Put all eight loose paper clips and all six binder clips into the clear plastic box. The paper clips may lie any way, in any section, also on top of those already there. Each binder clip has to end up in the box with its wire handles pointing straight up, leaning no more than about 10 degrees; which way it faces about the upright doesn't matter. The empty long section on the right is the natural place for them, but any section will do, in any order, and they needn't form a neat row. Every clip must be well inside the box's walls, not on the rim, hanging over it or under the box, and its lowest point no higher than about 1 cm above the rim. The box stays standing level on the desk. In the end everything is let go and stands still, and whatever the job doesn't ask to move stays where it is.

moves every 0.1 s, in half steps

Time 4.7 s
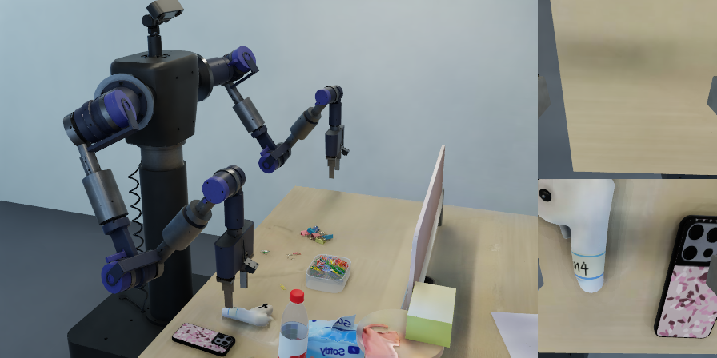C521 R476701576501600501467501406090e419685588 L559699800502600500469501405089e507685824

R515476535500498500460
R526454572501496502460 L498500494
R533446581500496500460 L498500494
R534446583500496500470
R535444585500496500485
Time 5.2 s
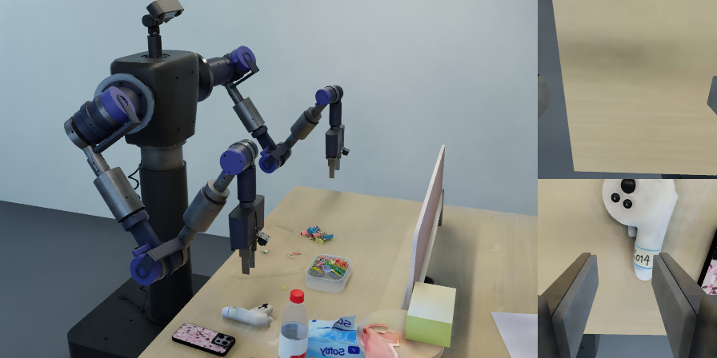C521 R484688593501600499469500405028e433681594 L559699800502600500470501405089e507685824

R534444583500496500495e572466534
R517470547e539480514
R503492514
R497502503
R497502503
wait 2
R512508515e504500511
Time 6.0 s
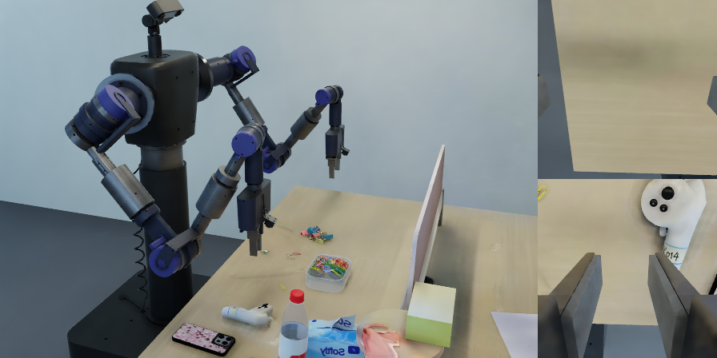C521 R488683602501600499471500404025e442677600 L559699800502600500469501405089e507685824

R543526555503500501500e510502541
R574548605503500503500e518502574
R591568654503500503500e521500601
R590576686e520494614
R577576704e515488618
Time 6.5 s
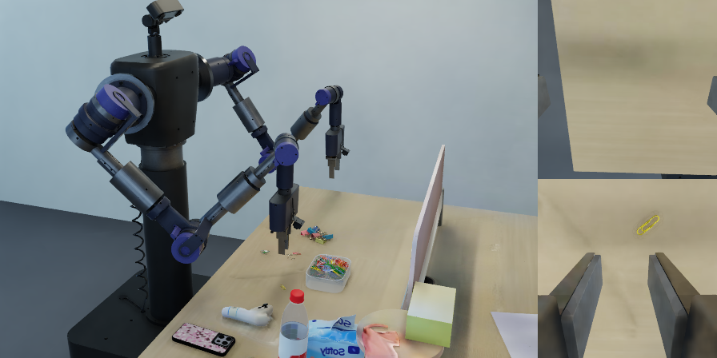C521 R508699638499600501469501405025e445677620 L559699800502600500469501405089e507685824

R556566692497496499500e511484607
R535548655e505484585
R517528596497498497500e502490552
R505510538e499496520
R500502506
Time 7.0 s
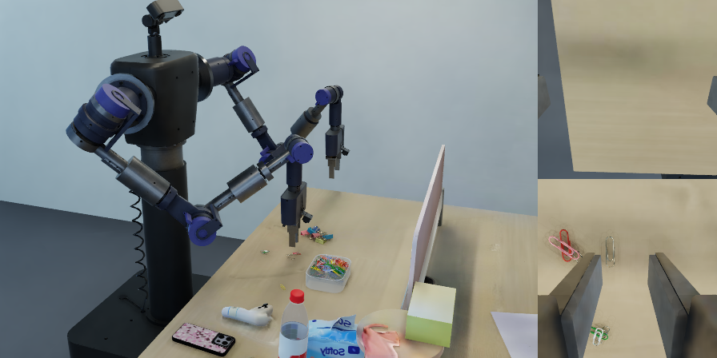C521 R515708666501600499471499404025e446675636 L559699800502600500469501405089e507685824

hold
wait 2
R499522509e494506494
R494564524e482518485
R488572526e479520484
R491536512e488510491
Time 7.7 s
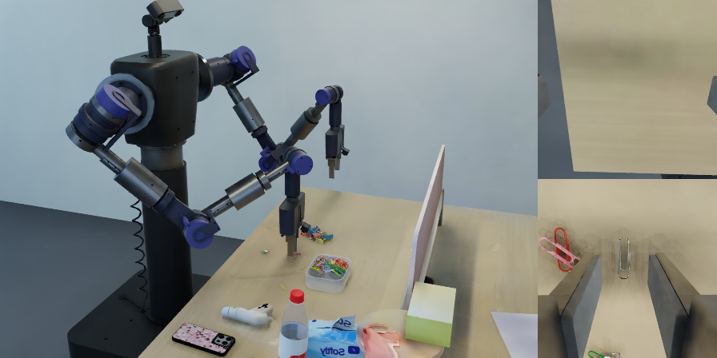C521 R514719670501600499471499404025e444678634 L559699800502600500469501405089e507685824

R498508501
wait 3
R498502501
R500504500
hold
R498504501
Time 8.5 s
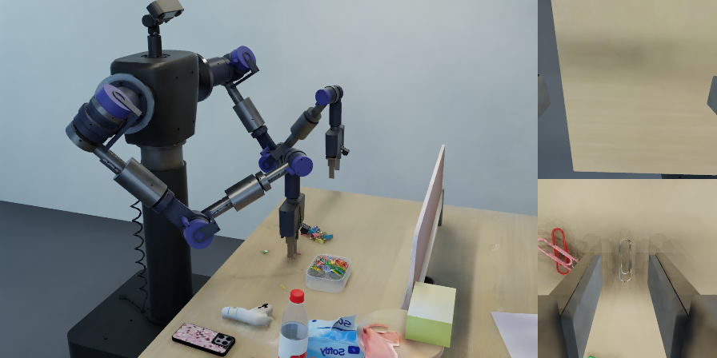C521 R514720670501600499471500404025e444678634 L559699800502600500469501405089e507685824

R498504501
R500504500e505500485
R500504500e507500483
R499506498
R500506500
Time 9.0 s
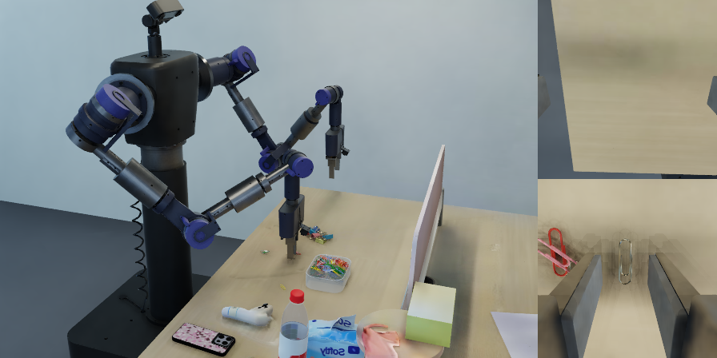C521 R514721670501600499471500404025e444678632 L559699800502600500469501405089e507685824

hold
R500504500
R500504500
R499504498
R497504499
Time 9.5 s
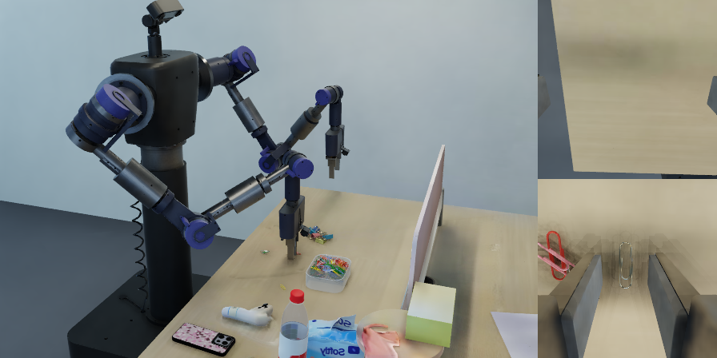C521 R514722670501600499471500404025e444678632 L559699800502600500469501405089e507685824

R500504500e504500488
R500506500e505498485
R499506498
hold
hold
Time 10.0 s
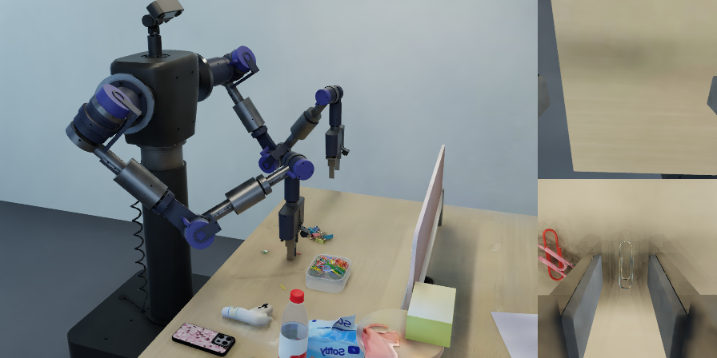C521 R514722670501600499471500404025e444678630 L559699800502600500469501405089e507685824

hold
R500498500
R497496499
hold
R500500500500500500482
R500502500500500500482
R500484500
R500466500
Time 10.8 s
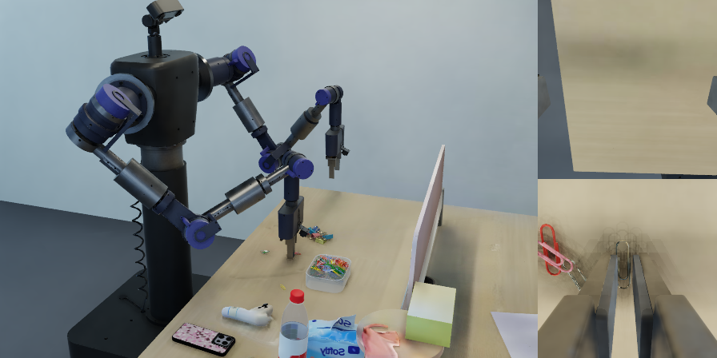C521 R513721669501600499471499404008e445677629 L559699800502600500469501405089e507685824

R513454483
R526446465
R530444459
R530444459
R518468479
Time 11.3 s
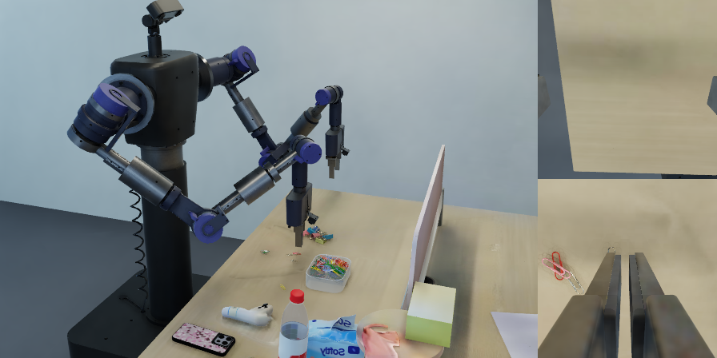C521 R519707661501600499470500405004e452672626 L559699800502600500469501405089e507685824

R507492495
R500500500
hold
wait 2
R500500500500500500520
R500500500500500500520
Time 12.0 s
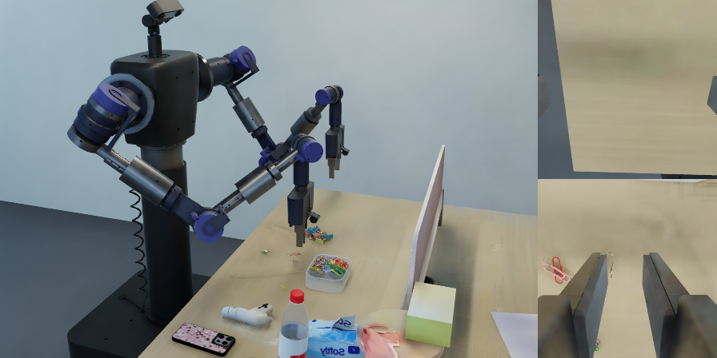C521 R520706661501600499470500405019e453671626 L559699800502600500469501405089e507685824

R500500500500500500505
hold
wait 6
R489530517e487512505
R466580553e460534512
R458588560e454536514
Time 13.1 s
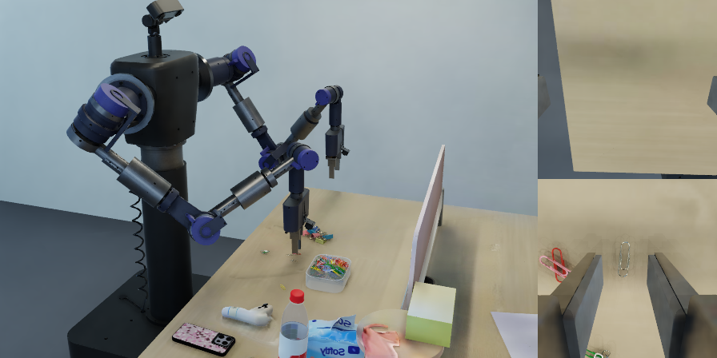C521 R515716667501600499470499405024e449675627 L559699800502600500469501405089e507685824

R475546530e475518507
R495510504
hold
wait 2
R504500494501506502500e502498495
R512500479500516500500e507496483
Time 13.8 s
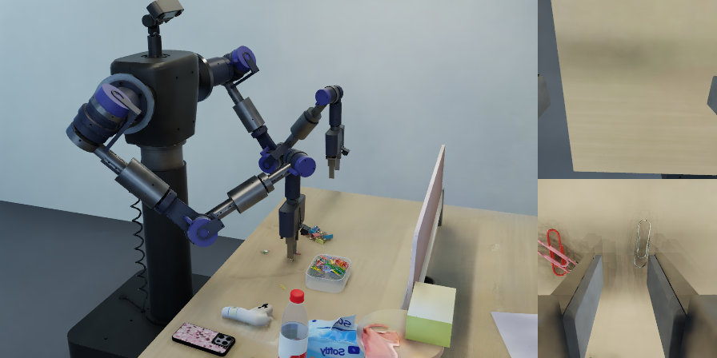C521 R514720669500600499467499406024e447677627 L559699800502600500469501405089e507685824

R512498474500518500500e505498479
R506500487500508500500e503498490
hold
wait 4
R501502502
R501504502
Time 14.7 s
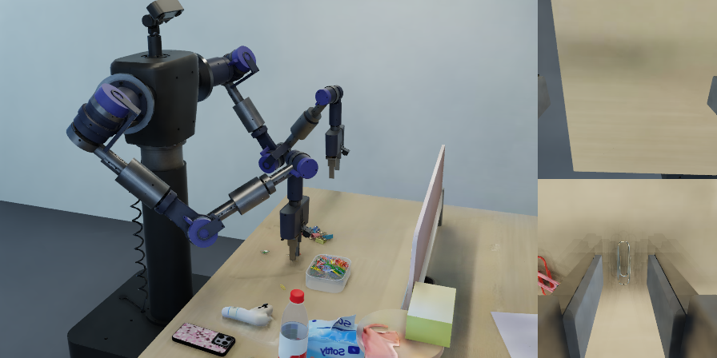C521 R516720666501600499462500408024e448676625 L559699800502600500469501405089e507685824

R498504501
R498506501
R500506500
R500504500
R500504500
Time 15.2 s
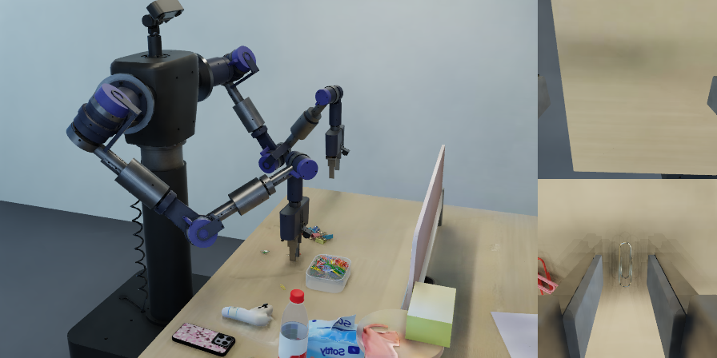C521 R516721666501600499462500408024e447677625 L559699800502600500469501405089e507685824

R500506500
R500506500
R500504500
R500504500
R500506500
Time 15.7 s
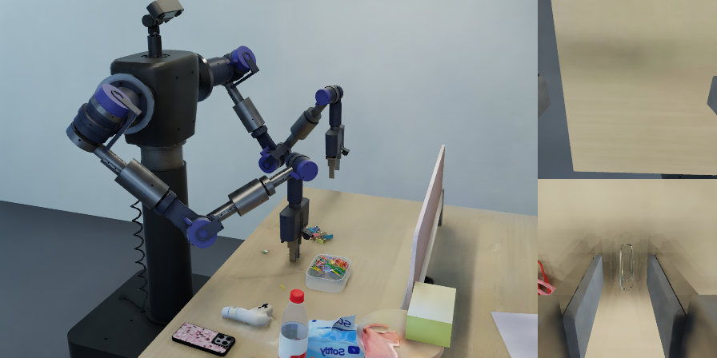C521 R516722666501600499462500408024e447677625 L559699800502600500469501405089e507685824

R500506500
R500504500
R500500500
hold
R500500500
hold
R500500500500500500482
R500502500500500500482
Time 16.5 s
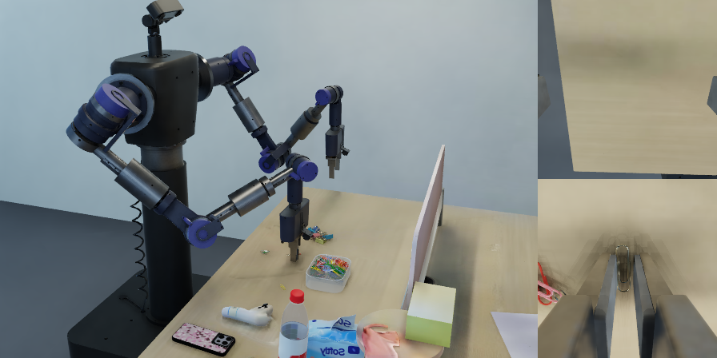C521 R516722666501600500462500408008e447677625 L559699800502600500469501405089e507685824

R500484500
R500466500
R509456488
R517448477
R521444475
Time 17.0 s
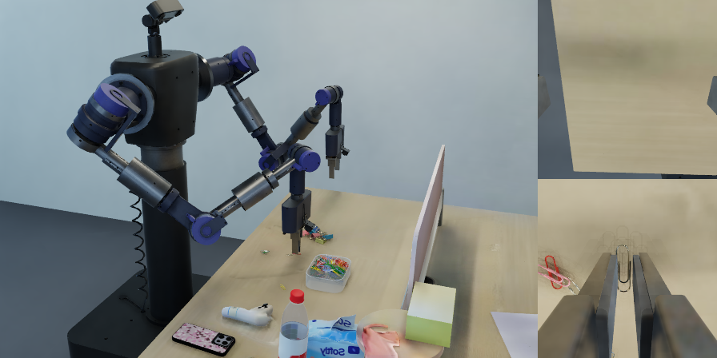C521 R517713663500600499461499408008e451674624 L559699800502600500469501405089e507685824

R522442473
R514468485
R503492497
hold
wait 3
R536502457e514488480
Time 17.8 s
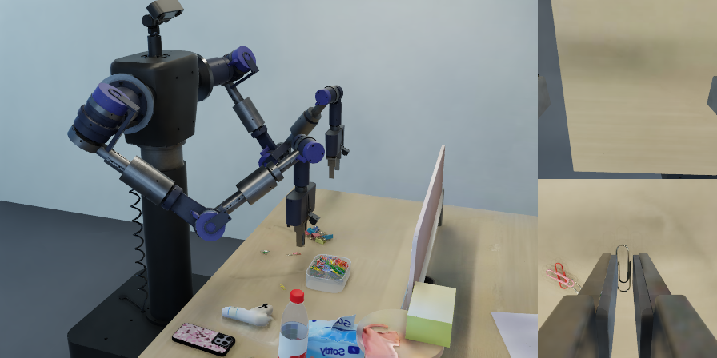C521 R521707659501600499462500408008e455670622 L559699800502600500469501405089e507685824

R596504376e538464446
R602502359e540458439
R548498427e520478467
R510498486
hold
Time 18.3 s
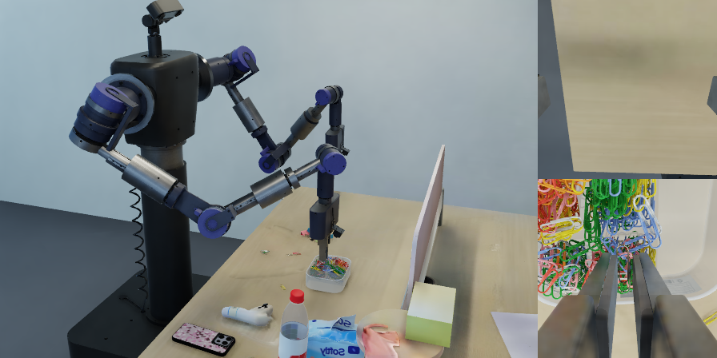C521 R535707639501600499461500408008e460664613 L559699800502600500469501405089e507685824

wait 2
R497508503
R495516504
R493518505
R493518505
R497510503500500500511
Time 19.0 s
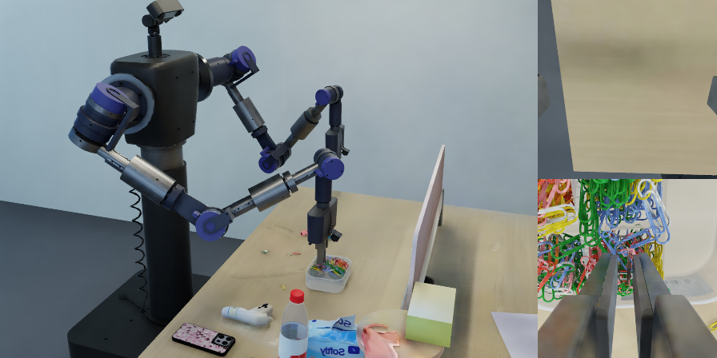C521 R534711640500600499462500408011e459666613 L559699800502600500469501405089e507685824

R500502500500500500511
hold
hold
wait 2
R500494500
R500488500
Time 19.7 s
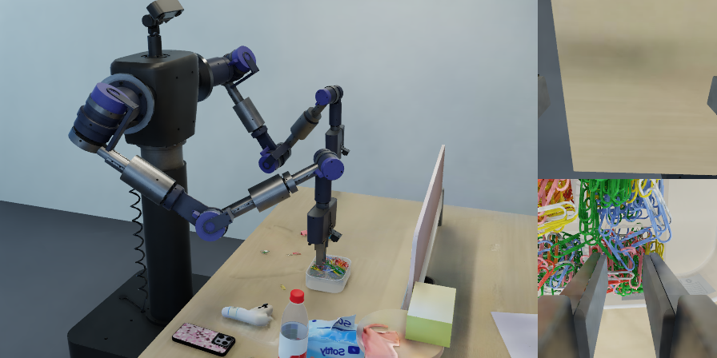C521 R534711640500600499462500408019e459666614 L559699800502600500469501405089e507685824

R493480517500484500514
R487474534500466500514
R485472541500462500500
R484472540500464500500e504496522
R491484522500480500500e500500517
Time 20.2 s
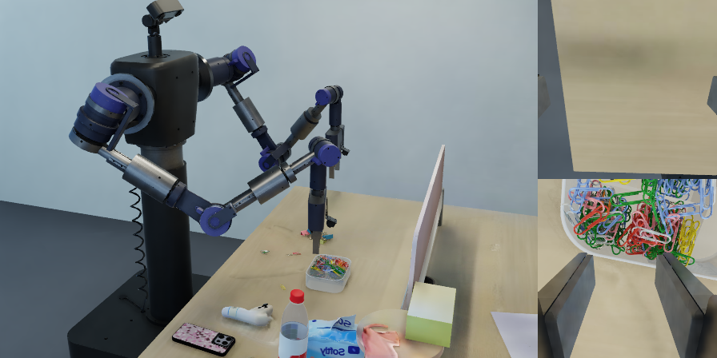C521 R531704649501600499489499401033e460665617 L559699800502600500469501405089e507685824

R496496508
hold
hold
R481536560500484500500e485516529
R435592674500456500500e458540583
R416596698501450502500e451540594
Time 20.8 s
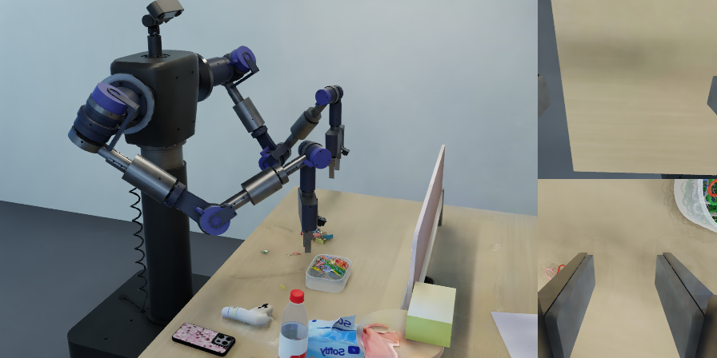C521 R522715671501600499509499400033e456669626 L559699800502600500469501405089e507685824

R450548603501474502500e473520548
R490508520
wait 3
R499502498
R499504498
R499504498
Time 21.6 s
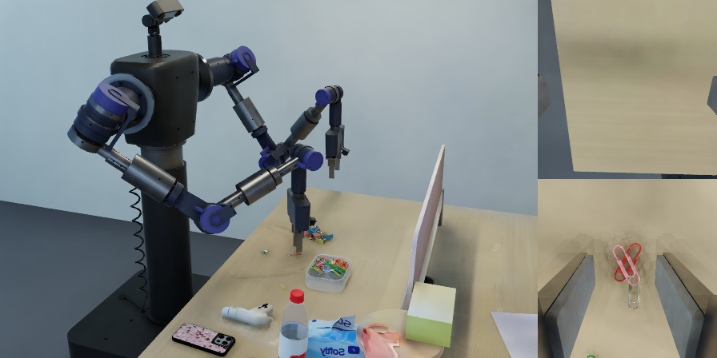C521 R519719679500600500516499401033e453671631 L559699800502600500469501405089e507685824

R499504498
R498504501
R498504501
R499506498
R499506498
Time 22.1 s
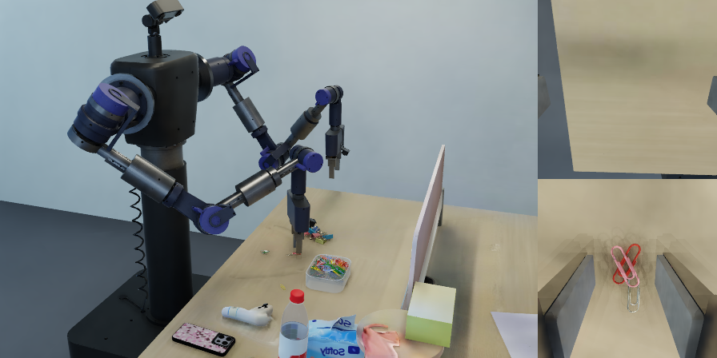C521 R518720679500600500516500401033e453672631 L559699800502600500469501405089e507685824

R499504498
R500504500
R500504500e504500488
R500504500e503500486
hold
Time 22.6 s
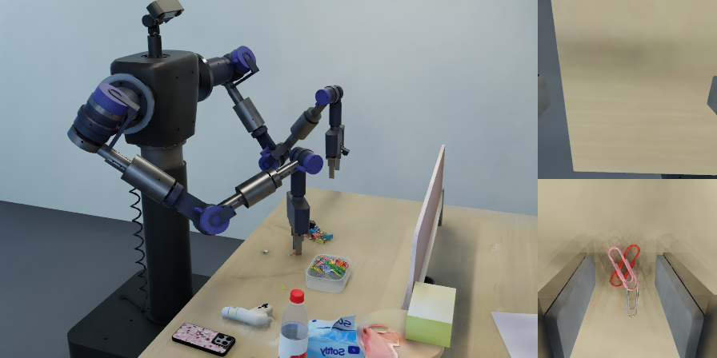C521 R518721679500600499516499401033e453672630 L559699800502600500469501405089e507685824

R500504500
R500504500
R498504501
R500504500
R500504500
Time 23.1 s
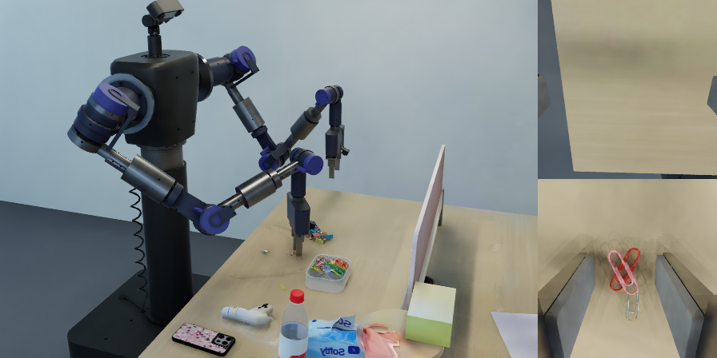C521 R519722679501600499516499401033e453672630 L559699800502600500469501405089e507685824

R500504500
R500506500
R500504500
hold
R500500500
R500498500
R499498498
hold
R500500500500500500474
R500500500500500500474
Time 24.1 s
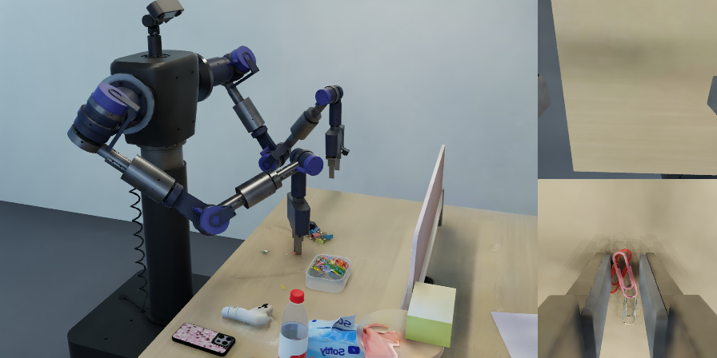C521 R519722679501600500516500401012e453671629 L559699800502600500469501405089e507685824

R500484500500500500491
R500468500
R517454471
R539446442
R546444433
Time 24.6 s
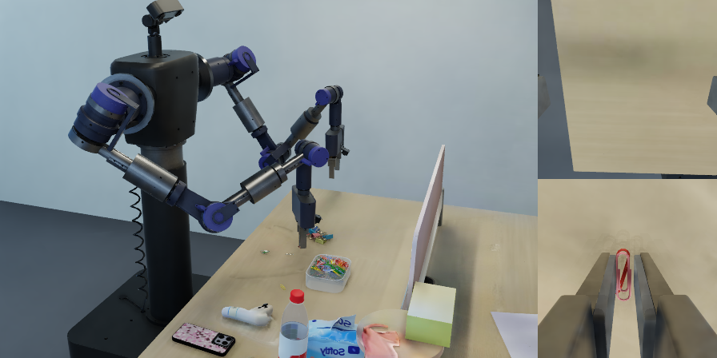C521 R523712671500600499516499401009e457668626 L559699800502600500469501405089e507685824

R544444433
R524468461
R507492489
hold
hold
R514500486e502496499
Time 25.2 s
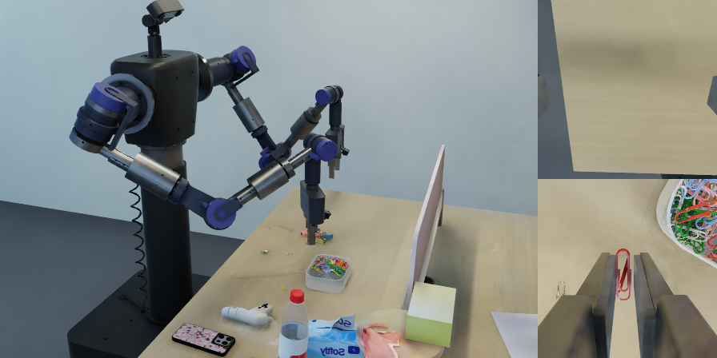C521 R528706663501600499516499401009e462664621 L559699800502600500469501405089e507685824

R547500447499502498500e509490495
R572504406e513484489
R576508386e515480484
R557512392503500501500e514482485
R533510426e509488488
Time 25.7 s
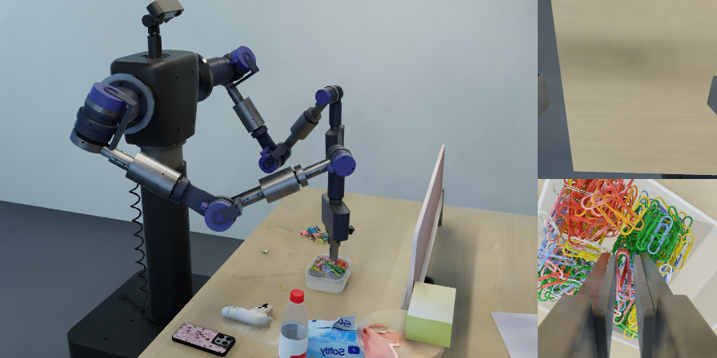C521 R544709639501600500516500401009e464660619 L559699800502600500469501405089e507685824

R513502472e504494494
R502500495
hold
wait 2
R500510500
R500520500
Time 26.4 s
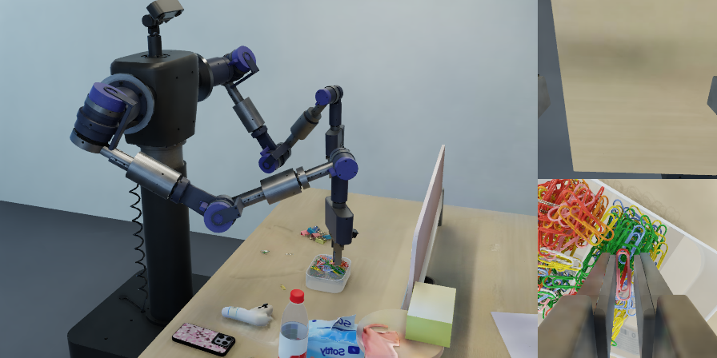C521 R545709636501600500516500401009e465659618 L559699800502600500469501405089e507685824

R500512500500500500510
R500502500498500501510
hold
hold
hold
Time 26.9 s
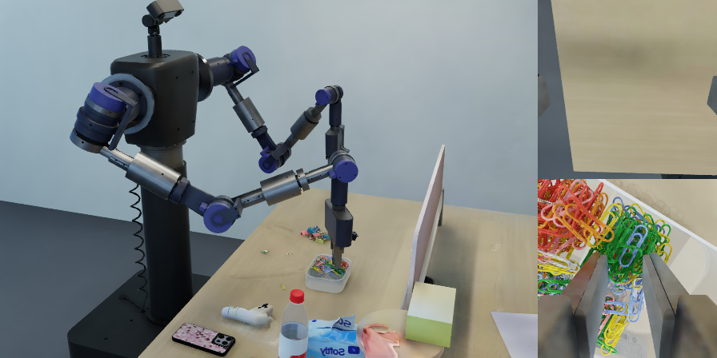C521 R545711637500600499516499401019e464660618 L559699800502600500469501405089e507685824

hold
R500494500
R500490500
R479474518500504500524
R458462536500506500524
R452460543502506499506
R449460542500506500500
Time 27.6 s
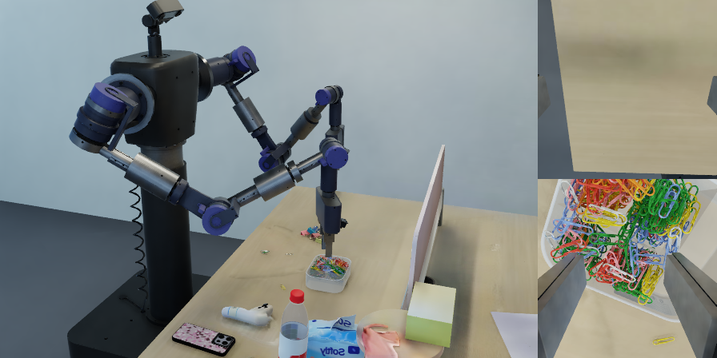C521 R536702644501600500512499401042e462662621 L559699800502600500469501405089e507685824

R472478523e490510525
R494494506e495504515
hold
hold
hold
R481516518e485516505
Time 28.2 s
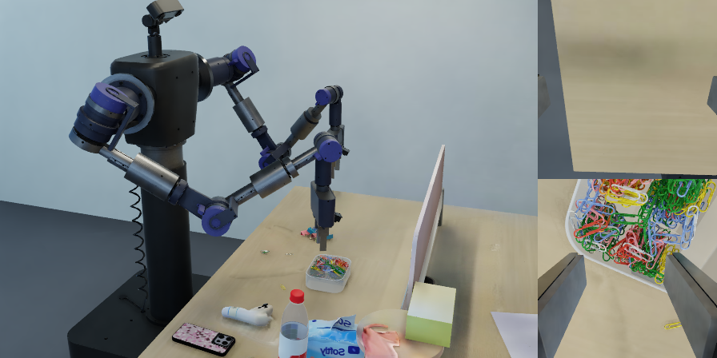C521 R534701646501600499511499401042e459665625 L559699800502600500469501405089e507685824

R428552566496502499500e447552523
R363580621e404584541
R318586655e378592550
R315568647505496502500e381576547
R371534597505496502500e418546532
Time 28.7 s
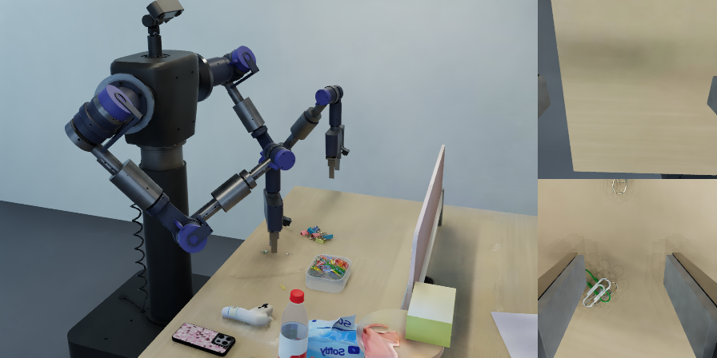C521 R496718678500600499511499401042e437682634 L559699800502600500469501405089e507685824

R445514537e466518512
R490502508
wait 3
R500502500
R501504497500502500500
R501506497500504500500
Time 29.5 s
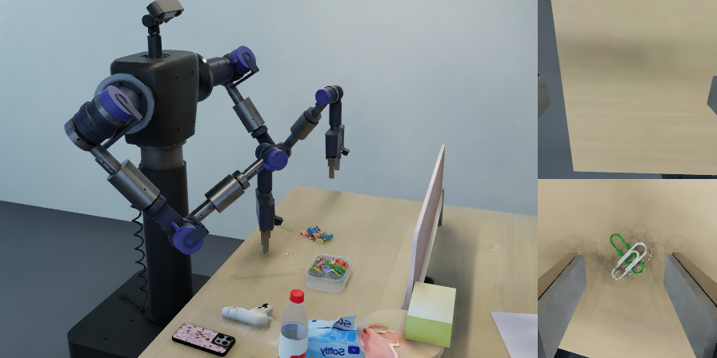C521 R492719681500600500511500401042e433684636 L559699800502600500469501405089e507685824

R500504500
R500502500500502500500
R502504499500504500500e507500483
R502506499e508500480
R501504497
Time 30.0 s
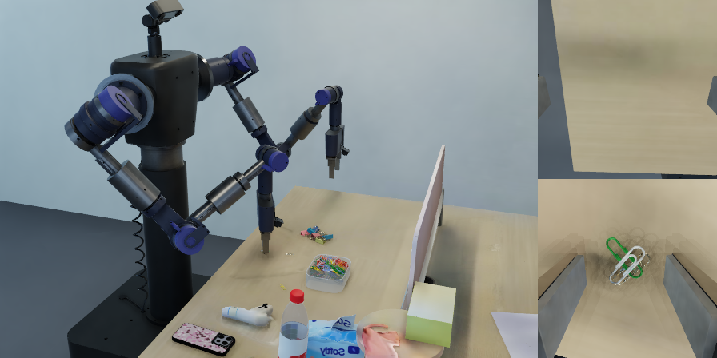C521 R493720681500600500508500400042e434684634 L559699800502600500469501405089e507685824

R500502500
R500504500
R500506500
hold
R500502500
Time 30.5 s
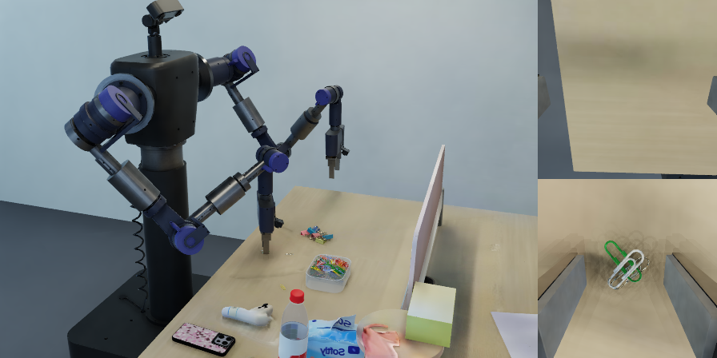C521 R493721680500600500507500400042e434684633 L559699800502600500469501405089e507685824

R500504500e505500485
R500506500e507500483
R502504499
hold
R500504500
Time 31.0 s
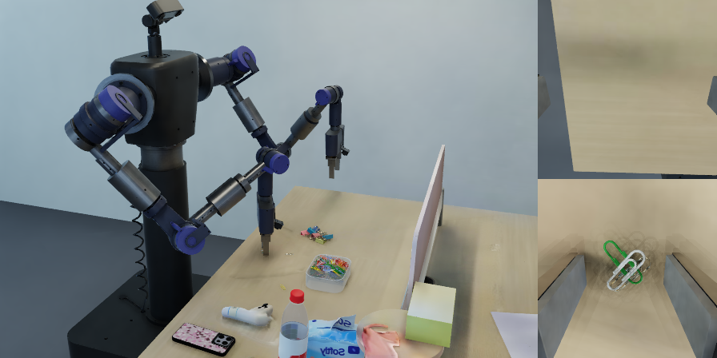C521 R493722681500600500508500400042e435684631 L559699800502600500469501405089e507685824

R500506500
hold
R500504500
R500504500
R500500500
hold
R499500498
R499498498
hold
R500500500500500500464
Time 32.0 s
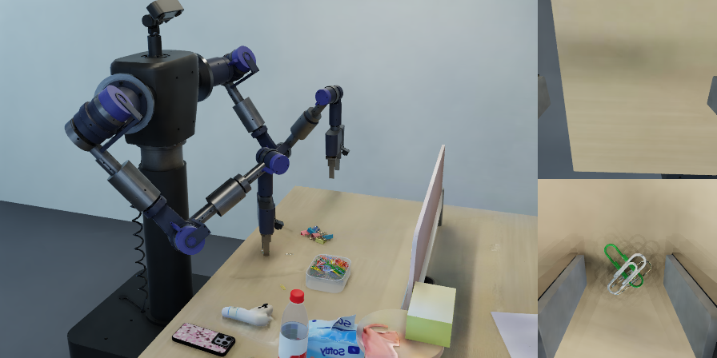C521 R493722681500600500508500400033e435684631 L559699800502600500469501405089e507685824

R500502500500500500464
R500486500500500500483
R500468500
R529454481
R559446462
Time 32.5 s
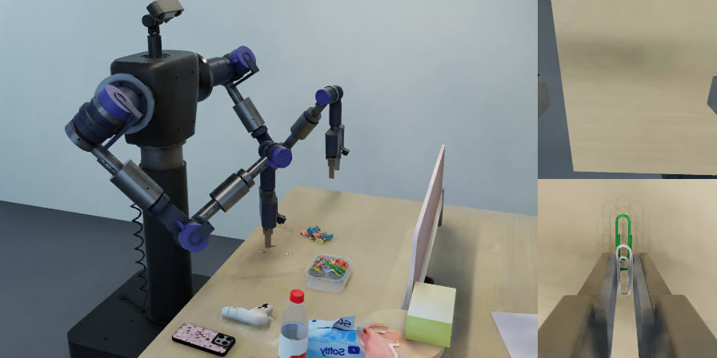C521 R497715678500600500508500400008e439681631 L559699800502600500469501405089e507685824

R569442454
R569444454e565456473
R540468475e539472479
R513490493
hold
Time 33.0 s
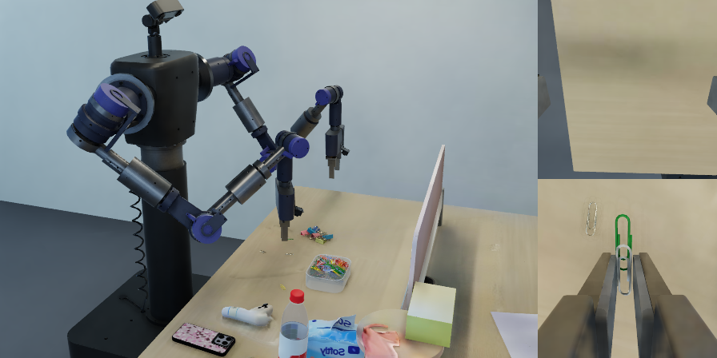C521 R508706670501600500507500400008e451674626 L559699800502600500469501405089e507685824

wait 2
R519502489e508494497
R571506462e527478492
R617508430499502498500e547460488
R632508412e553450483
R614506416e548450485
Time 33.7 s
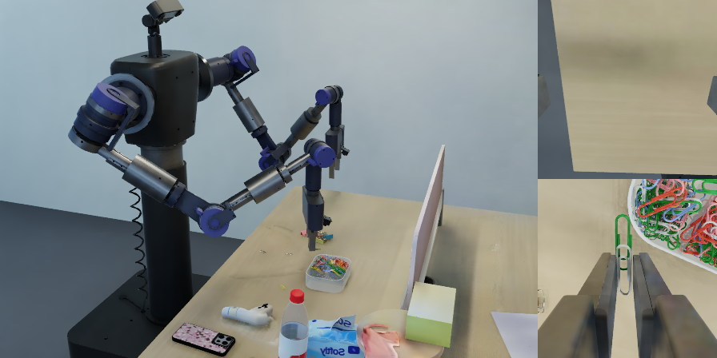C521 R531709655501600499507499400008e458667624 L559699800502600500469501405089e507685824

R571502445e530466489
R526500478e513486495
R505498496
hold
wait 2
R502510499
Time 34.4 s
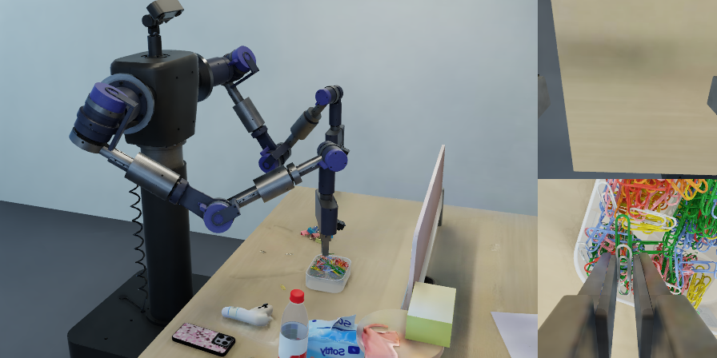C521 R538709650501600499506499400008e462663622 L559699800502600500469501405089e507685824

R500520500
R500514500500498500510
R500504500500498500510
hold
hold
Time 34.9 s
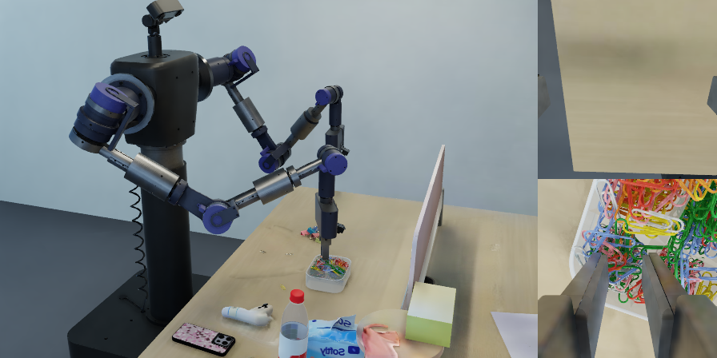C521 R537711650501600499507499400018e461664622 L559699800502600500469501405089e507685824

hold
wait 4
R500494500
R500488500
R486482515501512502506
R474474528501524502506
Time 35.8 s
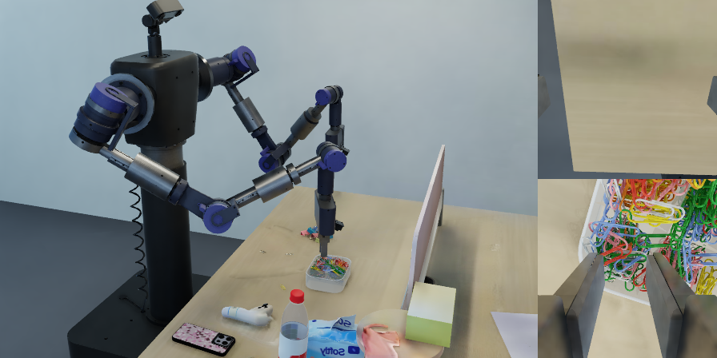C521 R536708652500600499501499400023e461664624 L559699800502600500469501405089e507685824

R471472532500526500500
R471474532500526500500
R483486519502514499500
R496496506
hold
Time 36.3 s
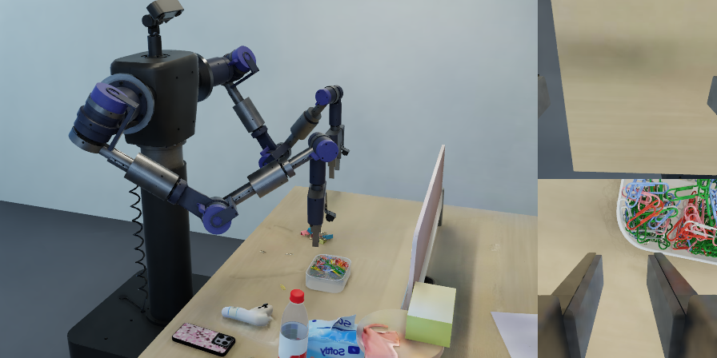C521 R531704657501600500487500401024e458666629 L559699800502600500469501405089e507685824

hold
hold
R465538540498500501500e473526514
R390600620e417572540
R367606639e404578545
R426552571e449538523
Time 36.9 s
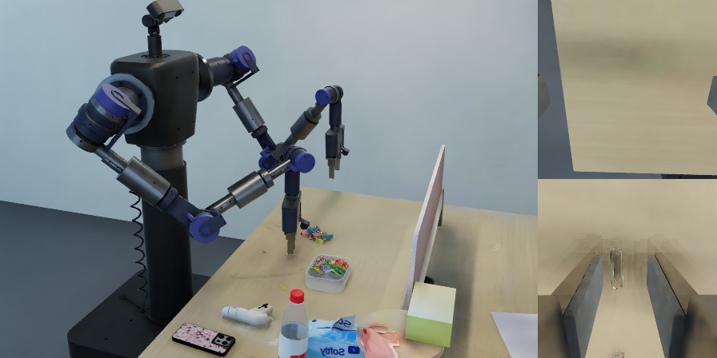C521 R512720677500600499487499401024e446676634 L559699800502600500469501405089e507685824

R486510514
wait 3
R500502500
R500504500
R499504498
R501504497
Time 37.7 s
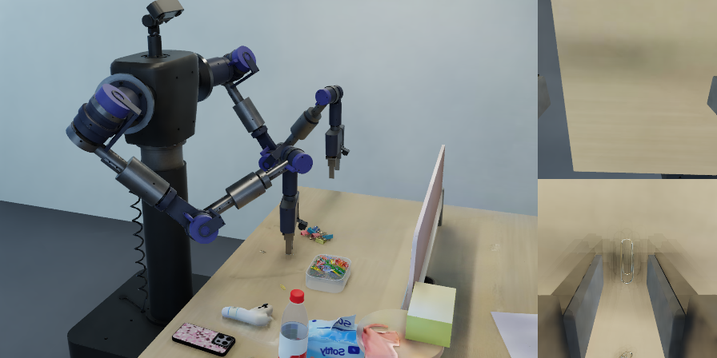C521 R512721678500600499487499401024e445677635 L559699800502600500469501405089e507685824

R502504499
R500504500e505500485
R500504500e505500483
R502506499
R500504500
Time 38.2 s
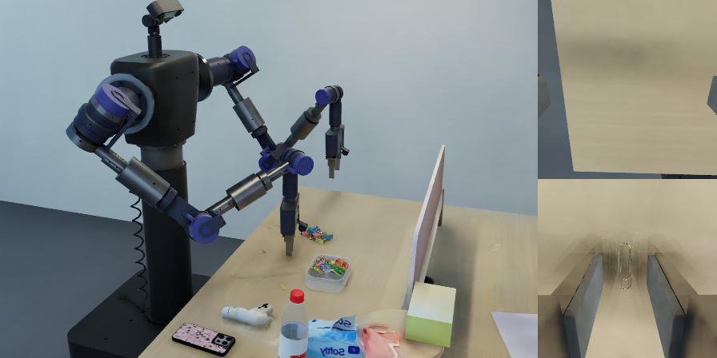C521 R512722678500600499487499401024e446677633 L559699800502600500469501405089e507685824

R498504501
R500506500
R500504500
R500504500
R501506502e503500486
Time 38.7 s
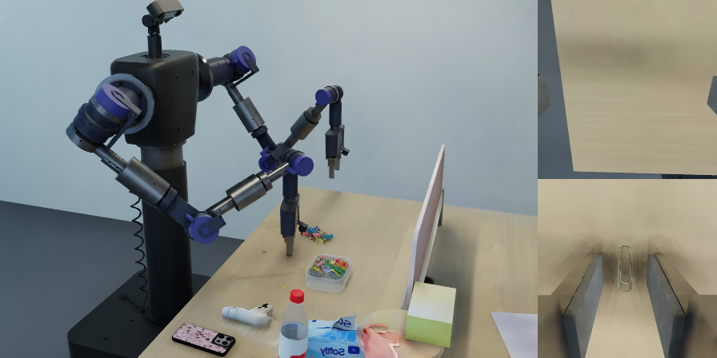C521 R512722678501600499487499401024e446677633 L559699800502600500469501405089e507685824

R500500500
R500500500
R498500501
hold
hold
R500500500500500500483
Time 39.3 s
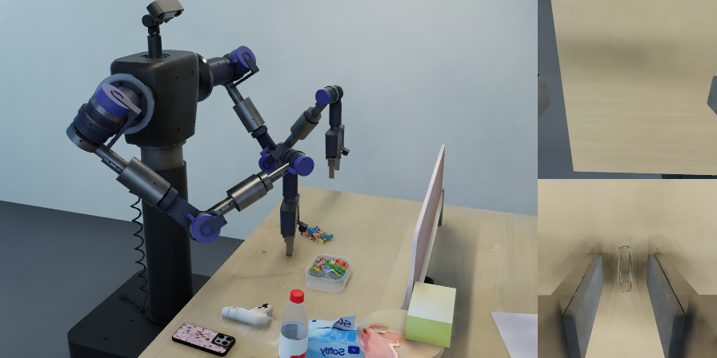C521 R512722678501600500487500401017e447676631 L559699800502600500469501405089e507685824

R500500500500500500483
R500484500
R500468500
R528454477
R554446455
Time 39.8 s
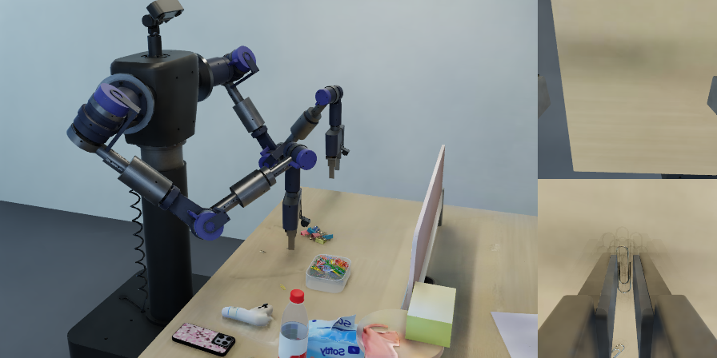C521 R515716675500600499487499401008e450673630 L559699800502600500469501405089e507685824

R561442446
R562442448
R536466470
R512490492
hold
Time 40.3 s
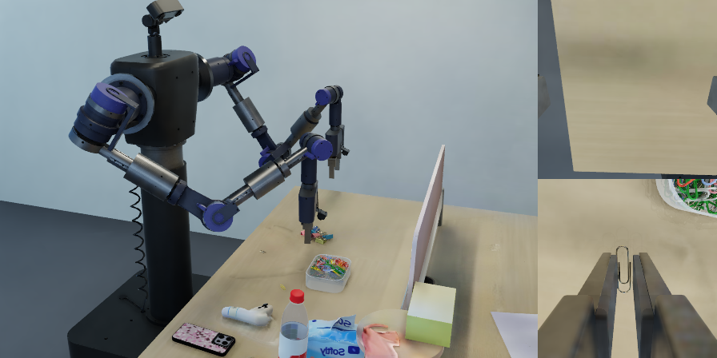C521 R525706666501600499486499401008e459666626 L559699800502600500469501405089e507685824

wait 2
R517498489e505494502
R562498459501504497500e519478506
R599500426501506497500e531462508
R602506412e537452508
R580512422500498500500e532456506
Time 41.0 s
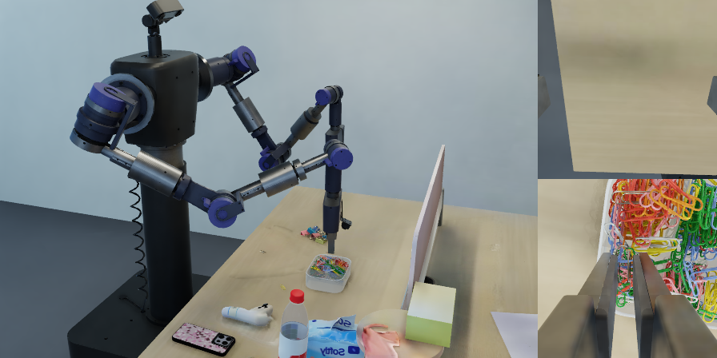C521 R544708650501600499485500401008e464659627 L559699800502600500469501405089e507685824

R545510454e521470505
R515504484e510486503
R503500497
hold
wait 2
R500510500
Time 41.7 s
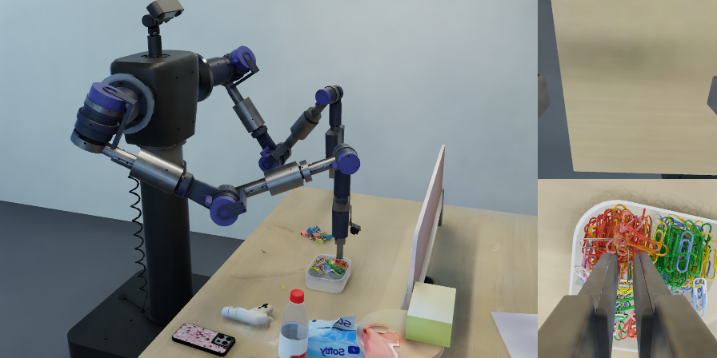C521 R548709646501600499486500401008e466656628 L559699800502600500469501405089e507685824

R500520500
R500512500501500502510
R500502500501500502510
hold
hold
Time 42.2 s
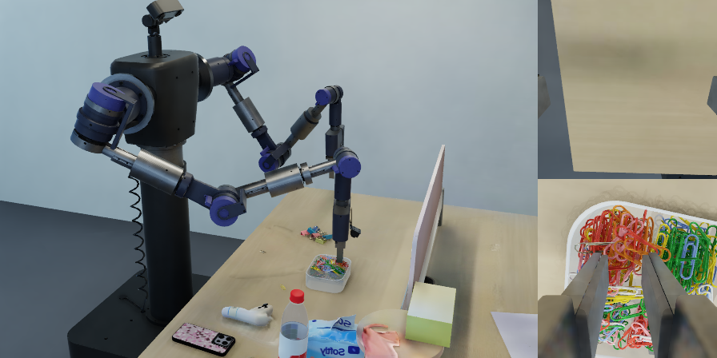C521 R548711645500600500486500401018e466656628 L559699800502600500469501405089e507685824

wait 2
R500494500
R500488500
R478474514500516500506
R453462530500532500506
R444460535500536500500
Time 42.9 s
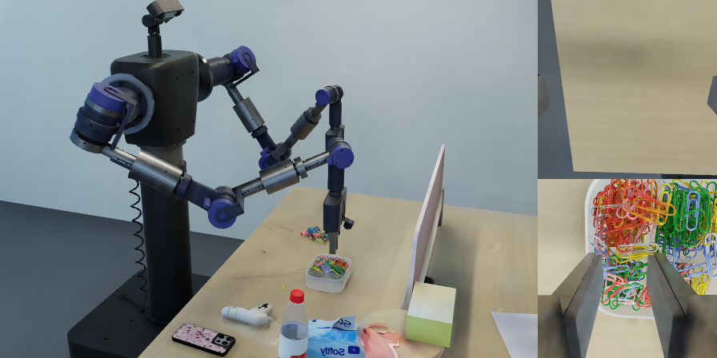C521 R542704650501600500470500405023e464659630 L559699800502600500469501405089e507685824

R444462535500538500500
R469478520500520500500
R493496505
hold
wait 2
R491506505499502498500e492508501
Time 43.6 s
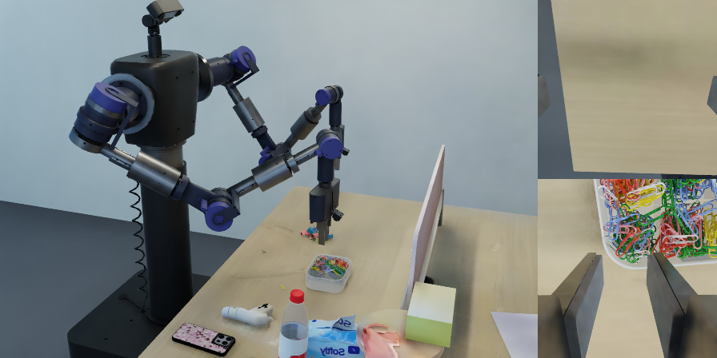C521 R536701654501600500458500409023e460662634 L559699800502600500469501405089e507685824

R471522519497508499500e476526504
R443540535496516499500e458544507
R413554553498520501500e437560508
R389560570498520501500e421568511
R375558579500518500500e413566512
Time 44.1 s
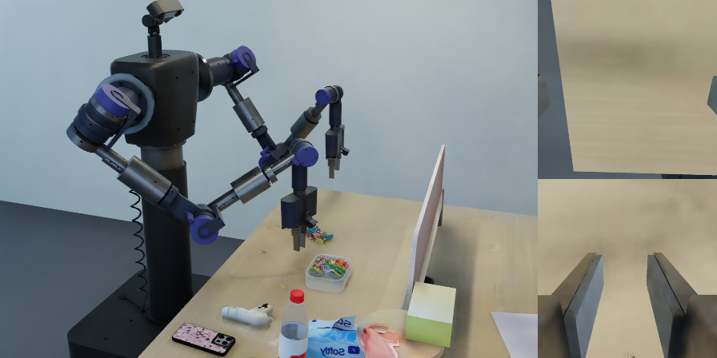C521 R516713666502600497443499418023e446675636 L559699800502600500469501405089e507685824

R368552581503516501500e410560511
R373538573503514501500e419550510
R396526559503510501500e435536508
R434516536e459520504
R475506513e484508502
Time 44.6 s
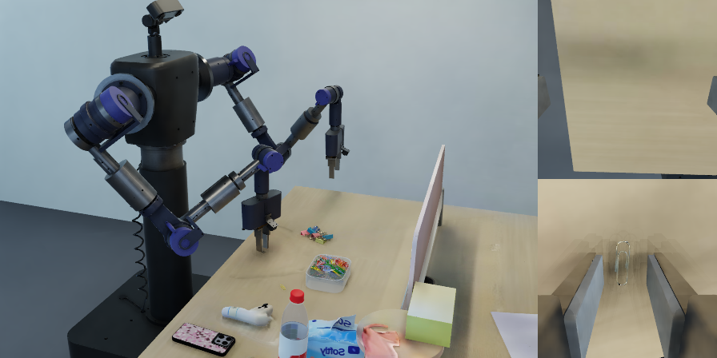C521 R490721682501600499436500423023e430685638 L559699800502600500469501405089e507685824

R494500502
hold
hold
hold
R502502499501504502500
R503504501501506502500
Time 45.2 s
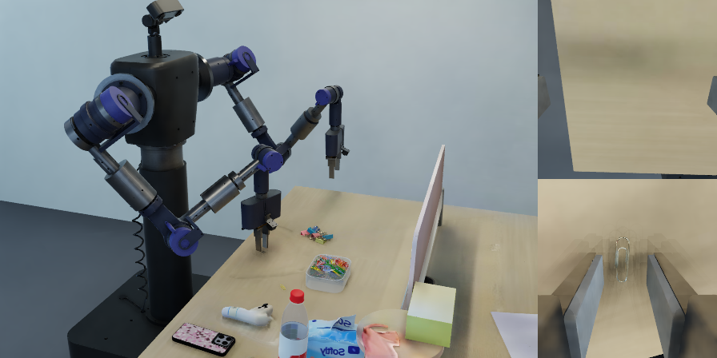C521 R490720682501600499435500424023e429686638 L559699800502600500469501405089e507685824

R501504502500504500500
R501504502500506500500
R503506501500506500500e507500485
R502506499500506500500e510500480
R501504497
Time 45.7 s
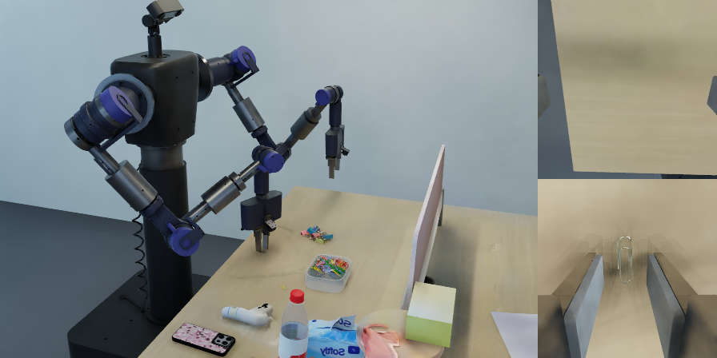C521 R490721682501600499431500427023e430686637 L559699800502600500469501405089e507685824

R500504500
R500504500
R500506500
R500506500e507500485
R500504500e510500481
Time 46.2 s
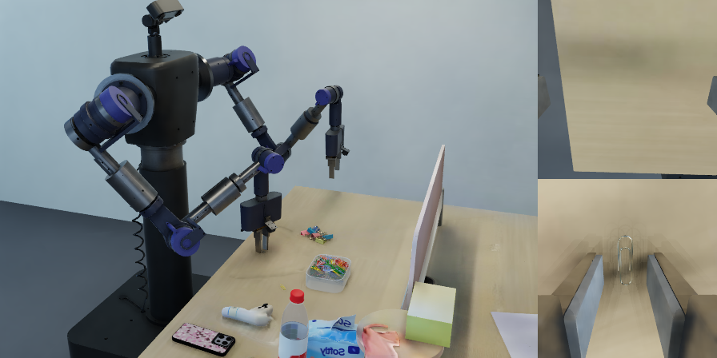C521 R490722682501600500431500428023e431686635 L559699800502600500469501405089e507685824

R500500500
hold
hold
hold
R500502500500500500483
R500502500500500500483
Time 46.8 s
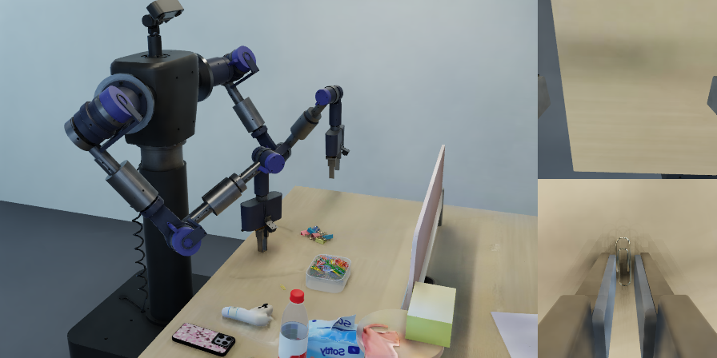C521 R490722683501600500431501428009e432685634 L559699800502600500469501405089e507685824

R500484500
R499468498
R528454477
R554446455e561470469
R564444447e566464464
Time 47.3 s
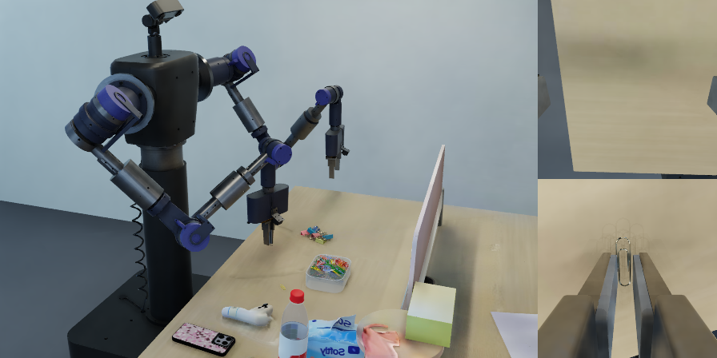C521 R497712676501600499431500428008e439681632 L559699800502600500469501405089e507685824

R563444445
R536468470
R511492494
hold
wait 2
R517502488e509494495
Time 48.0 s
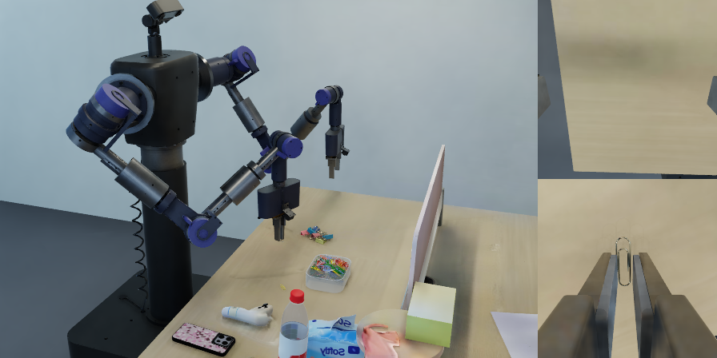C521 R504707670501600499431500428008e447676627 L559699800502600500469501405089e507685824

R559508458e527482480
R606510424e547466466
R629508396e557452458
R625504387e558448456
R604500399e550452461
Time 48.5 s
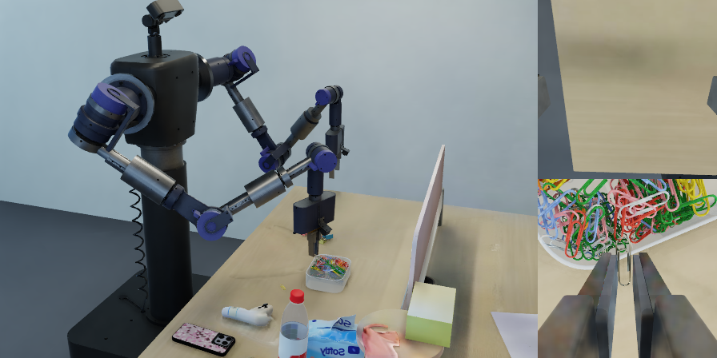C521 R531709647500600499431500427008e458668619 L559699800502600500469501405089e507685824

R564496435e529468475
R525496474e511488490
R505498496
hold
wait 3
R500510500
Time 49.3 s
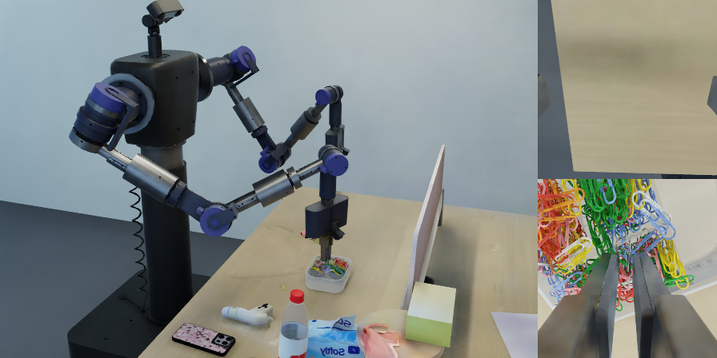C521 R537709641501600499431500428008e461664616 L559699800502600500469501405089e507685824

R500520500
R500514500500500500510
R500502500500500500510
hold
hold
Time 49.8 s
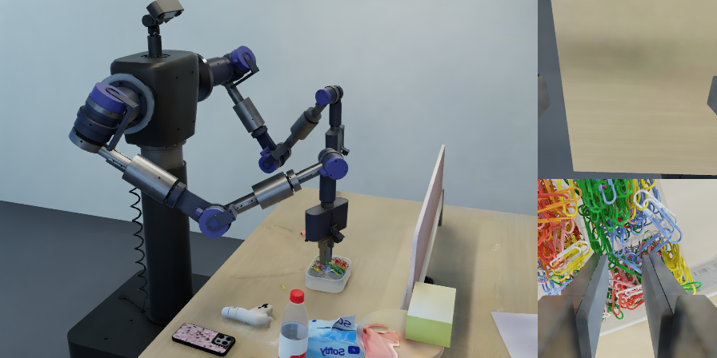C521 R537711641501600499431500428018e460664616 L559699800502600500469501405089e507685824

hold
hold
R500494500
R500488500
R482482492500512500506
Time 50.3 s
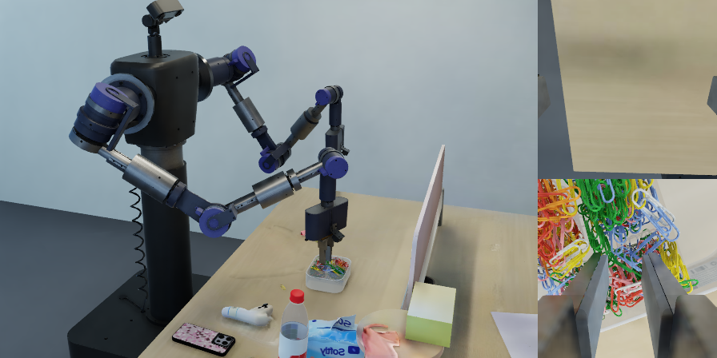C521 R537709641501600499429500429020e460665616 L559699800502600500469501405089e507685824

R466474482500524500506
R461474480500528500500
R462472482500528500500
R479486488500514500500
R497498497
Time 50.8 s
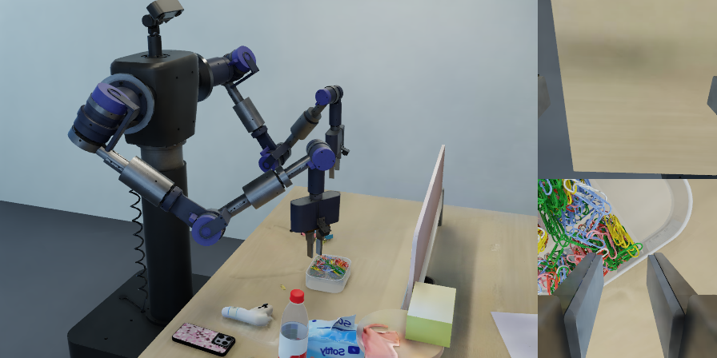C521 R529704638501600499417500444023e456668614 L559699800502600500469501405089e507685824

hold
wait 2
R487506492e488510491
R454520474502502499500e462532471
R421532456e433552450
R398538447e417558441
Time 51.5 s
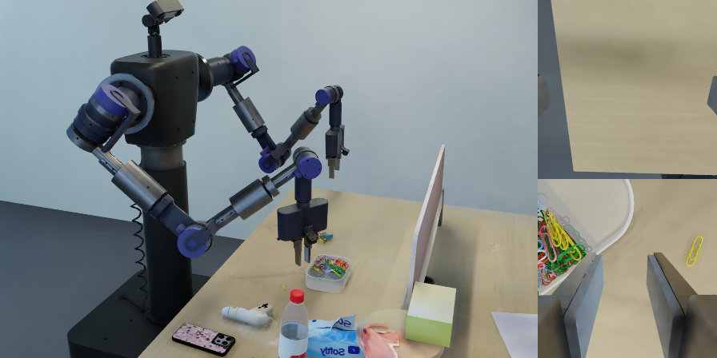C521 R517708631502600500417501444023e448675608 L559699800502600500469501405089e507685824

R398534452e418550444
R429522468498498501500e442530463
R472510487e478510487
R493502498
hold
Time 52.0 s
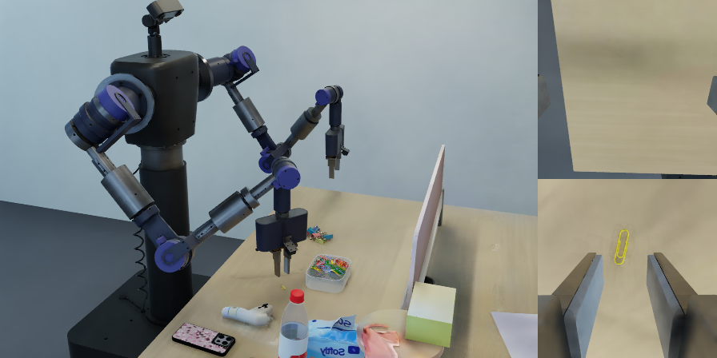C521 R505712626501600499417500444023e437682601 L559699800502600500469501405089e507685824

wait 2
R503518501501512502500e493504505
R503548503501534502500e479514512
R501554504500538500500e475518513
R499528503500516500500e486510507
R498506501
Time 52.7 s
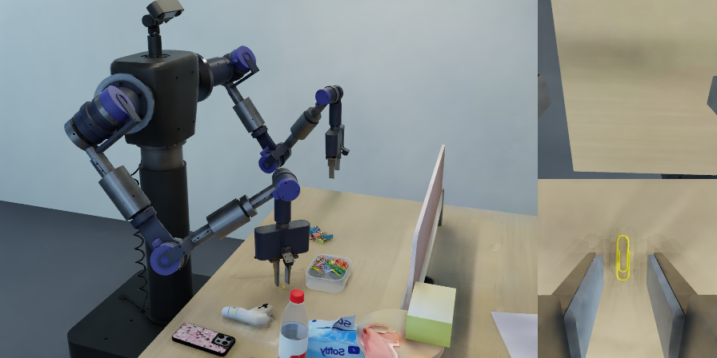C521 R505720626500600500408500461023e433684603 L559699800502600500469501405089e507685824

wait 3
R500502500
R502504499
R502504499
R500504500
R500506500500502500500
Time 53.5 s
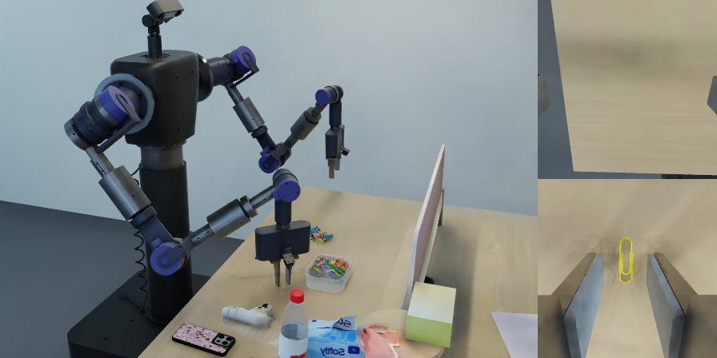C521 R506721626501600500408501462023e433684603 L559699800502600500469501405089e507685824

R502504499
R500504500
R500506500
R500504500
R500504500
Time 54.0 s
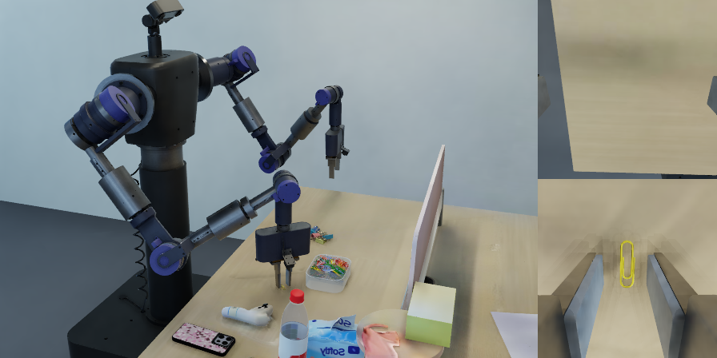C521 R506722626501600500408501462023e433684603 L559699800502600500469501405089e507685824

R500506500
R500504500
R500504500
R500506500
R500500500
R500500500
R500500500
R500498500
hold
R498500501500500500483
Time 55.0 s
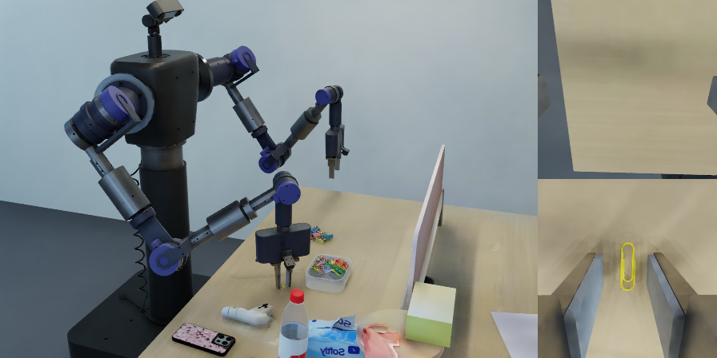C521 R506722626501600500407501462017e433684603 L559699800502600500469501405089e507685824

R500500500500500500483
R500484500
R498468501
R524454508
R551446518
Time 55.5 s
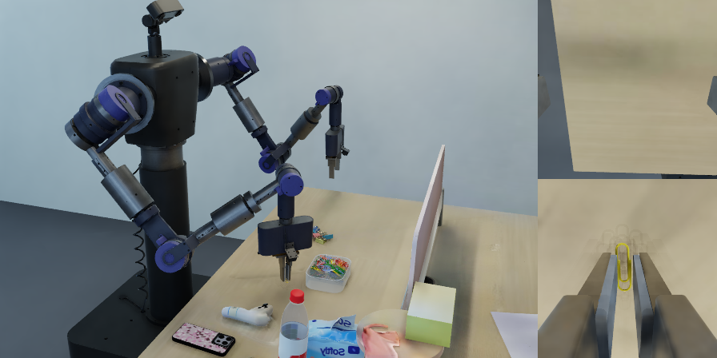C521 R509715627500600500408500462008e438681604 L559699800502600500469501405089e507685824

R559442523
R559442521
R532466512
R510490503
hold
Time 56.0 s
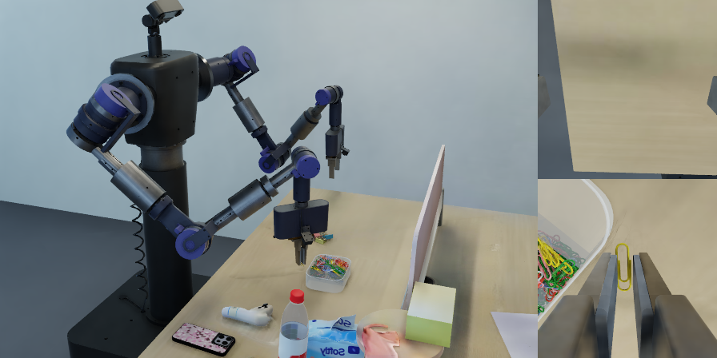C521 R518706631501600500408501462008e450674608 L559699800502600500469501405089e507685824

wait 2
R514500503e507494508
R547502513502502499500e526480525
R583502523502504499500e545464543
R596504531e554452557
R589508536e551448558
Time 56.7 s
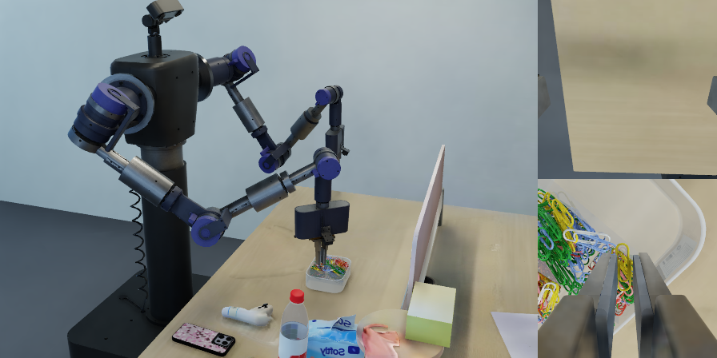C521 R535708635500600500407501464008e458667617 L559699800502600500469501405089e507685824

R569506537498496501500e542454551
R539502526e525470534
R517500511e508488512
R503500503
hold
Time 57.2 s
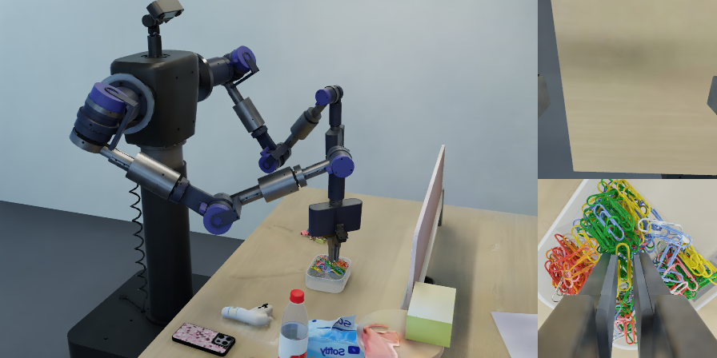C521 R543709640500600500407500463008e463661623 L559699800502600500469501405089e507685824

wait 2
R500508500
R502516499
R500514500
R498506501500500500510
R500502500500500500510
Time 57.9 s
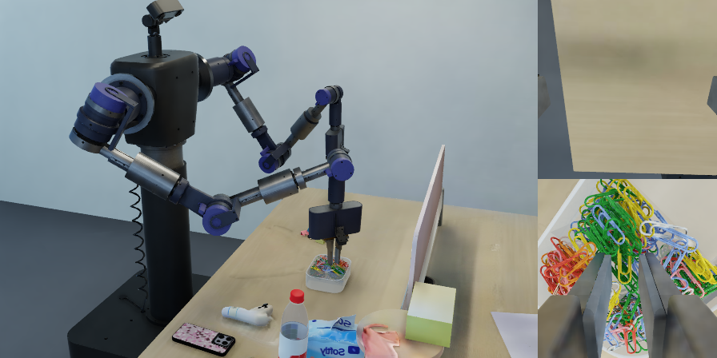C521 R543711640500600500407500463016e463661623 L559699800502600500469501405089e507685824

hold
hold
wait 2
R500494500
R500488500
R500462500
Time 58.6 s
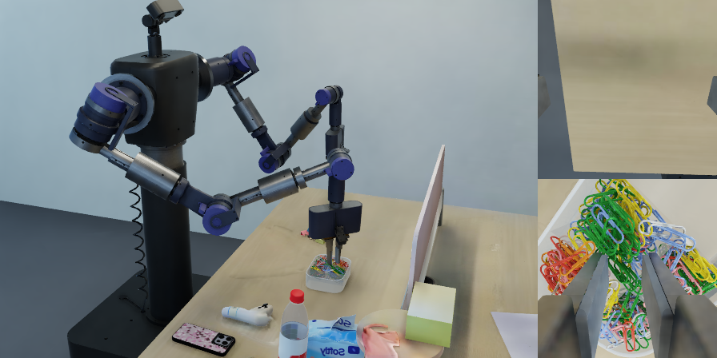C521 R543709640500600499407500463018e463661623 L559699800502600500469501405089e507685824

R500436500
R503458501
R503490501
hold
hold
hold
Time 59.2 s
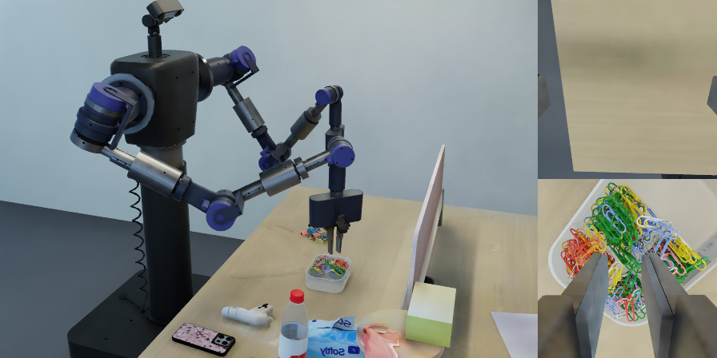C521 R543702640501600499407500462018e465658623 L559699800502600500469501405089e507685826

L500500500500540500462
L500500500502582499462
L501502504504590499481
L499502504502588499500
L499500503502548499500
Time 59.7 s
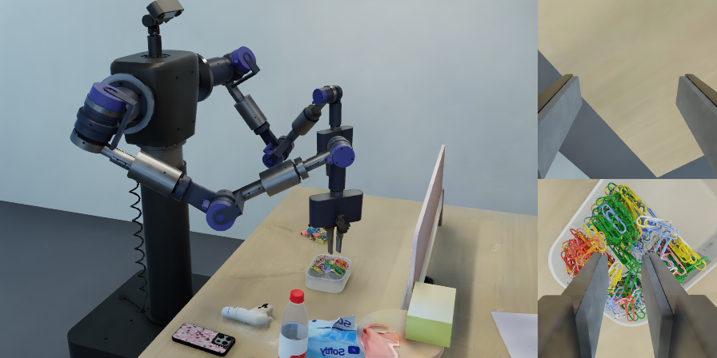C521 R543702640501600499407500462018e465658623 L559699800502600500416502446053e510682836

L501500502502508499500
hold
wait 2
L499506473499500503500e505500483
L495518398496500508500e514498438
L484526308493502511500e524494383
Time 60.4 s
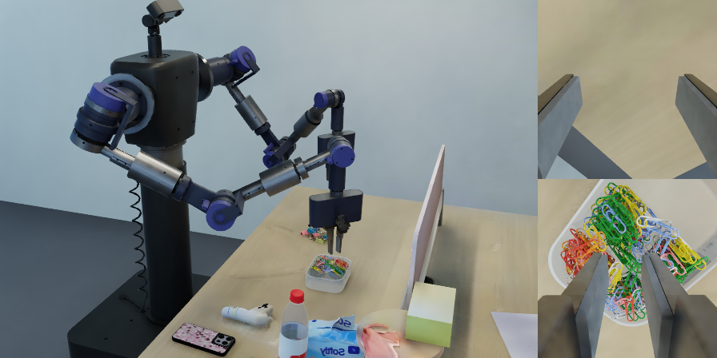C521 R543702640501600499407500462018e465658623 L559701791500600500415500447053e512681832

L466522245495504510500e527480344
L442508215498504507500e522462320
L427488225502504499500e514446319
L420476261504504494500e503436337
L431474321505502490500e495440374
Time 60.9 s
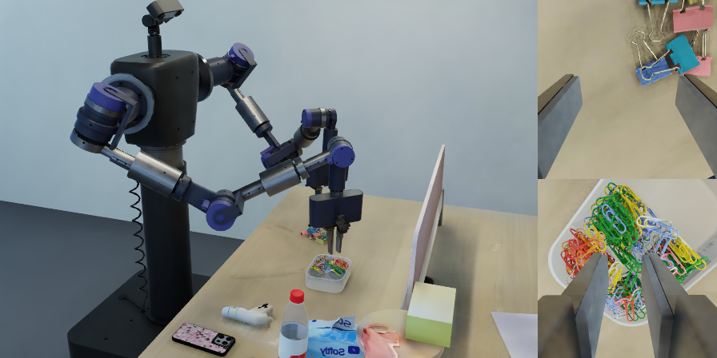C521 R543702640501600499407500462018e465658623 L542702717498600500415498448053e516670787

L454480395504502492500e492462424
L483490459e496484472
L497498492
hold
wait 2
L495528498499490498500e496510512
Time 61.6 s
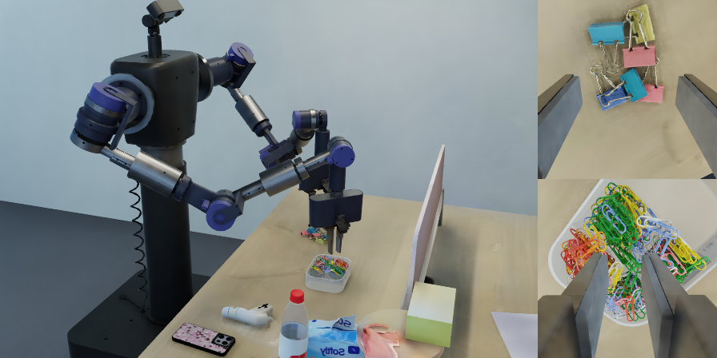C521 R543702640501600499407500462018e465658623 L538701708500600501415501447053e515666778

L483584493499474498500e490526531
L477594495501474502500e489528534
L488548502501490502500e493514517
L499510503
hold
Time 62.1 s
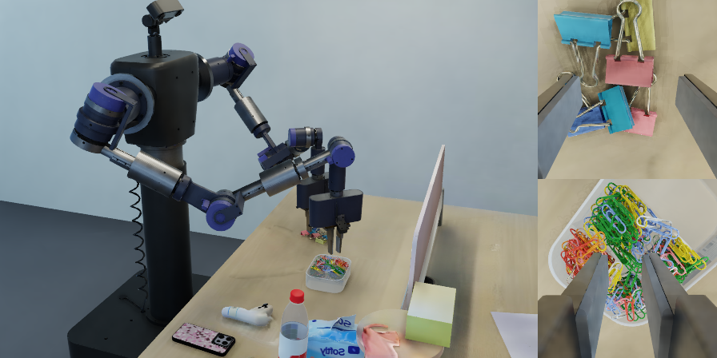C521 R543702640501600499407500462018e465658623 L535714707500600501423501436053e514670783

hold
hold
L501510497e506498506
L499532498e518496519
L499538503e519496523
L499520503e508498512
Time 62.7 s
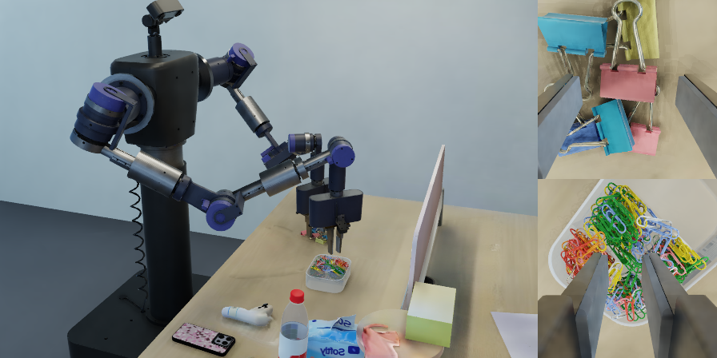C521 R543702640501600499407500462018e465658623 L535719707500600500423501437053e516669786

L500504500
hold
hold
hold
L500502500500500500489
L500504500500500500489
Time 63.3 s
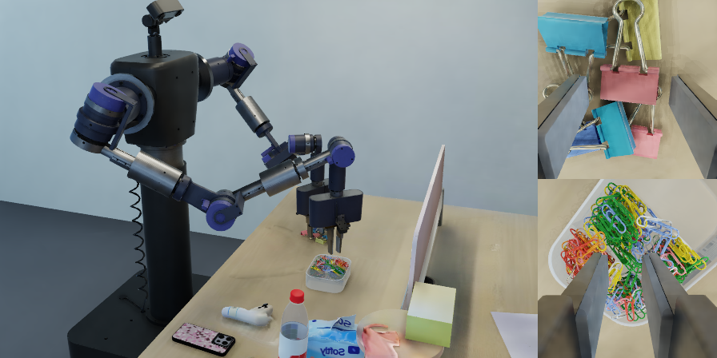C521 R543702640501600499407500462018e465658623 L535720707500600501423501437044e517669787

L500506500
hold
L500502500
L500504500
L500506500
L500500500
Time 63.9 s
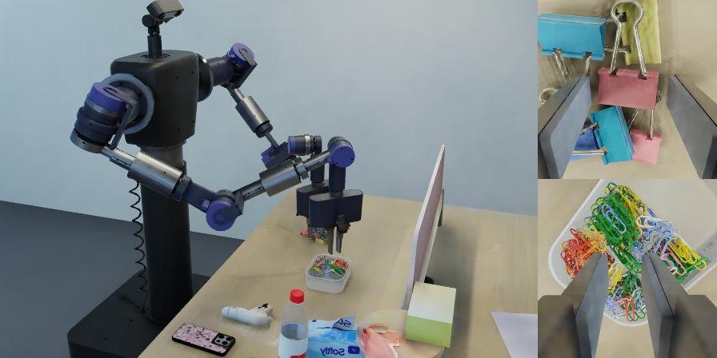C521 R543702640501600499407500462018e465658623 L535720707501600500423501436042e517669787

L500500500
L500500500
L500498500
L499496503
L500498500
L499500498500500500495
L500500500500500500495
L500500500500500500495
L500500500500500500495
L500500500500500500495
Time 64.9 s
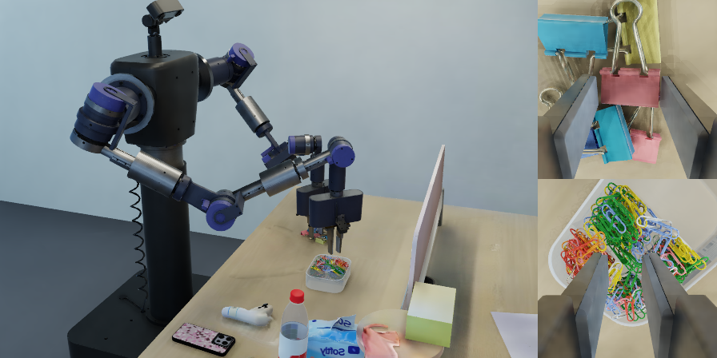C521 R543702640501600499407500462018e465658623 L535720707501600500423501436035e517669787

L500500500500500500495
L500500500500500500495
L500500500500500500495
L500500500500500500507
L500482500
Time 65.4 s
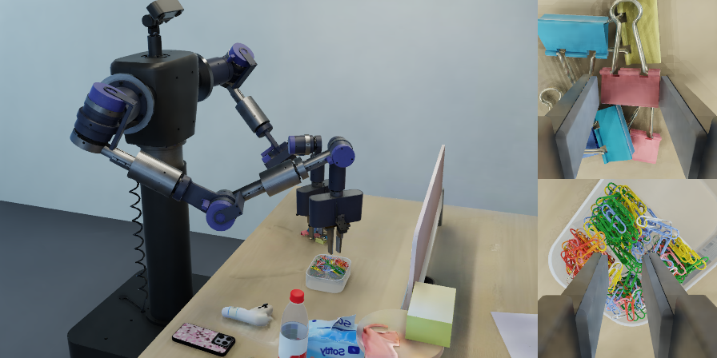C521 R543702640501600499407500462018e465658623 L535720707500600500423501436034e517669786

L500464500
L502460499
L500462500
L500462500
L500462500
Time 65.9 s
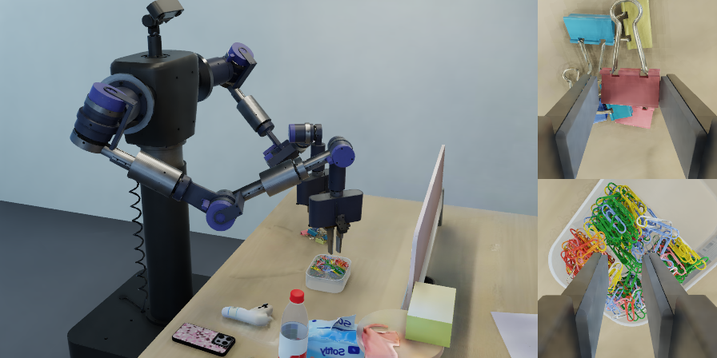C521 R543702640501600499407500462018e465658623 L535710707500600501423501436034e519666785

L502478499
L501494497
L500500500
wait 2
R500500500500452500500 L501490497492508488500
R500500500500406500500 L501480497483518476500
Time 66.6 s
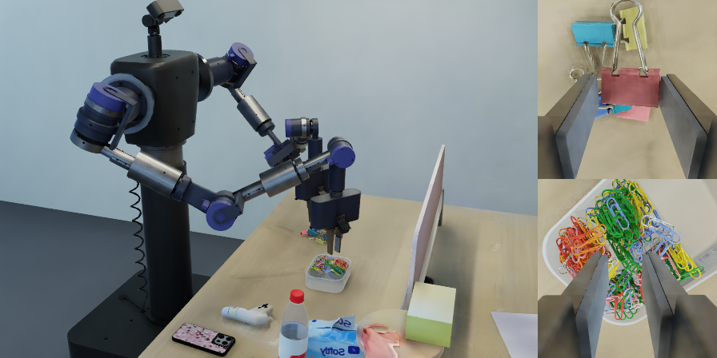C521 R543702640500600500421500439018e465658621 L535706706506600496420502440034e519666786

R499500498500396500500 L500478500480522475500
R501500497500398500500 L503480501480520475500
R494480508513438493500 L500476483484516478500
R490460520524474491500 L499474467485514482500
R487456524527480492500 L500472458485514482500
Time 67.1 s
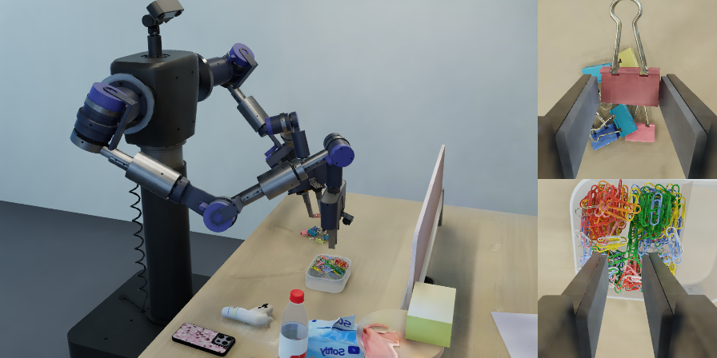C521 R542697643504599511473512405018e465659614 L535700701524594477413511453034e520670794

R487456524529482492500e487516498 L500472458487514481500
R487456524528482490500e486514503 L498472458487516481500
R488456526529482492500 L498472458485516482500
R487454524529482492500 L498470458485514482500
R487454524527482492500 L498470460487514481500
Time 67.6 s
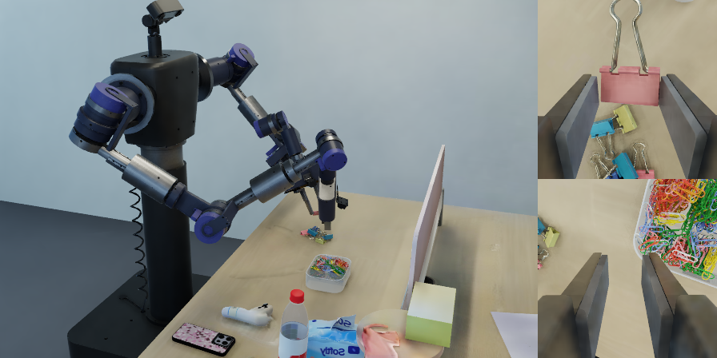C521 R538684650507592539492539408018e462662613 L535692690536585461409521463034e521669794

R488454526529482492500 L498472460487514481500
R488454526528482490500 L500472458485514482500
R487454524527482492500 L498470458485514482500
R485454524529482492500 L498470458487514481500
R486452526529482492500 L498472458488514483500e494506502
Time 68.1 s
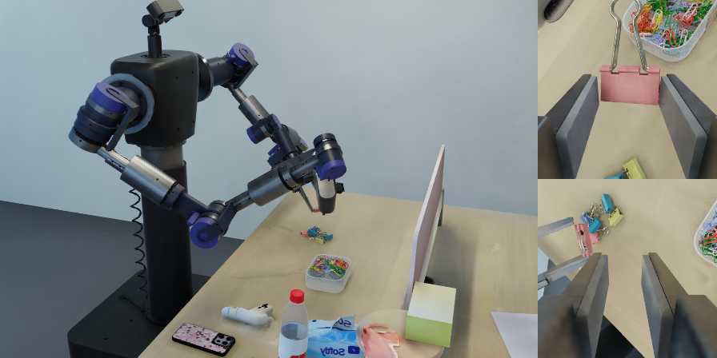C521 R535672657505578563512562422018e462662613 L535683678543571445410533472034e522668795

R487454524529480492500 L498472458488514483500e493508505
R494474513515488495500 L498484477492508490500
R499494503 L499496496
hold
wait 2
L501494491
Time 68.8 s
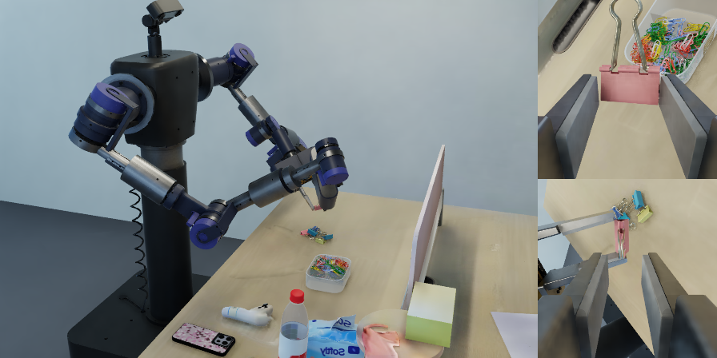C521 R534667659503571570519569430018e462662613 L535680673545566439411538475034e521669795

L500488483
L499484479499500503500
L499484479
L500482481
L500480481
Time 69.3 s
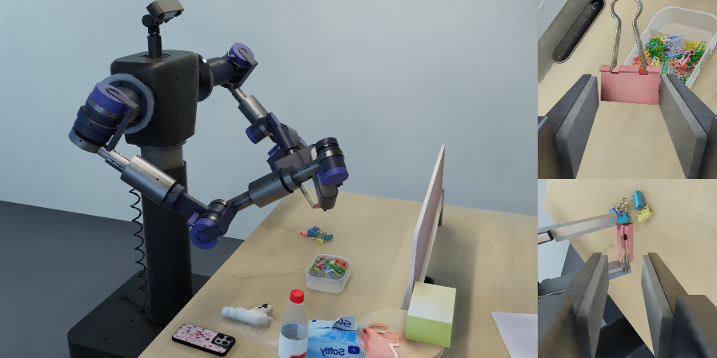C521 R534667659503571570519569430018e462662613 L534676668544566439410537475034e521666790

L499484485
L500490489
R500500500500500500495 L501496496
R500500500500500500495
R500500500500500500495
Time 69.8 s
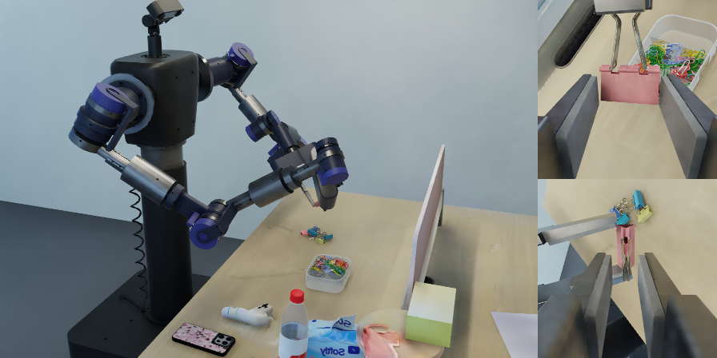C521 R534667659503571570519569430014e462662613 L534674666544566439410537475034e522665788

R500500500500500500495
R500500500500500500495
R500500500500500500495
R498500501500500500495
hold
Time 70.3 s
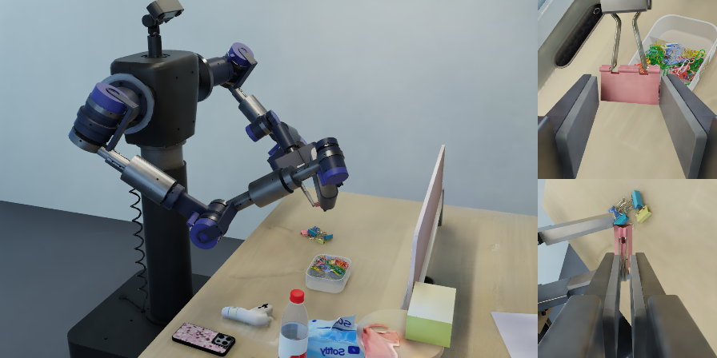C521 R534667659503571570519568429005e462662613 L534674666544566439410537475034e522665788

hold
hold
R500500500500502500507 L500498500500500500514
L500500500500500500510
Le491506499
hold
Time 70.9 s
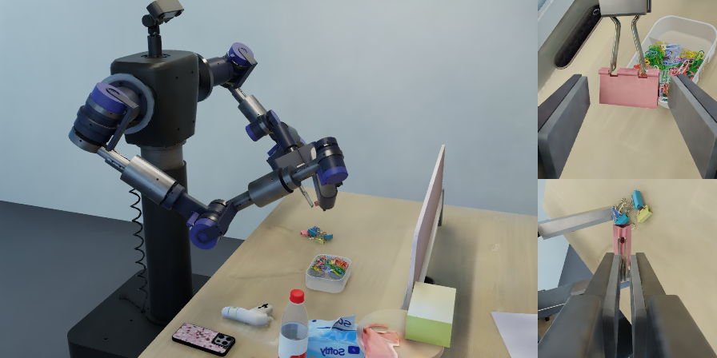C521 R534667659503571570519568429005e462661613 L534674666544566439410536475044e521665787

hold
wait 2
R501490491 L494492508
R500482481 L488482515
R499480475485498501500 L484480521512502510500
R499480468468500501500 L483480525525504523500
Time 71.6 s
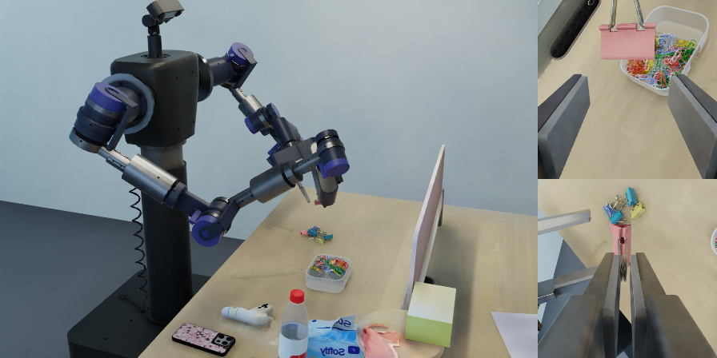C521 R533664655502576564519563425005e464658611 L532671670539573443408533478044e522663785

R501478468462500501500 L481476524527504527500
R499480468462500501500 L480478522526506525500
R501486480479460476500 L490486512528542490500
R502494495494418453500 L496492501528580458500
R499500498498410452500 L502496499527588452500
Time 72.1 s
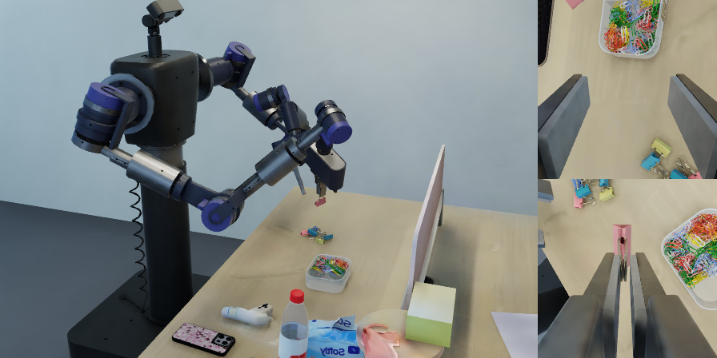C521 R533661650502588547561537430005e469651606 L529668674527585454413542526044e530650779

R500500500498408452500 L504498501527586452500
R502500499499452473500 L504498501527586452500
R501500497501494496500e500504511 L504498501527586452500
Re500504517 L502498499525586453500
L503498501527588452500
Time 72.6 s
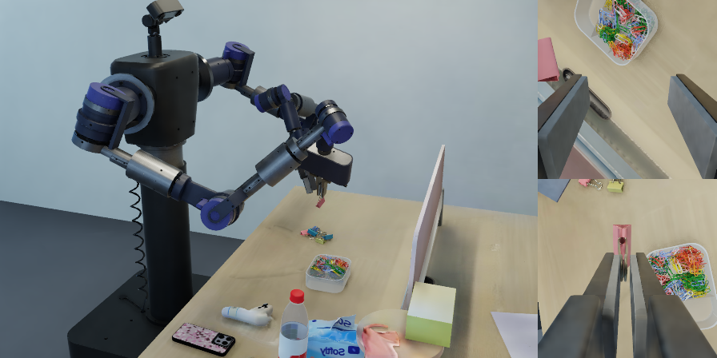C521 R533660650502588547584524451005e469650604 L529668674527585454490550586044e541634783

L503500501527588450500
L502498499527588450500
L502498499527586452500
L502498499527586452500
L502498499514548474500
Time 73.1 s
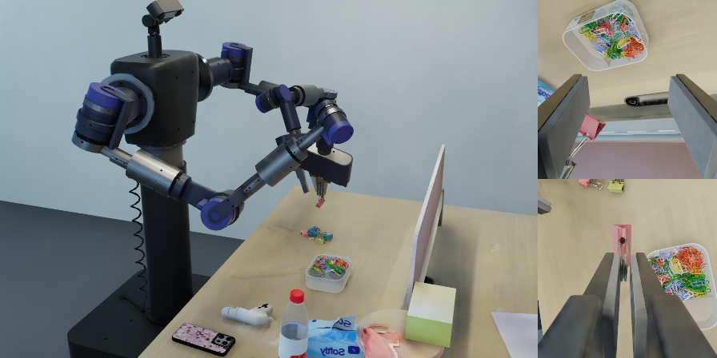C521 R533660650502588547584524451005e469650604 L529668674527584454572514568044e547619785

Re500502513 L502496499501508496500
Re500502511
hold
hold
hold
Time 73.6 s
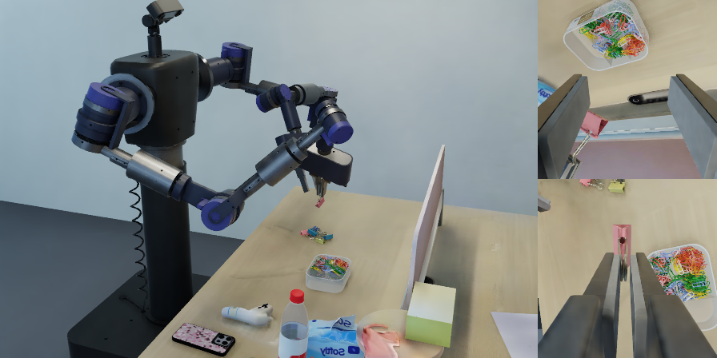C521 R533660650502588547584524452005e469651605 L529667674527584454573513567044e548618786

hold
R508520493493498498500e499502503
R527568473477494495500e494510502
R540620445459486491500e489518500
R542648417446480492500e485524499
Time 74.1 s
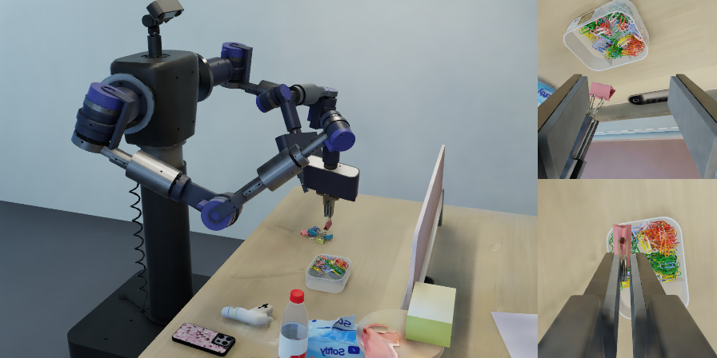C521 R540679641504596527589509455005e468653605 L529667674527584454573513567044e548618786

R536644398443476495500e485524501
R524614400448474497500e487520500
R512568432468482499500e491512499
R504526475487494500500e496506499
R501504496
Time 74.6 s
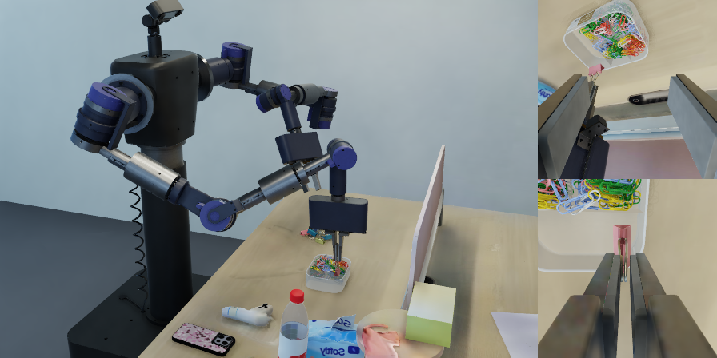C521 R544699624504600496595495469005e466657605 L529667674527584454573513567044e548619786

hold
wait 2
L504508505504500501500e500502500
L518532515511500502500e499510504
L532558529517502507500e501520515
L542582545526506512500e501528521
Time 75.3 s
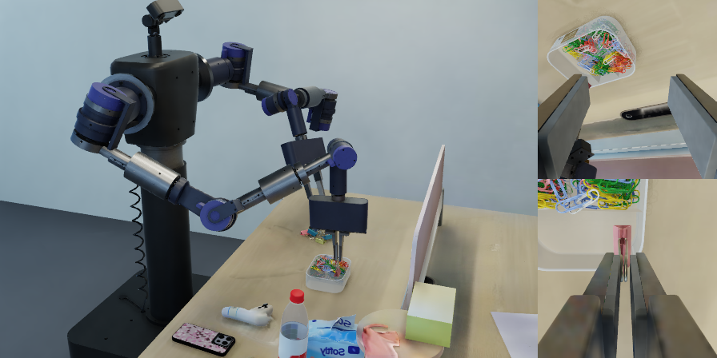C521 R544699624504600496595495469005e466657605 L534676678523589462575509566044e548622788

L546598558529508517500e501534525
L545606567530508519500e499536528
L537608574529508521500e497538529
L530602577526508525500e497538529
L522590573521508524500e497534529
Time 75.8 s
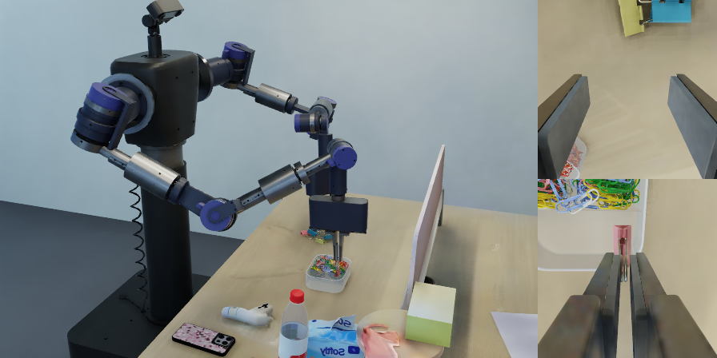C521 R544699624504600496595495469005e466657605 L544704697502599486579507561044e547631795

L514574563514506522500e496528525
L509556550511504517500e497522520
L504532530506502511500e497512510
L501512510e499504504
hold
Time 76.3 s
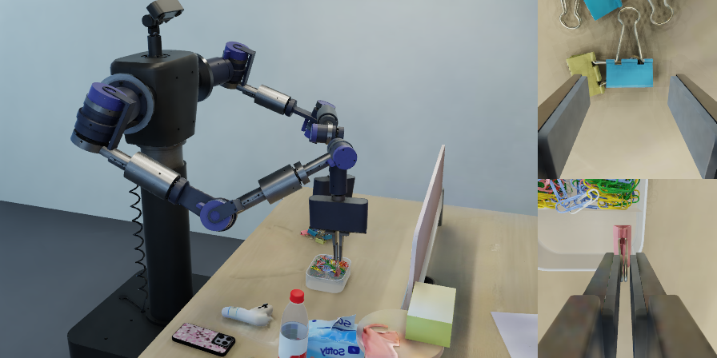C521 R544699624504600496595495469005e466657605 L546714706491599492580512559044e547635799

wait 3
R501506502500502500500
R501512504500504500500
R499520503
R498528501
R500520500
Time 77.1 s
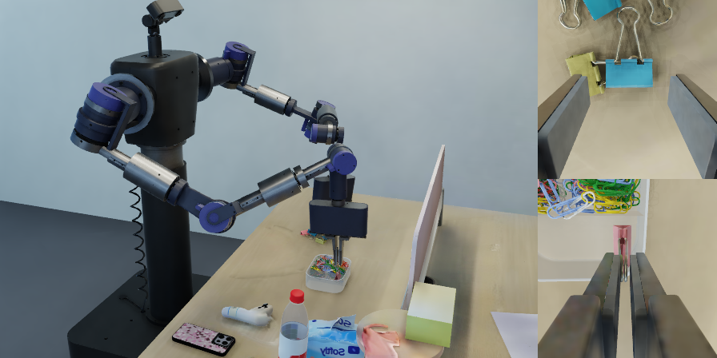C521 R544703624504600496594495467005e465658606 L546714706491599492580512559044e547635799

R503518501e497506516
R507522502e497506520
R503520503
R501522502
R503526501
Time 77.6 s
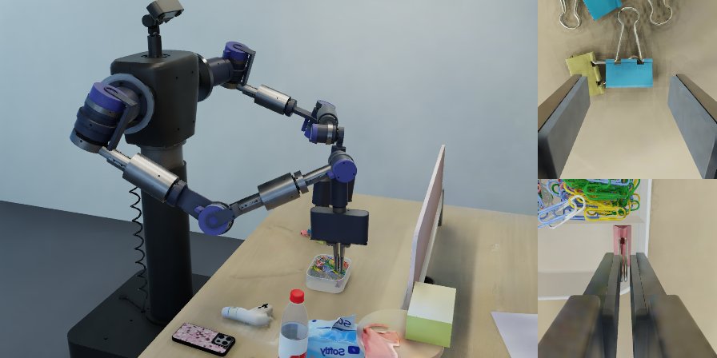C521 R546709624504600496594495467005e463660608 L546714706491599492580512559044e547635799

R501516502
R500506500
R500506500
R500504500500500500514
R500502500500500500506e500500511
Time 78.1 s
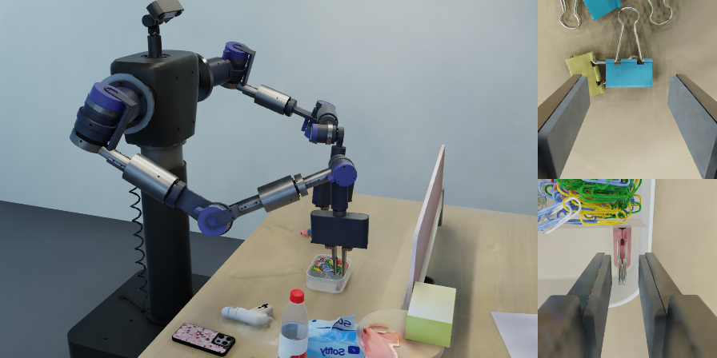C521 R546711624504600496594495467014e463661609 L546714706491599492580512559044e547635799

Re501500510
hold
hold
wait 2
R500482500
R500466500
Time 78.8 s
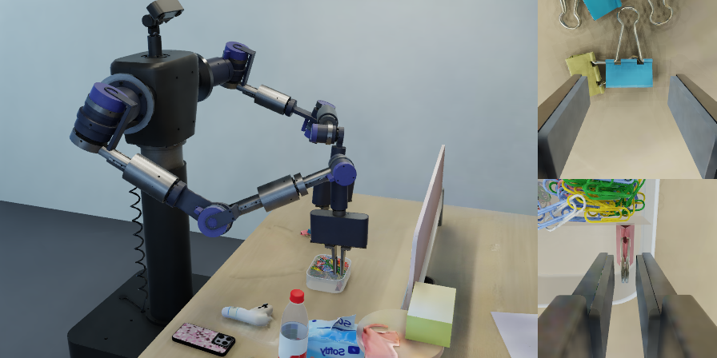C521 R545709624503600495594495467012e463660610 L546714706491599492580512559044e547635799

R500464500501500502511
R500466500503500503511
R503466501506500504500
R503468501506500504500
R500482500
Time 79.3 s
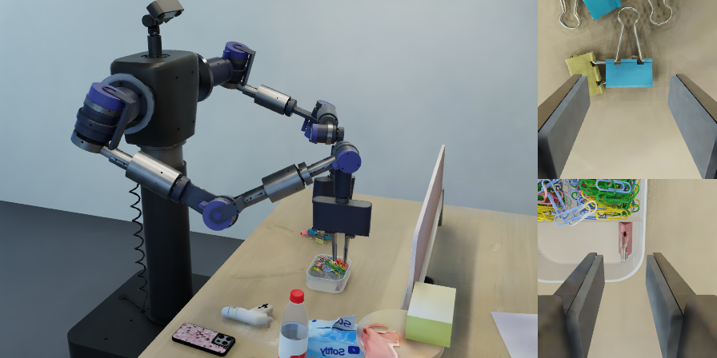C521 R546700625501600499594499467022e467656610 L546714706491599492580512559044e547635799

R500496500e499502509
Re499502509
hold
hold
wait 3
L498510501504500494500e491512486
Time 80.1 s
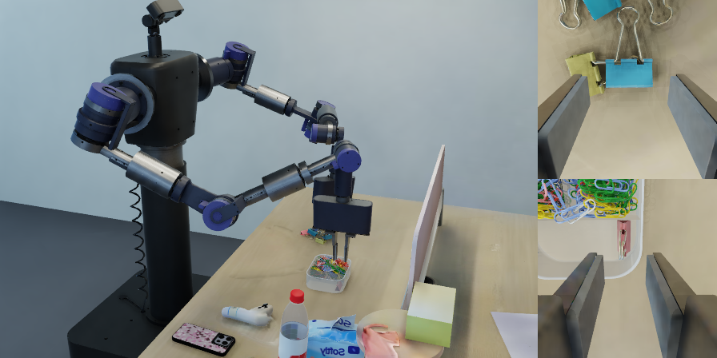C521 R546700624501600499594499467022e467656610 L546715706492599493580511559044e546635798

L496526499513496483500e473534465
L492528496515494482500e469538460
L492512496506498492500e484520478
L496502499
hold
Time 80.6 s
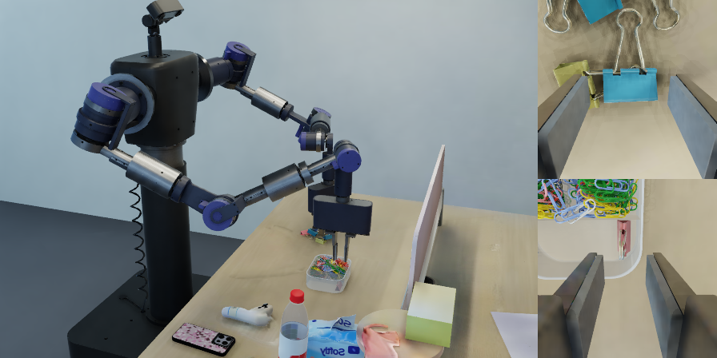C521 R546700624501600499594499467022e467656610 L545718706500600499579500561044e542641793

hold
hold
L500502500500500500495
L500504500500500500495
L500504500
hold
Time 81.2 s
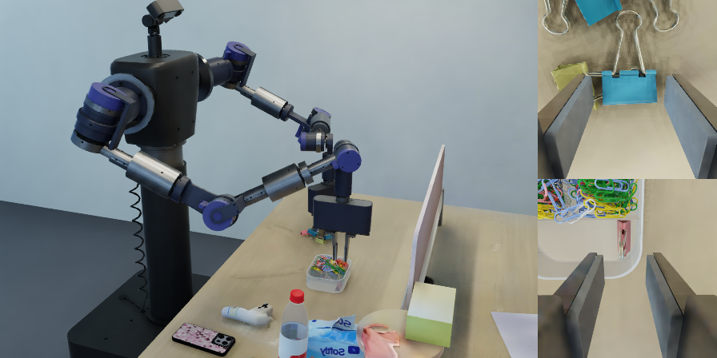C521 R546700624501600499594499467022e467656610 L545719706500600500579500561040e542641793

L500504500
L500506500
L500506500
hold
hold
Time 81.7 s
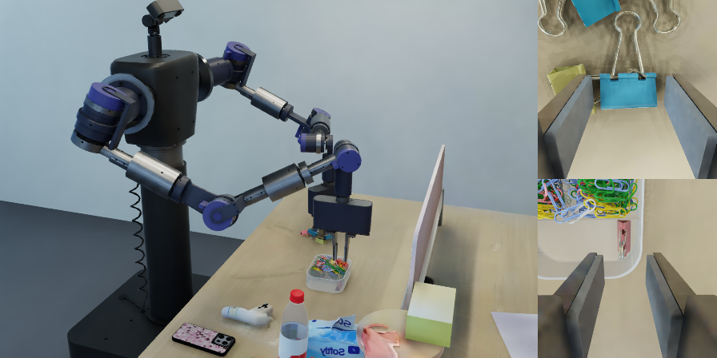C521 R546700624501600499594499467022e467656610 L545720706500600500579500561040e542641793

L500504500
L500506500
hold
L500504500
L500504500
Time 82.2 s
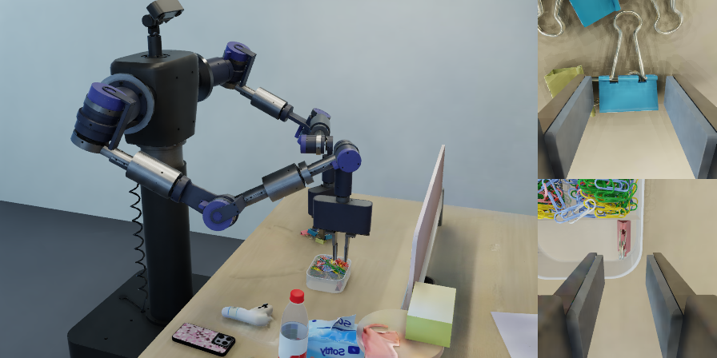C521 R546700624501600499594499467022e467656610 L545721706500600500579500562040e542642793

L500504500
hold
L500504500
L500506500
L500500500
L500500500
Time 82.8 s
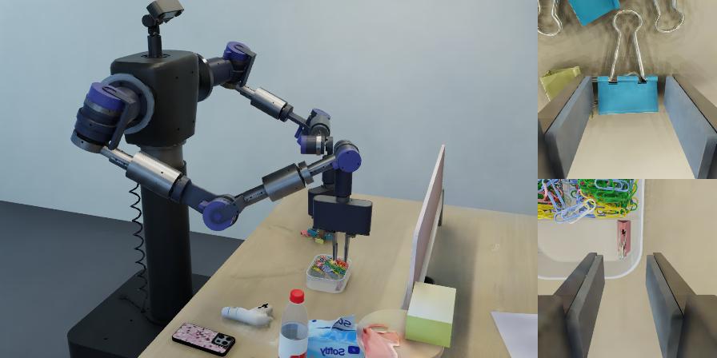C521 R546700624501600499594499467022e467656610 L545721706501600500579500561040e542642793

L500500500
L500498500
L498498501
L499496503
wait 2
L500500500500500500495
L500500500500500500495
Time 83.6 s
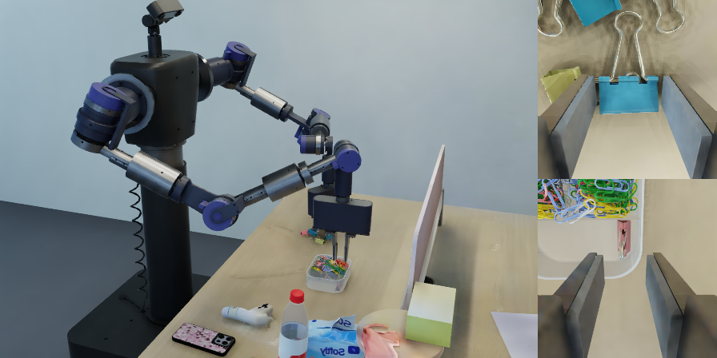C521 R546700624501600499594499467022e467656610 L545721706501600499579500561036e542642793

L500500500500500500495
L500500500500500500495
L499500498500500500495
L500500500500500500495
L500500500500500500495
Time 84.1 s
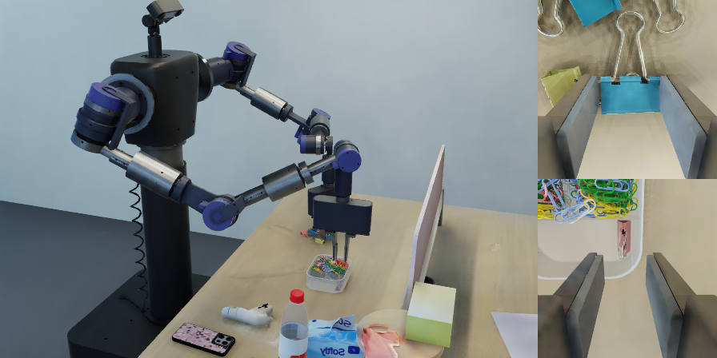C521 R546700624501600499594499467022e467656610 L545721706501600499579500561033e542642793

L500482500500500500507
L500464500
L501460497
L499462498
L500462500
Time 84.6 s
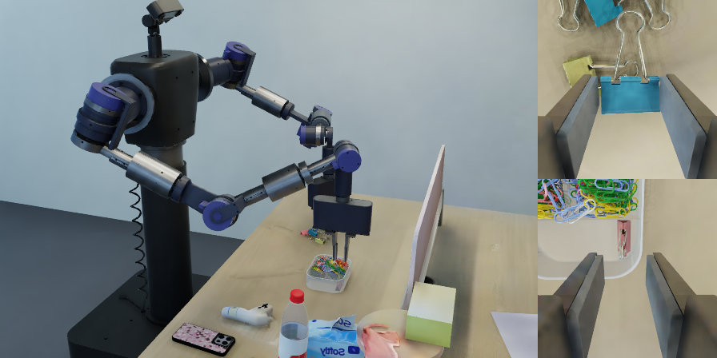C521 R546700624501600499594499467022e467656610 L544712706501600500579500561033e543639793

L502462499
L502478499
L500496500
hold
hold
R503496509510514505500 L499500498500452500500
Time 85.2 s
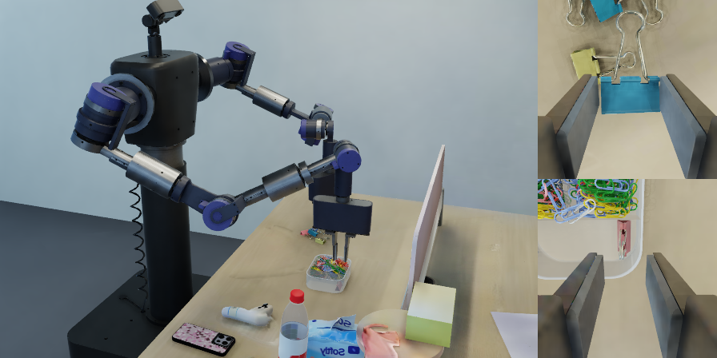C521 R546700625500600501594500465022e467655610 L545708706501600499573500568033e544637793

R505494519519526510500 L499500498500406500500
R506492523521528512500 L498500501500398500500
R506492523521528512500 L498502501500398500500
R508492523521528512500 L500502500500398500500
R508492523523530511500 L500500500501398502500
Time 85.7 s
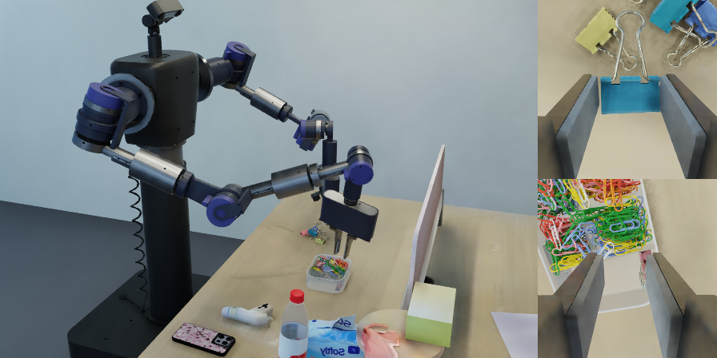C521 R547699631492597522580519443022e471649611 L545708706501600500482500598033e541643792

R508492523520530510500 L498502501500398500500
R508492523521528512500 L498502501500398500500
R508492523523528511500 L497500499498398501500
R508492523521528512500 L497500499500398500500
R495484527516522509500e495508515 L494490483486438503500
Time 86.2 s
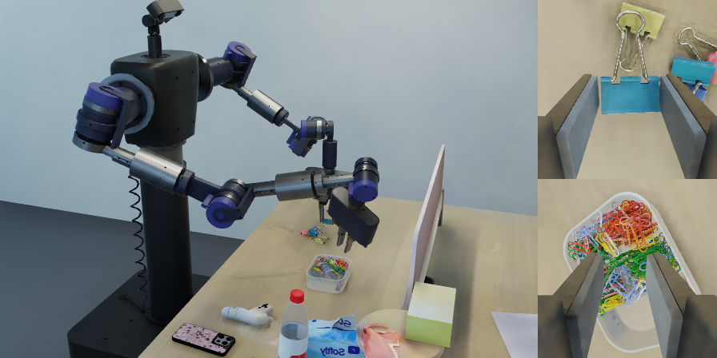C521 R549696637491590543559539430022e472647611 L544708705500600498410501543033e537650791

R484474533513518506500e487522524 L490480465469478503500
R481474536513516506500 L489476464465484504500
R481474535513516506500 L487476464467484503500
R481474535513516506500 L489476464467484501500
R481476535511514507500 L489476464467484501500
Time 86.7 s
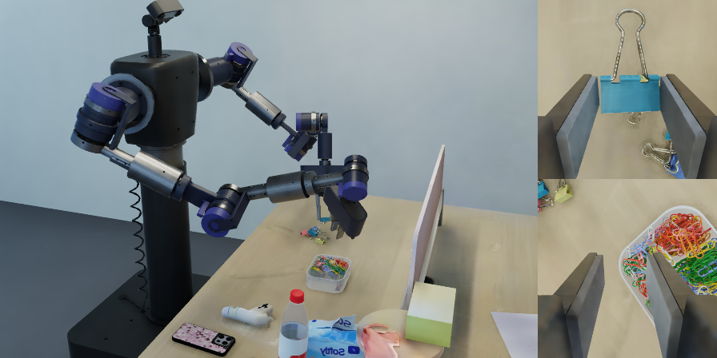C521 R544689646494584554545551426022e469653617 L541701695501594467404510525033e534658802

R481474535511514507500 L489476464467484503500
R481474535512516504500 L487476464467484503500
R481474535512516504500 L487478464467484501500
R479474535511516507500 L487476464467486501500
R481474535511516507500 L488476466467486503500
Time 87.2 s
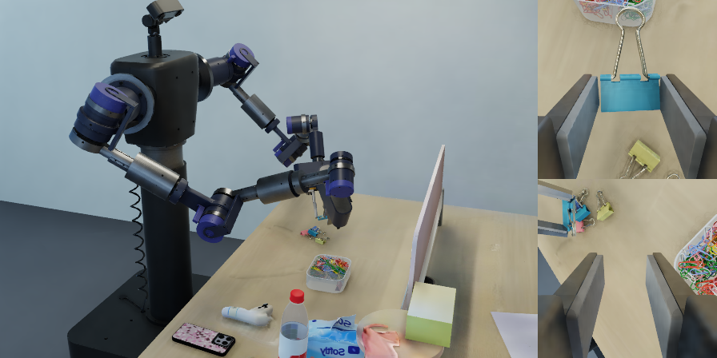C521 R539681655499577563530561426022e464658624 L538694685507579439401513506033e526669811

R481474536513514506500 L489476464467484503500
R481474535513514506500 L489476464467484501500
R481474535513516506500 L487476464467484501500
R488486521508508504500 L491490482482490502500
R498498505 L495502498
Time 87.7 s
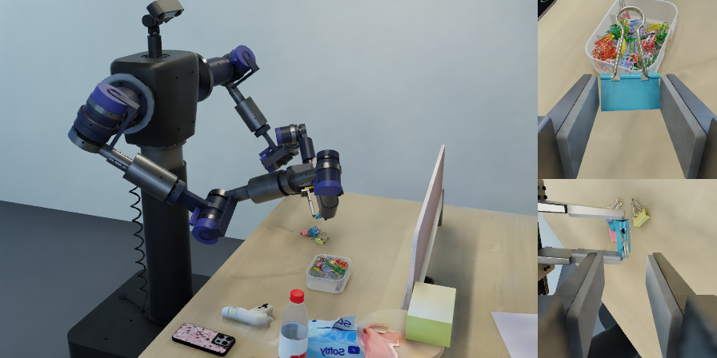C521 R535676663503571570519569430022e461661631 L536689677514562423401511491033e514679816

hold
hold
hold
L499492492496504501500
L500486483492508503500
L500484481493508505500
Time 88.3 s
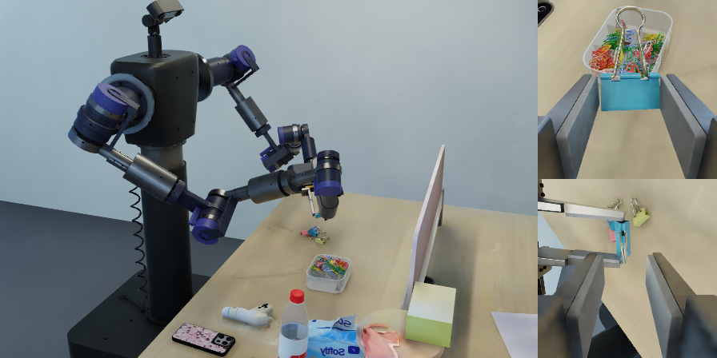C521 R535676663503571570519569430022e461661631 L536687675510560420401509494033e515678815

L500484481493506505500
L500482481
L500482481
Re498506488 L499486485
Re497506486 L499490490
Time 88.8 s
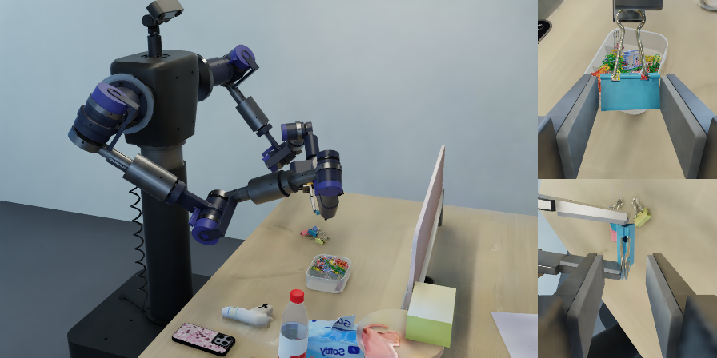C521 R535675663503571571519569430022e461662630 L536682670508557418400508496033e517677812

R499500498500500500495 L500496494
R498500501500500500495
R500500500498500501495
R500500500500500500495
R498500501500500500495
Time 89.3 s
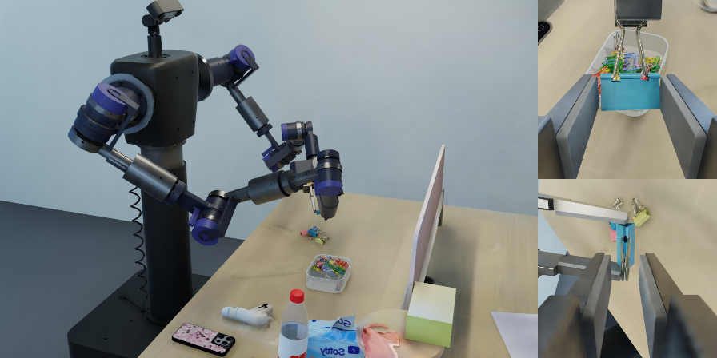C521 R535676663502571571519569430014e461662630 L536682670508557418400508496033e517676811

R500500500500500500495
R500500500500500500495
R500500500500500500495
R500500500500500500495
R500500500500500500495
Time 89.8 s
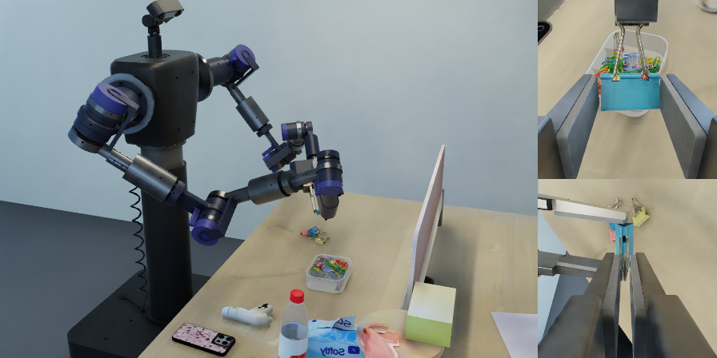C521 R535676663503571570519569430005e461662629 L536682670508557418400508496033e517676811

hold
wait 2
R500500500500500500507 L501500502500500500514
L501500502500500500510
hold
hold
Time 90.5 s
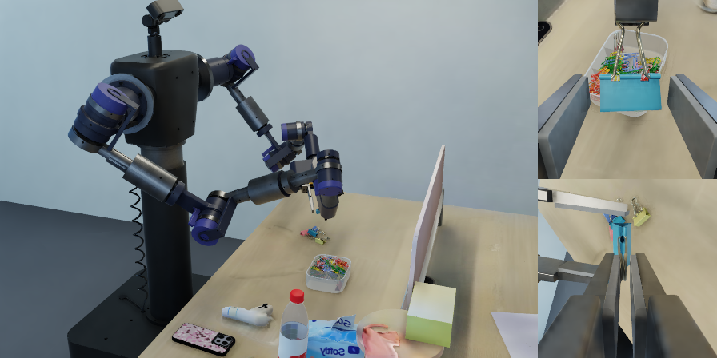C521 R535676663503571571519569430005e461662629 L536682670508557418400508496044e518676811

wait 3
R499492492 L497492510
R500482483 L499484520
R499480473482504498500 L499482528517500500500
R499480468467506497500 L499484532532498501500
R501480468463504496500 L498478530537498502500
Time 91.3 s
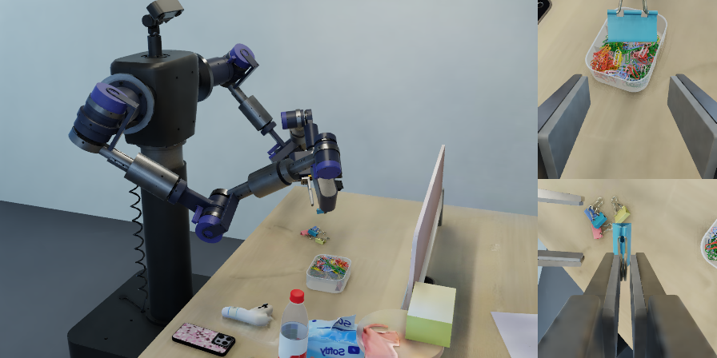C521 R535672657505581558518557420005e463660627 L535679676508570429400507496044e522672807

R500480466463504496500 L497474529537498502500
R500488481477462472500 L501484515517464530500
R501496496489418453500 L500492500497428556500
R501500497493410451500 L497500499493420564500
R501500497493410451500 L497500499491420565500
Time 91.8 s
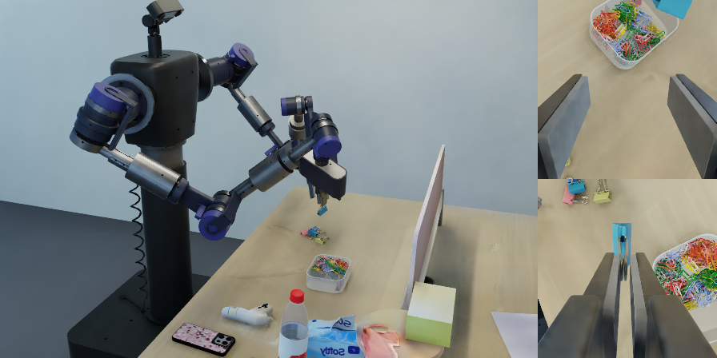C521 R534669654507588548575527440005e465658620 L535676679508578438421467448044e518670793

R499500498495452474500 L497500499491420565500e428536454
R499500498499494496500 L497502499493420564500
L495500498493420564500
L497500499491420565500
L497500499496456536500e481504488
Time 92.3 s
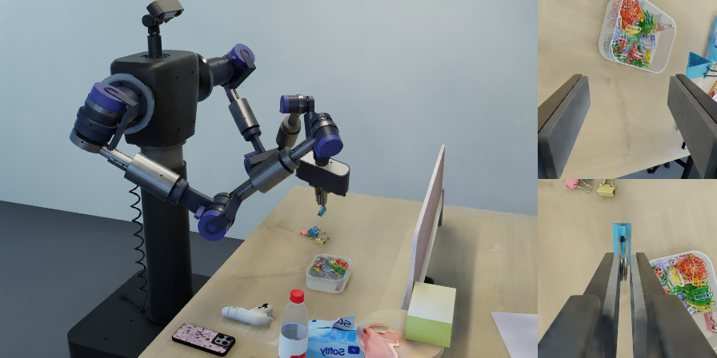C521 R534669654507588547584520449005e465658617 L535676679508578438503438422044e501677782

L497500499498492507500e511498507
hold
hold
hold
R506520487490498497500e497504492
R516570450464490489500e487518475
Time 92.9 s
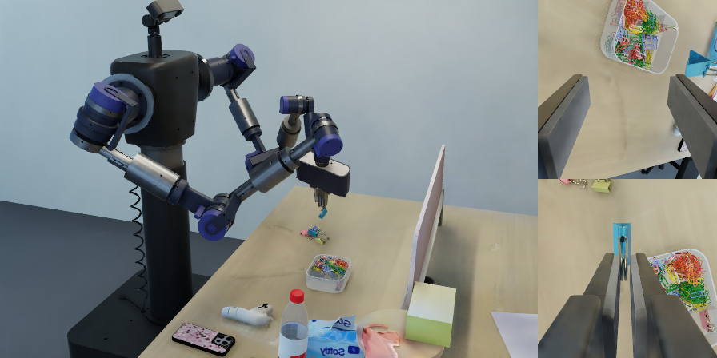C521 R536673651508591541585515450005e464659615 L535677679508579439506438422044e502677783

R521616405436480482500e476530458
R520628378424474483500e468536448
R514606380431474486500e469532449
R506566417452480492500e477522466
R501524468482492498500e491508486
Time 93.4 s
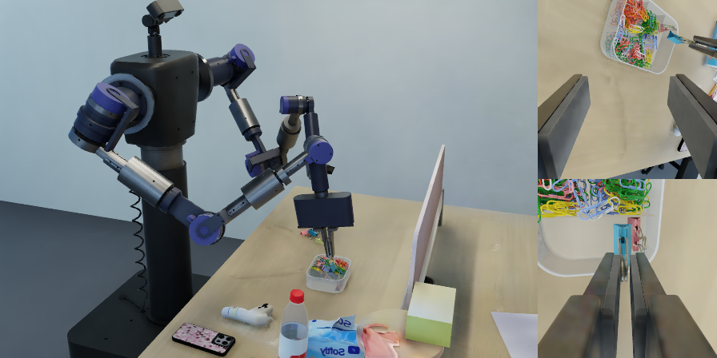C521 R539698626517598492593481469005e458666605 L535677679508578439506438422044e502677782

R500504494
hold
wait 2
L500508500503498503500e501498497
L499528504512490509500e505496496
L500554513518480515500e505494496
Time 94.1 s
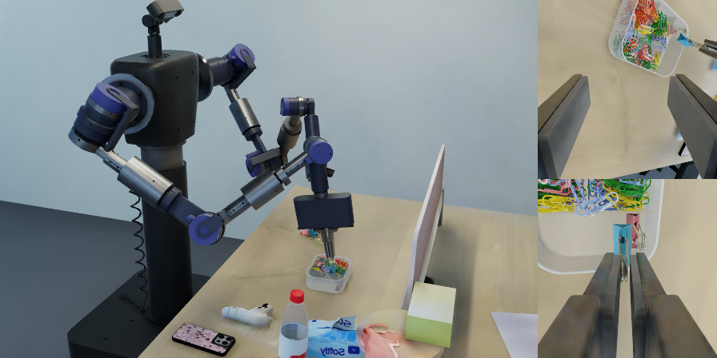C521 R539698626517598491593481470005e458666605 L535681680507582443513442419044e503676782

L501574521526472518500e507494495
L503588531532466523500e508490493
L506592540535460521500e510490492
L509590548538454518500e509488490
L508582552537454514500e509488490
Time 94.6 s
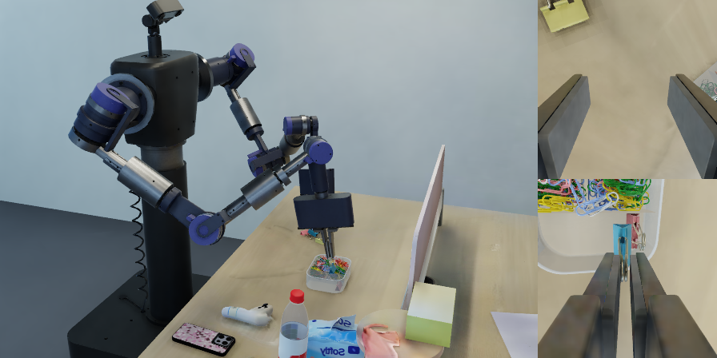C521 R539698626517598491593481470005e458666605 L536705690505596474554475419044e505674780

L508570552533458509500e508490493
L509556550529464504500e509492495
L510540539522472503500e507494495
L506522523513484502500e503496497
L501506510504494501500e502498499
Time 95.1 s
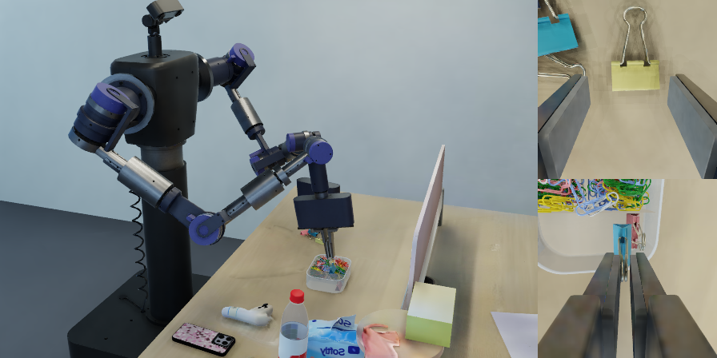C521 R539698626517598491593481470005e458666605 L537716700505600495574493433044e507672779

hold
hold
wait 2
R504510499 L504510494506500506500
R507520495499502503500 L507520489510498511500
R505524496 L505514490505498507500
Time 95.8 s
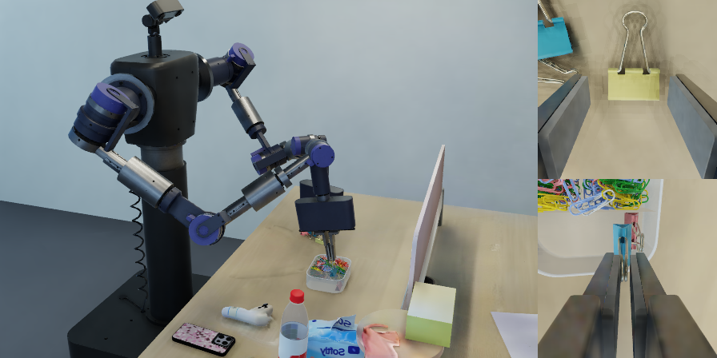C521 R540701625516598491593482469005e457666605 L539719700501600500575500434044e508669776

R502526499 L501512497e519490506
R500516500 L500508500e524492513
R498518501 L503506501
R501524502 L500508500
R501520502 L500508500
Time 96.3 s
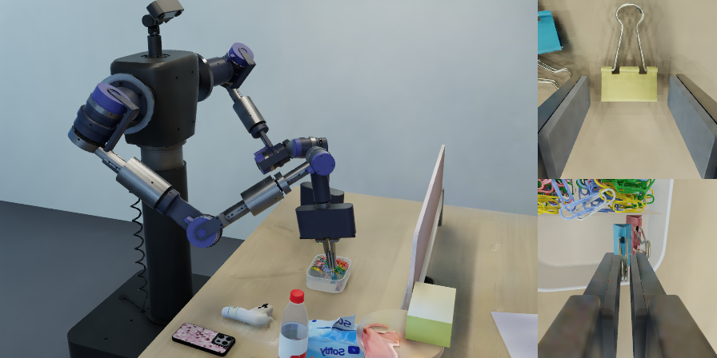C521 R541706625516598490593482469005e456668605 L539720699500600500575500434044e511668777

R501522502 L500508500e515494507
R500526500 L500510500e516492509
R498516501 L501508502
R504508499505500513500e521484516 L500504500
R511508496509500526500 L500504500
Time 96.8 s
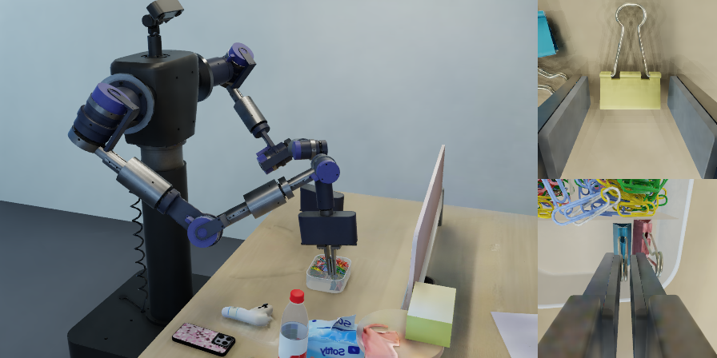C521 R541711625509599493594489469005e456668607 L539722699500600500575500434044e513668779

R510500499505502515514 L500504500500500500495
R504496501501500502506 L500500500500500500495e511494502
L500500500500500500495e511494502
L500500500500502500495
L500500500500502500495
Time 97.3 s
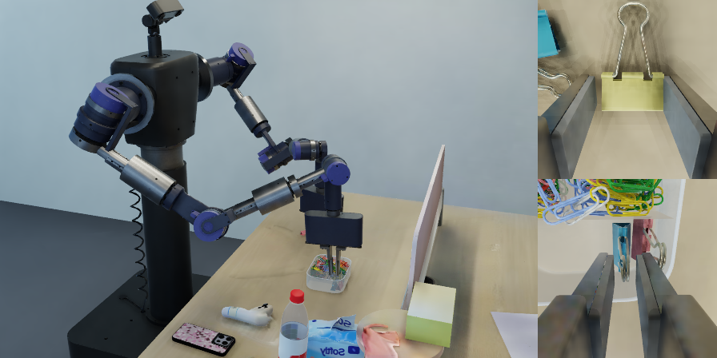C521 R542711624505600494595493468012e460664608 L538723700500600500575500434035e514667779

L502500499500500500495
L500500500500500500495
L500500500500500500495
L499500498500500500495
L500500500500500500507
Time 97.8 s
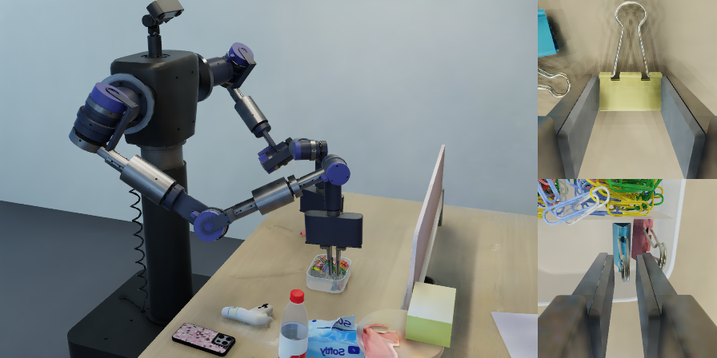C521 R542711624505600494595493468012e460664608 L538723700500600500575500434033e514667779

R501482502 L500482500
R500466500 L500464500
R500462500503502503511 L500460500
R500466500506502504511 L500462500
R500466500508500504500 L500462500
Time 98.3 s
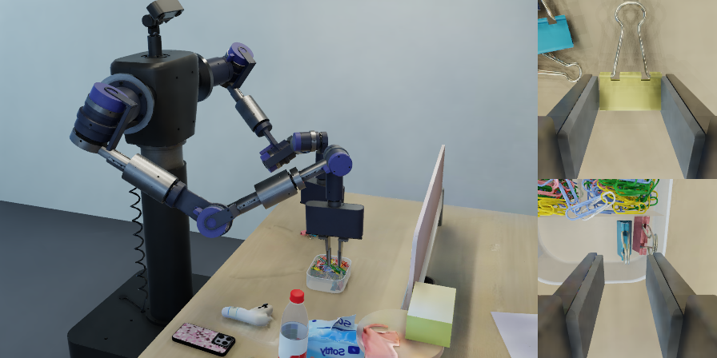C521 R542703625503600497595496468023e463661608 L539714700500600500575500433033e516665778

R501468502508500506500 L501462497e523478498
R502482499e510488509 L501480497e520484501
R502494499e503498509 L503494501
hold
hold
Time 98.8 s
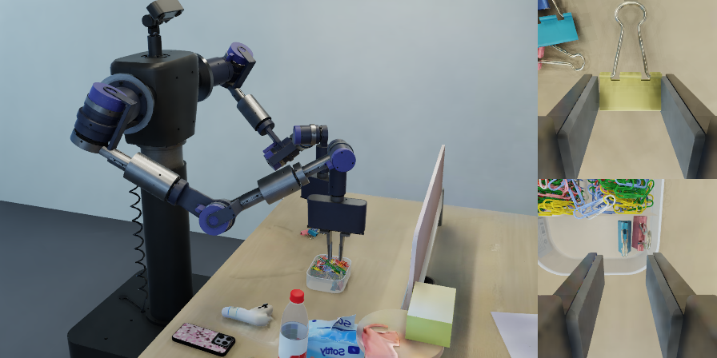C521 R542699625501600500595499467023e465658609 L539710699500600500575500433033e519662778

hold
R501498510508514506500 L500502500500546500500
R505494519519526510500 L498502501500594500500
R508492523521528512500 L501498502500602500500
R508492523521530512500 L503498501500602500500
R506492523521530512500 L504498499499602498500
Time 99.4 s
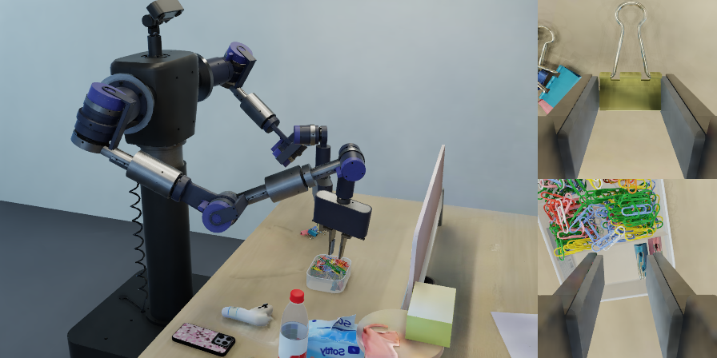C521 R543699630493598517583515447023e468654611 L538710699500600501497501400033e526657781

R506492523521528512500 L502498499499602498500
R508492523521528512500 L501500502500604500500
R508492523523528511500 L503500501500602500500
R508490523523528511500 L503500501500602500500
R508492523521530512500e501496510 L502498499500602500500
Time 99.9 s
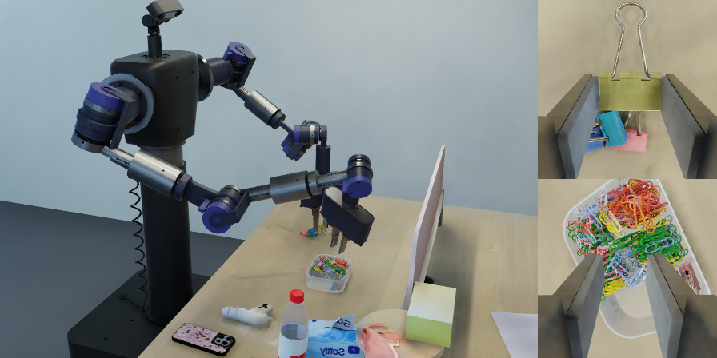C521 R545696636491591539563536431023e470651611 L538710699500600500413500451033e532651784

R499486526516524509500e495508517 L499488485488560491500
R488480532513518506500 L498480471474518486500
R484480531513516506500 L497480469471510485500
R483480529513514506500 L496480470471510485500
R483478529511514507500 L495480468470510487500
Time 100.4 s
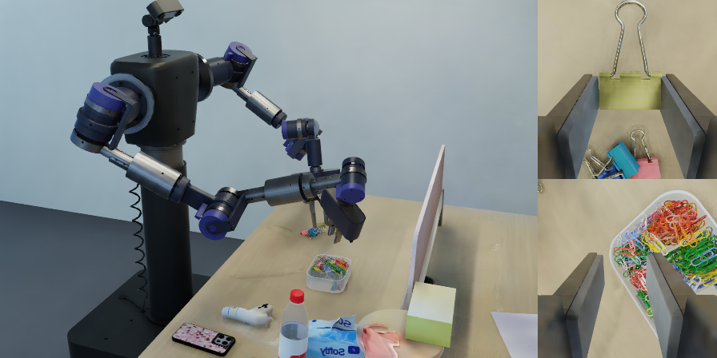C521 R542691644493585552548548427023e467654616 L538705691511597476404504472033e534654793

R486478531511516507500 L497480469470510487500
R486480531513516506500 L496480470471510485500
R484480531513516506500 L496480470471510485500
R483478529511516507500 L496480470472510487500
R483478529511516507500 L496480470472510487500
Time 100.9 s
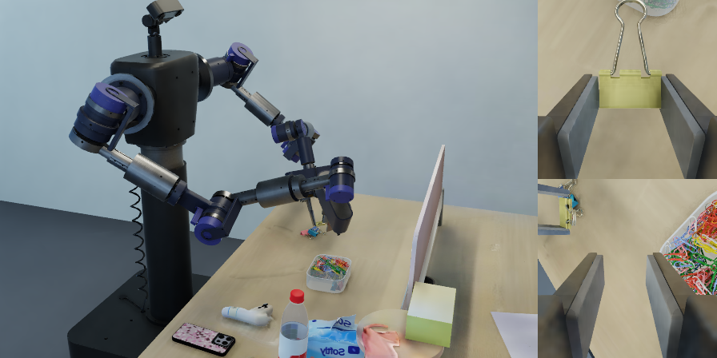C521 R538685652497579562533559426023e464659622 L537699682520584449403510479033e533660804

R484480531512516504500 L494480470469510486500
R486480531512514504500 L496478470469510486500
R486480531511514507500 L496480470472510487500
R484478531511516507500 L496480470471510485500
R490488519508510504500 L496490484485506493500e479524518
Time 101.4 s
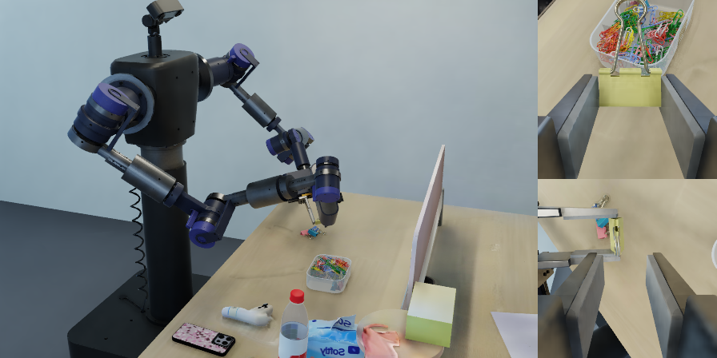C521 R534680660503572570520568429023e459663629 L535693674524564427403518485033e528667815

R498498505 Le488512502
hold
hold
hold
L499492492
L498486484496502501500
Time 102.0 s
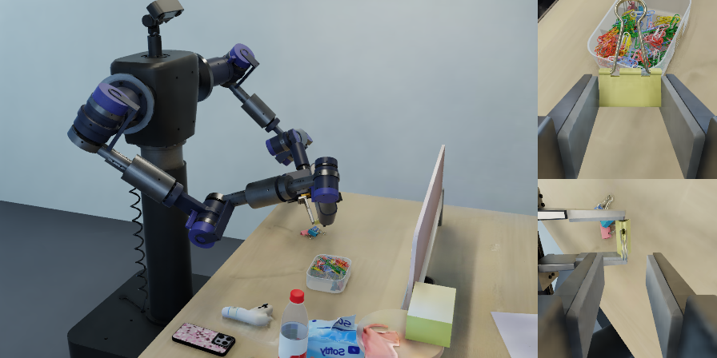C521 R534680660503571570519569430023e459664630 L535692673523563426403518485033e527668814

L499484479496504501500
L499486479497504503500
L500482481
L500480483
L499484485
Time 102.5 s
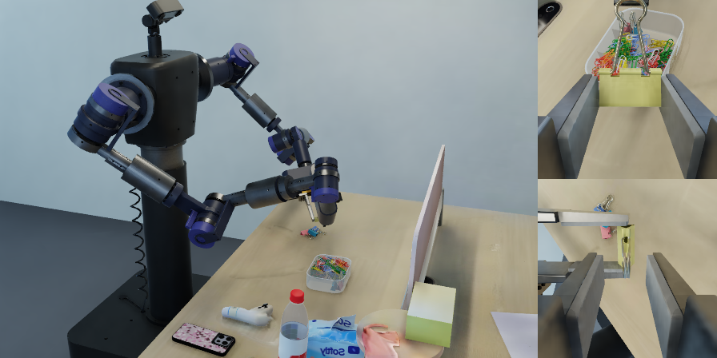C521 R534680660503571570519569430023e459664629 L535688668520562424402516487033e529666811

L500490489
R500500500500500500495e500504487 L501496496
R500500500500500500495e500504487
R499500498500498500495
R500500500500498500495
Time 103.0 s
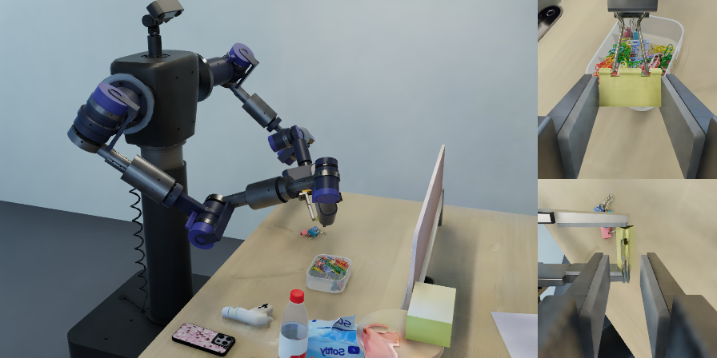C521 R534679660503571570519569430016e459664628 L535687667520562424402516487033e529666809

R500500500500500500495
R500500500500500500495
R500500500500500500495
R500500500500500500495
R500500500500500500495
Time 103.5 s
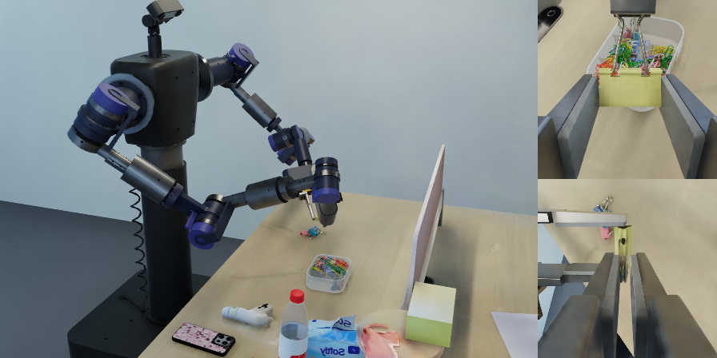C521 R534679660503571570519569430005e459664628 L535687667520562424402516487033e529666809

R500500500500500500495
hold
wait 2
R500500500500500500507 L500500500500500500514
L500500500500500500511
hold
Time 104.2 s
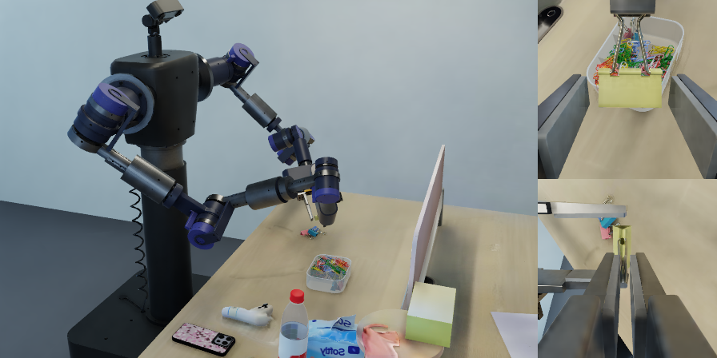C521 R534679660503571570519569430005e459664628 L535687667520562424402516487044e529665809

hold
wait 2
R499490492 L497492510
R500482481 L494482519
R499480475482502498500 L492480526515504507500
R499480468467504497500 L494482530530508513500
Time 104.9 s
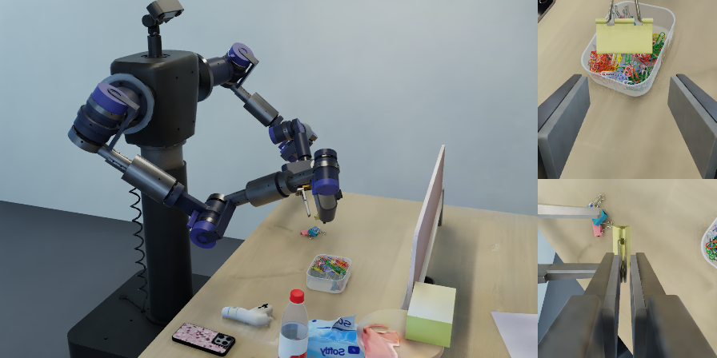C521 R534676656504577564519562424005e460663626 L533685671516569430401513490044e532662808

R500480466463506496500 L493476528533508514500e537440450
R501480468463504496500 L493476528533508516500e530442447
R500488483475462473500 L494482513514468538500
R501496496489420453500 L499492503497424556500
R501502497493410451500 L498502501494416560500
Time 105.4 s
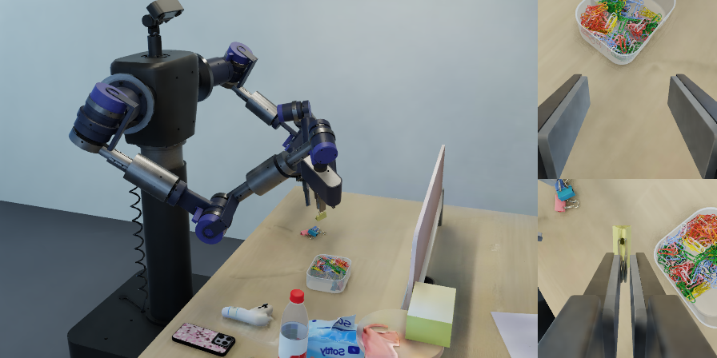C521 R534673651507588547560534428005e463660621 L532681676507581442411479459044e533657798

R501502497493410451500 L497500499491416558500
R499500498495452474500 L497500499492418560500
R499500498499492496500 L497502499494418560500
L497502499497454533500
L497500499498492507500
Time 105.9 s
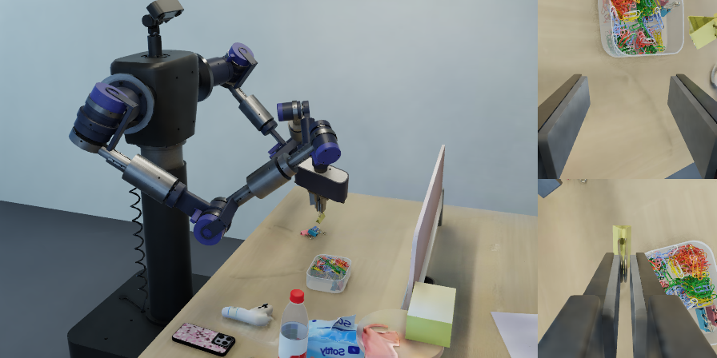C521 R534673651507588547584520449005e463661615 L532681676507581442467447422044e523666792

hold
hold
hold
R504518488490498497500e496506495
R510562456464490489500e486516479
R511602419436480482500e476528464
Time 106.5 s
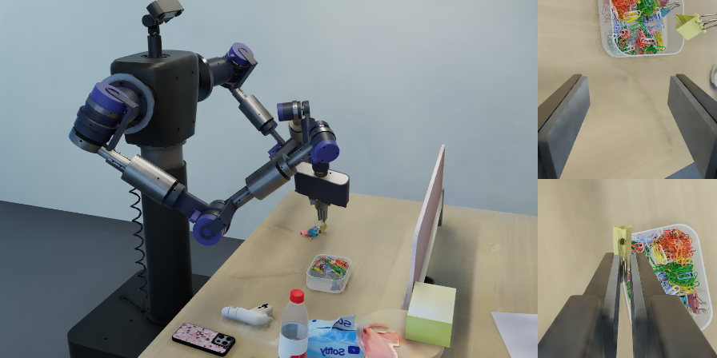C521 R535682645510595530588506452005e461663613 L532681676507581442467447422044e523667792

R511612394425474480500e469532456
R508592397431472485500e470528458
R503554431453480493500e482516473
R501520472482494498500e494506489
R501504496
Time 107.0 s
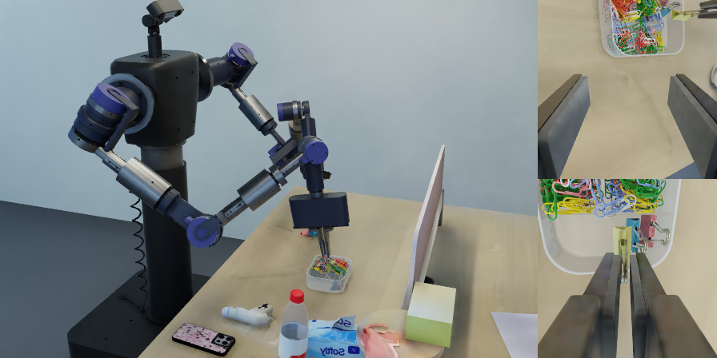C521 R536698627517598491594481471005e456668605 L532681676507581442467447422044e523667792

hold
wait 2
L505506502503496501500e499498498
L515520507510486509500e501496491
L529538515518474519500e500492481
L537554525524462525500e499490475
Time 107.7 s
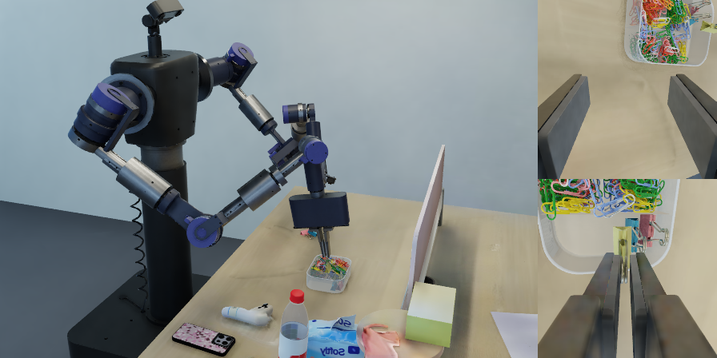C521 R536698627517598491594481471005e456668605 L537688679507587452485453413044e523665789

L538564535530452530500e497486469
L533566545536446534500e497482463
L524566555541440536500e498480458
L512560562543438536500e496478459
L498550566546440532500e494478460
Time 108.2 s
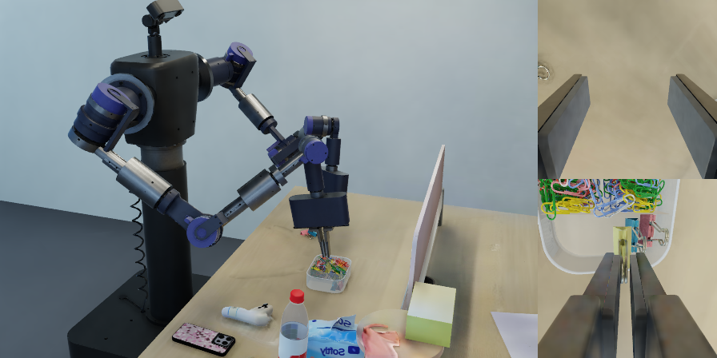C521 R536698627517598491594481471005e456668605 L543706694493599488546492412044e522660780

L486542569547442530500e494478460
L478528563545448524500e493478464
L475520560542454521500e495480468
L475508547536464517500e495484474
L481504535527474511500e497486480
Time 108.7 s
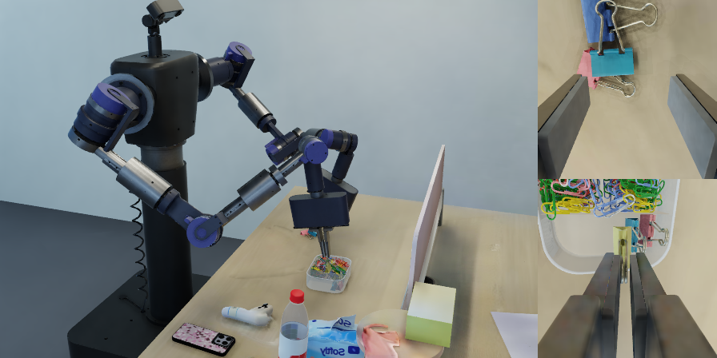C521 R536698627517598491594481471005e456668605 L537712710471594517577533445044e520655771

L487500517515486505500e498492488
L496498506505496502500e499498496
hold
hold
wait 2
R502504499 L496508501499498496500
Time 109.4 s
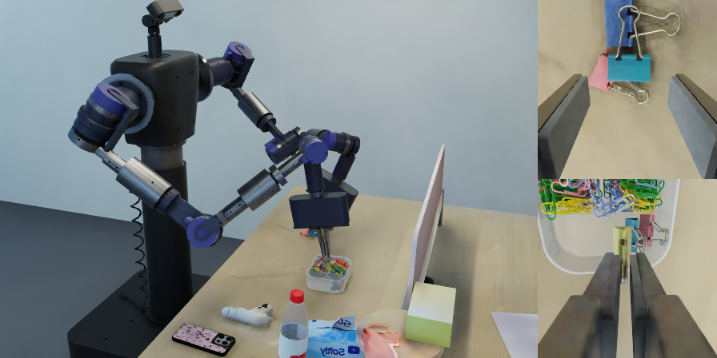C521 R537698627517598491594481471005e456668605 L536712711469593520578537450044e520655770

R502506499 L495516504495498493500
R502508499 L493518505495500493500
R502508499 L493518505495500493500
R502508499501502502500 L493518505495498493500
R502508499 L493520505495498491500e503520531
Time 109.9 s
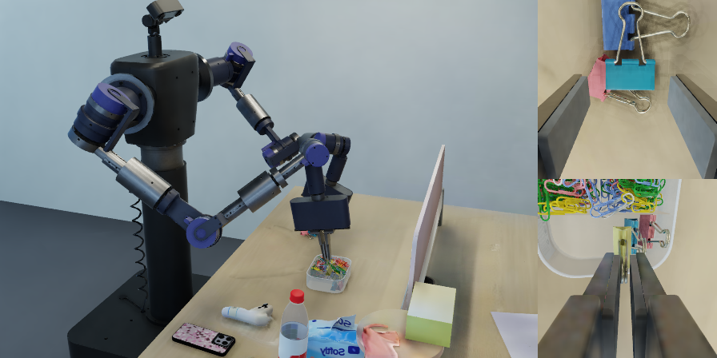C521 R537700627517598491594481470005e456668605 L534716712475596516581529449044e518661775

R502516499 L495516504e509508524
R500526500 L498512505
R500518500 L499506503
R500518500 L498504501
R501524502 L498506501
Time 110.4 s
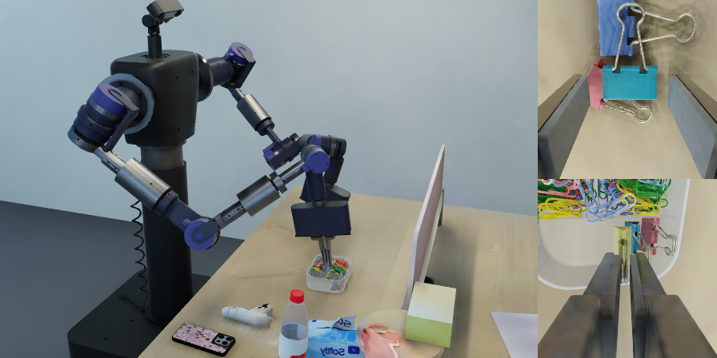C521 R538705627517598491593481470005e454670605 L534718713477596515582528449044e519663778

R499520503 L498506501
R500522500 L498508501
R500526500 L498508501e511496507
R498516501 L500506500e513492508
R506508498505502513500 L499504503
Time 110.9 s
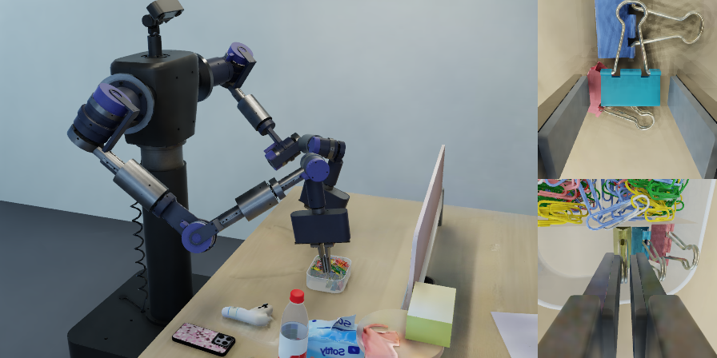C521 R538711627515599492594483469005e453671606 L533720713477596515582528449044e520663780

R511508496509502526500 L499504503
R510500499505500515514 L500504500500500500495
R503496501501500502506 L500502500501500502495
L500500500500500500495
L502500499500500500495
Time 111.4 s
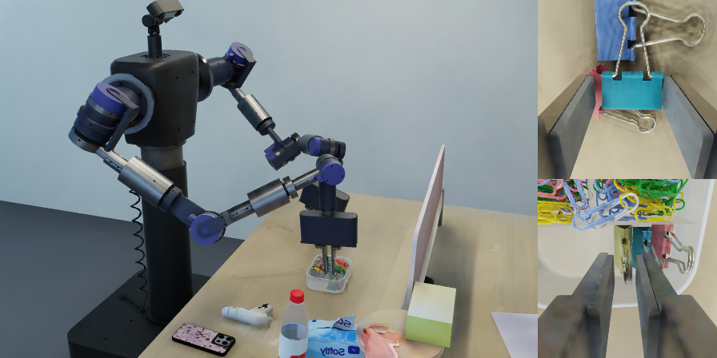C521 R539711626506600495594493468011e458666607 L533721713476596515582528449037e520663780

L500500500500500500495
L500500500500500500495
L500500500500500500495
L500500500500500500495
L500500500500500500495
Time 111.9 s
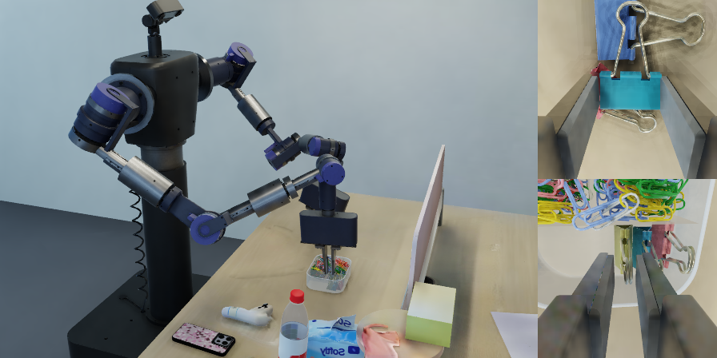C521 R539711626506600495594493468011e458666607 L533721713476596515582528449033e520663780

R500484500 L504482499500500500507
R500466500 L509466495
R502462499503500503511 L509460495491500486500
R500466500506500506511 L505462496484498472500
R502466499506500506500e517482513 L502466499480500469500
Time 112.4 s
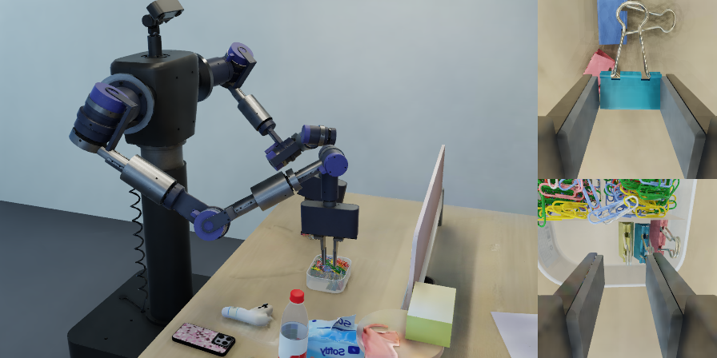C521 R539704626503600497595497468022e461663607 L535712711490599506584512448033e520664783

R500468500506500506500e517482513 L503466501480502469500
R501482502 L498480501489500483500
R502494499 L498496501
hold
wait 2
R504498511508514506500 L500500500500548500500
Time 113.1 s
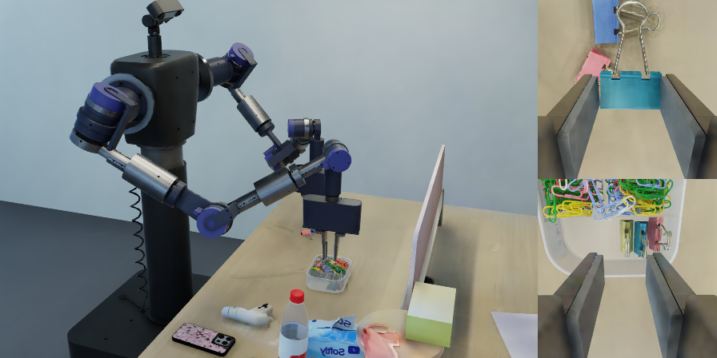C521 R539700627500600501594501466022e464660609 L535709712500600500581500441033e520667788

R506494521519526510500 L500500500500594500500
R506492523520528510500 L502498499500602500500
R508492523520528510500 L505498502500604500500
R508492523521528512500 L503498501500602500500
R508492523521530512500 L503500501500602500500
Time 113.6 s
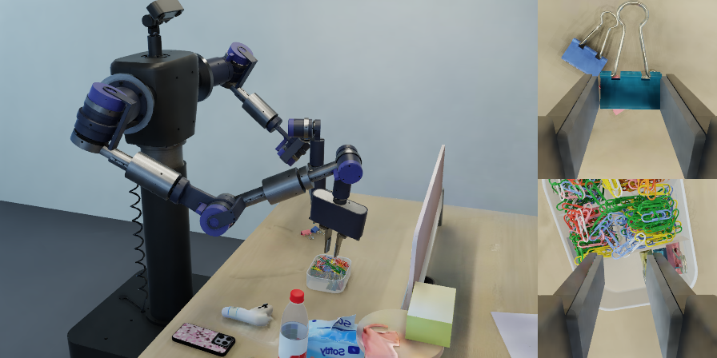C521 R540699632492597521580519443022e467656611 L535709712500600500493500400033e530659793

R508492523521530512500 L502500499500602500500
R506492523521528512500 L502498499500602500500
R508492523521528512500 L503498501499604498500
R508492523521530512500 L503498501499602498500
R502484529518524508500 L502488482490562491500
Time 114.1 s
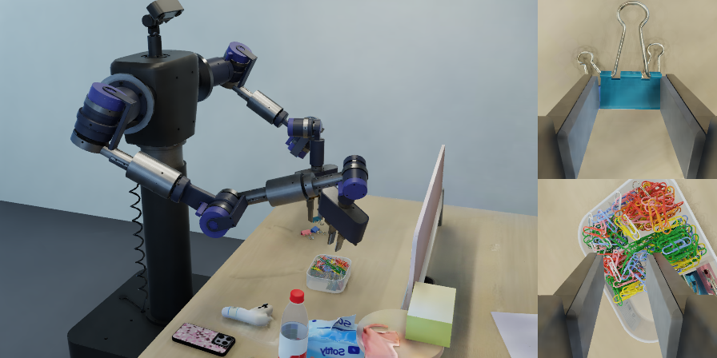C521 R543696639492590542559539429022e468654613 L535708711501600499415501448033e537652796

R493476534513516506500 L504478464478522487500
R490474538513516506500 L505476460474516486500
R492474537513516506500e494508530 L505476462473516484500
R492474537511516507500e494506532 L504476463473516484500
R490472538511516507500 L503476461476516485500
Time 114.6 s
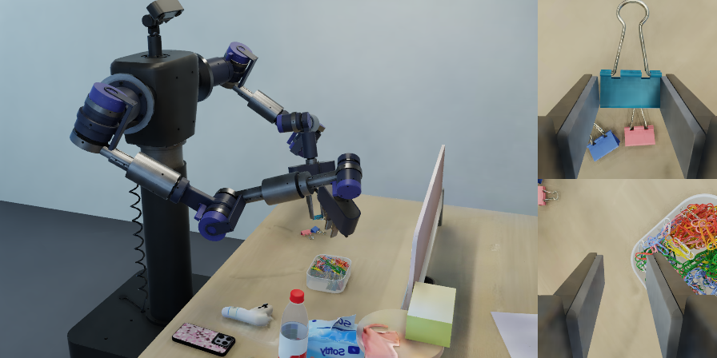C521 R540689649494584554545550426022e466656619 L536701700513595473407502463033e538653803

R490474538513516506500 L503478461476516485500
R492474537513516506500 L503476461474516486500
R492474537511514507500 L504476463474516486500
R490474538511516507500 L504476463473516484500
R490474538513516506500 L503476461475514483500e485526529
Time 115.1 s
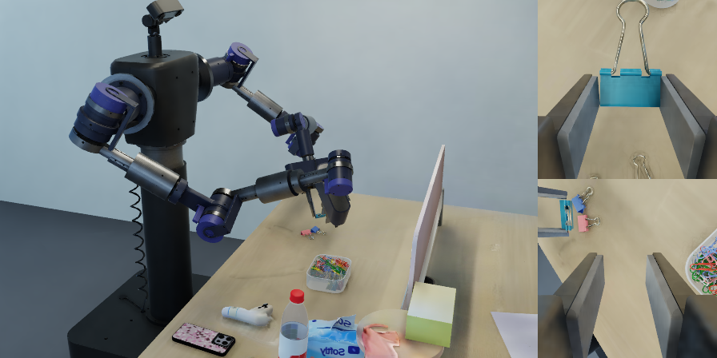C521 R538681659498577564530561427022e464659626 L537694689521583448403509476033e537657811

R490474538513516506500 L503476461476514485500e482526526
R492472537513516506500 L501476461474516486500
R492472537513514506500 L501476461474516486500
R495486521505508502500 L501488480487508492500
R498498505
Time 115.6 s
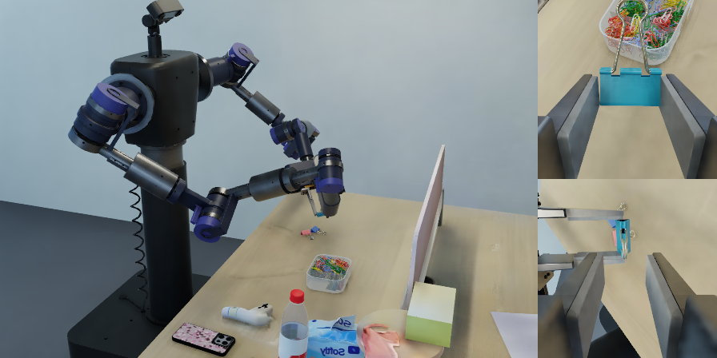C521 R536676667503571570520569430022e461661633 L537689681522569431402516485033e534661817

hold
hold
hold
L501492491496502501500
L500484483494504502500
L500484481495504504500
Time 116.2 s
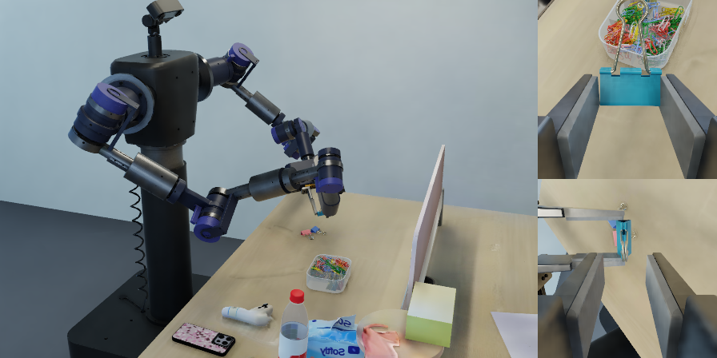C521 R536675667503571570520569430022e461661633 L538687679520568430402515486033e534661816

L501482480495504504500
L500482481
Re499504485 L500482481
Re498506484 L499484485
L500488489e493506487
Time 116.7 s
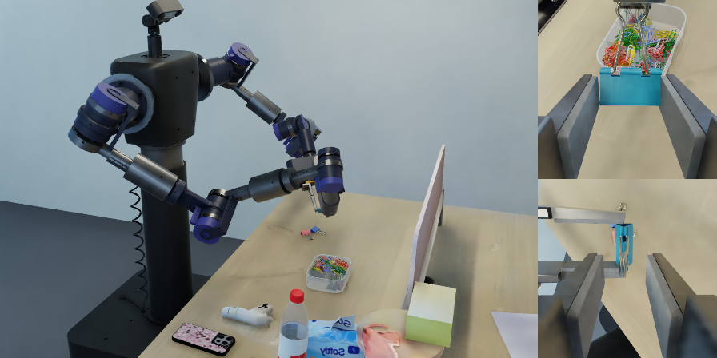C521 R536675666503571570519568430022e461661631 L538683674518567428402513488033e535659813

R501500502501500502495 L501494496e493508492
R501500502501500502495
R500500500500500500495
R500500500500500500495
R500500500500500500495
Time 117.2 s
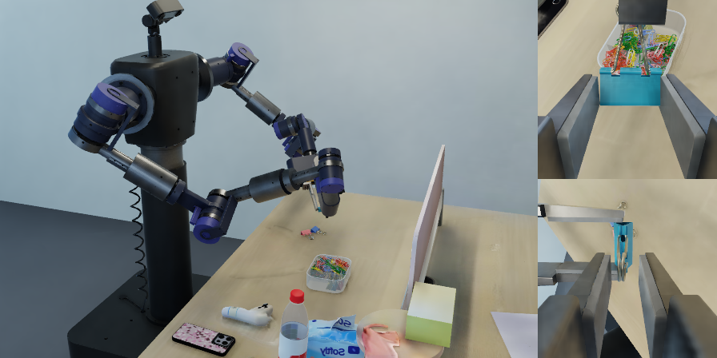C521 R536676667503571570519569430014e461661631 L538682673518567428402513487033e535660812

R500500500500500500495
R500500500500500500495
R500500500500500500495
R500500500500500500495
R500500500500500500495
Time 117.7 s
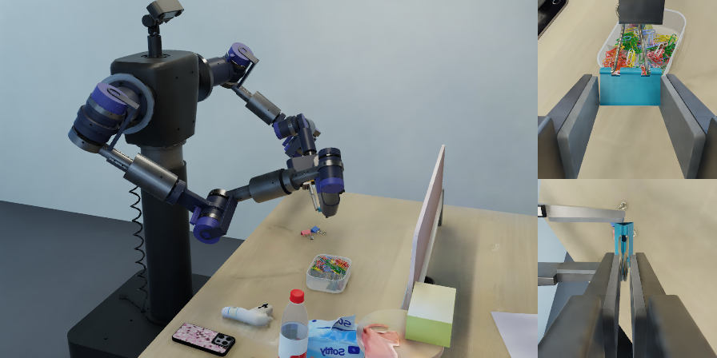C521 R536676667503571570519569430005e461661631 L538682673518567428402513487033e535660812

hold
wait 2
R500500500500500500507 L500500500500500500514
L500500500500500500511
hold
hold
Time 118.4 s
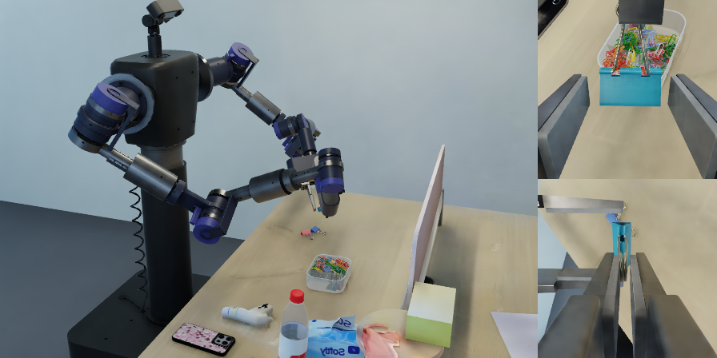C521 R536676667503571570519569430005e461661631 L538682673518567428402513488044e535659812

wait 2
R499490492 L499492509
R500482481 L496482518
R501480474484502497500 L494480525513492506500
R499480468467504497500 L494482530528486513500
R501480468463506496500 L493478528531486514500
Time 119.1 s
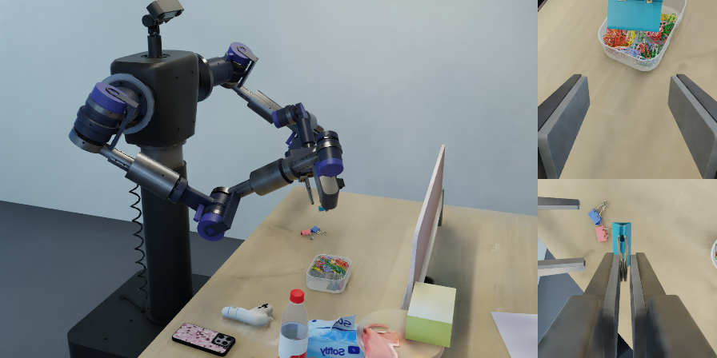C521 R536671661505581558518557420005e463659628 L536679680518577439402508482044e538655807

R501480468463506496500 L493476528530486513500
R500488481477462472500e510494469 L497484514517492507500
R501496496489418453500e503504450 L498492501
R501502496491410452500 Le492510496
R499502496491410452500 Le490512497
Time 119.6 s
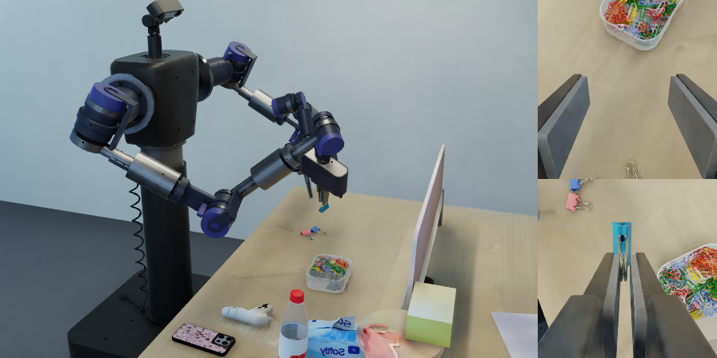C521 R536669658507588547575527439005e465657621 L535676683517584448403506478044e539650799

R501500497497452474500
R501500497501492496500
hold
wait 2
R500522483488498496500e495508491
R500572441462492488500e481526471
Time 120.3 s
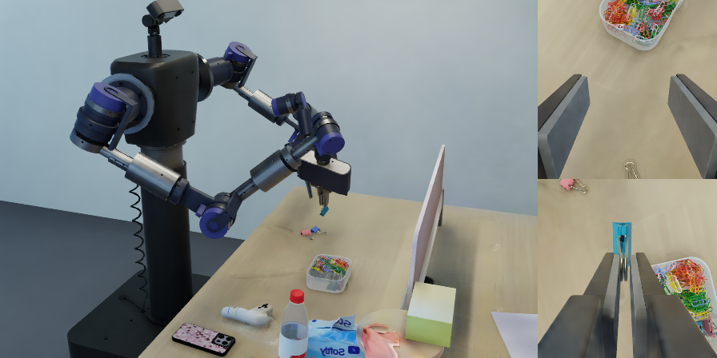C521 R536673654509591540585514449005e464659616 L535676683517584448403506478044e539650799

R496616395438482482500e464542447
R489628370426474482500e454550436
R481610377430472489500e453542440
R483568417454480495500e468528458
R492524467482492498500e486512484
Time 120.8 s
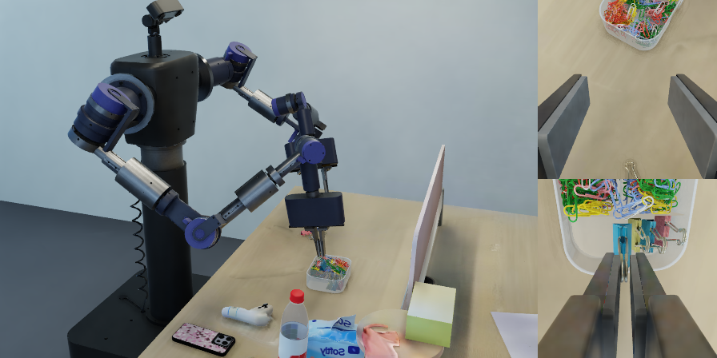C521 R533699628516598492594482470005e455669603 L535676683517584448403506478044e539651799

R500504494
hold
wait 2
L499560528519492510500e492508496
L488680602560472530500e476526487
L464738666587458541500e464540481
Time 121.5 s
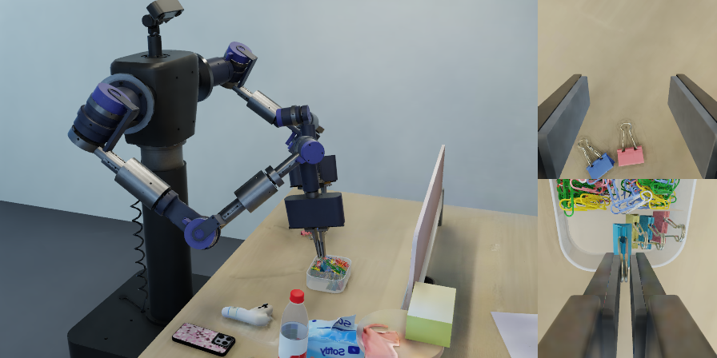C521 R533699628517598491594481470005e455669603 L534701698509597477407500464044e536653797

L459674646573466531500e469532486
L476566564530488513500e487514492
L496510512
hold
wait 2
R502506499 L501504496
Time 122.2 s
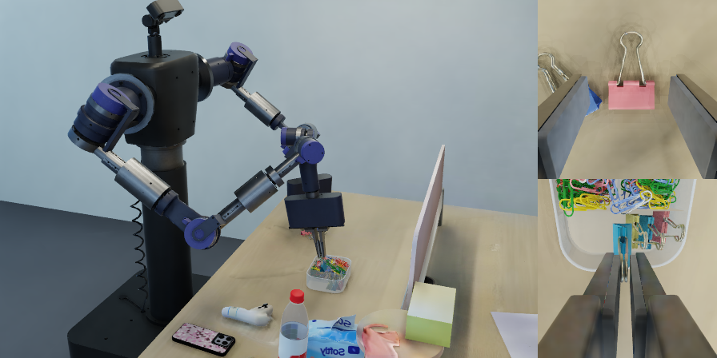C521 R533699628517598491594481470005e455669603 L529716712500600500411500455044e533657796

R503510497 L502508493
R503512497501502502500 L502508493
R504514499 L500510494
R502520499 L501508496
R500526500 L502508499
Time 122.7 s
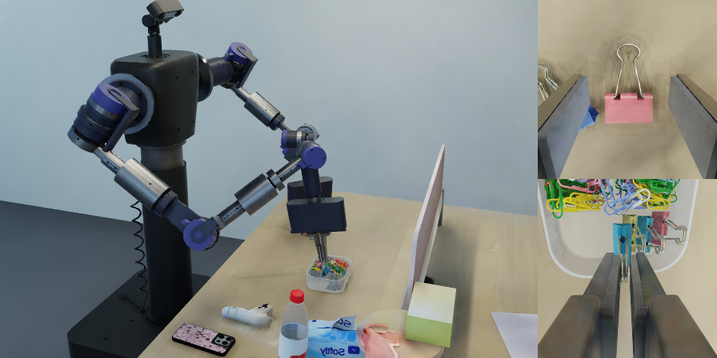C521 R534703627517598491593481470005e454670603 L530718710500600500411500455044e532657795

R498518501 L500506500
R498518501 L500506500
R501524502 L500508500
R501520502 L500506500
R500520500 L500506500
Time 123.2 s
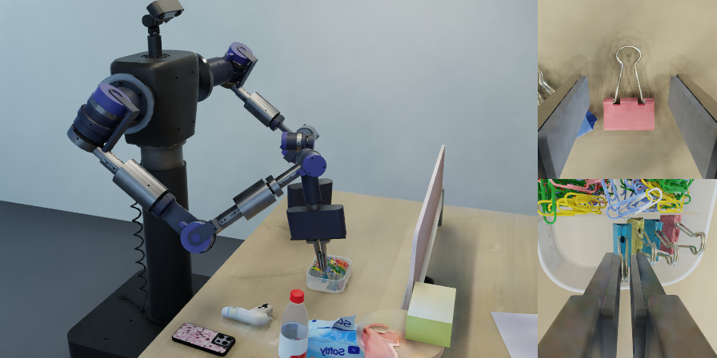C521 R535708627517598491593481470005e452671603 L530720710500600500411500455044e532658795

R500526500 L500508500
R498518501 L500506500
R500504500501500504500 L500506500
R502502499503500508500 L500508500
R504502501503500508500 L496506508
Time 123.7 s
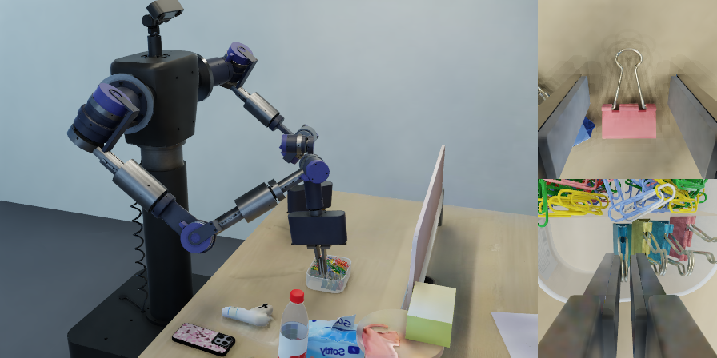C521 R534712627514599492594484469005e452672603 L530722710500600500411500455044e531658795

R504500501503500508500 L494502513
R502500499503500508500 L493502515
R502502499503500508500 L492502513
R504502499503500508500 L495502515
R504500501503500508500 L493500515
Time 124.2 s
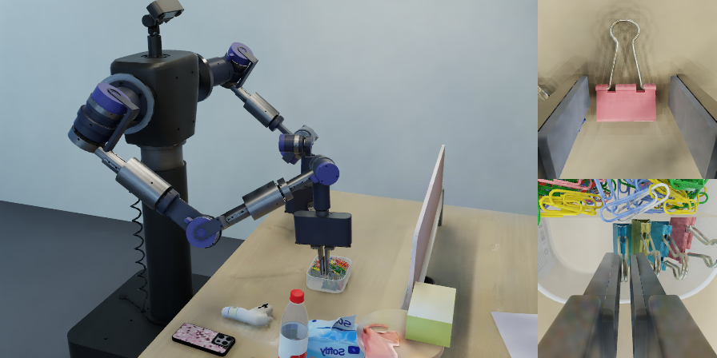C521 R536712626506600494595492469005e456668604 L527723713500600500410500456044e531660798

R503500501501500504514 L494500508500498500495
R500500500500500500506 L499500503500498500495
L500500500500500500495
L500500500500500500495
L500500500500500500495
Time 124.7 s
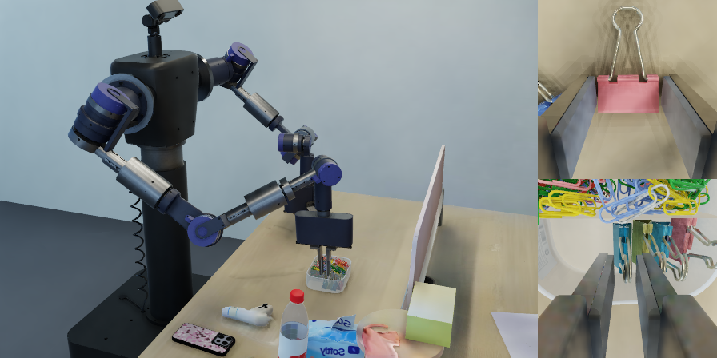C521 R536712626505600495595494469012e456667605 L527723714500600500411500455035e531660799

L500500500500500500495
L500500500500500500495
L500500500500500500495
L500500500500500500495
L502500499500500500507
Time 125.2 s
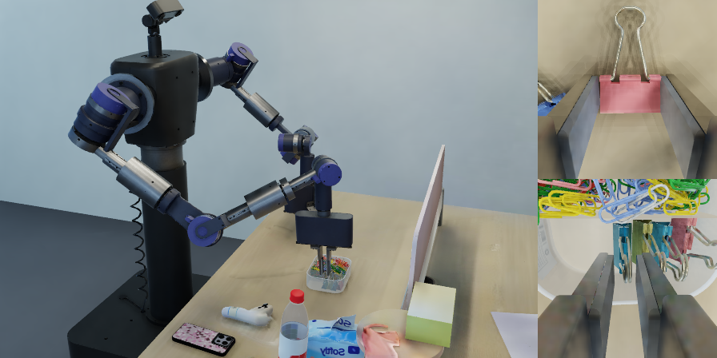C521 R536712626505600495595494469012e457667605 L527723714500600500411500455033e531660799

R500482500 L500482500
R500466500 L500464500
R500464500503500503511 L502460499
R500466500506502504511 L500462500
R503466501506502504500 L499462498
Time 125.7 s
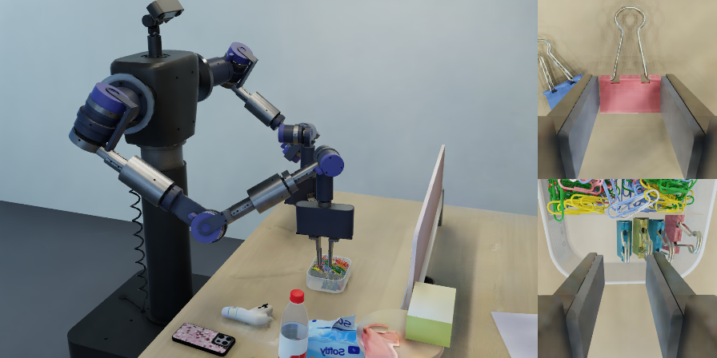C521 R535704627503600497595497468022e459664605 L527714715500600500411500455033e533658798

R500468500506500506500e517482513 L501464497
R500480500e508492512 L502480499
R501496502 L500494500
hold
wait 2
R500500500500548500500 L501490497487506492500
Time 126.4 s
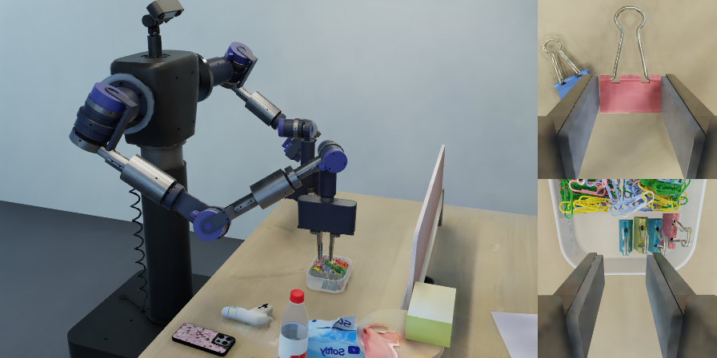C521 R536701626501600500592499460022e461662607 L527710714502600498410500456033e534657799

R500500500500594500500 L501480497473512484500
R500500500500602500500 L500478500469514484500
R499500503500602500500 L503478501469512484500
R498478524514560503500 L508472474472512482500
R498454547529518504500 L511466447473512484500
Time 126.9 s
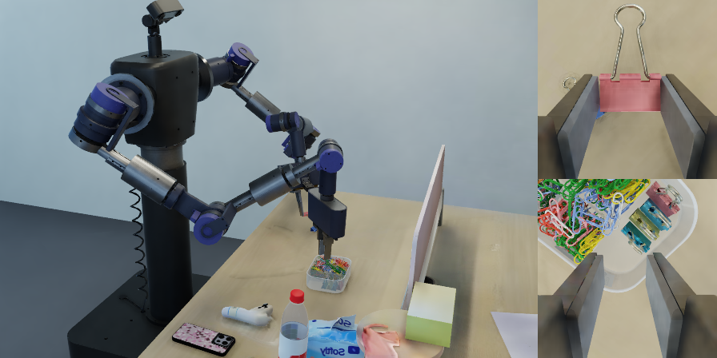C521 R535698630500600507540506408022e461663616 L528702710515594470406504466033e534660812

R497446552533510503500 L512462438474510486500
R497446552535510502500 L513462440473510484500e487516505
R499446551535510502500 L511462441473512484500e483520506
R499446551535510502500 L510462439474512486500
R497446552536510504500 L512460438473510484500
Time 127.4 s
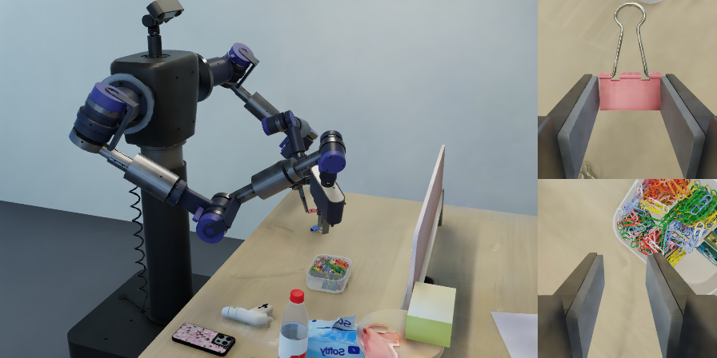C521 R535683644499592539530537412022e464659620 L532692693524580445404511474033e532663814

R497446552534510505500 L511462441473510484500
R497446552533510503500 L511462441474512486500
R497446552535510502500 L511462441474512486500
R497446552535510502500 L510462439473512484500e478524504
R497446550533510503500 L511462441473510484500e475524502
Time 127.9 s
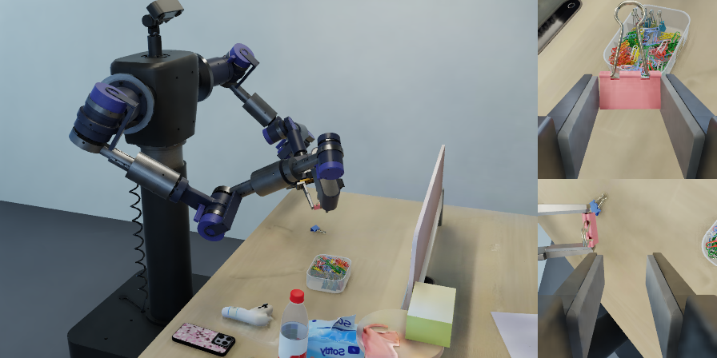C521 R534668658502575566520564426022e464658627 L535681676527559424404520482033e529666816

R497470529520506501500 L505480466485506493500
R498494507 L500498494
hold
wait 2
L501494491503502503500
L500486483507504508500
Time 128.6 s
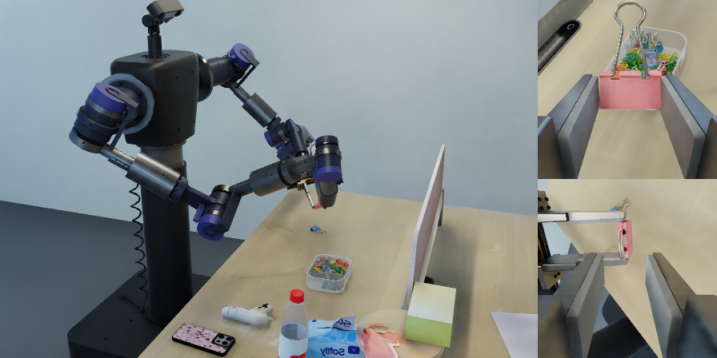C521 R534666660503571570519569430022e464658630 L535679672524557422403519484033e529666815

L501480480507506508500
L501482478505506509500
L500482481502504506500
L500480481
Re500502487 L499484485
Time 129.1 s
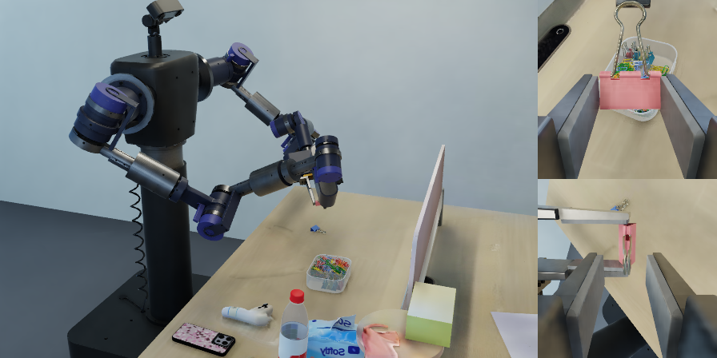C521 R534666660503571570519569430022e464658629 L535674667519561423402515488033e533660808

Re501504485 L501488491
R502500499500500500495 L501494496e492506490
R500500500500500500495 L499498498e491508493
R500500500500500500495
R500500500500500500495
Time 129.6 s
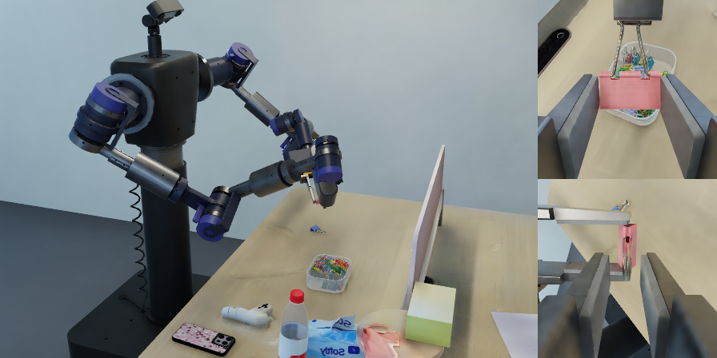C521 R534665660503571571519569430016e464658628 L535672666518561423402514488033e533661806

R500500500500500500495
R500500500500500500495
R500500500500500500495
R500500500500500500495
R500500500500500500495
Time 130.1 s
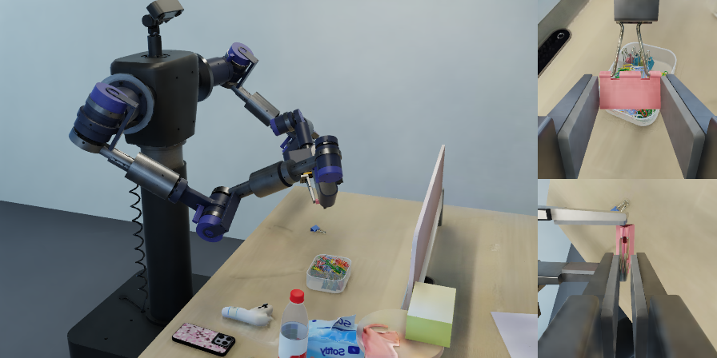C521 R534666660503571570519569430005e464658628 L535672666518561423402514488033e533661806

R500500500500500500495
hold
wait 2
R500500500500500500507 L500500500500500500514
L500502500500500500511
hold
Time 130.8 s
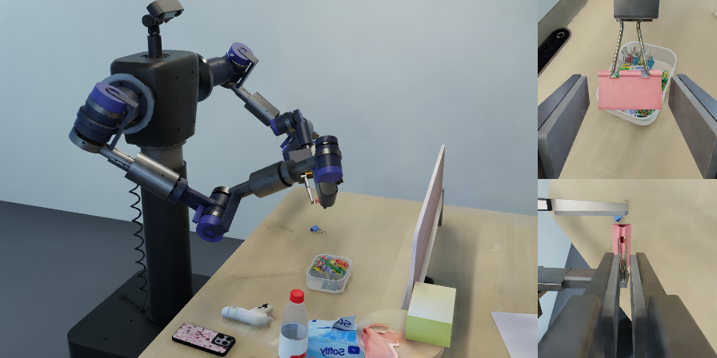C521 R534666660503571570519569430005e464658628 L535673666518561423402514488044e533661806

hold
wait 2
R499492492 L497492510
R500482483 L495484521
R501478474482502498500 L494480525511488507500
R499480468467504497500 L496482529521478516500
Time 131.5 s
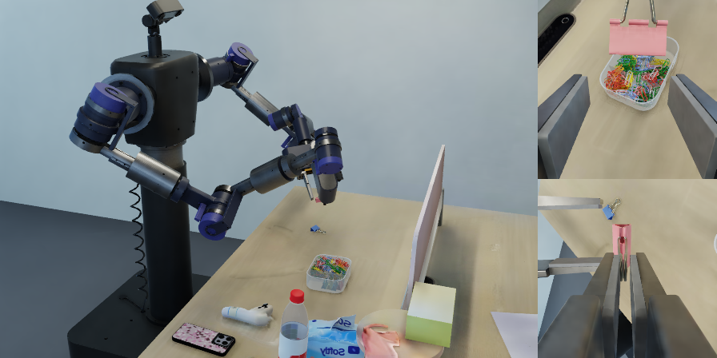C521 R534663656504577564518563424005e466656626 L535671671521566428402512482044e534659804

R500480466463504496500 L493476528521476518500
R501480468463504496500 L491476529523476517500
R500486483475462473500 L495486515512488509500
R501496496489418453500 L498494501e492506488
R501502497497452474500 Le492510494
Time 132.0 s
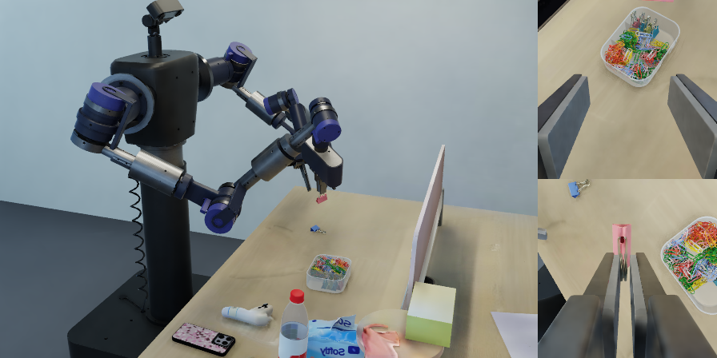C521 R534659651507588547554536424005e469653620 L533667675522576439404505471044e535654794

R501500497499494496500
hold
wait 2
R500512494495496498500e496506495
R505540477481486490500e489518481
R506574457465474481500e476534464
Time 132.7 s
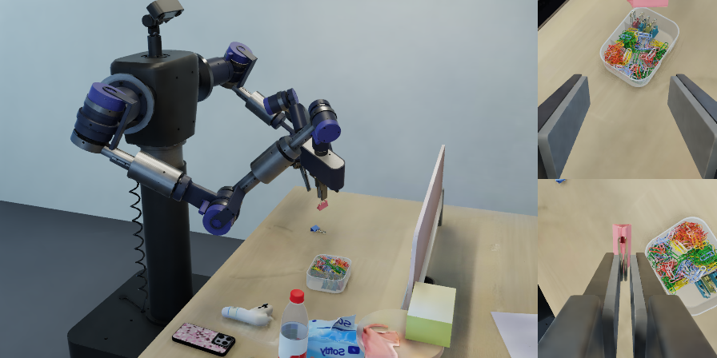C521 R534665648509592539563525427005e467655616 L533667675522576439404505471044e534655794

R502602442451464477500e467546448
R495618434446454479500e459550438
R488620430445446484500e454548436
R481610435450448490500e456540442
R479590448459456498500e463530451
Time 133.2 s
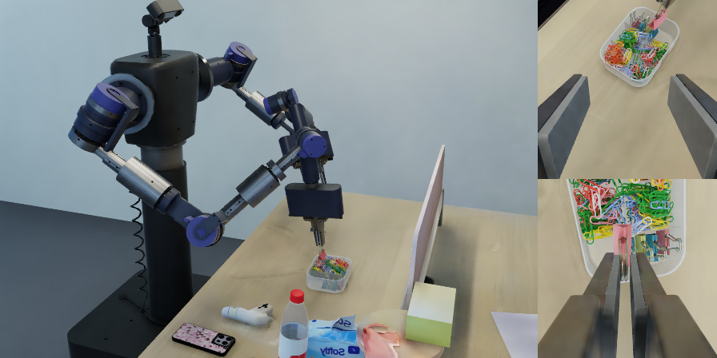C521 R532694631516599499591485461005e457667602 L533667675522576439404505471044e534655794

R485552469477474500500e477516472
R493520487491490499500e490508489
R499504496
hold
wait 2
L510536522510490509500e497506503
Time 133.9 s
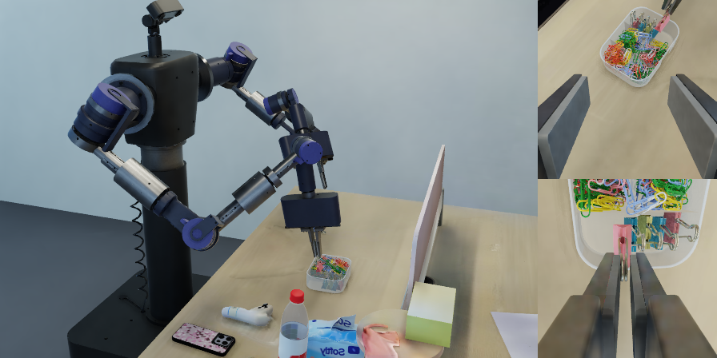C521 R530699628517598493594482470005e454669599 L533668676522577440405504470044e534656795

L528622584532464531500e486526520
L531700659556438550500e474546535
L511718709571426555500e467554544
L484678703567434546500e468548541
L478606640544458529500e477532530
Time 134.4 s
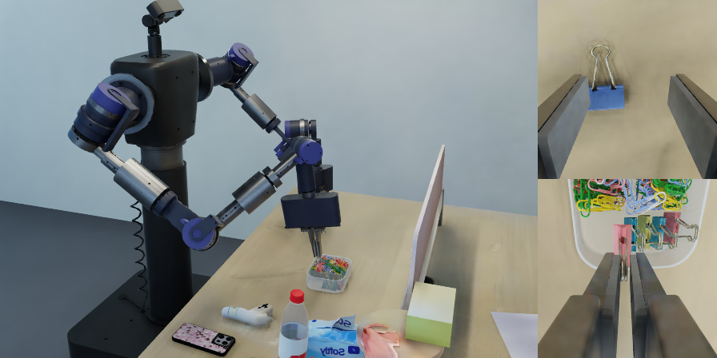C521 R530699628517598493594482470005e454669599 L536714719504600496436499423044e528666803

L489540557517484511500e490514512
L497506510
hold
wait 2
R500512500500502500500 L501508497500502500500
R502522499 L501516497500504500500
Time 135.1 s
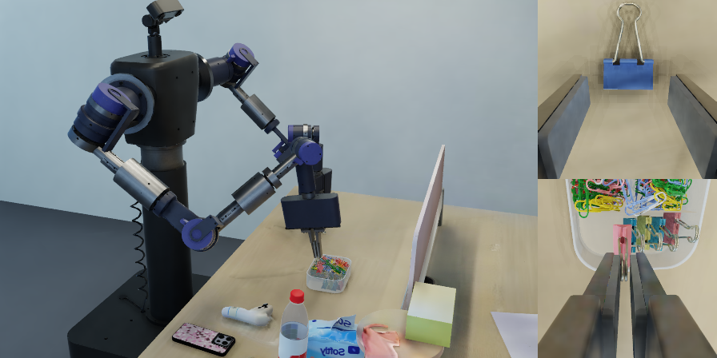C521 R531700628517598493594482470005e453669599 L535717723501600500439500421044e526667805

R500526500 L501516497
R500528500 L500512500
R500518500 L500506500
R500518500 L500506500
R501526502 L500508500
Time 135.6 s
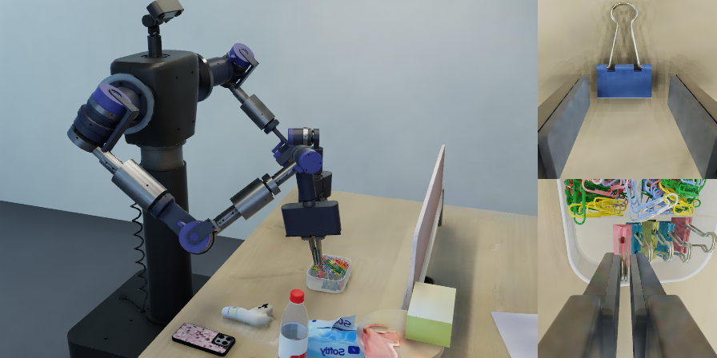C521 R531706629517598493594481470005e451671599 L535720723500600500438500421044e526668805

R498522501 L500508500
R498520501 L500508500
R500526500 L500512500
R500516500 L500508500
R504508499503502514500 L501504502
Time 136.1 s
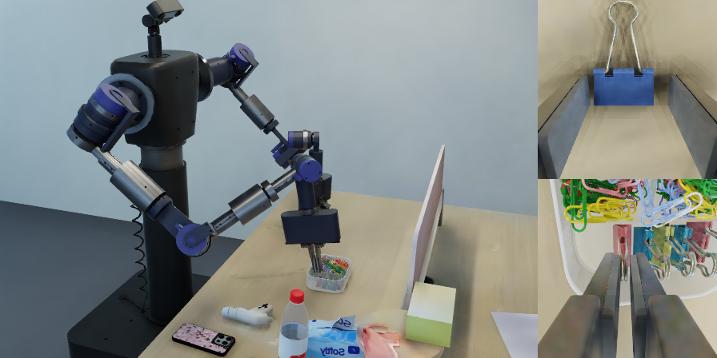C521 R531711629517598493594482470005e449673599 L535722723500600500438500421044e525668806

R509508497508502527500 L501504502
R508504499506500517514 L500504500502500499495
R503500501501500504506 L500502500500500500495
L500500500500500500495
L500498500500500500495
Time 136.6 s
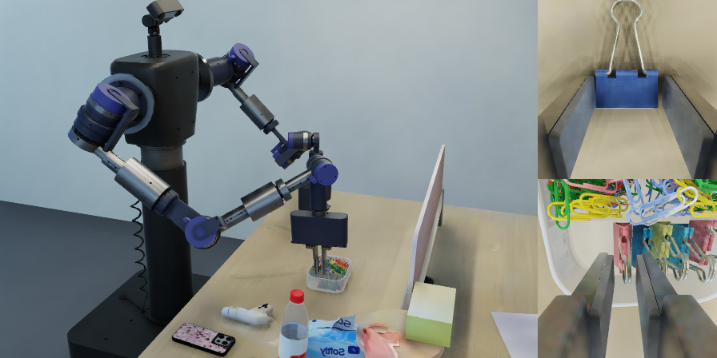C521 R532712628505600495595493469012e455668601 L535723723500600500438501421037e525669806

L500500500500500500495
L500500500500500500495
L500500500500500500495
L500500500500500500495
L500500500500500500495
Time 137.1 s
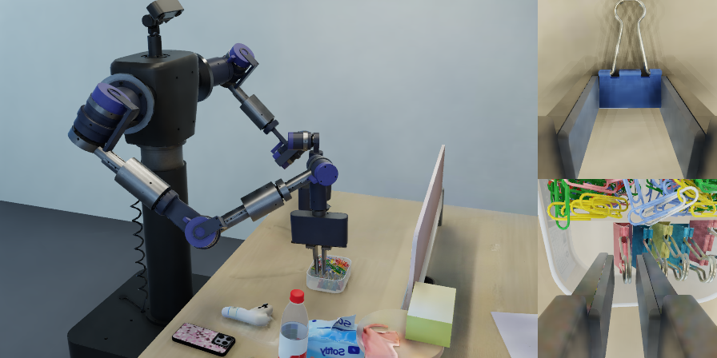C521 R532712628505600495595493469012e455668601 L535723723500600500438501421033e525668806

R500482500 L500482500500500500507
R500464500 L500464500
R500464500503500501511 L502460499
R500466500506500504511 L500462500
R500466500506500506500 L499462498
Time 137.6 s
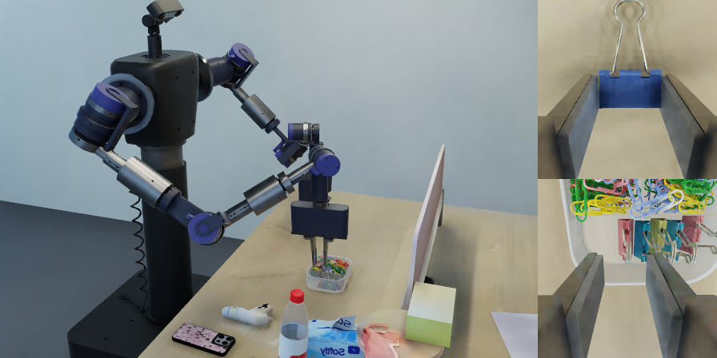C521 R532705628503600498595497469023e458665601 L535714723501600500438501421033e527666804

R501468502505500507500 L499464498
R503482501e508492512 L502480499
R502494499e500502511 L502494499
hold
hold
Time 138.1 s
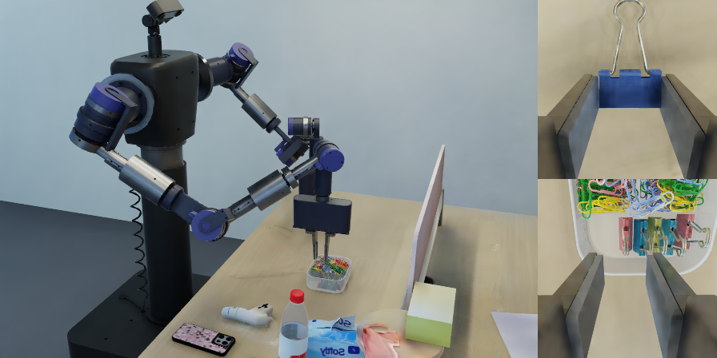C521 R532701628500600499595499468023e461663603 L535710723501600500438501421033e528665803

hold
R502486518510514503500 L500488481491510493500
R502472535518526508500 L502476463479520484500
R503466539521528512500 L504474458476522481500
R504466541521528512500 L504474458478522480500
R504466541521528512500 L503474456476522481500
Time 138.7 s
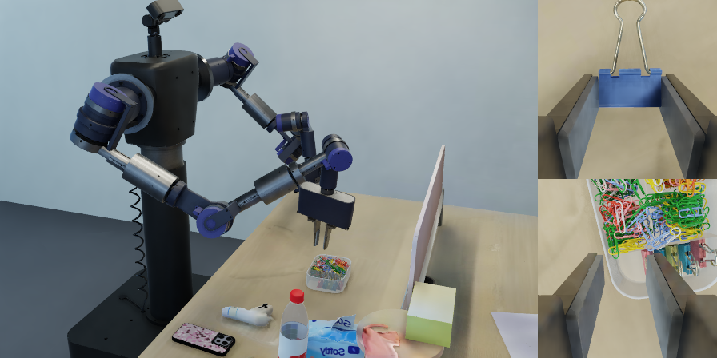C521 R533694637494598517584514448023e464659608 L536704713514597480425497434033e529665806

R503466539521528512500 L502474457476522481500
R503466539521528512500 L502474459476520481500
R504466541521528512500 L502472459476522481500
R504466541521528512500e506494534 L504474458478522480500
R504466541520528510500e502496535 L504474458478520480500e488516526
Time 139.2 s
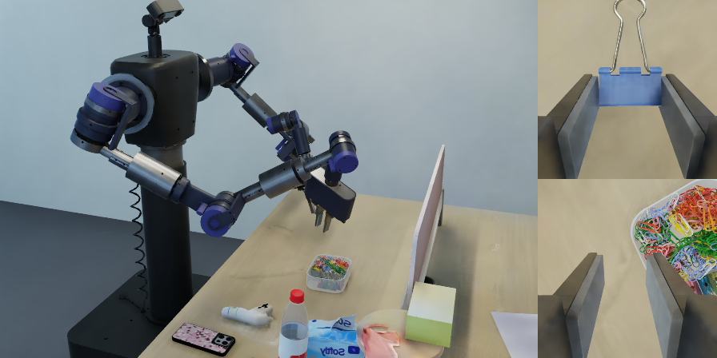C521 R534684647491592538565535432023e467656615 L537696701525586456412500452033e529666814

R504466541521530512500 L502474459476522481500e485518529
R503468539521528512500 L500474460476522481500
R504466541520528510500 L502474459476520481500
R504466541521528512500 L502472457476522481500
R503468539521528512500 L502474459478522480500
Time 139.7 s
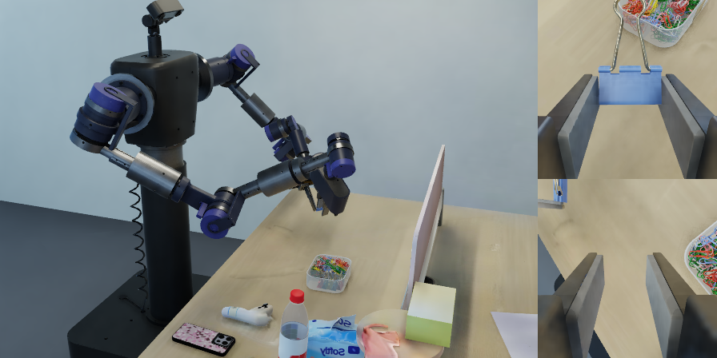C521 R535675658495581558539555426023e466656623 L537688689527568432405509471033e526669822

R505468538521528512500 L502474459477522483500e485514529
R506466540521528512500 L500472460477522483500e484514527
R504466541520528510500 L500474460476520481500
R502482523512516504500 L501486478488512490500
R500496506
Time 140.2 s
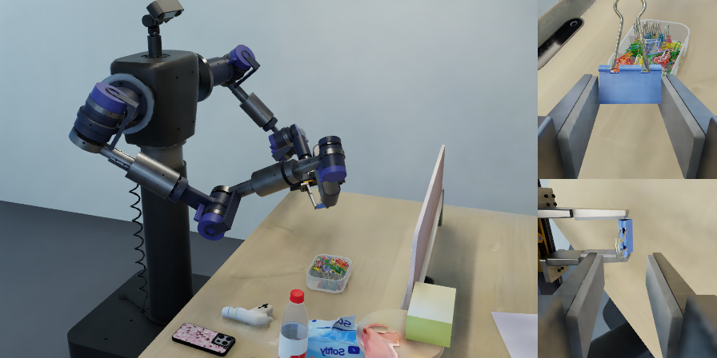C521 R536668667503571570519568430023e463658630 L537683680523552418403518484033e524671827

hold
hold
hold
L499494492505500502500
L498488484510500505500
L500482481512500504500
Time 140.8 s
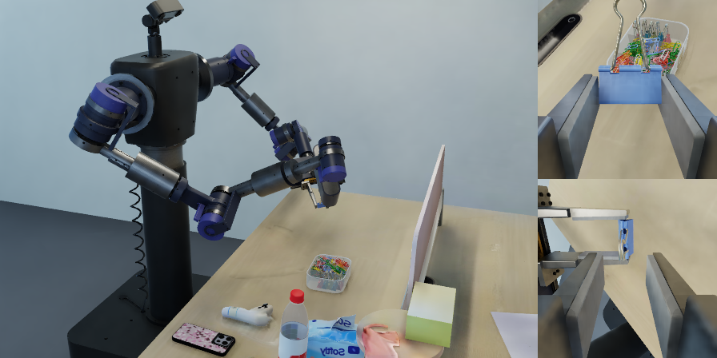C521 R536668667503571570519568430023e463659630 L537681678522557421403517485033e527668823

L500478481512500504500
L499478479505500502500
L499480479
L500486487
Re500504487 L499490490e494504483
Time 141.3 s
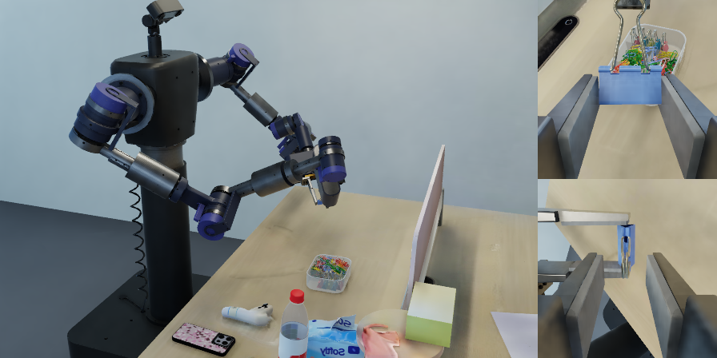C521 R536668667503571570519569430023e463659630 L537677674521560423402516486033e531665815

R500500500500500500495e500504487 L500496494e492508488
R499502498500500500495
R500502500500500500495
R500500500500500500495
R500500500500500500495
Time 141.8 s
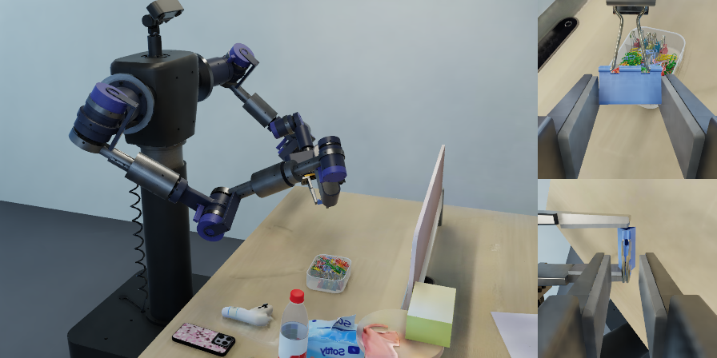C521 R536668667503571570519569430014e463659629 L537676673521560423402516486033e530665813

R500500500500500500495
R500500500500500500495
R500500500500500500495
R500500500500500500495
R500500500500500500495
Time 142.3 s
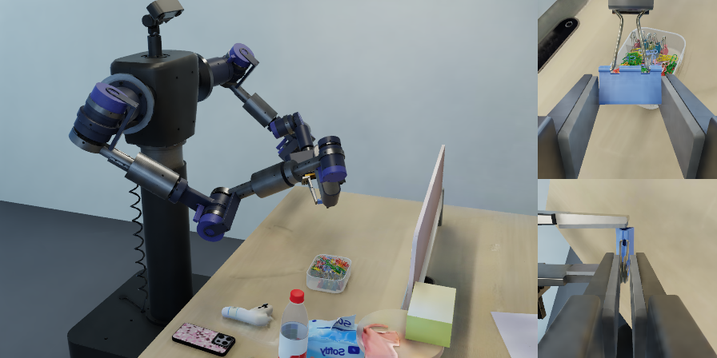C521 R537668666504571570519568430005e463659628 L537676673521560423402516486033e530665813

hold
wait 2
R500500500500500500507 L500500500500500500514
L500500500500500500511
hold
hold
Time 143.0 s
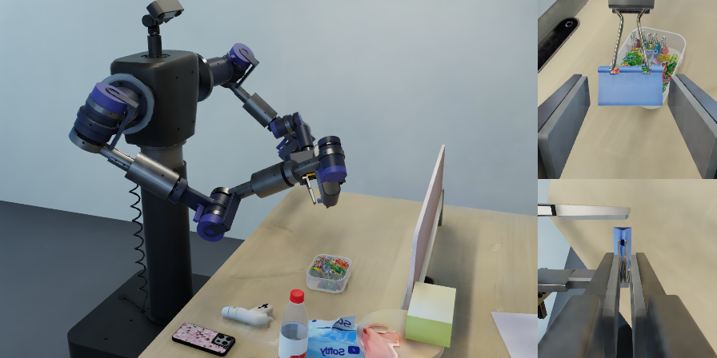C521 R536668667504571570519569430005e463659628 L537676673521560423402516486044e530665813

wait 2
R499490492 L498492511
R500482481 L495484521
R499480473483502500500 L492482526516502503500
R499480468467504497500 L492482531534504507500
R501478468462504495500 L494474530536506506500
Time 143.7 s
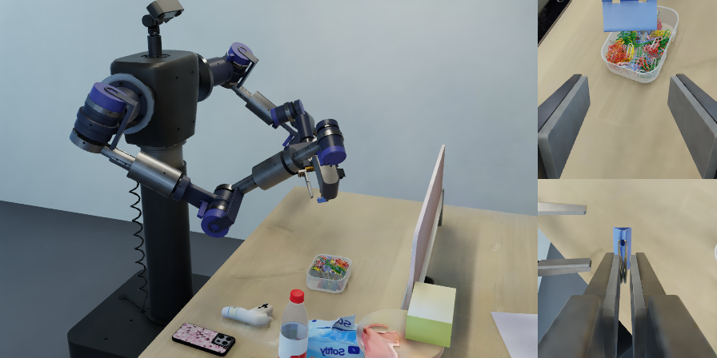C521 R536664661505579561519560422005e466656626 L535674679518570431402514489044e535659810

R501480468463506496500 L493474528534506507500e531440433
R501488480478464474500 L497484514520502503500e510472458
R501496496489418453500 L497492499
R501500497494450472500
R501500497499492496500
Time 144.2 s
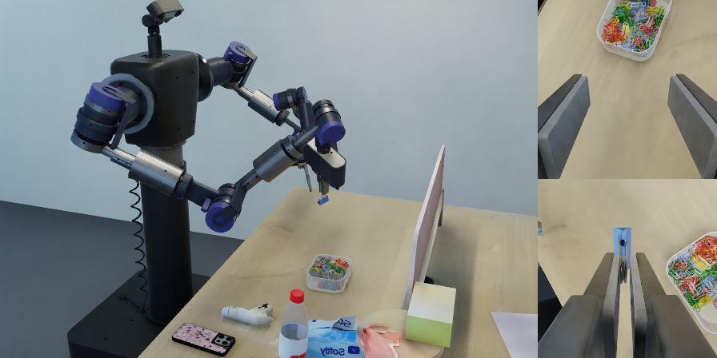C521 R536662657507588547556536425005e468653621 L535670683515580442401513493044e539652801

hold
hold
hold
R499510492495498498500e495506493
R500536470481488488500e487520477
R497568446467474478500e476536456
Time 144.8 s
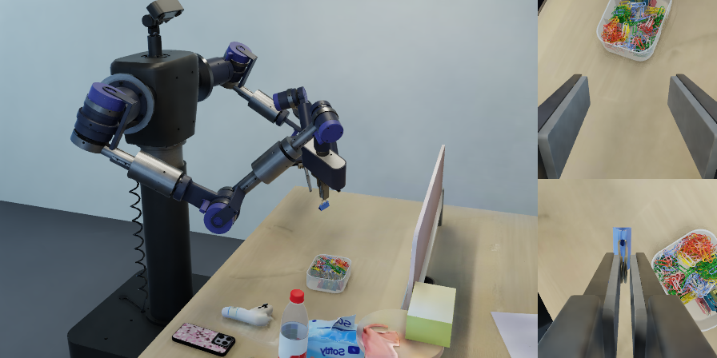C521 R536667653510592539563524426005e467656617 L535670683515580442401513493044e539652801

R487594428453462476500e464546436
R475606420446452479500e457548426
R467608420445446484500e450546426
R461602427450448490500e449540429
R461582444463458496500e456530443
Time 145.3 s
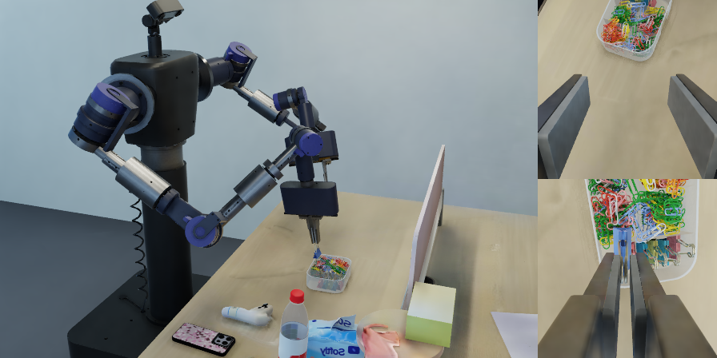C521 R528694634517599500591485462005e456667600 L535670683515580442401513493044e539652801

R473550467477472500500e473518465
R488520485489490500500e489506487
R499504496
hold
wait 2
R502510499500504500500
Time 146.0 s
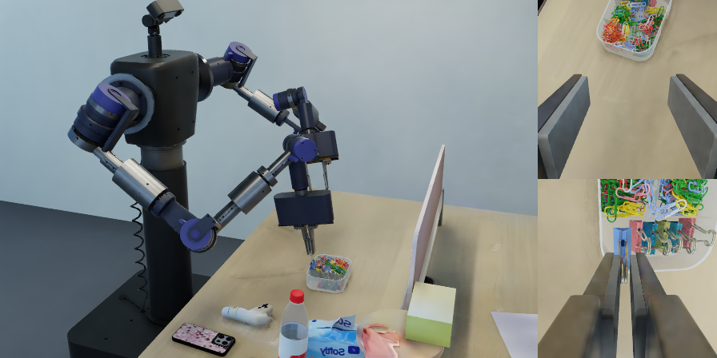C521 R526698631517598493594481471005e453669596 L535670683515580442401513493044e539652801

R504522499500508500500
R502526499
R500528500
R500518500
R500518500
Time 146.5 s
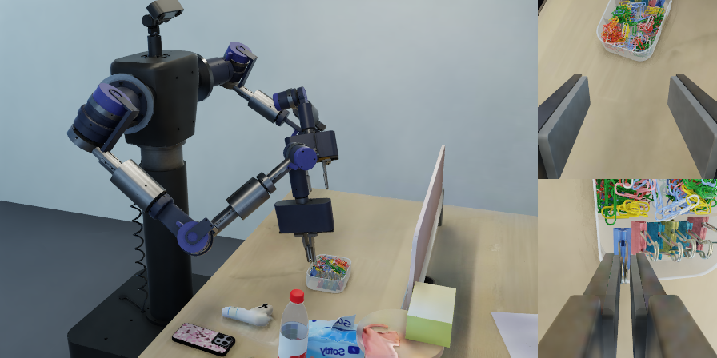C521 R527704631517598493593481468005e450671596 L535670683515580442401513493044e539652801

R501524504
R499520503
R500520500
R501526502
R498518501
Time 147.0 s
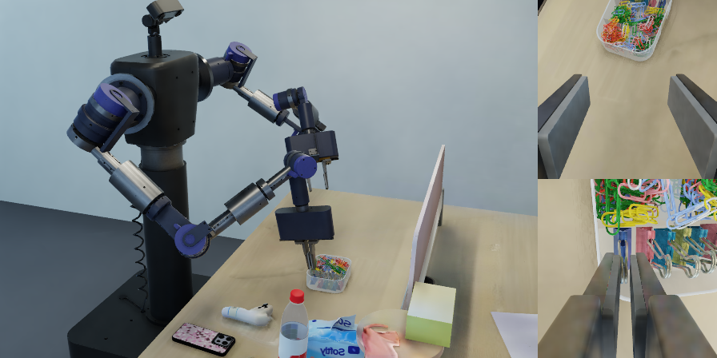C521 R527710631517598493593481468005e449673597 L535670683515580442401513493044e539652801

R506508498505500515500
R511506496509500526500
R508502499505500515514
R503500501501500504506
hold
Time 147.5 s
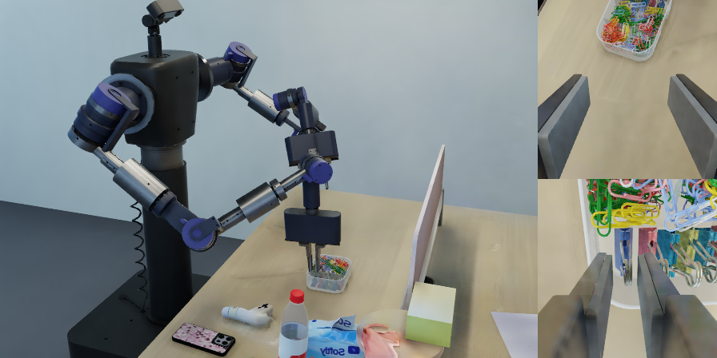C521 R528712630506600497594493467012e453669598 L535670683515580442401513493044e539652801

hold
hold
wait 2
R500482500
R500466500
R500452500500500500519
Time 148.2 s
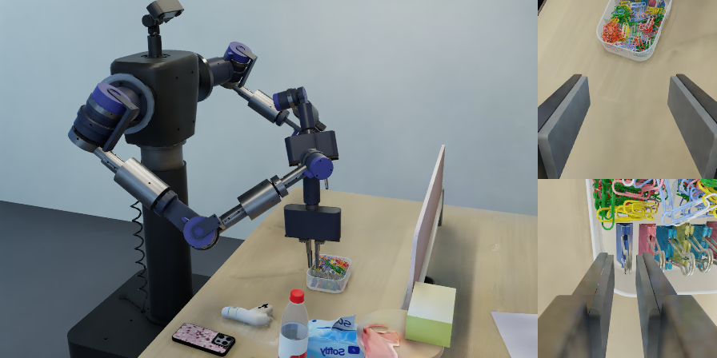C521 R528707630505600496594494467019e455667598 L535670683515580442401513493044e539652801

R501444502500500500519
R519438495503500501540
R536434487504500505540
R540432488502500506521
R540430488502500506500e547444524
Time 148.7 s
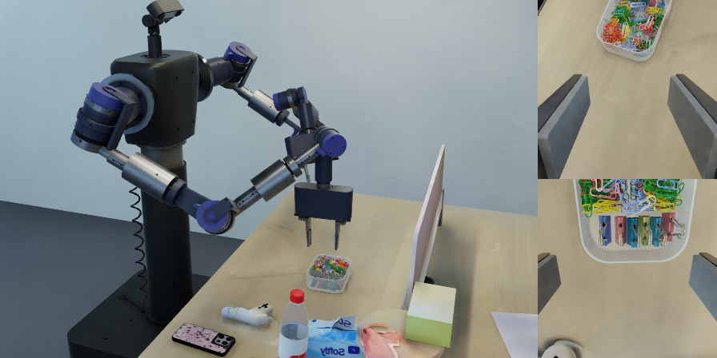C521 R535690628501600498595498468070e464657599 L535670683515580442401513493044e539652801

R523460494e526470518
R507490502
hold
hold
hold
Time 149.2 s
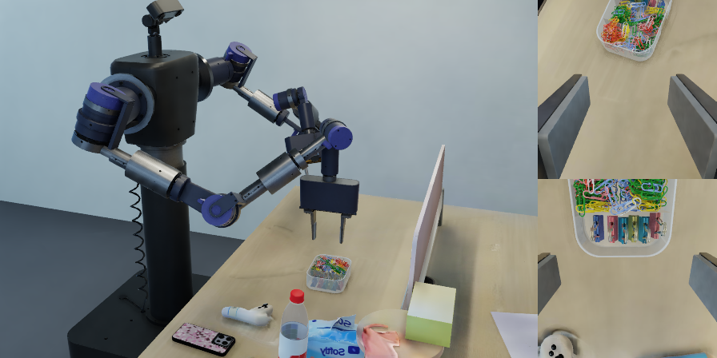C521 R537686627501600499595499468070e468653602 L535670683515580442401513493044e539652801

hold
hold
hold
hold
hold
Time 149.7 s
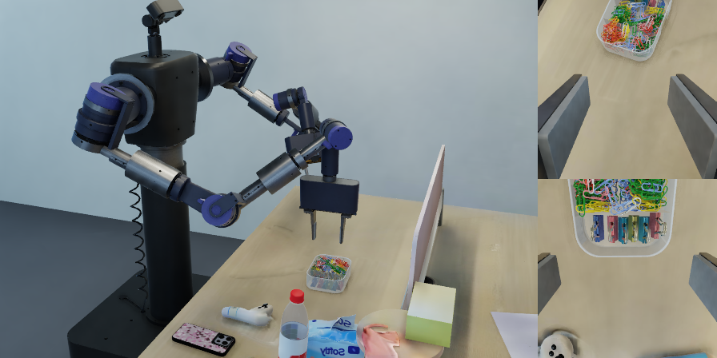C521 R537686627501600499595499468070e468653602 L535670683515580442401513493044e539652801

hold
hold
hold
hold
hold
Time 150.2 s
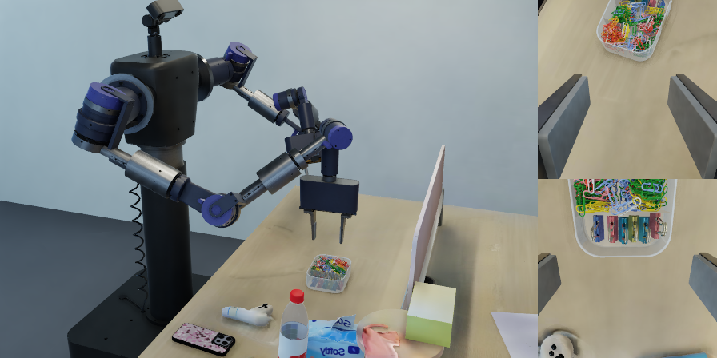C521 R537686627501600499595499468070e468653602 L535670683515580442401513493044e539652801

done
